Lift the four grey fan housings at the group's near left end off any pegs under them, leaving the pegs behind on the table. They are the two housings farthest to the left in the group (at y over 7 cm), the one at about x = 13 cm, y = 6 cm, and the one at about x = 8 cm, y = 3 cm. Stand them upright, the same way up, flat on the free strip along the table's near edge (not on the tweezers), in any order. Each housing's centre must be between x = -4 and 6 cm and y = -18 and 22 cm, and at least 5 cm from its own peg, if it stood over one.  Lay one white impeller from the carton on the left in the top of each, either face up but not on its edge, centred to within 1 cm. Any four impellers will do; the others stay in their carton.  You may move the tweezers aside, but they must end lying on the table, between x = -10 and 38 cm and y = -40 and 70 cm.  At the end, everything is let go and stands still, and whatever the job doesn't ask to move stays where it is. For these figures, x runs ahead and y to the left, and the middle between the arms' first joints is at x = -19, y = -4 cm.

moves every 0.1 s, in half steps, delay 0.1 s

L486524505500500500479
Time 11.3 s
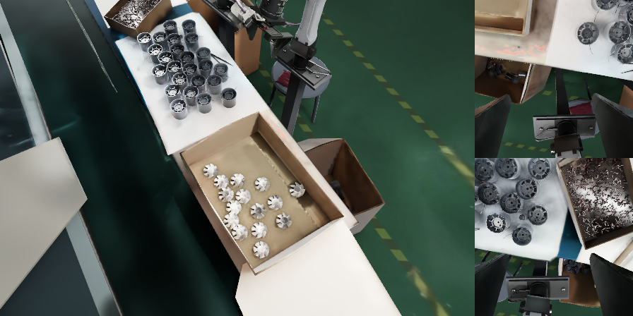C564 R421661512460586468436499577087 L515657413462587468436500577087

L474548508500500500479
L457578517500498500488
L449590527
L444602533499494504500
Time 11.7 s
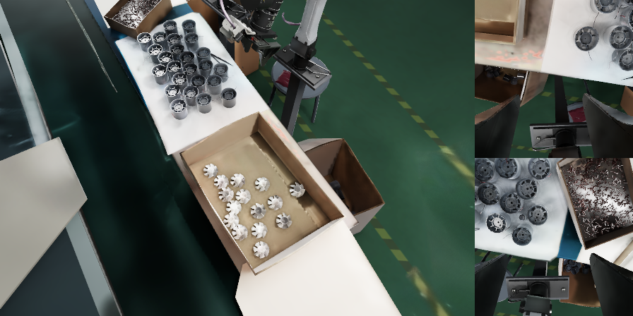C564 R421661512460586468436499577087 L508668413462588470438500578067

L443610532499492504500
L444616530500492503500
L446616527499492502500
L454610523499490502500
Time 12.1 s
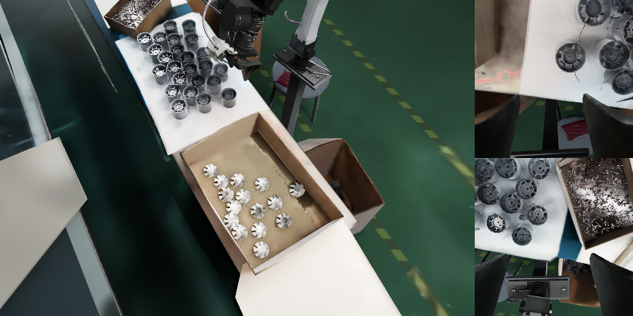C564 R421661512460586468436499577087 L497689417460587470438499579067

L463608519500490500500
L479598511502492497500
L490586507502494497500
L496550505
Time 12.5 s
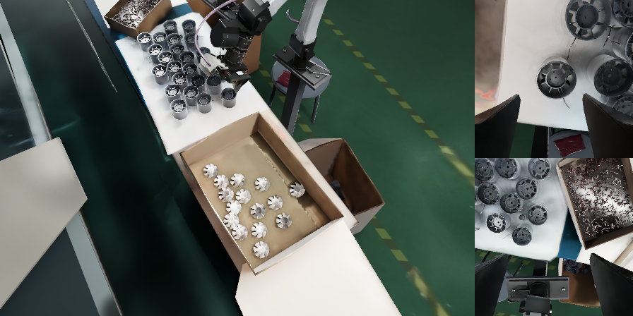C564 R421661512460586468436499577087 L490707420460586469437499577067

L499522504
L494502501
L493498500
L494498501
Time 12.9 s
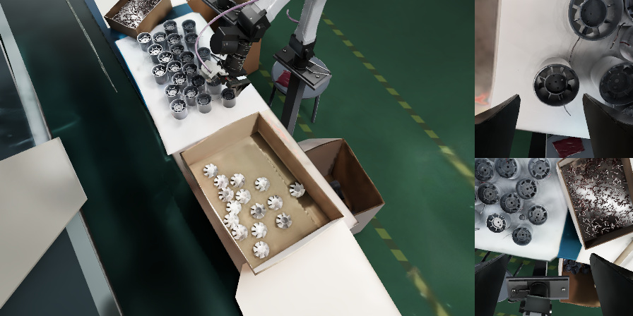C564 R421661512460586468436499577087 L491712420462587469436499576067

L494498501
L496498499
hold
hold
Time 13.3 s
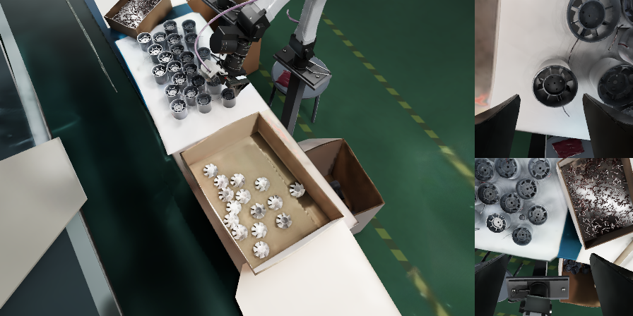C564 R421661512460586468436499577087 L490712420462587469435499576067

hold
L496514502502500497500
L494528505505500494500
L495542506506500489500
L498546503506500489500
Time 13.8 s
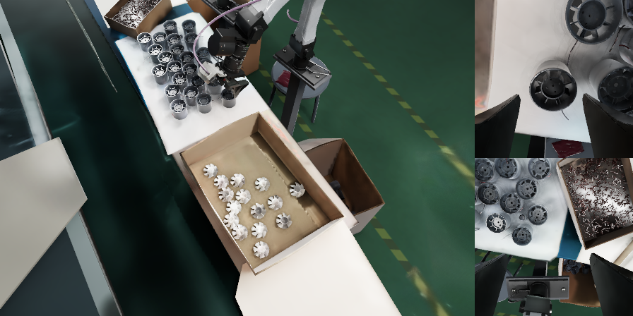C564 R421661512460586468436499577087 L489716421464589470436499576067

L500540500506498489500
L504536501506498492500
L502520501504500495500
L502508501
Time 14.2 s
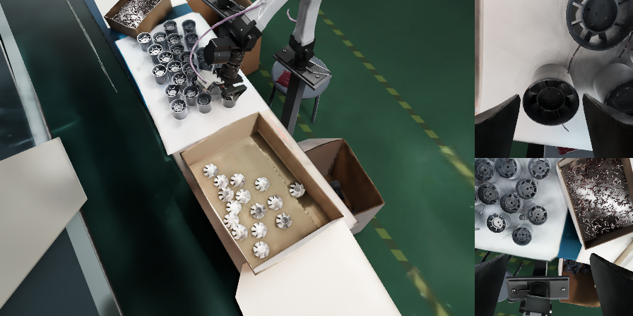C564 R421661512460586468436499577087 L489722421468591473435500576067

hold
hold
hold
L502502501501500498476
L502502501501500498476
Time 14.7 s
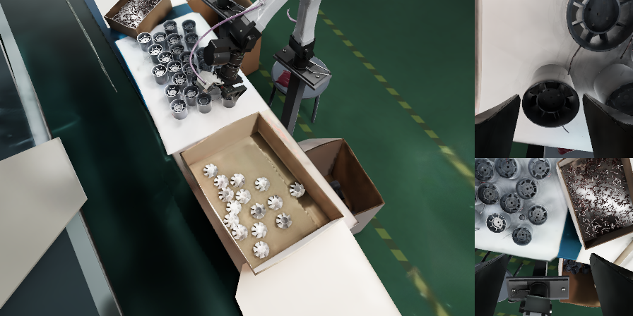C564 R421661512460586468436499577087 L489722421469591473435500576056

L502502501501500498487
L502500501501500498488
L502488501499500502488
L500474500498500506490
L502452501493500512490
L502428501489500517490
L502406501486500525490
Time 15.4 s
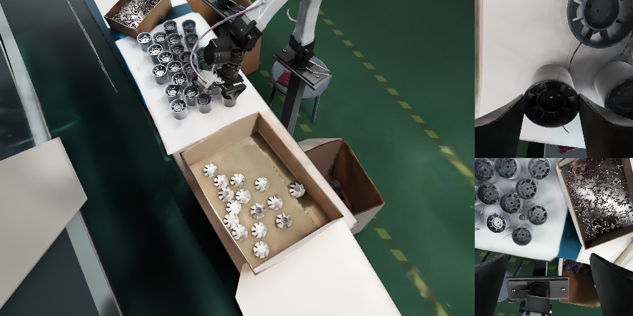C564 R421661512460586468436499577087 L490720421468590472435500576055

L502400501485500526490
L530418520493504512490
L559436538501508496490
L577484551507512488490
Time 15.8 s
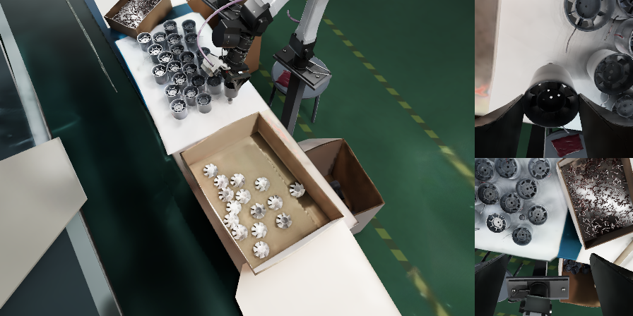C564 R421661512460586468436499577087 L494709424463588469435500576055

L577520551506516489490
L556558538505514494490
L531576522502514497490
L507562508500510503490
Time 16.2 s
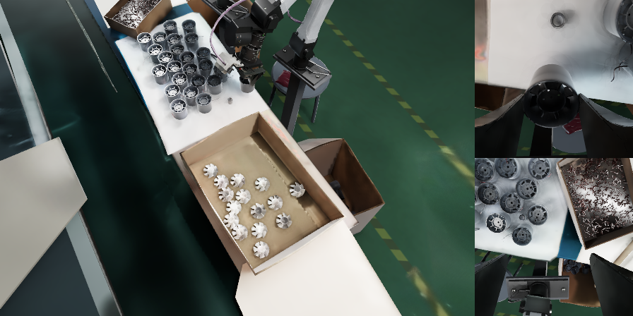C564 R421661512460586468436499577087 L505716431468591474439501579055

L504548505500506503490
L502526501
L502510501
hold
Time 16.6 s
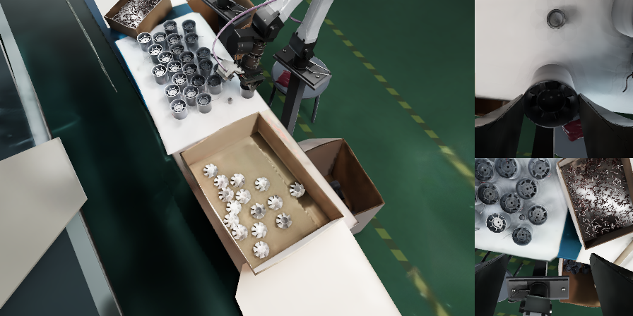C564 R421661512460586468436499577087 L506722432467591474440501580055

hold
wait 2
L500504503
L502504504
L503504502
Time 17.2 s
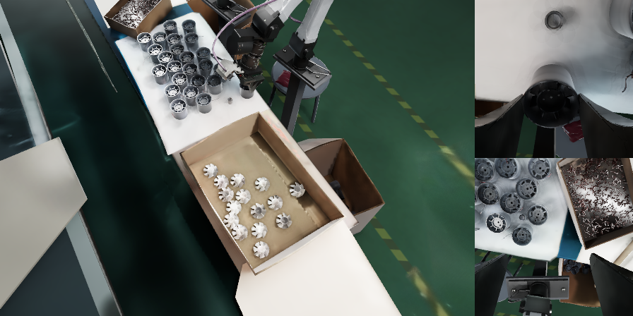C564 R421661512460586468436499577087 L505722432466591475442501581055

L503504502
L503504502
L503502502
L503502502
L503502502501500498514
L503502502501500498512
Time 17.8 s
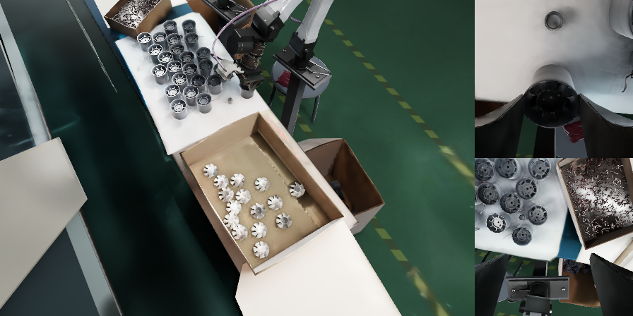C564 R421661512460586468436499577087 L505722432466591475442501581057

L502488501498500503508
L496470495494500508500
L496448495489500517500
L496428495484500523500
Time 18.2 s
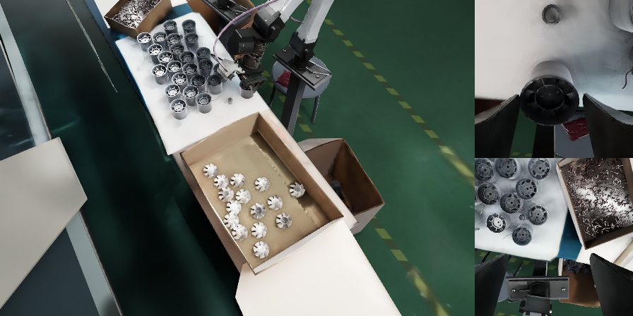C564 R421661512460586468436499577087 L506721433464590475442500582067

L482404497484500523500
L467390500487498520500
L412418500496498505500
L360446501505498494500
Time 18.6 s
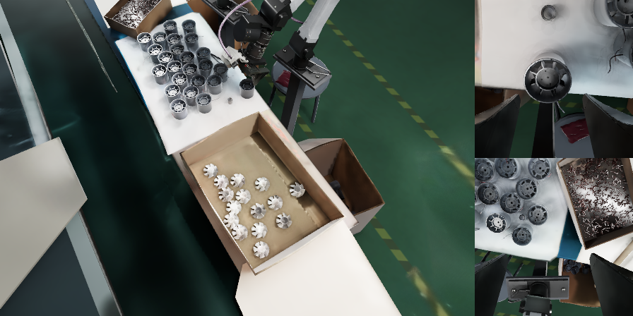C564 R421661512460586468436499577087 L503709435458587473444498583067

L354484503505494494500
L370498506499490502500
L396498501493488512500
L411502494491488515500
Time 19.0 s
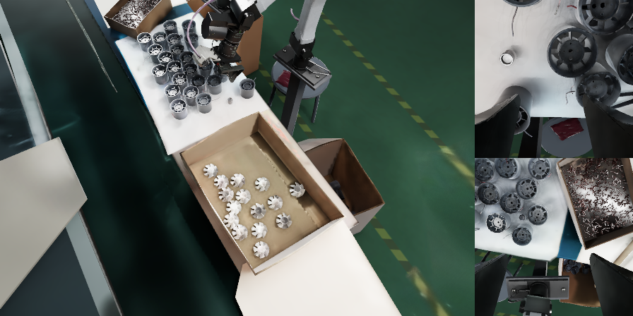C564 R421661512460586468436499577087 L485712437463591479446498584067

L446498491491490511500
L466486492492492507500
L475476490492494507500
L475474490492494507500
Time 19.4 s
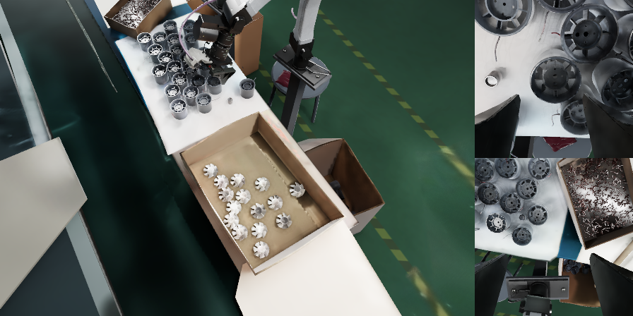C564 R421661512460586468436499577087 L479716437462590477444497583067

L475474490492496507500
L475474490492496507500
L480478493492496507500
L489486494495496504500
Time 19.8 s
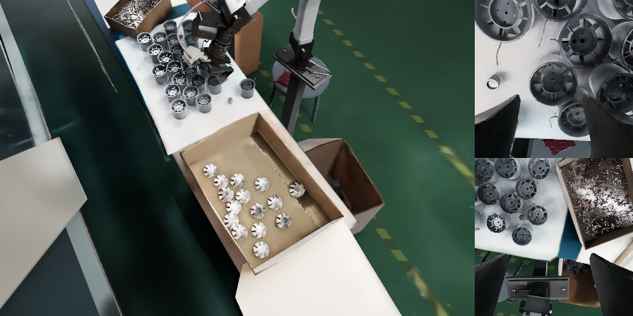C564 R421661512460586468436499577087 L477713436460588475443498582067

L495494496
L495494496
hold
hold
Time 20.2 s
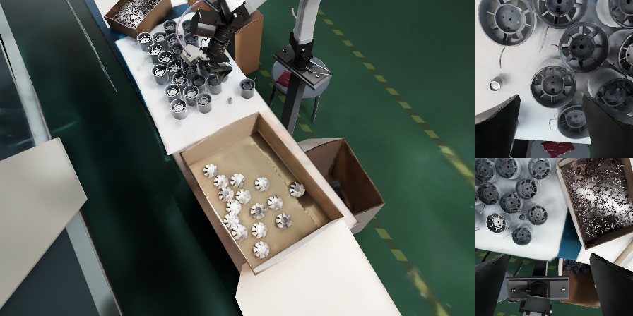C564 R421661512460586468436499577087 L476712436460588473442499581067

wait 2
L499516504502502497500
L498530506503502492500
L498542506506502489500
L499546504506500489500
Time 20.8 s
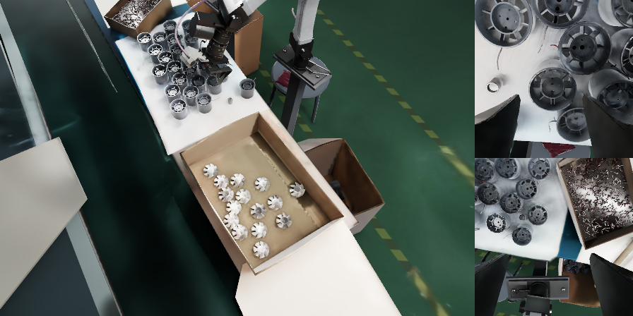C564 R421661512460586468436499577087 L476716436464589474442500582067

L498538503503500492500
L498530503503500492500
L500518503
L500508500
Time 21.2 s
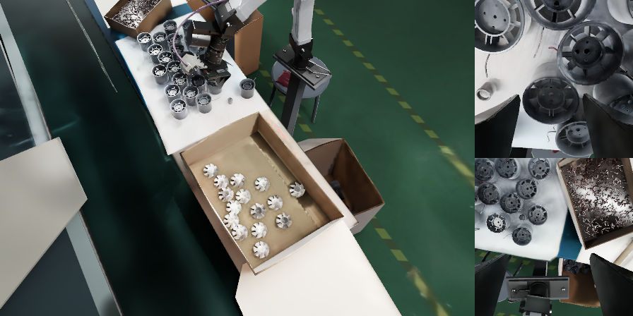C564 R421661512460586468436499577087 L476722437468592476442501581067

hold
hold
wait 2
L502502501502500501476
L502502501502500501476
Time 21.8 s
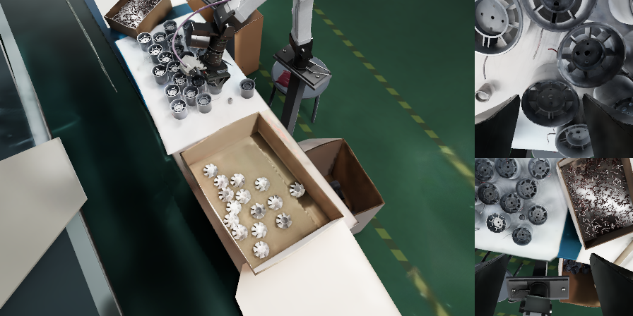C564 R421661512460586468436499577087 L475722436468592476442501581056

L502502501500500500486
L502500501500500500488
L502488501499500504488
L502474501500500507488
L507440498495500516490
L512404494493500525490
L519374495490500533490
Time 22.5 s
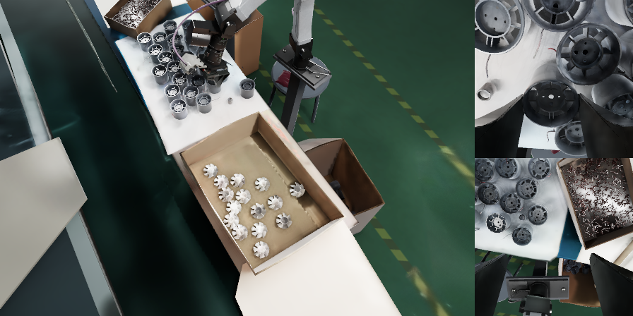C564 R421661512460586468436499577087 L475718436464590475442500581055

L524368496490500533490
L515394529495512516490
L501418564497522500490
L479452613498534493490
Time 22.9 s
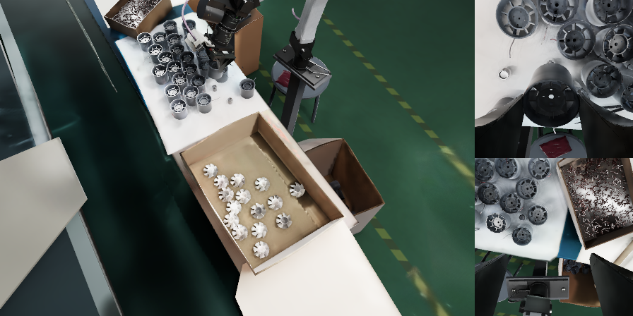C564 R421661512460586468436499577087 L479699439453584472443496582055

L469478645496540492490
L470500656497538488490
L474512654498534486490
L473510653498532486490
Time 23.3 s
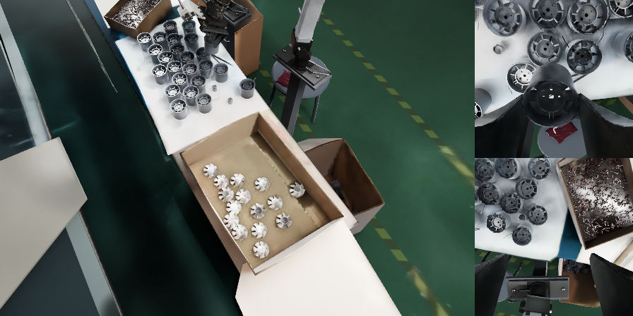C564 R421661512460586468436499577087 L473697468454588486470499595055

L473506653499532489490
L470514654499532489490
L471520652500532490490
L480560608500530493490
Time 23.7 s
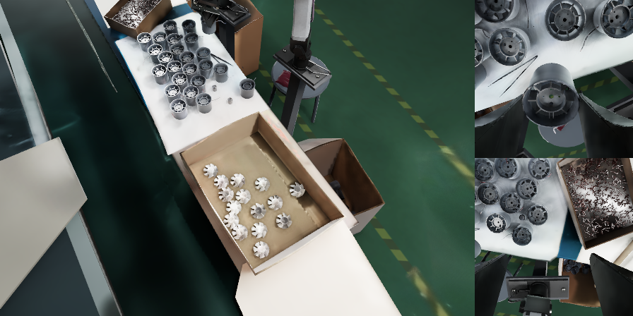C564 R421661512460586468436499577087 L468699493458590495489501599055

L490596565501530496490
L502610524498524496490
L517622498493522487490
L517600491493516487490
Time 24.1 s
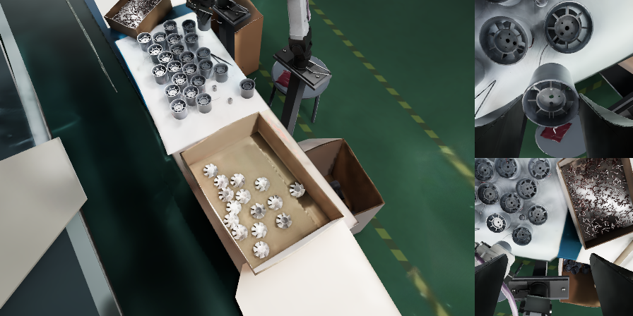C564 R421661512460586468436499577087 L463711505455589502502498600055

L513576490494512488490
L513546490496508492490
L513530493498506493490
L516524489498504493490
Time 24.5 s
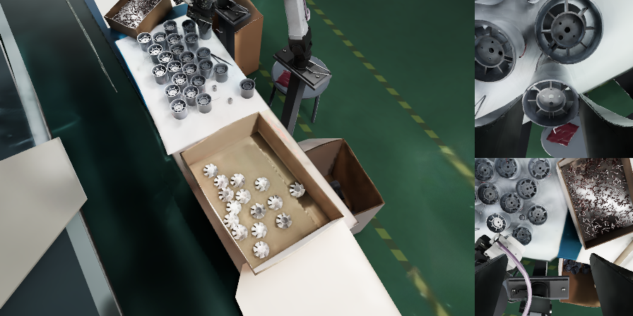C564 R421661512460586468436499577087 L463720506457590503507500600055

L516522489498504493490
L516522489496502492490
L514520488496502492490
L513518490496502495490
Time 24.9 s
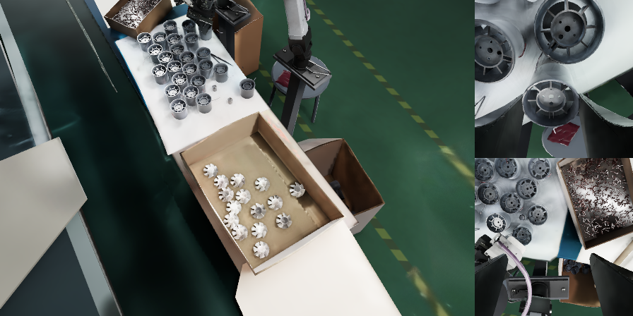C564 R421661512460586468436499577087 L464721506458591503507500600055

L510512490
L505506494
L501504496
L502502497
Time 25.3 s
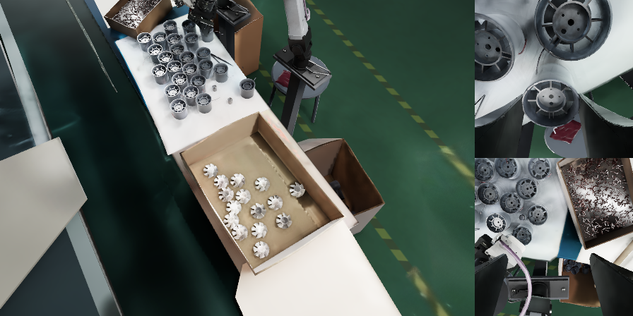C564 R421661512460586468436499577087 L465722505459591503509501600055

L502502497
L502502497
L502502497
L502502497
L502502497
L502502497
L502502497
hold
L501502498498500499518
L501502498498500499518
L497484500500500503513
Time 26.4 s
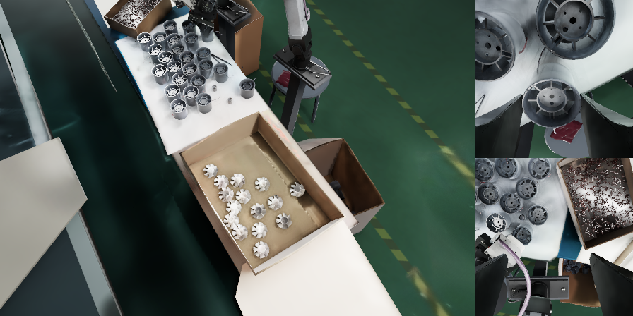C564 R421661512460586468436499577087 L465723504460592503508501600065

L492462507504500508500
L492432507508500516500
L490400507510500523500
L500372477511500529500
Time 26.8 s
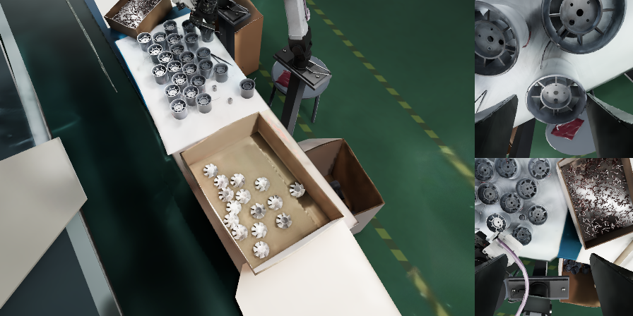C564 R421661512460586468436499577087 L467722504461592502508501600072

L507360448510500530500
L521406400502502517500
L532456373496504502500
L543498356491508495500
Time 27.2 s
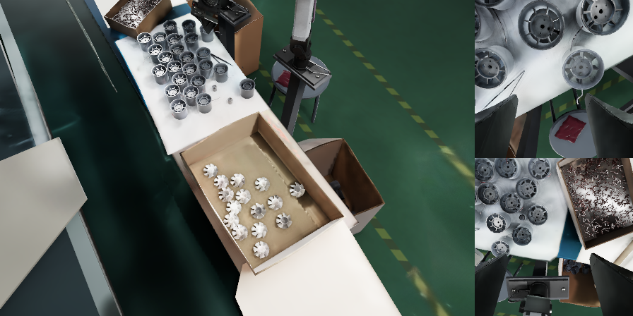C564 R421661512460586468436499577087 L469706490452588502504500600072

L545508356494512498500
L540494367497514508500
L528480378499516517500
L517490412500518520500
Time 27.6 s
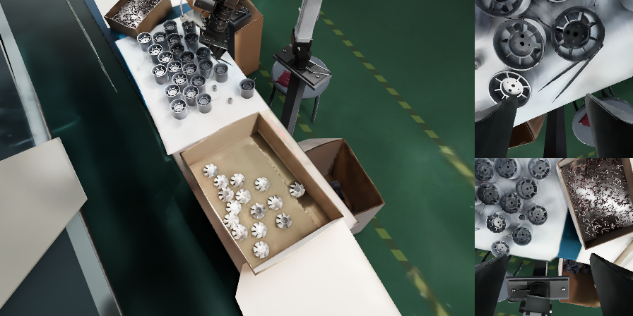C564 R421661512460586468436499577087 L480712460457590497500503600072

L509508439499518517500
L500504477500518513500
L494490498501514508500
L483476509501512511500
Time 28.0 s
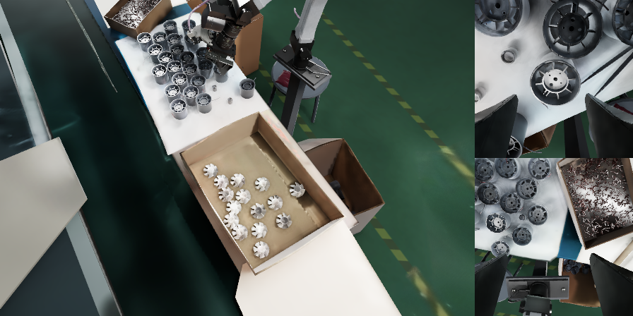C564 R421661512460586468436499577087 L483716451455589498504504600072

L481474508501508511500
L482474507501506511500
L481474505501504511500
L482476504501502511500
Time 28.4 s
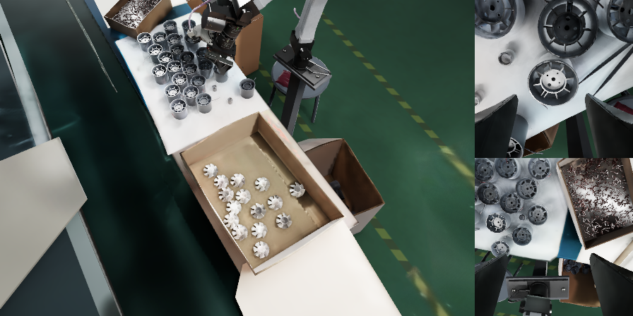C564 R421661512460586468436499577087 L483715452455589501507503600072

L483478502500502510500
L487482500500502507500
L490486500
L490488500
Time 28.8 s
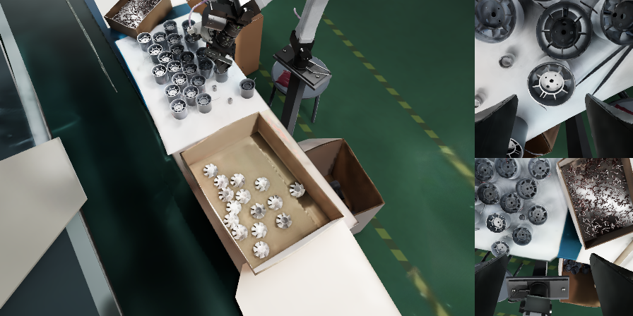C564 R421661512460586468436499577087 L482714453452588502508503600072

L493490500
L496494499
hold
hold
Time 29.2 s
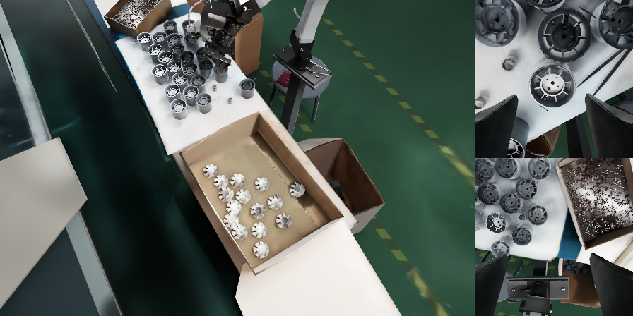C564 R421661512460586468436499577087 L481713452451587501508503600072

hold
L499514502501500496500
L497528500502500491500
L498544499503498487500
L501558498503498482500
L506556499503498482500
L507550500502498484500
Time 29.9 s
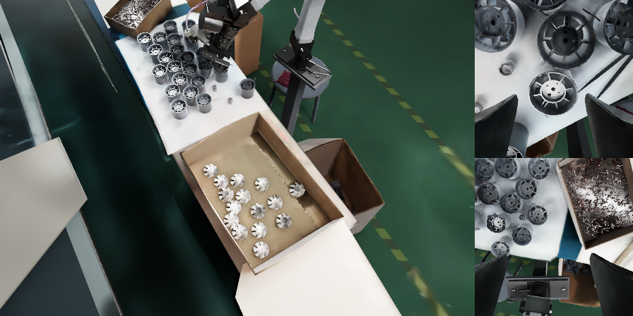C564 R421661512460586468436499577087 L480717452454589502508502600072

L507538500501498488500
L507528500502498491500
L507524500502498491500
L508524499502498491500
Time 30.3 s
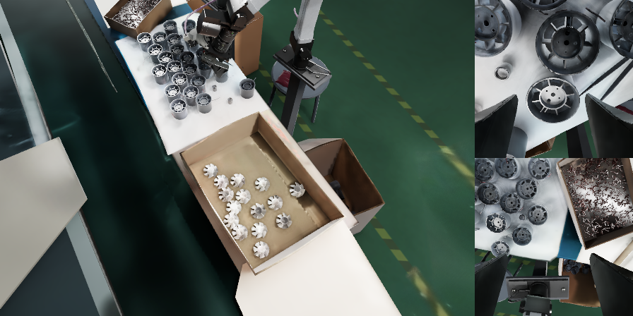C564 R421661512460586468436499577087 L480719452456590503508501600072

L507522500502498491500
L507522500500498493500
L507516500500498493500
L506510499
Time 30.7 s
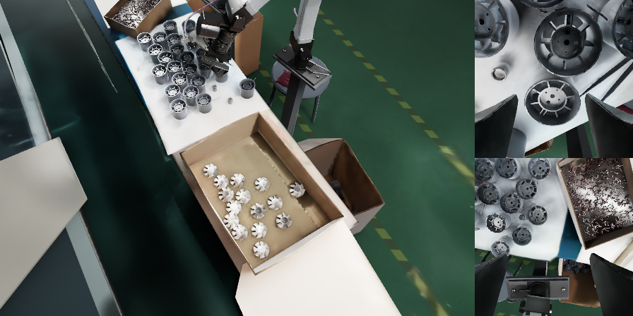C564 R421661512460586468436499577087 L480721452458591503508500600072

L506508499
L504504498
L504502498
hold
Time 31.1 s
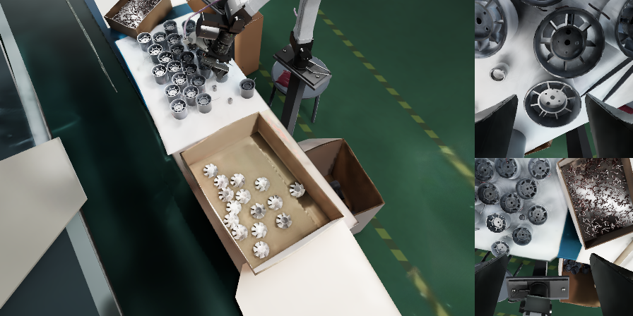C564 R421661512460586468436499577087 L480722452459591503508500600072

hold
L503502500500500500470
L502500501500500500470
L502500501500500500484
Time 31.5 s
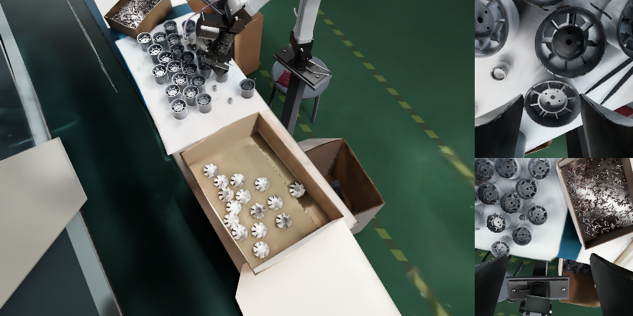C564 R421661512460586468436499577087 L480722452459591503508501600055

L502502501500500500488
L502488501499500504488
L503476502500500507488
L510442500497500518490
L516408499494502528490
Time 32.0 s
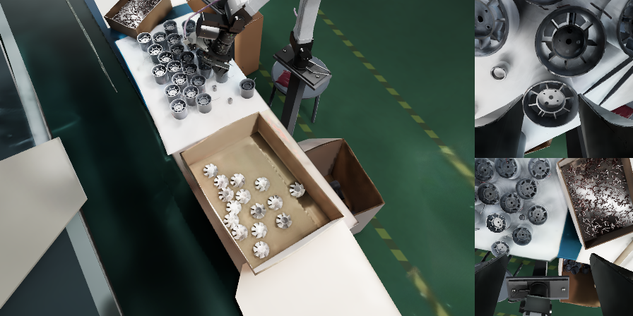C564 R421661512460586468436499577087 L481720452459591502507501600055

L518378499492502537490
L523374500491502538490
L513400533497502520490
L496420565500502503490
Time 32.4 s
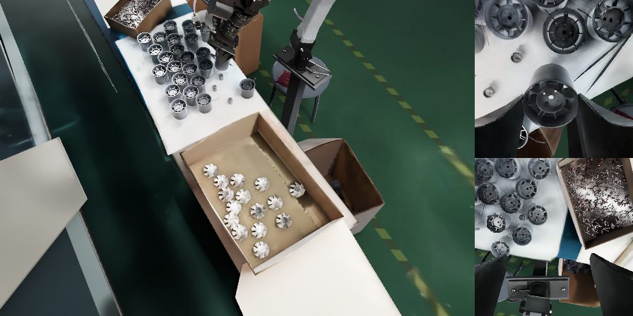C564 R421661512460586468436499577087 L484703453444583499507506600055

L476454610503500492490
L463478636505496491490
L468512647504490485490
L469528645504486485490
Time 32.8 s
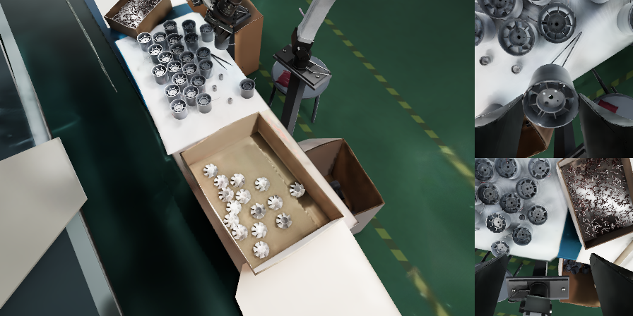C564 R421661512460586468436499577087 L482698476452587504515503599055

L474564596503484487490
L481594551503484487490
L485600513502486491490
L500604497499492492490
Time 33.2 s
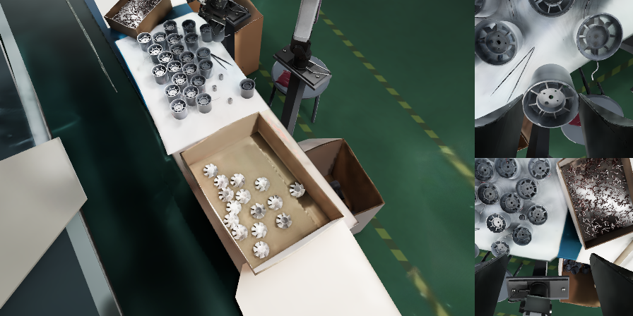C564 R421661512460586468436499577087 L476711489457590504510500600055

L499580494499496494490
L495558491
L498536493
L505522491
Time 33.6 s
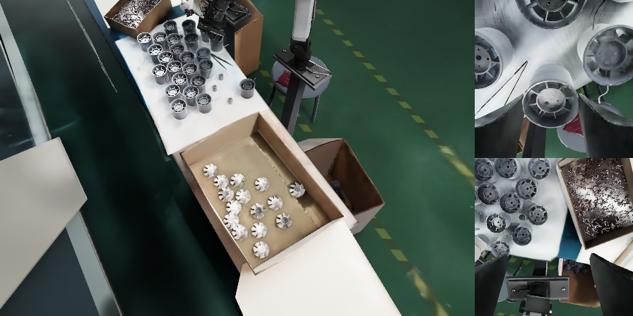C564 R421661512460586468436499577087 L474720490458591504509500600055

L507514490
L506512492
L506512492
L506512492
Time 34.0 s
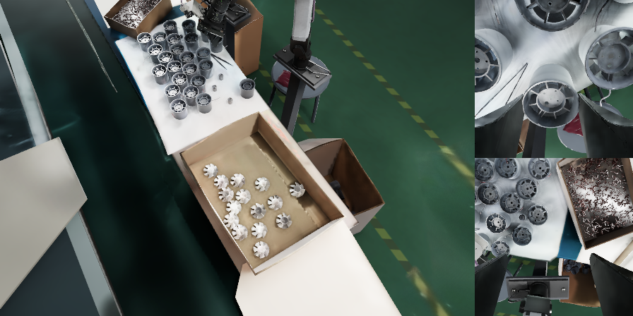C564 R421661512460586468436499577087 L474721490459591503509500600055

L506508495
L502506497
hold
hold
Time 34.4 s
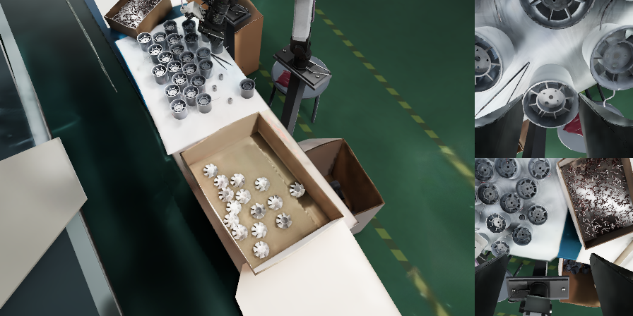C564 R421661512460586468436499577087 L475722489459591503508500600055

L503502500
L503502500
L503502500
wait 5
L503502500498500499514
L503502500498500499512
L500486500500500503509
L494468501503500510500
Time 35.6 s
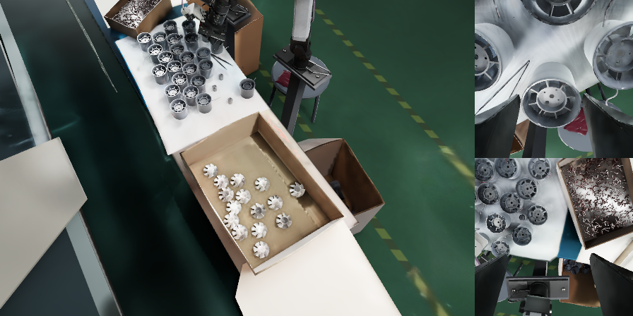C564 R421661512460586468436499577087 L476723489460592503508501600066

L494442501505500516500
L496416502507500523500
L492384484508500529500
L492370464507500530500
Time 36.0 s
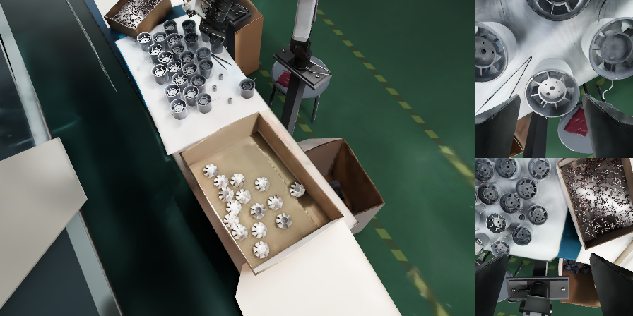C564 R421661512460586468436499577087 L476717488456590504509500600066

L482402418503500520500
L467432386499502512500
L460460365498504503500
L461472364496510499500
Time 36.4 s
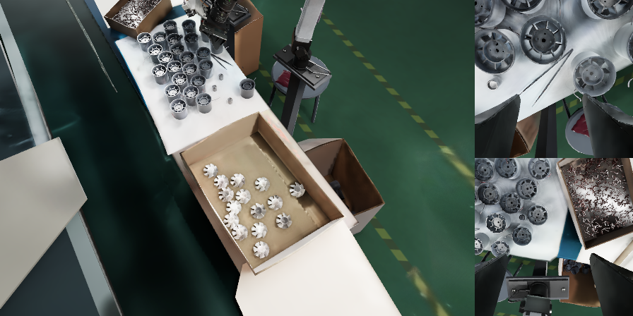C564 R421661512460586468436499577087 L476707468452588500502501600066

L460482365495514496500
L458484364496516499500
L455482362496516505500
L456482360495516509500
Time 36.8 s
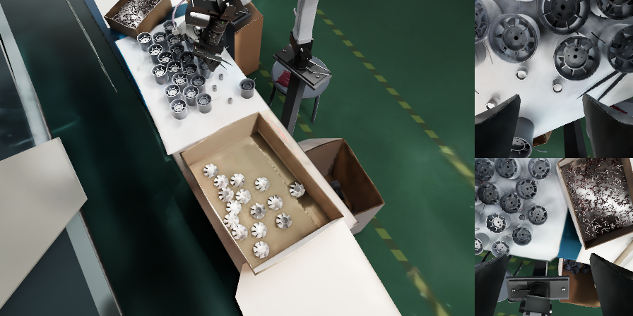C564 R421661512460586468436499577087 L473710446459591498502502600066

L460480371496514512500
L462480382497514513500
L464492409497514513500
L465506430497512513500
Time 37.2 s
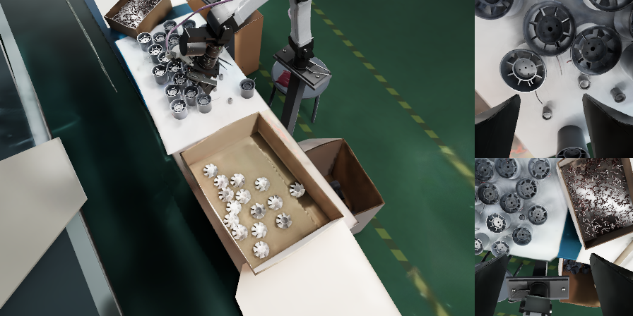C564 R421661512460586468436499577087 L471712424459591498503503600066

L470500464499510512500
L471484482499508512500
L470470492497506513500
L470468492497504513500
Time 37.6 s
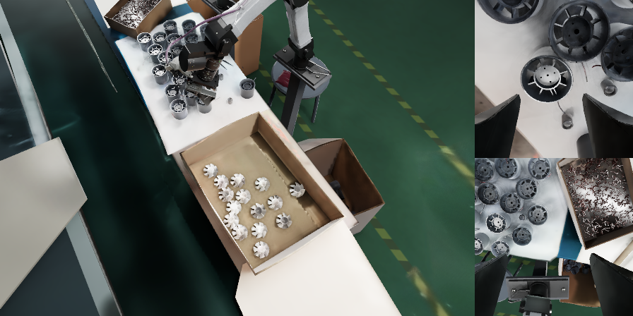C564 R421661512460586468436499577087 L470716418459591500507503600066

L470468492497502513500
L470468492499502512500
L476474494500502510500
L487484497500500507500
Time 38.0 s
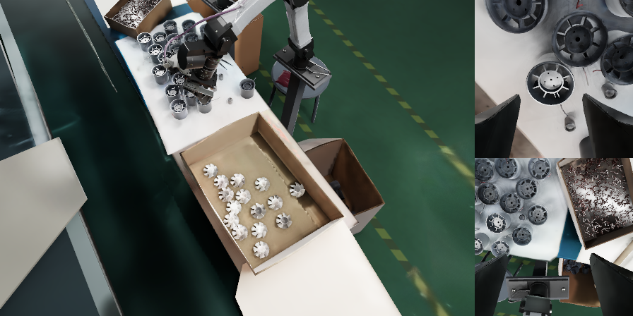C564 R421661512460586468436499577087 L467713417455589500508504600066

L497496500
hold
hold
hold
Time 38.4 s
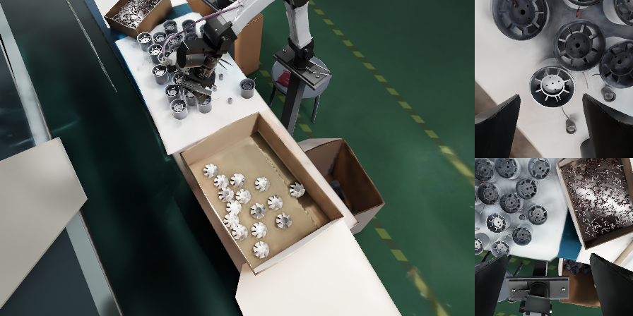C564 R421661512460586468436499577087 L467713417454589500508504600066

L500514500502500497506
L501528498504500495506
L501542498506500492500
L503554500506500489500
L503550500506500489500
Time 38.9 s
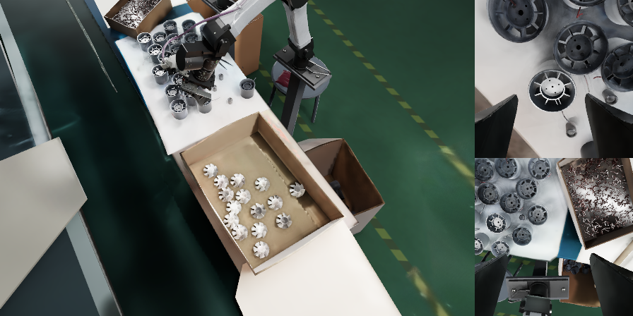C564 R421661512460586468436499577087 L466716417455589501508503600072

L503544500505500491500
L503530500503500492500
L503518500
L503510500
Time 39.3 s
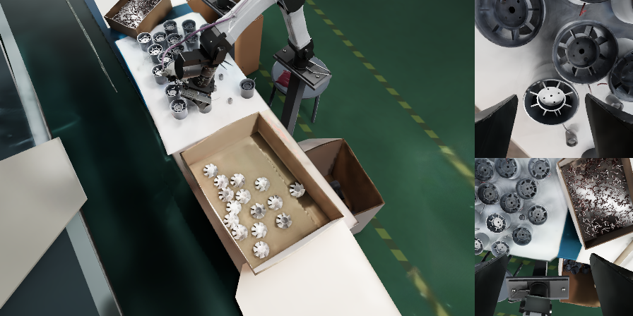C564 R421661512460586468436499577087 L466721417459591503508500600072

L501506498
L501508498
L501508498
L501506498
hold
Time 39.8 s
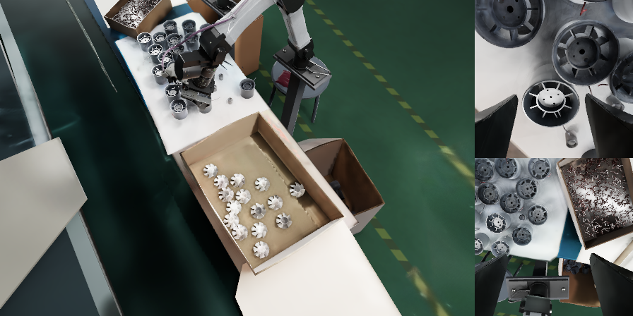C564 R421661512460586468436499577087 L466722417460591504508499600072

hold
hold
hold
hold
L502500501500500500470
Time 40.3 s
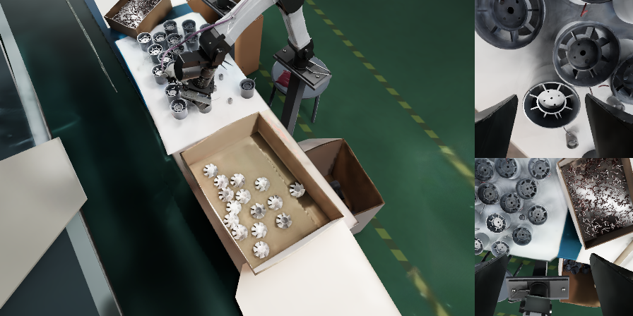C564 R421661512460586468436499577087 L466722417459591504508499600072

L502500501500500500470
L502500501500500500484
L502500501500500500488
L502486501498500503488
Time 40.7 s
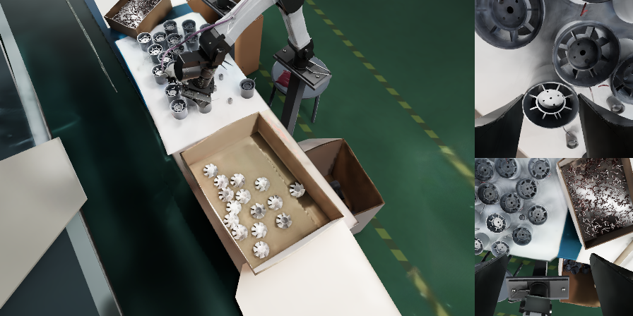C564 R421661512460586468436499577087 L466722417460591504508499600055

L500470500495500506488
L504446498493500510490
L508420496491500515490
L509396492487500520490
L509386492484500523490
L526402522492502514490
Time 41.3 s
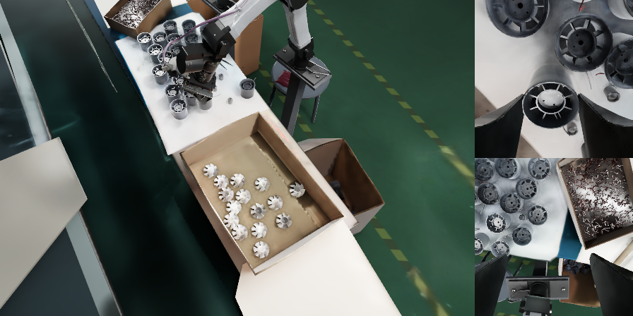C564 R421661512460586468436499577087 L468714416456590501508503600055

L544416551496504505490
L564452590500506500490
L581486618501508498490
L595516642505508494490
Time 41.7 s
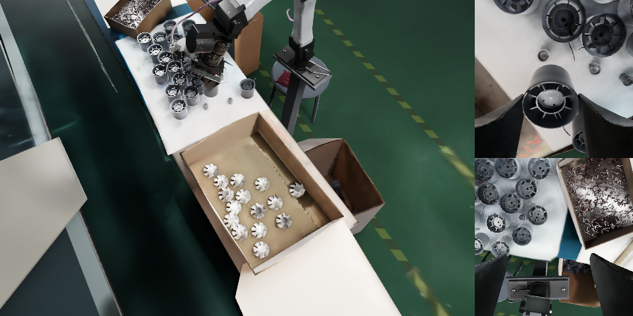C564 R421661512460586468436499577087 L478703427454589501511505599055

L599524640506506492490
L587540620506504492490
L576556601506500492490
L550578563505498494490
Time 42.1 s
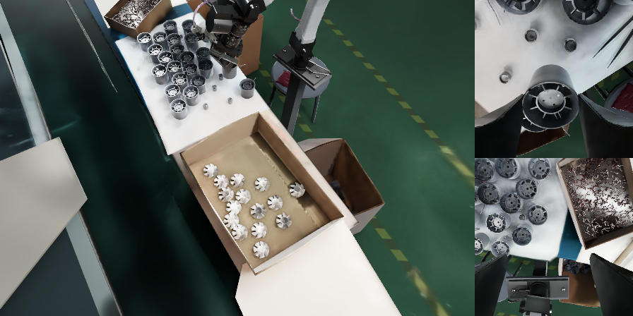C564 R421661512460586468436499577087 L490707445458590506518502598055

L530586533502496497490
L517572513
L517560513501498496490
L516540512502498494490
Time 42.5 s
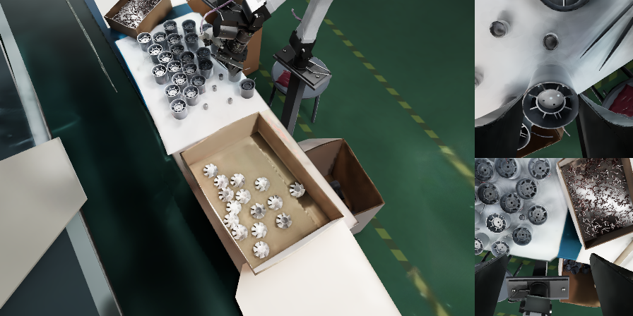C564 R421661512460586468436499577087 L493719450457590506517502599055

L517528513502498494490
L513518513
L513516513
L513516513
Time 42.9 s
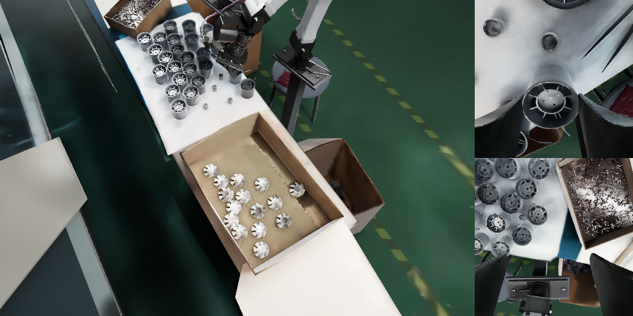C564 R421661512460586468436499577087 L494721450458591506517501599055

L513514513
L508510509
L504504505
L505504506
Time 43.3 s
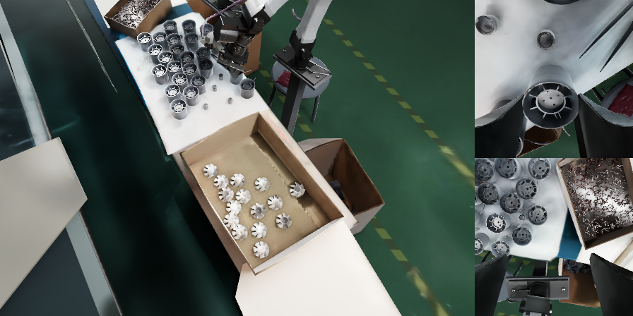C564 R421661512460586468436499577087 L495722451459591506516501599055

L505504504
L505504504
L505504504
L505504504
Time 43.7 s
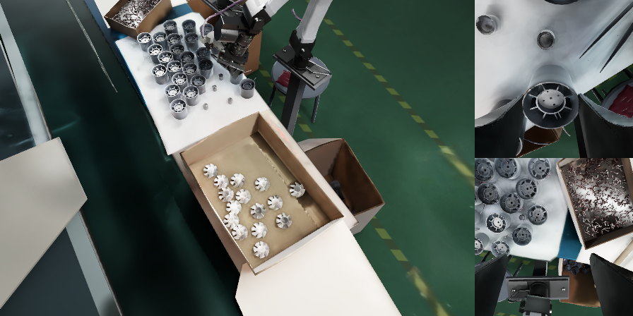C564 R421661512460586468436499577087 L495722451459591505516501599055

L505504504
L505504504
L505504504
L505504504
L503504502
L503504502
L503504502
L503504502502502497514
L503504502501502498512
L499488502499500504508
L485462493495500514500
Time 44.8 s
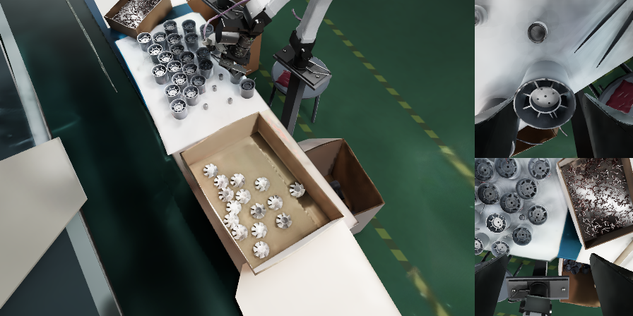C564 R421661512460586468436499577087 L497724452462592508516499599067

L485434491492500524500
L485408491487500533500
L491388450487490533500
L500380412489482527500
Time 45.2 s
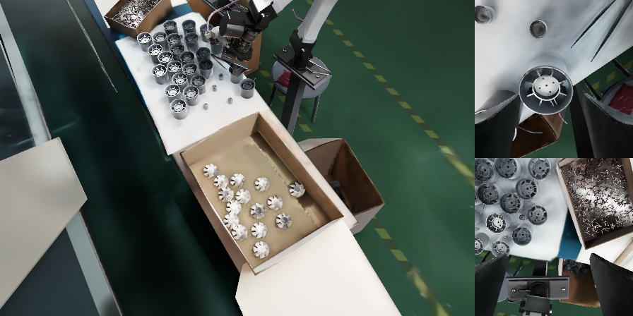C564 R421661512460586468436499577087 L498717452455589506516501599067

L499384363493472520500
L495384340491470515500
L498398329493472510500
L503408328493472502500
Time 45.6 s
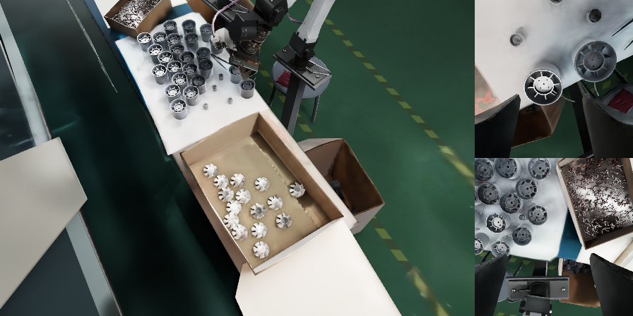C564 R421661512460586468436499577087 L502704433453588498496500600067

L507414324492472501500
L511416319489472501500
L516430315489470501500
L521440312487468500500
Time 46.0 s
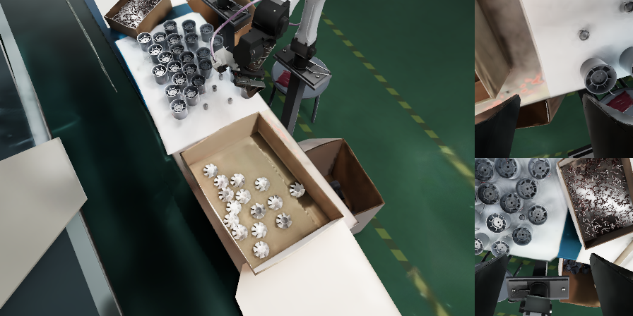C564 R421661512460586468436499577087 L506694403458590492474497596067

L524462311489466501500
L530478311486464502500
L534504314486462502500
L540520321486460502500
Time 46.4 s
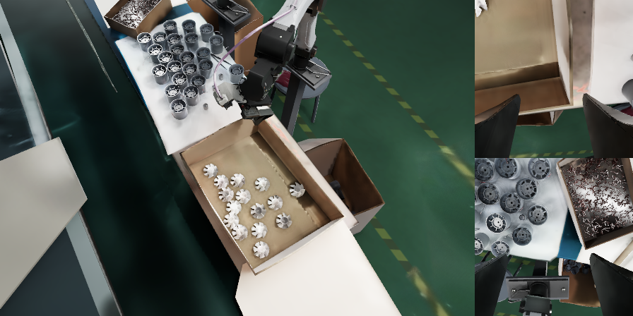C564 R421661512460586468436499577087 L509694374460590484456497590067

L540538324487458500500
L540546327486458502500
L538558350487466500500
L535568373487476500500
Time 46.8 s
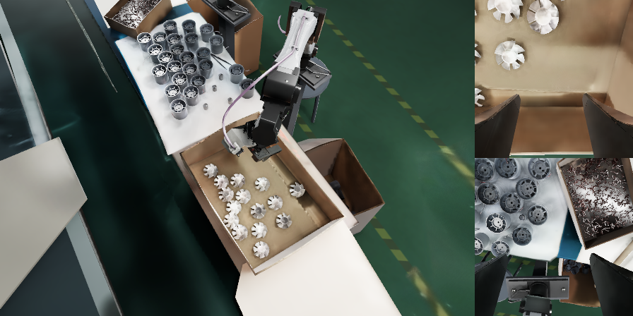C564 R421661512460586468436499577087 L513705352463590477442497581067

L526566414487486497500
L520562445487492497500
L516530469490494497500
L519512485495494496500
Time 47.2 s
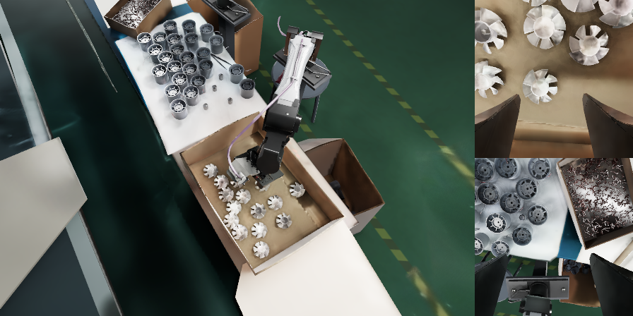C564 R421661512460586468436499577087 L514719341464589472437499578067

L519494479492494497500
L517492478492494497500
L519490479492494497500
L519490479492494497500
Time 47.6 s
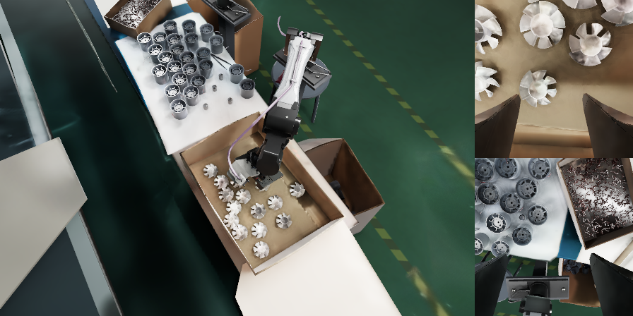C564 R421661512460586468436499577087 L515720341464589472437499578067

L516492482494494498500
L514492485496496499500
L506492489
L499492492
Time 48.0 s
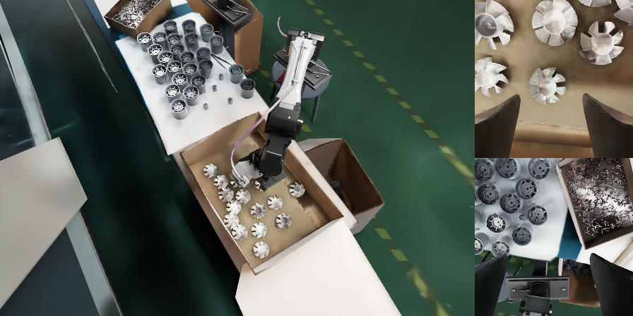C564 R421661512460586468436499577087 L517720340466589470435501576067

L496492492
L495492494
L496494495
L497498498
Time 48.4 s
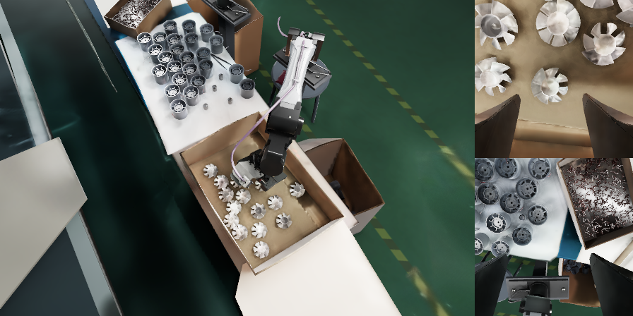C564 R421661512460586468436499577087 L517720339466589469435501576067

hold
hold
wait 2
L502518501503500500500
L506534502506500499500
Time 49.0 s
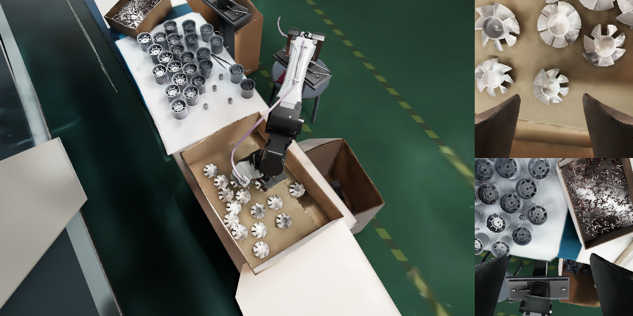C564 R421661512460586468436499577087 L517720339466589469435502576066

L506542502507500498500
L506546505510500497500
L506530505507500498500
L506514502
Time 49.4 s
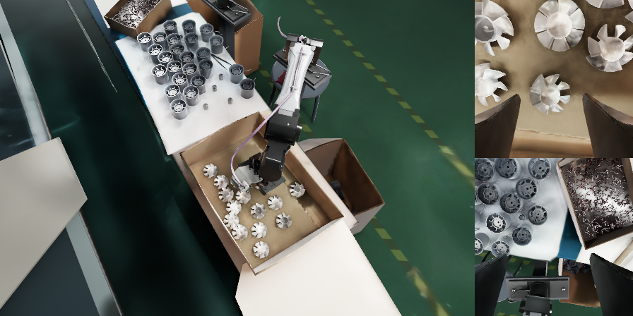C564 R421661512460586468436499577087 L517726339467590472435500576066

L506498499
L506496499
L504496498
L506496499
L504496498
L503496500
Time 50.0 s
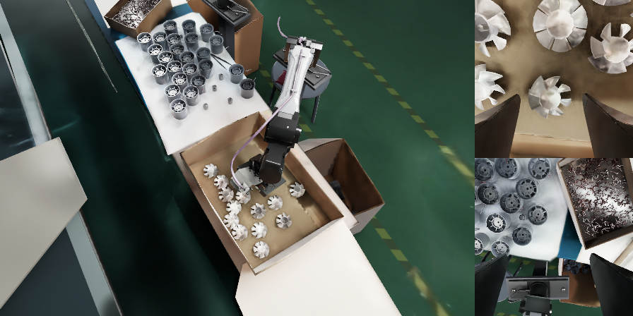C564 R421661512460586468436499577087 L517727339467590473435499576066

hold
hold
hold
L499498502500502500463
L499498502500502500463
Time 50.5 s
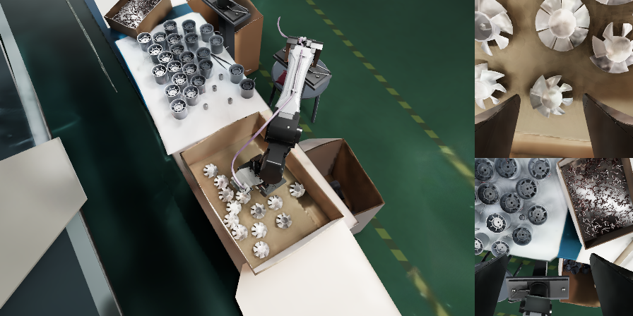C564 R421661512460586468436499577087 L518727339467590473435499576050

L500496500500502500480
L500498500500502500489
L498482499496500502489
L500468500493500502489
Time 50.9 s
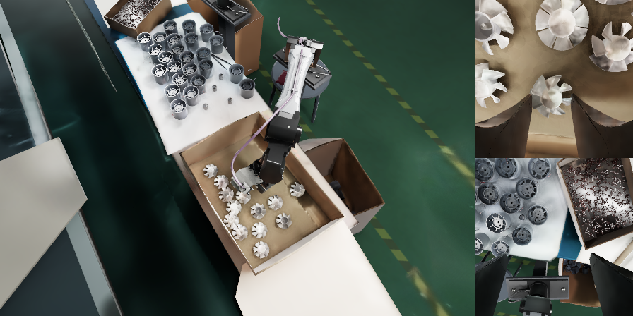C564 R421661512460586468436499577087 L518726339467590473435499576040

L499440502489500504490
L499412502486500505490
L499368514481500505490
L497336523480500507490
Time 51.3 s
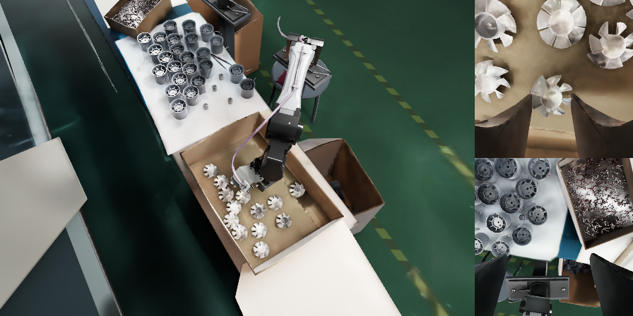C564 R421661512460586468436499577087 L518722339467590471435500576040

L490344565485500506490
L482366605492500504490
L478400640
L469426658506500502490
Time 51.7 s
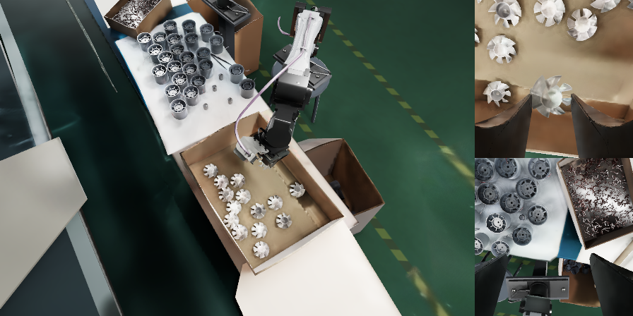C564 R421661512460586468436499577087 L518697352464587465436505576040

L470450664510498500490
L476464666510496500490
L478484670508494499490
L479500671507492500490
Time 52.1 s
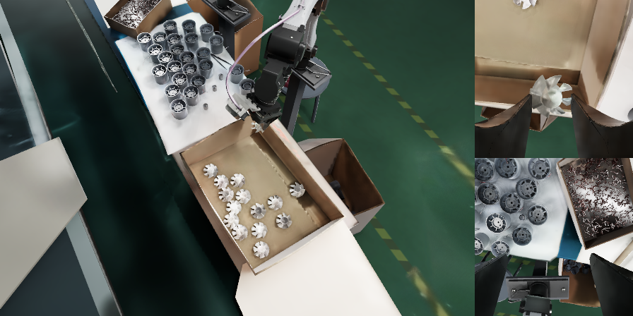C564 R421661512460586468436499577087 L513690375463588469438502578040

L482524668504492501490
L482542661503490502490
L486560659502490501490
L488568657502488501490
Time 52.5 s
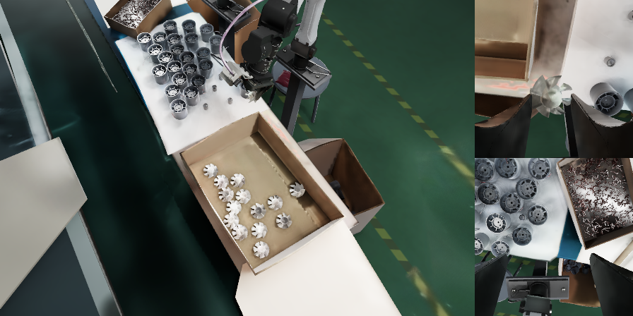C564 R421661512460586468436499577087 L508694405461587470439500580040

L494572642502486501490
L498572627502484501490
L504576589501484498490
L508580562501484498490
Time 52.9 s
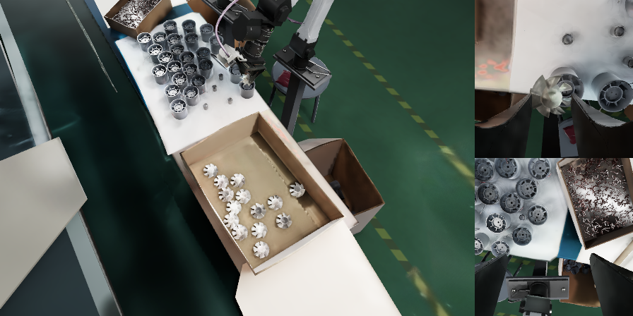C564 R421661512460586468436499577087 L504703426459587471441499580040

L512558530500484497490
L517534518501488496490
L512514507498490499490
L510512507497494500490
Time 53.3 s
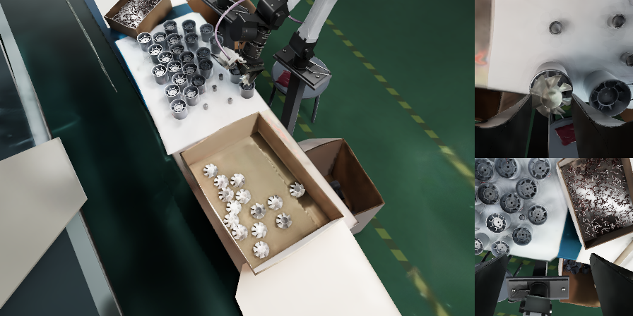C564 R421661512460586468436499577087 L505710431461587470437498577040

L510512507
L511512509
L508510506
L505506504
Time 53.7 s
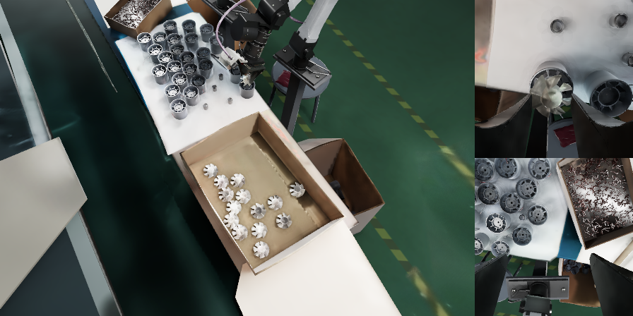C564 R421661512460586468436499577087 L506711431462587469436499576040

L502504501
hold
hold
hold
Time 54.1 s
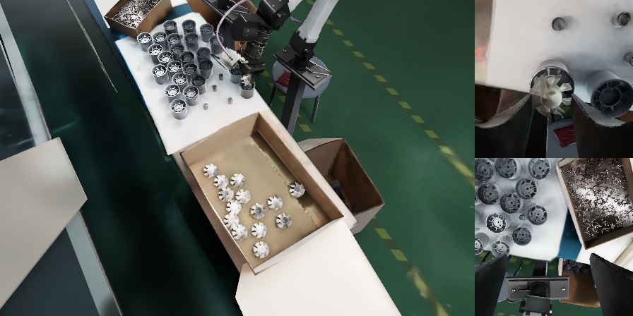C564 R421661512460586468436499577087 L506711432462587468435499576040

L500510503504500495490
L500520503505500491490
L500530503507500488490
L502534501508500486490
L502524501506500489490
L500514500505500494490
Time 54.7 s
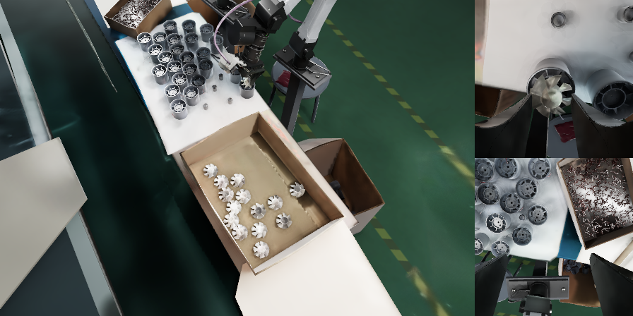C564 R421661512460586468436499577087 L506715432466589471435501576040

L500508500
L498506499
L498506499
L498506499
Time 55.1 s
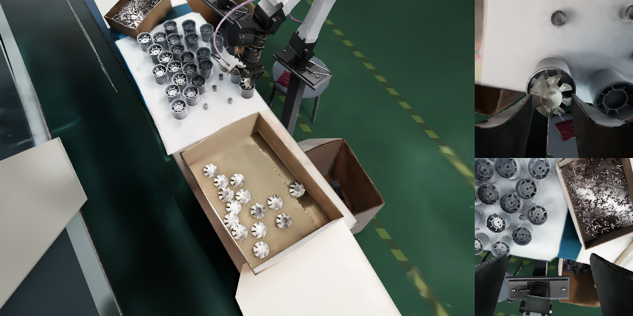C564 R421661512460586468436499577087 L506716432467590471435501576040

hold
hold
L497496498
L497496498
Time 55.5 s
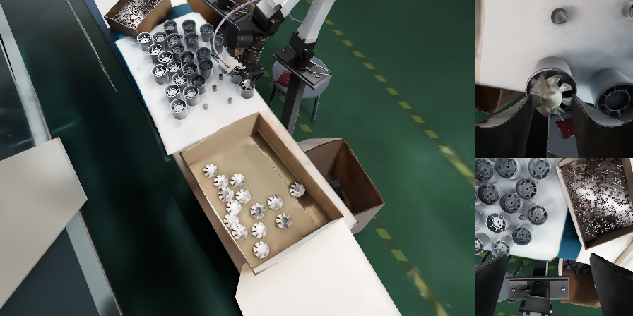C564 R421661512460586468436499577087 L506717432469591472435501576040

L497496498
L496496499
L497496498
L497494498499500502514
L497494498499500502513
L497482498495500506509
L498472499493500510500
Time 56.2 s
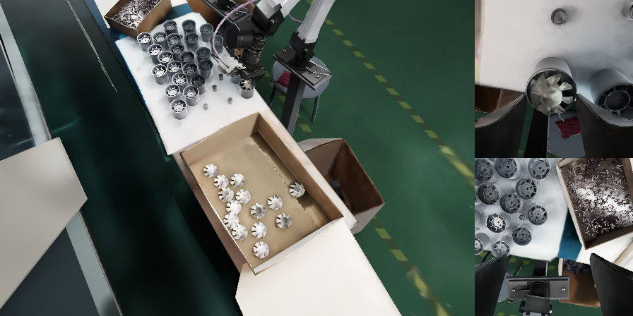C564 R421661512460586468436499577087 L506717432469591472435501576052

L500446500487500520500
L503424500484500528500
L506406462484498523500
L509398426489498514500
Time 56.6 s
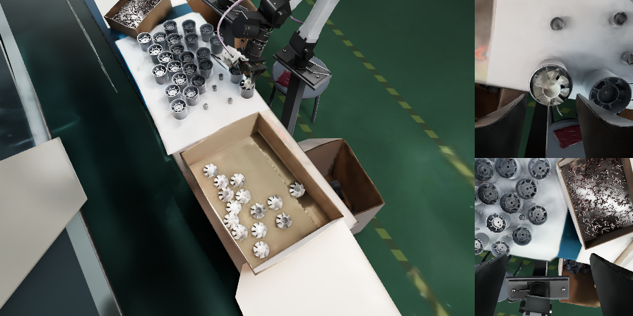C564 R421661512460586468436499577087 L507706431459584465434499575052

L508408382493500502500
L505426365498506493500
L507450354500510490500
L506458351498512493500
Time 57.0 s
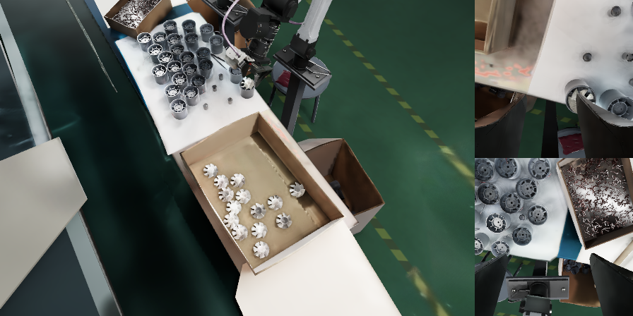C564 R421661512460586468436499577087 L508691407462584461429500570052

L507470346494512501500
L507482346491512505500
L507502344491510508500
L504514341490510510500
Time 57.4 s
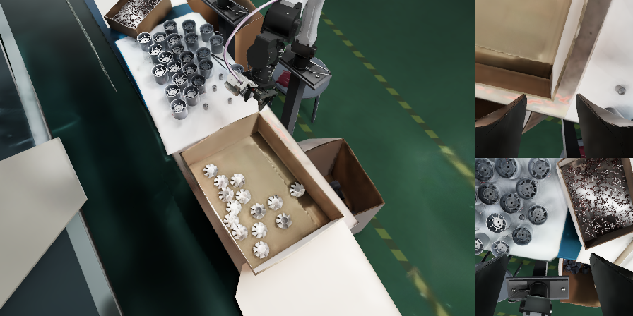C564 R421661512460586468436499577087 L510688383461582458428502570052

L504532341490508510500
L506544345490508510500
L506550348490506510500
L505552350490506510500
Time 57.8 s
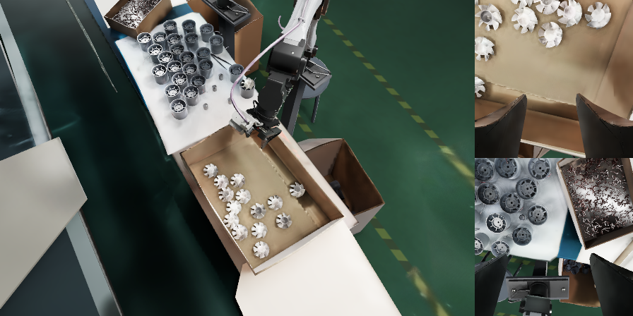C564 R421661512460586468436499577087 L512694351457577452428502569052

L505552350489506511500
L506552348489504511500
L507566369490504510500
L506580394488506509500
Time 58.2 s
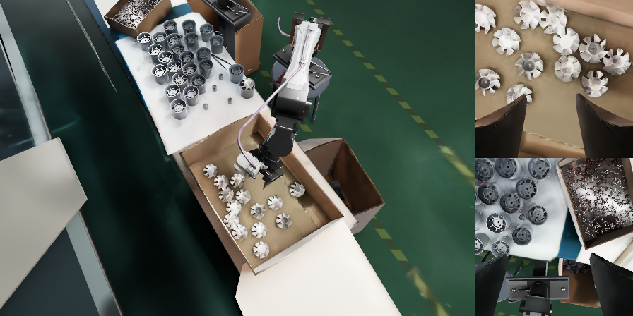C564 R421661512460586468436499577087 L513702327454572447427503568052

L501592440498506503500
L498594476507506500500
L498560493506506499500
L498528496
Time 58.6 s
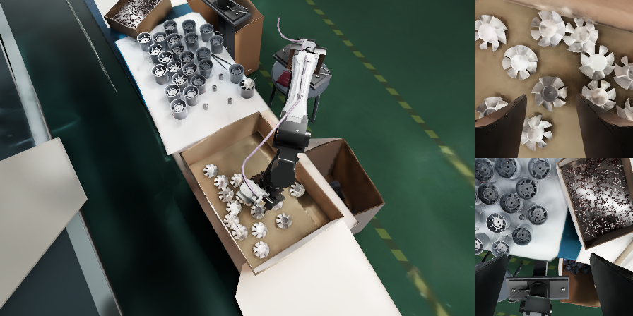C564 R421661512460586468436499577087 L514718317453572448427502568052

L498504496
hold
hold
hold
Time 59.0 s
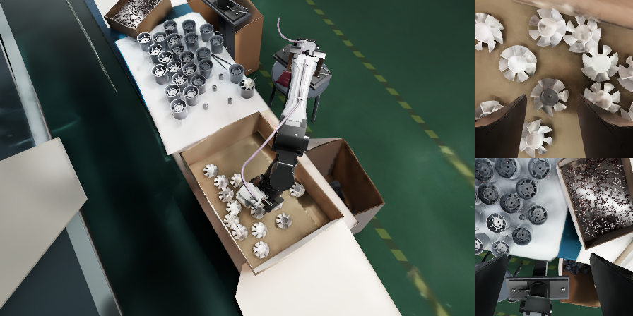C564 R421661512460586468436499577087 L513718317453571448428502569052

hold
L502504501
L503506500
L503506500
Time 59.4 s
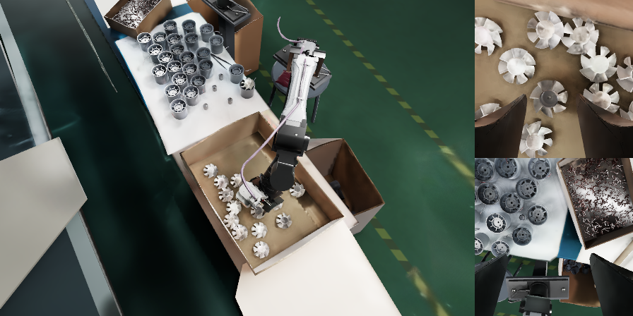C564 R421661512460586468436499577087 L513718317451570448429503570052

L502506501
L502506501
L502506501
L502506501
L504522501504500501500
L504536501506500499500
L504546501507500498500
L503546502507500498500
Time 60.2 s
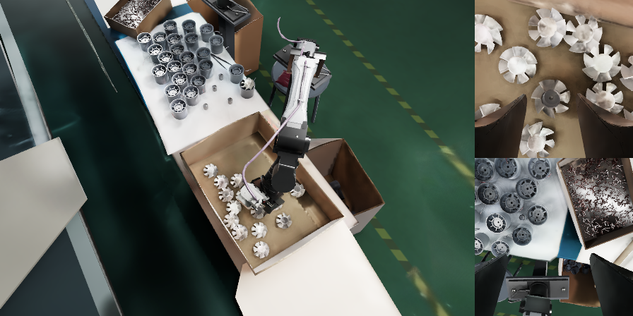C564 R421661512460586468436499577087 L514721317451571449429502570052

L502530501
L500514500
L500506500
L500504500
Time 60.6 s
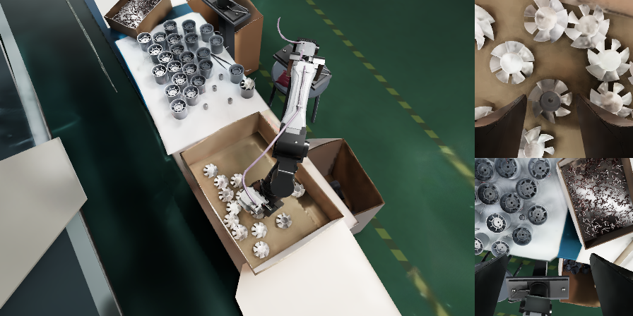C564 R421661512460586468436499577087 L514725317452572450429500570052

L500504500
L500504500
L500504500
L500504500
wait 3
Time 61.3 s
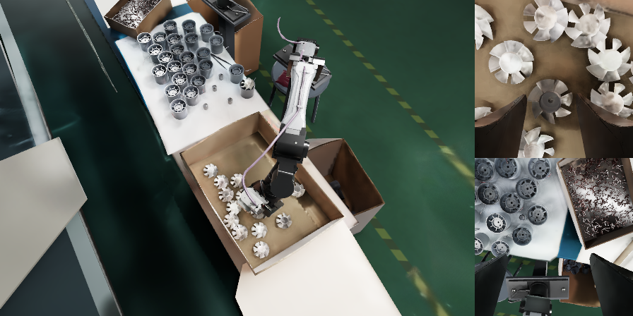C564 R421661512460586468436499577087 L514725317452572451429500570052

L500500500500500500477
L500500500500500500477
L500498500500500500487
L500500500500500500487
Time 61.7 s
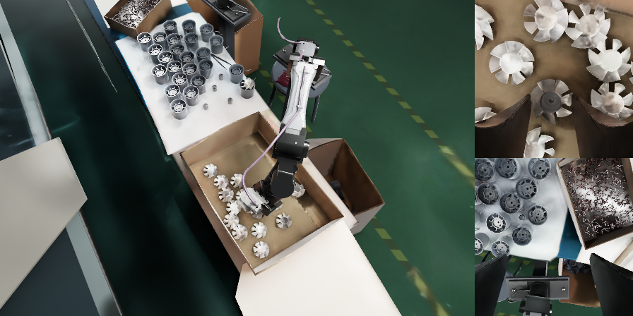C564 R421661512460586468436499577087 L514725317452572451429501570042

L500482500497500500487
L500464500494500501490
L500434500490500503490
L500404500488500503490
L500360510484500505490
L498314519478500506490
L489308560478500506490
L484328606485500503490
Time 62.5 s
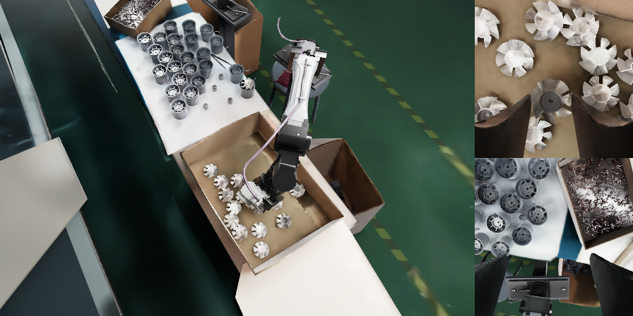C564 R421661512460586468436499577087 L515715319451571449429502570042

L480372641495498504490
L467408654500498503490
L465428660503498502490
L471430659503496502490
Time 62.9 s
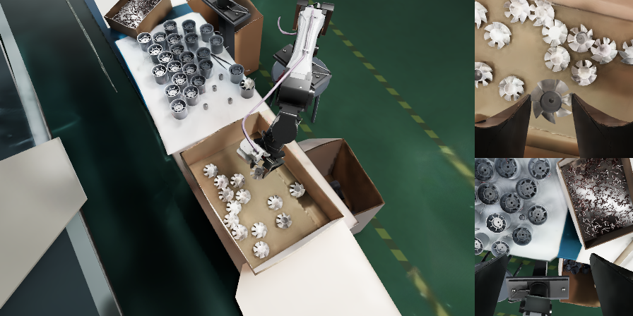C564 R421661512460586468436499577087 L512698341450570449430502571042

L475430657502494504490
L478432657501494506490
L478452663501494506490
L480470667502492504490
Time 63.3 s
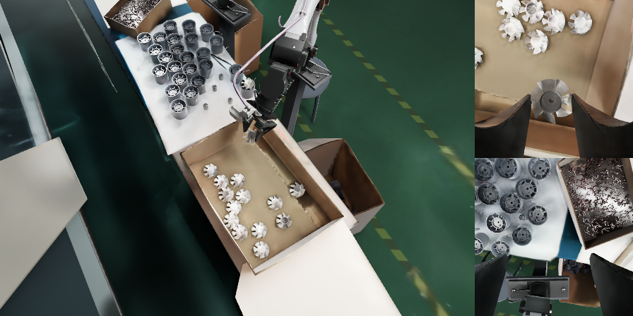C564 R421661512460586468436499577087 L508690366449571451431500572042

L482490668502492504490
L483498663499490504490
L486510659499490504490
L489518655498488506490
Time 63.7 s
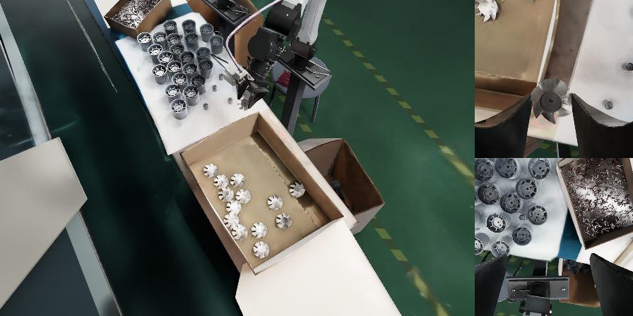C564 R421661512460586468436499577087 L502690398447571454433499574042

L492528651498486506490
L495536648498484506490
L495540640498482506490
L496542636498480506490
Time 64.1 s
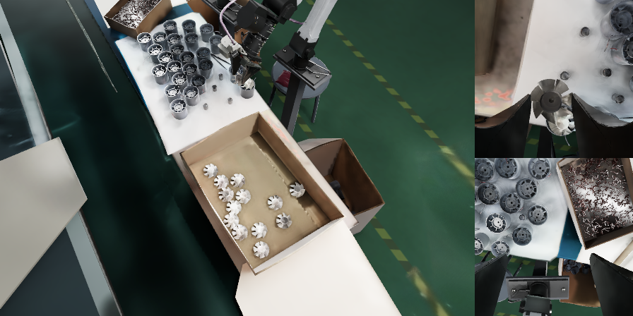C564 R421661512460586468436499577087 L498696423445571456436498577042

L500542618497476508490
L503542604495474509490
L512548567495472509490
L512554540495472509490
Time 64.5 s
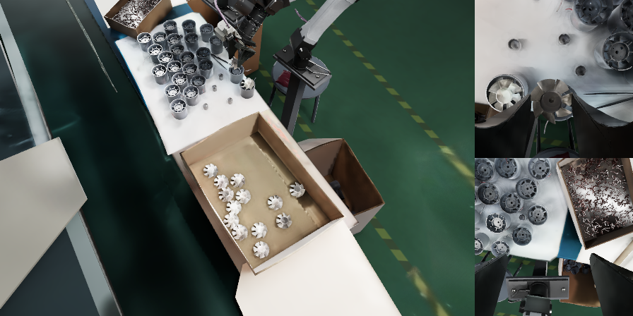C564 R421661512460586468436499577087 L495704446444571457437498578042

L513536510497476508490
L512518497496482505490
L509502492495486506490
L508500493496490505490
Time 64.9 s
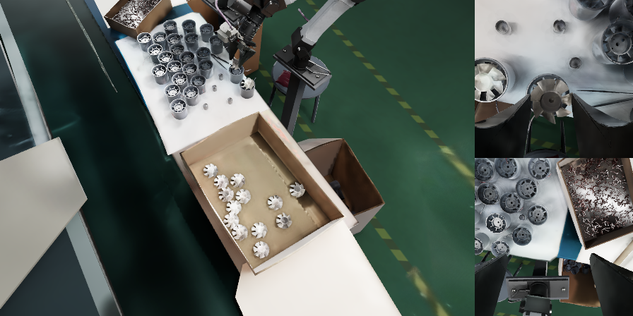C564 R421661512460586468436499577087 L496710450447570452431497572042

L509502495498494503490
L511504496496494502490
L508502496
L504496498
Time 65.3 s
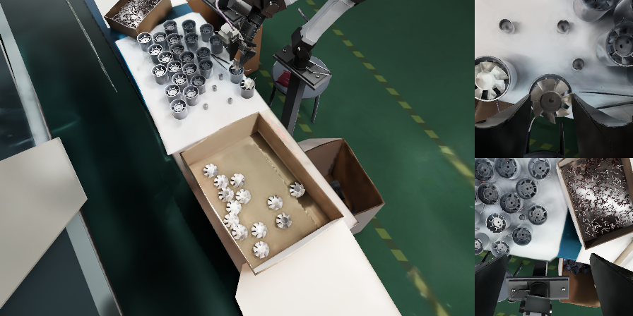C564 R421661512460586468436499577087 L497711449448569450429498571042

L501494498
hold
hold
hold
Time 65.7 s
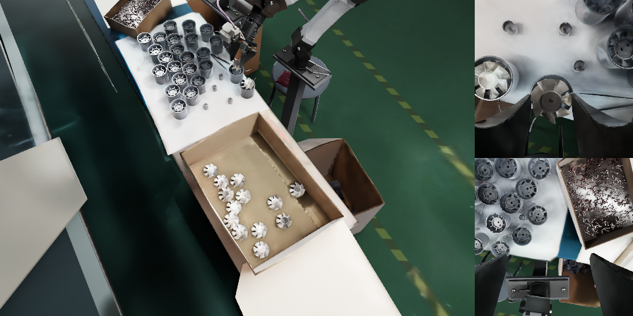C564 R421661512460586468436499577087 L497710449447568449428497570042

hold
L499512502501502496490
L498524503500502490490
L498534503501502486490
L500538503501500483490
L499526502500500490490
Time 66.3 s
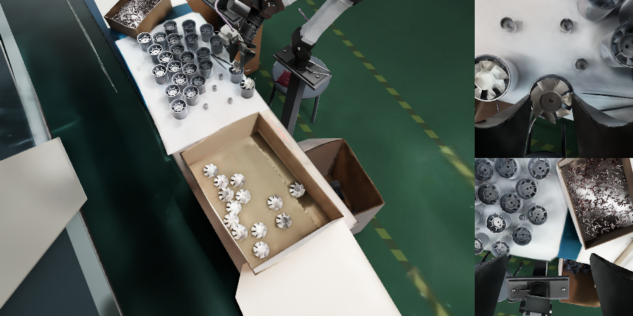C564 R421661512460586468436499577087 L496713449450570449428500570042

L499514502
L500506500
L500506500
L500506500
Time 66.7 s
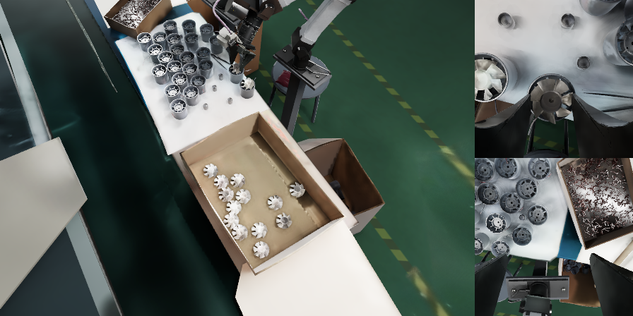C564 R421661512460586468436499577087 L496715449452571449429502570042

L500506500
L500504500
hold
hold
hold
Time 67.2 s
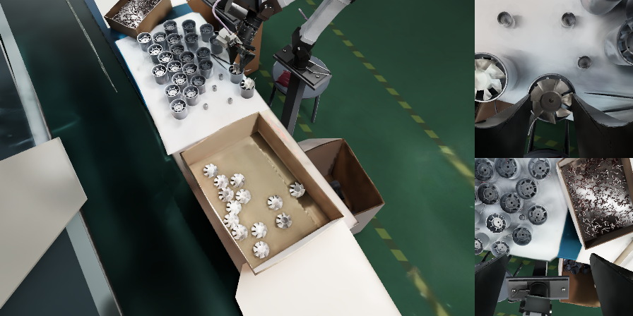C564 R421661512460586468436499577087 L496715449452572449428502570042

hold
hold
L500500500500500500520
L500500500500500500520
L500488500501500506515
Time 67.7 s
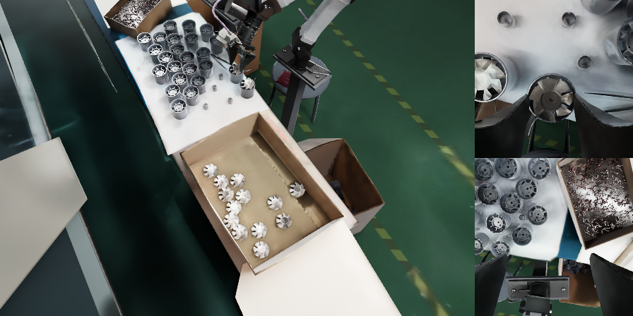C564 R421661512460586468436499577087 L496715449453572449428502570054

L500476500500500510500
L501448498501500521500
L504426498501500531500
L515412458502492527500
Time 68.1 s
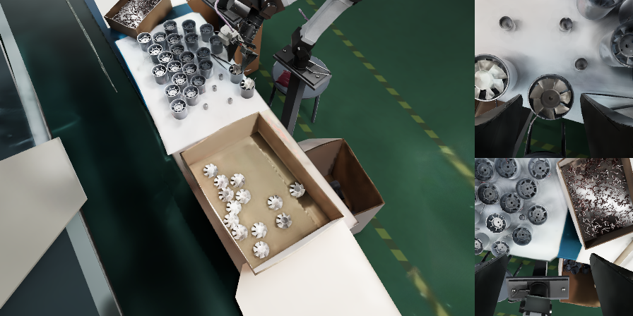C564 R421661512460586468436499577087 L496709449446567449429496570061

L526410417503482515500
L531420378506474502500
L524420364506476499500
L525434360506478495500
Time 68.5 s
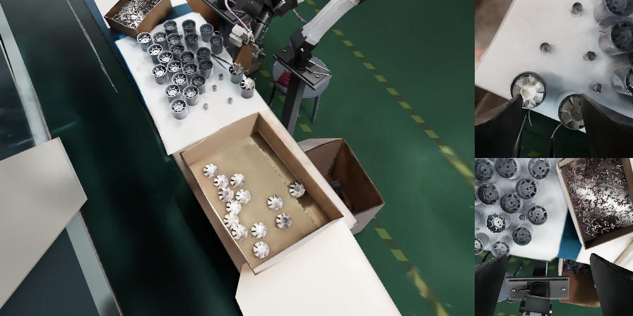C564 R421661512460586468436499577087 L503699433453566441417491555061

L527444360507480490500
L527446357507480490500
L526446351506478492500
L527456347505476494500
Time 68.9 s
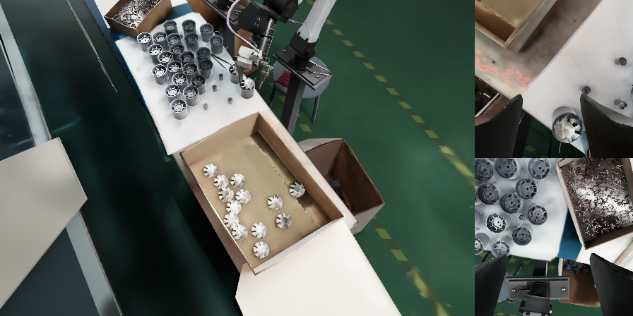C564 R421661512460586468436499577087 L509693408472572436407495536061

L531466342505474494500
L533482339503472492500
L535492337502470494500
L539506338501468496500
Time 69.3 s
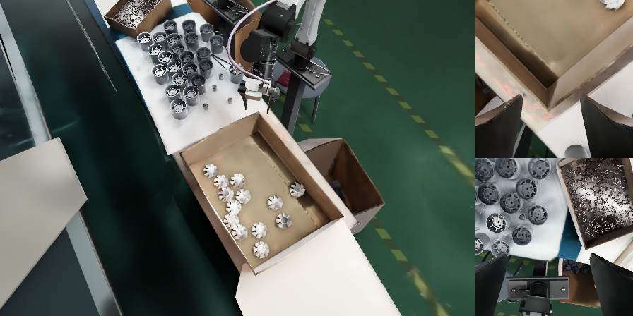C564 R421661512460586468436499577087 L515692377490576436401500514061

L545516337498464499500
L549524338499460502500
L549528338498458503500
L549530338498456503500
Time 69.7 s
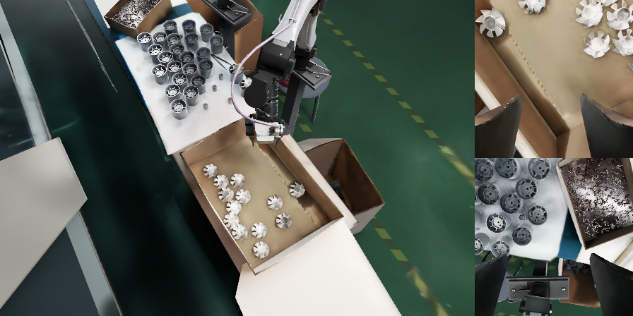C564 R421661512460586468436499577087 L521699351505578437400502494061

L550532339498456503500
L546546359496468505500
L541560378494478505500
L531568428495488504500
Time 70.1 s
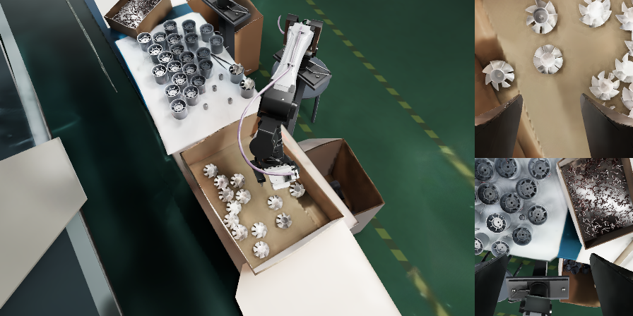C564 R421661512460586468436499577087 L527710327516578440403502476061

L519572462496494502500
L511542486
L514528501
L514516501
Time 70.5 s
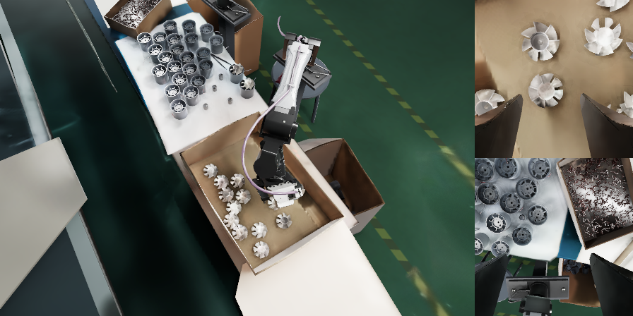C564 R421661512460586468436499577087 L528717323517577438403500475061

L512512497
L512512497
L512510497
L512510497
L511510499
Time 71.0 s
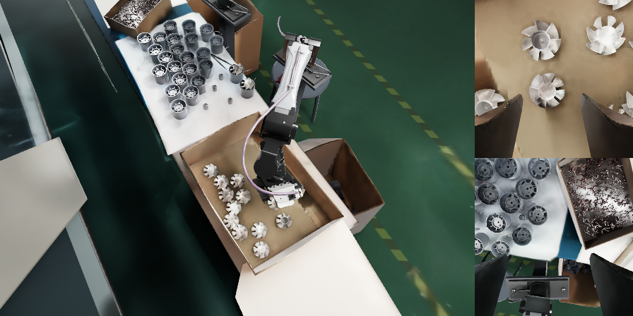C564 R421661512460586468436499577087 L528718323517577438403501474061

L506508499
L502504501
hold
hold
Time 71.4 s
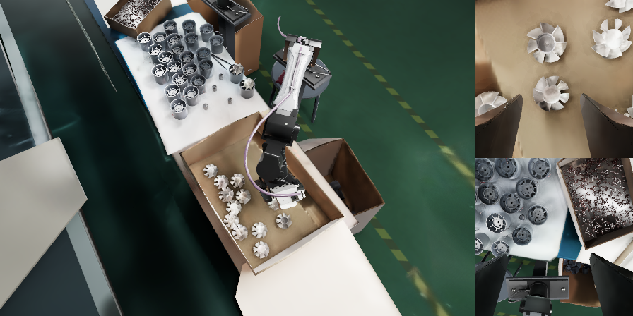C564 R421661512460586468436499577087 L530719322518577439404501473061

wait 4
L497516500503500500500
L499532502506500499500
L499540502506500499500
L497538500506500499500
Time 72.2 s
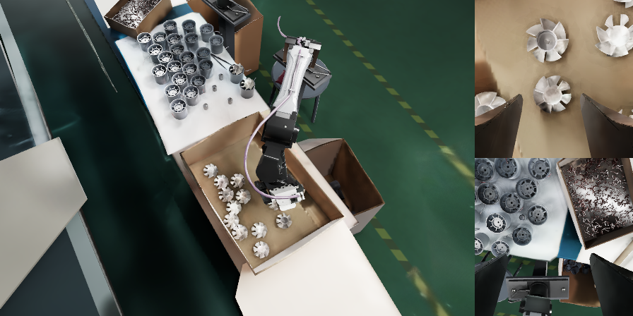C564 R421661512460586468436499577087 L530722323518578440404502473061

L497520500
L498506499
L497494498
L497490498
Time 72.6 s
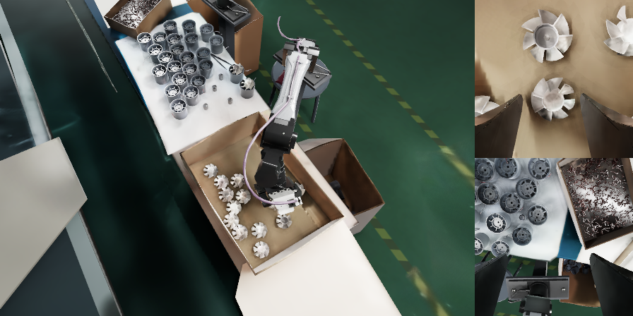C564 R421661512460586468436499577087 L530727323519580443404503474061

L497490498
L497490498
L497492498
L497492498
L497492498
L498492496
L498492496
L498492496
L498492496
L498492496499500502468
L498492496499500502468
L500492497499500502482
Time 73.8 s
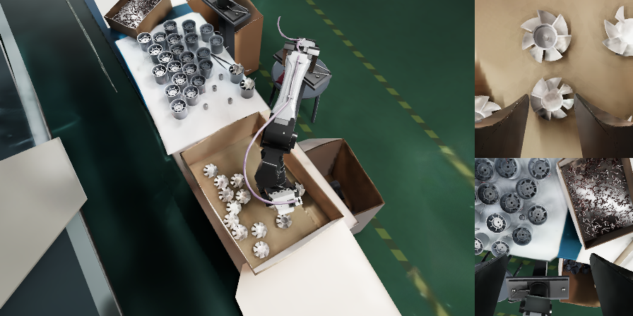C564 R421661512460586468436499577087 L530726323518580442404502474041

L500496500500500500489
L500480500497500500489
L501464498494500501489
L501432498489500501490
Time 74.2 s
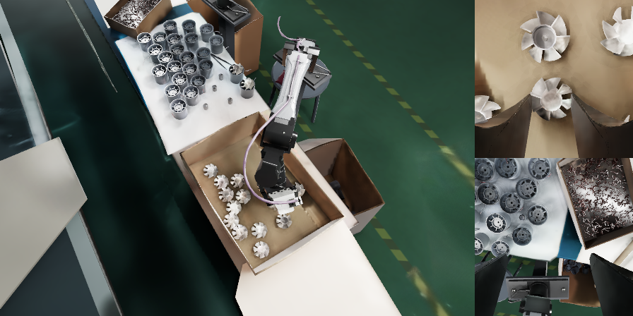C564 R421661512460586468436499577087 L530726323518580442404503474041

L501402498485500503490
L496356512481500505490
L493320522475500506490
L476334567481506505490
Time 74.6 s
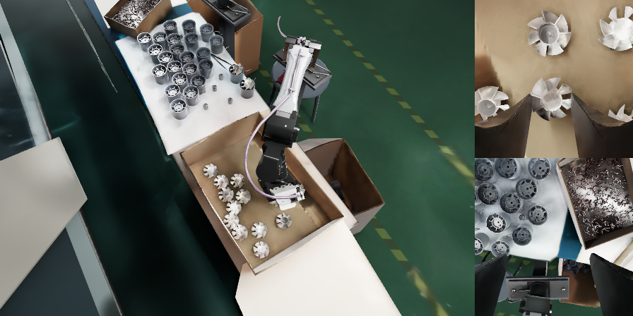C564 R421661512460586468436499577087 L530718324517579441404501473041

L462370612489512501490
L447420651500522497490
L441452662504530495490
L448462659505534496490
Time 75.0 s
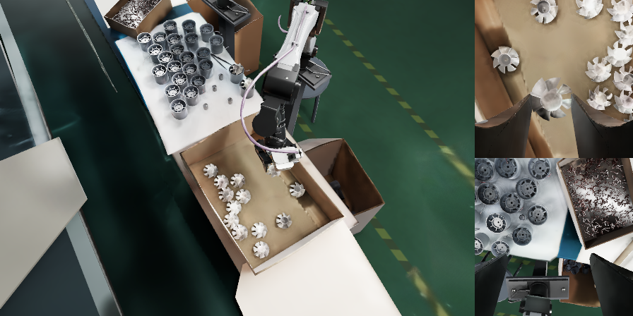C564 R421661512460586468436499577087 L523697345510576436402499482041

L450458656504536495490
L449460658502538497490
L447470667505540496490
L451490669505540496490
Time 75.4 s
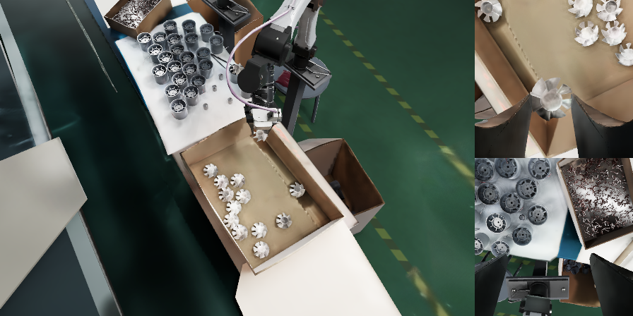C564 R421661512460586468436499577087 L514690370499578437400499501041

L452504667505540496490
L453516669502538497490
L456524668501536498490
L460528666501534498490
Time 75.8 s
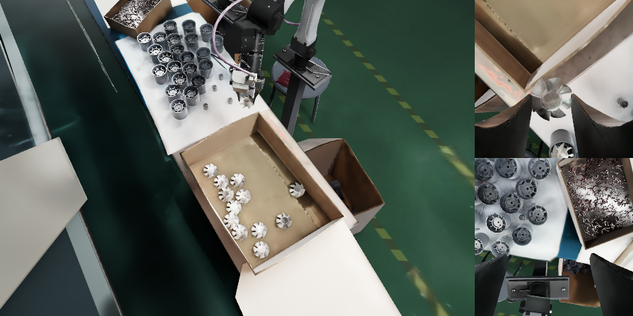C564 R421661512460586468436499577087 L505689394486579440403499522041

L464530662498530499490
L466534658498528499490
L470538656498526499490
L471538652498524499490
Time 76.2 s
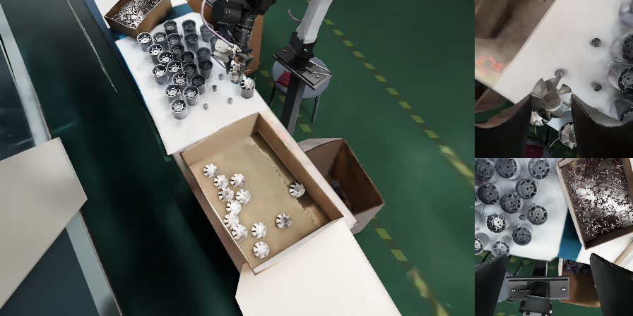C564 R421661512460586468436499577087 L495693423471579446411498545041

L472538650496522499490
L472536648494522501490
L473538643494520501490
L471546639496520499490
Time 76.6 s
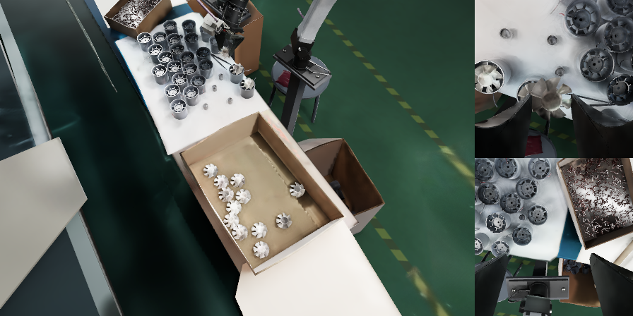C564 R421661512460586468436499577087 L485697455458578454424497564041

L468548640495520496490
L466540630496520502490
L459528622497520508490
L464532589497512508490
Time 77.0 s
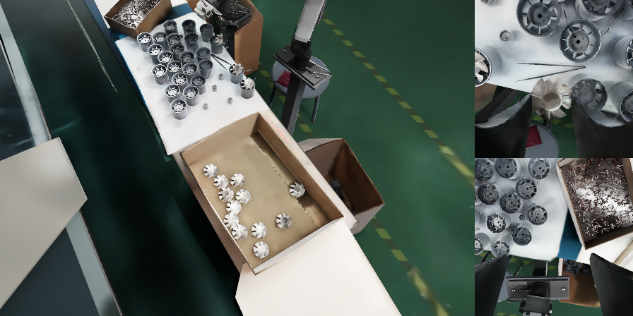C564 R421661512460586468436499577087 L480706479454580461435499576041

L472544562497506508490
L486534527495500504490
L497518508495498504490
L504508495493498502490
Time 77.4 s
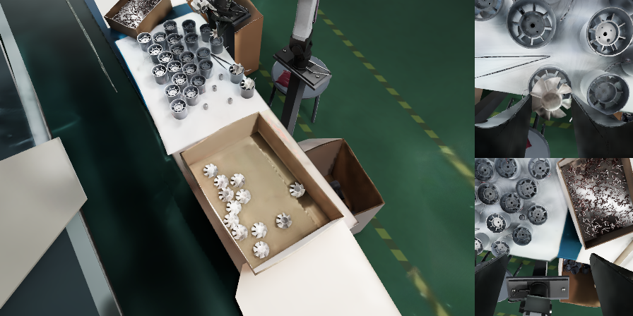C564 R421661512460586468436499577087 L476711488451579464437497578041

L504506495493498502490
L504506495494500501490
L505506496494500501490
L505506496
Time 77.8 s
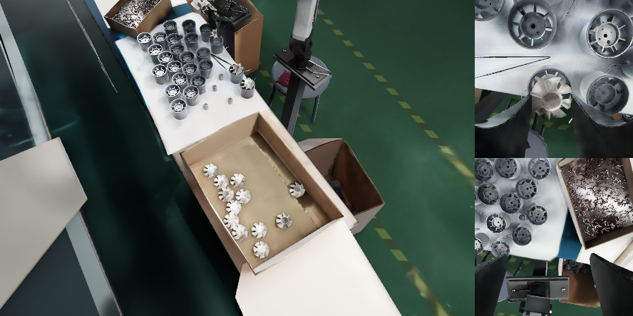C564 R421661512460586468436499577087 L476710488451579463437497577041

L506508495
L506508495
L506508495
L504506498
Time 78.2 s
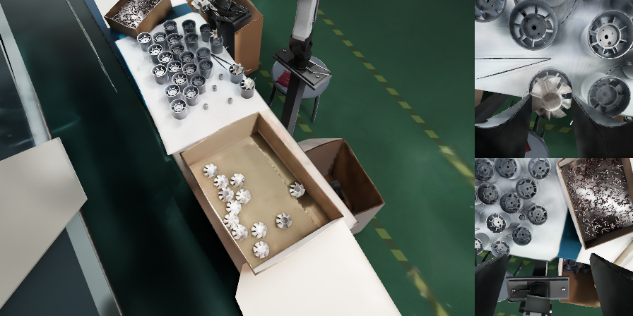C564 R421661512460586468436499577087 L476711487450578461437498577041

L503504500
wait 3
L499510502500500497490
L496518502498500496490
L499522502496500495490
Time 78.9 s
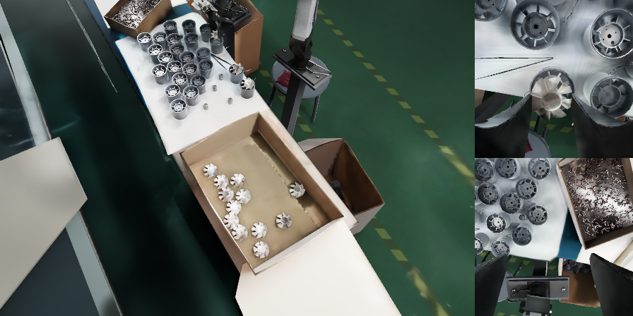C564 R421661512460586468436499577087 L476712487451578461437499577041

L499522502496500495490
L499512502
L498506499
hold
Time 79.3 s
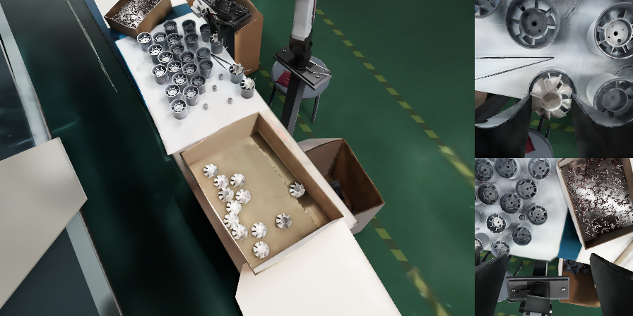C564 R421661512460586468436499577087 L476715487453579460437502578041

hold
hold
L500500500500500500522
L500500500500500500522
L500486500502500504516
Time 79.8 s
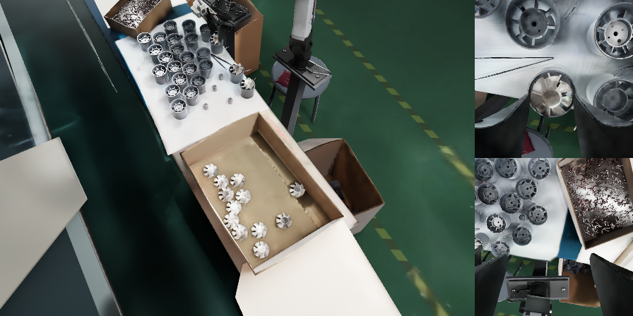C564 R421661512460586468436499577087 L476715487453579460437502578053

L500474500504500508500
L501446498508500516500
L502418497512500524500
L500398457511506529500
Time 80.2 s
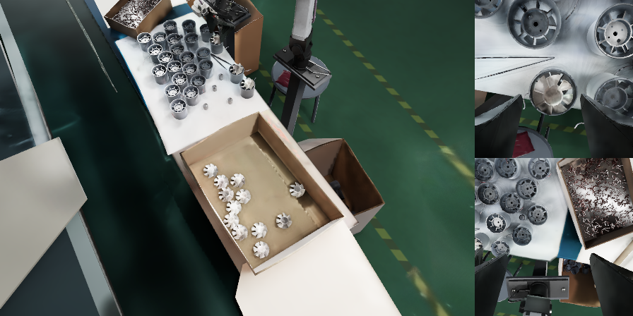C564 R421661512460586468436499577087 L476713487451578461437499578062

L502398416508512526500
L504424370496522512500
L507448354488532499500
L510468353481540488500
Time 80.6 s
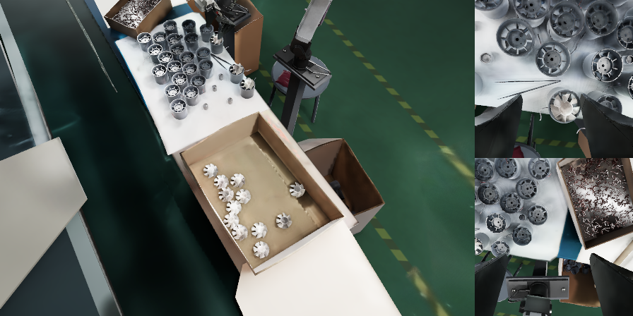C564 R421661512460586468436499577087 L476698471439571464438486577062

L509472358482548484500
L505468362484552485500
L498460365487556490500
L483446365488558499500
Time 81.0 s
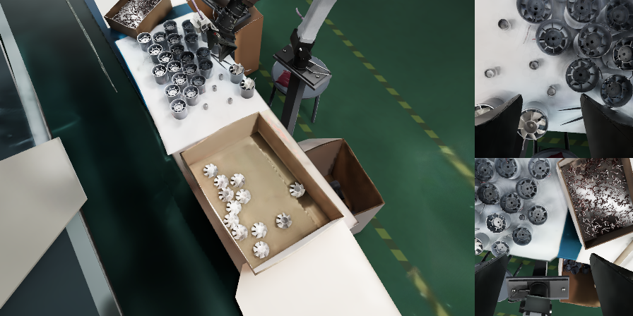C564 R421661512460586468436499577087 L479696443443574464445498584062

L474442364489558501500
L474444364491558505500
L477446363493558510500
L478442362493556515500
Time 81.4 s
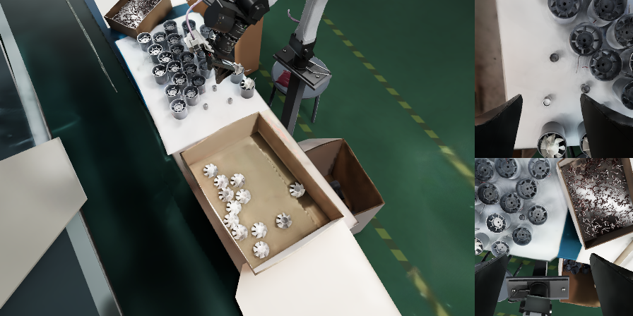C564 R421661512460586468436499577087 L478692416441576471459503591062

L476438360494556518500
L473438358494556521500
L474442354492554524500
L474450351490552525500
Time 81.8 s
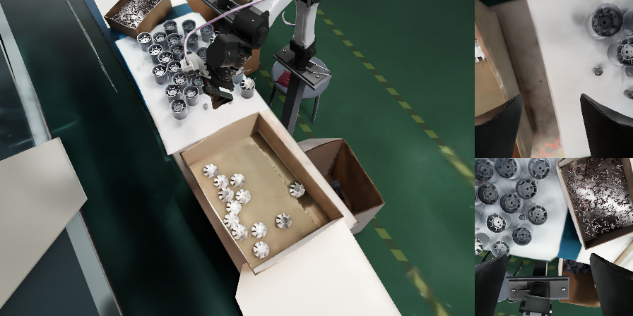C564 R421661512460586468436499577087 L478688387435575486478500598062

L476454350490550525500
L475472349476550534500
L475492349460548545500
L484544402470548535500
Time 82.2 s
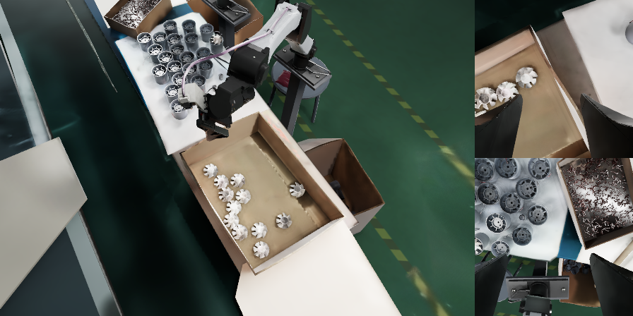C564 R421661512460586468436499577087 L477689360427568494496504600062

L486584446485546526500
L483604482499536514500
L482604494507526508500
L487584500507516508500
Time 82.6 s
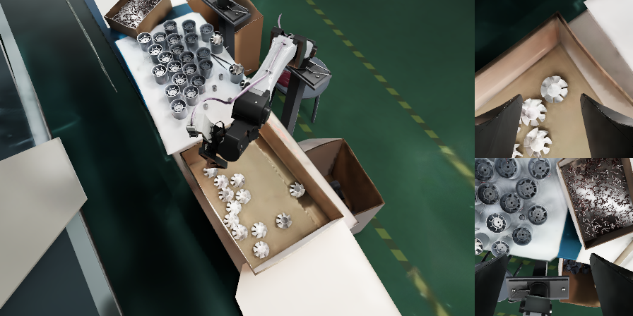C564 R421661512460586468436499577087 L477710353425566506511505599062

L488568499504512508500
L490530503503508510500
L492512507504508511500
L494500508504506511500
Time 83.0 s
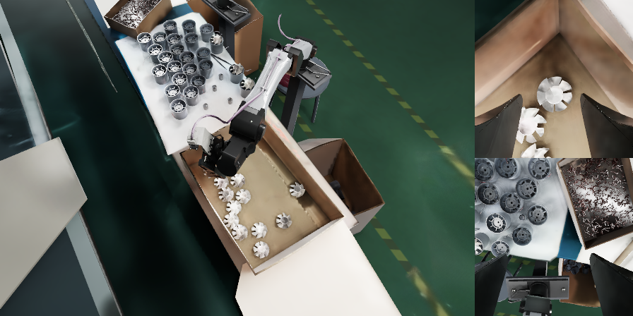C564 R421661512460586468436499577087 L477719352426567508514504599062

L492498507504506511500
L492496507504506511500
L494494505503506510500
L494496505503506510500
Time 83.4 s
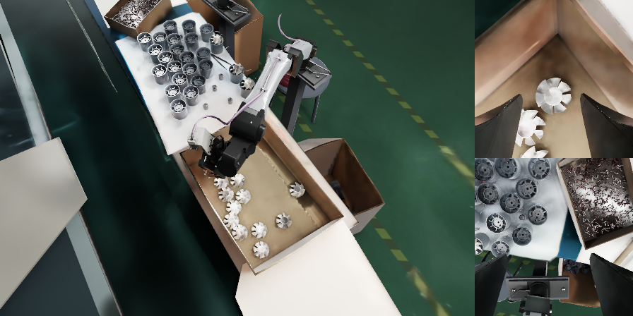C564 R421661512460586468436499577087 L476719353425565509515503599062

L498496503502504507500
hold
L502496497
L504496495
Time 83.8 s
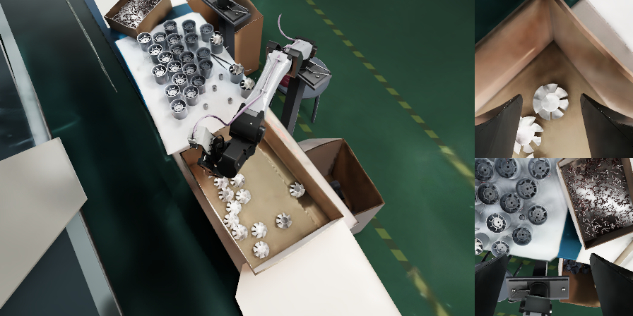C564 R421661512460586468436499577087 L475719353423563512517503599062

L502496494
L500492493
L499490494
L500492497
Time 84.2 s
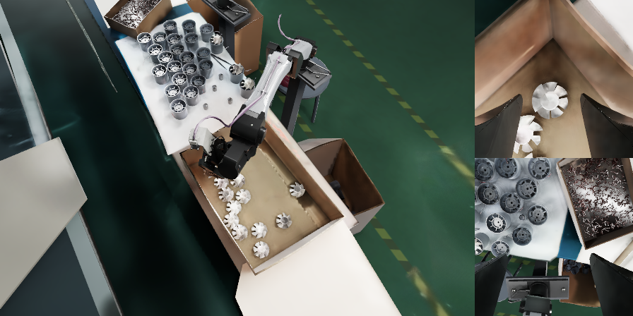C564 R421661512460586468436499577087 L476719353423563512517502599062

L500496497
L500496497
L501496498
hold
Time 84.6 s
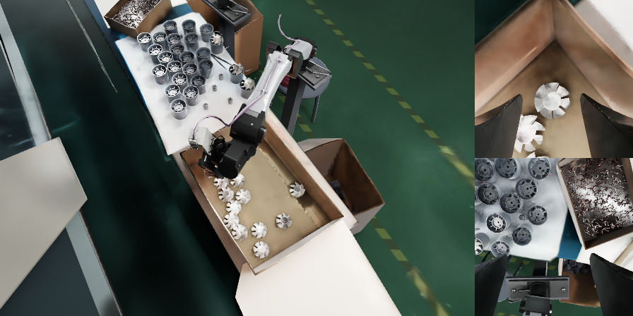C564 R421661512460586468436499577087 L476718353423563511517503599062

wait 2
L501516498
L502530497502498497500
L502540497
L503552500506498495500
L505548504508498496500
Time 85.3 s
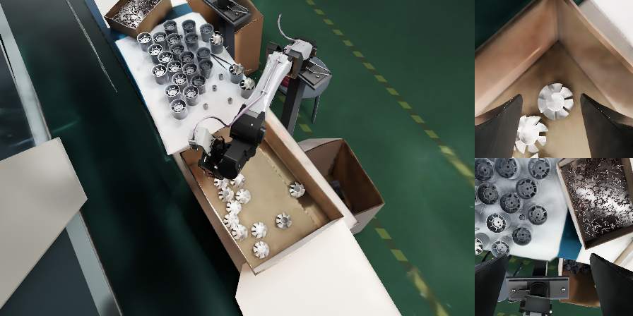C564 R421661512460586468436499577087 L475719352423563510517504598062

L506540505508498496500
L505528504505498496500
L504524505505500496500
L504524505
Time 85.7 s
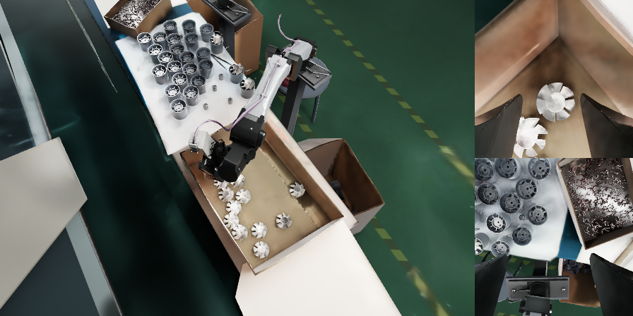C564 R421661512460586468436499577087 L475722352423563511517503599062

L504522505
L503514502
L502506501
L502504501
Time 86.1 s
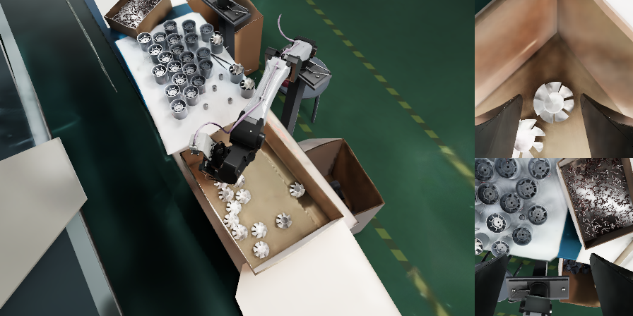C564 R421661512460586468436499577087 L476724352424564512517501599062

hold
hold
hold
hold
L498496499499500502467
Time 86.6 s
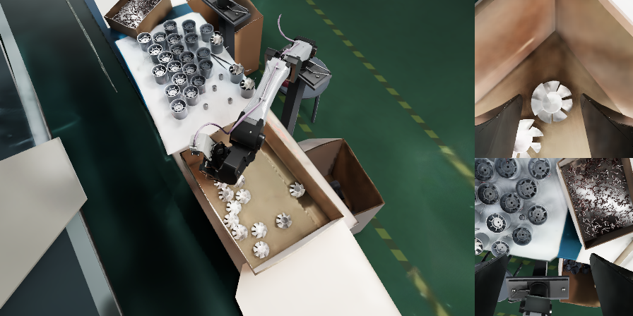C564 R421661512460586468436499577087 L476725353424564513517500599062

L498496499499500502467
L498496499499500502482
L498496499499500502490
L498480499496500502490
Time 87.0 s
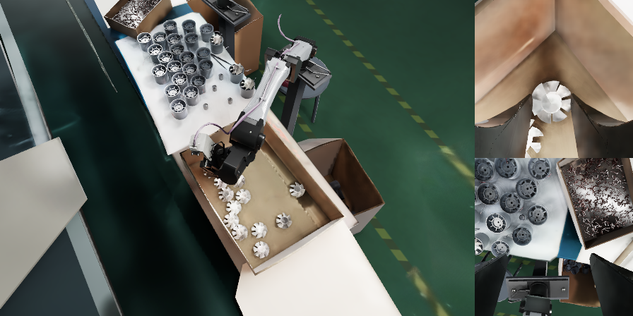C564 R421661512460586468436499577087 L476725352424564513517500599040

L498464499495500504490
L500434500491500505490
L500404500487500507490
L499356502481500511490
L499312502475500516490
L496282499469500521490
L495270504465500526490
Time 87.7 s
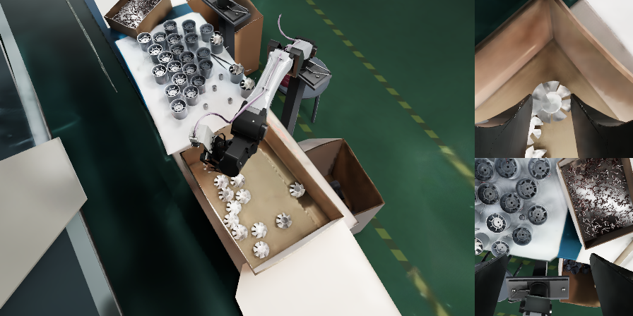C564 R421661512460586468436499577087 L477713353423563510516504599040

L491304554487500513490
L491344604511500499490
L485402640515500494490
L472444660507500498490
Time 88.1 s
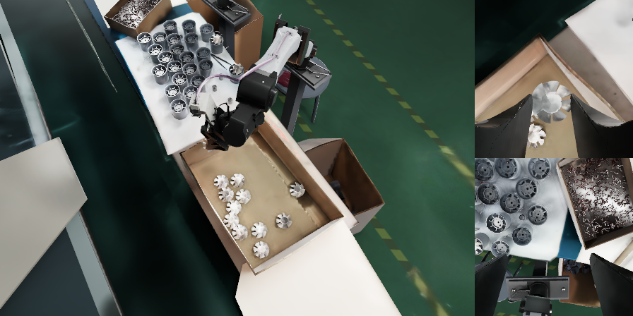C564 R421661512460586468436499577087 L478690361421561508516507599040

L478470685508500496490
L488486690511498496490
L492502681511496496490
L494516678512494494490
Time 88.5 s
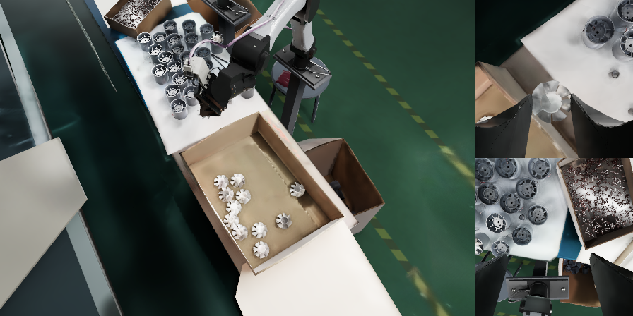C564 R421661512460586468436499577087 L473687391422561512519505598040

L497518677511492496490
L497514677510492497490
L500512677510490497490
L501514672508490496490
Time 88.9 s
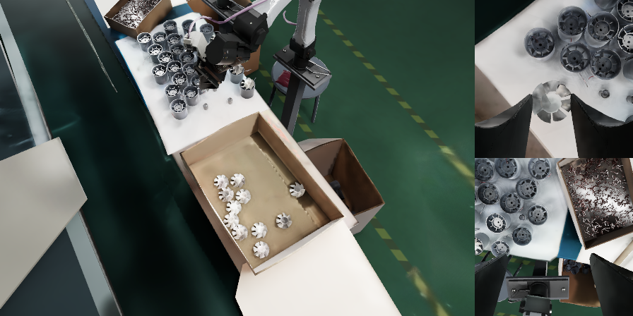C564 R421661512460586468436499577087 L470691420422561515521503598040

L503520669508488496490
L504524662505486496490
L506526659505484496490
L507526655505482496490
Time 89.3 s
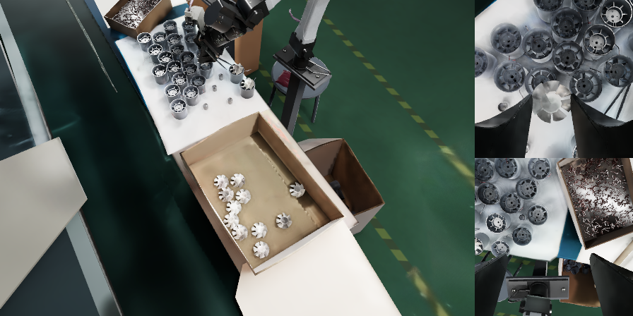C564 R421661512460586468436499577087 L468695446423561517524503597040

L505526650505480496490
L505526645504480498490
L503526641503478500490
L502526638503476500490
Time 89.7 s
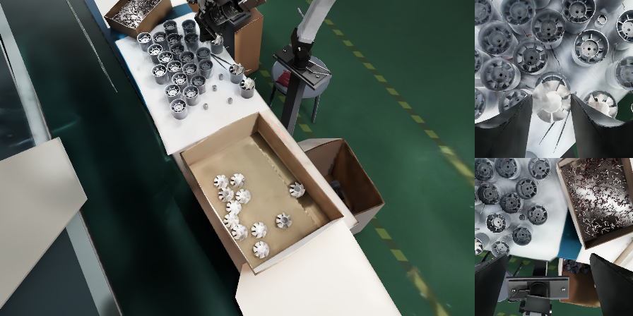C564 R421661512460586468436499577087 L467699476423561519526502597040

L500534624503476500490
L500542611502476497490
L497546576500478500490
L494546554502480504490
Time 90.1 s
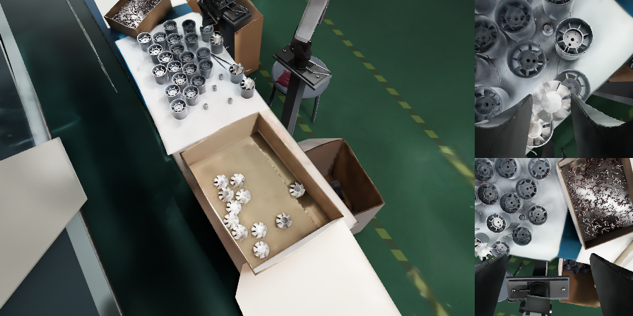C564 R421661512460586468436499577087 L467707502424563518524501597040

L493524522501482506490
L505516504499486502490
L508510493500488500490
L508506496500492500490
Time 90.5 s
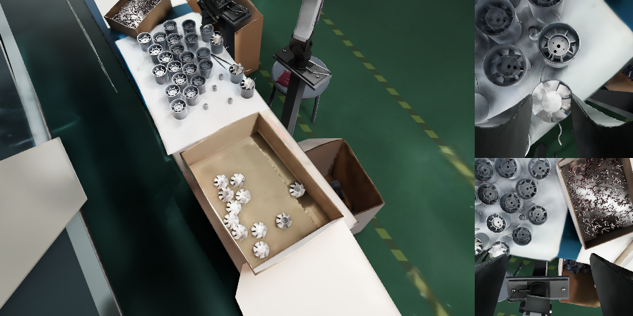C564 R421661512460586468436499577087 L465709505422561515519501598040

L510506497
L508506499
L508506499
L506502499
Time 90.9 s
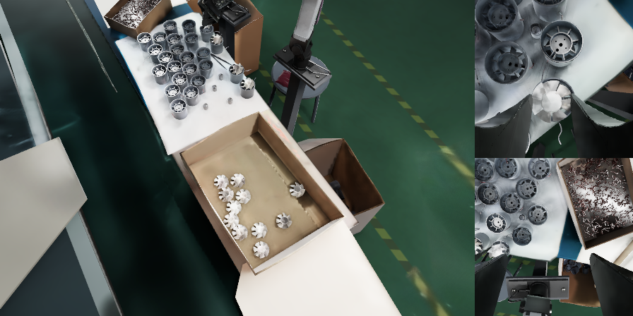C564 R421661512460586468436499577087 L465710505422561513517501599040

hold
hold
L500494500
L500496500
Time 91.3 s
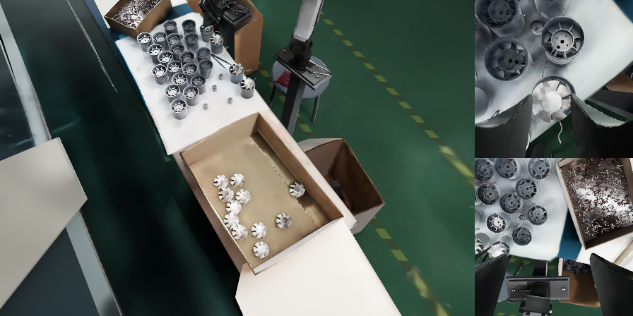C564 R421661512460586468436499577087 L466711504422562512516501599040

L500494503
L500494503
L499494502
L500496500
L500494500
L496506502
L495516504498500499490
L496528502496500495490
L500540500495500491490
L500538500495500491490
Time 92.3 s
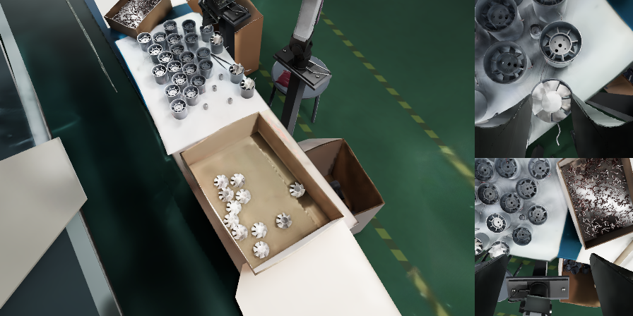C564 R421661512460586468436499577087 L465710505421561513516501599040

L500530500495500494490
L500522500
L500520500
L500522500
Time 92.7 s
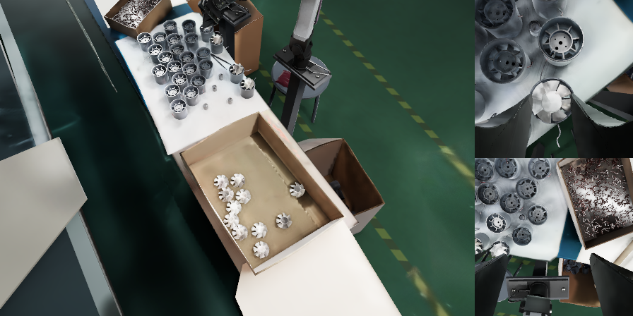C564 R421661512460586468436499577087 L465712505422562512516501599040

L501522498
L500516500
L500508500
hold
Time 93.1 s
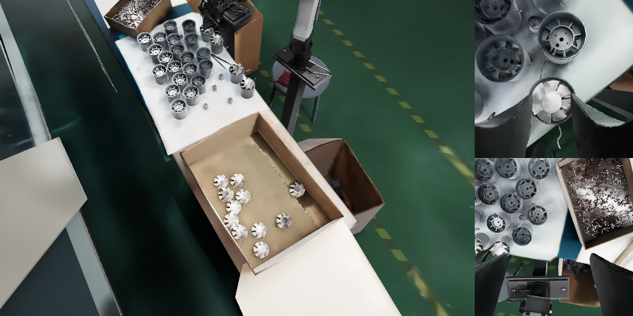C564 R421661512460586468436499577087 L465715505423563511516502599040

hold
hold
hold
L500500500500500500517
L500498500500500500517
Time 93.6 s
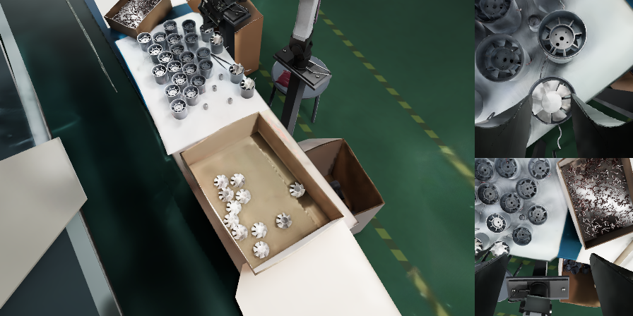C564 R421661512460586468436499577087 L465715505424563511516502599042

L500484500503500502512
L500470500505500506500
L500446500507500513500
L501422498511500519500
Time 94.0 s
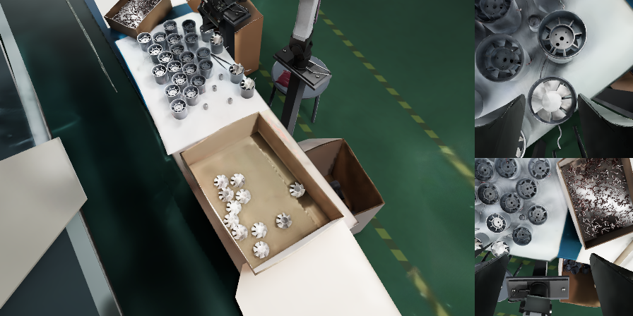C564 R421661512460586468436499577087 L465714505423563511516502599055

L496396499513500523500
L493386500513500523500
L482406501500500500500
L467414507492500481500
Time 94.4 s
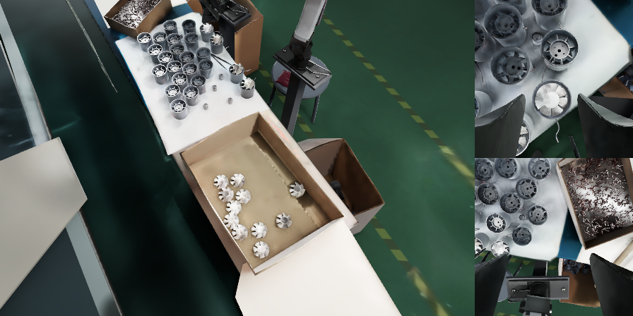C564 R421661512460586468436499577087 L466704505420558513516500599055

L461428511496500489500
L470458510
L488480499
L491484498
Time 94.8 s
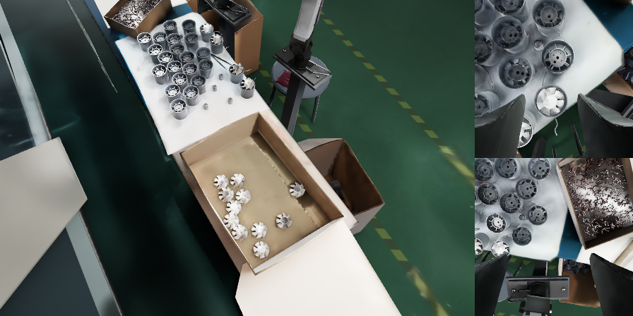C564 R421661512460586468436499577087 L463696506424564511516502599055

L491482498
L491482498
L491484498
L494488498
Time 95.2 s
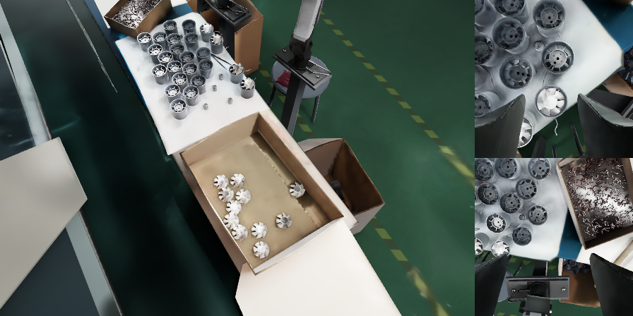C564 R421661512460586468436499577087 L462694506423563511516502599055

L498494499
hold
hold
hold
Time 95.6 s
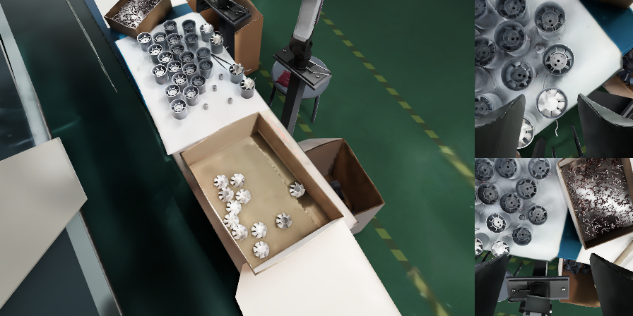C564 R421661512460586468436499577087 L462694506423563511516502599055

hold
hold
hold
hold
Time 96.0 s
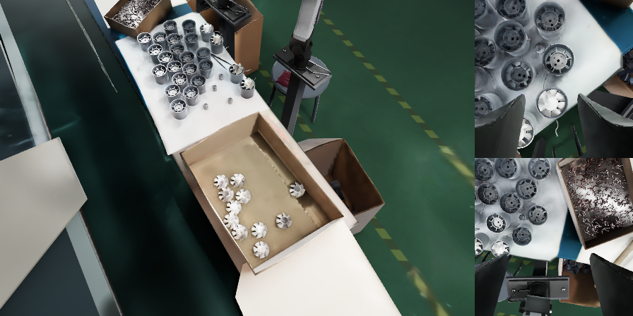C564 R421661512460586468436499577087 L462694506423563511516502599055

hold
hold
hold
hold
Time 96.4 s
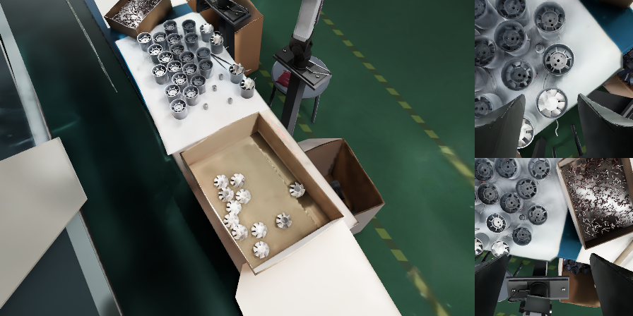C564 R421661512460586468436499577087 L462694506423563511516502599055

hold
hold
hold
hold
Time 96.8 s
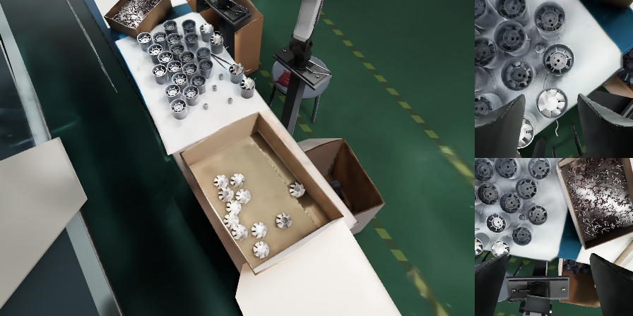C564 R421661512460586468436499577087 L462694506423563511516502599055

done
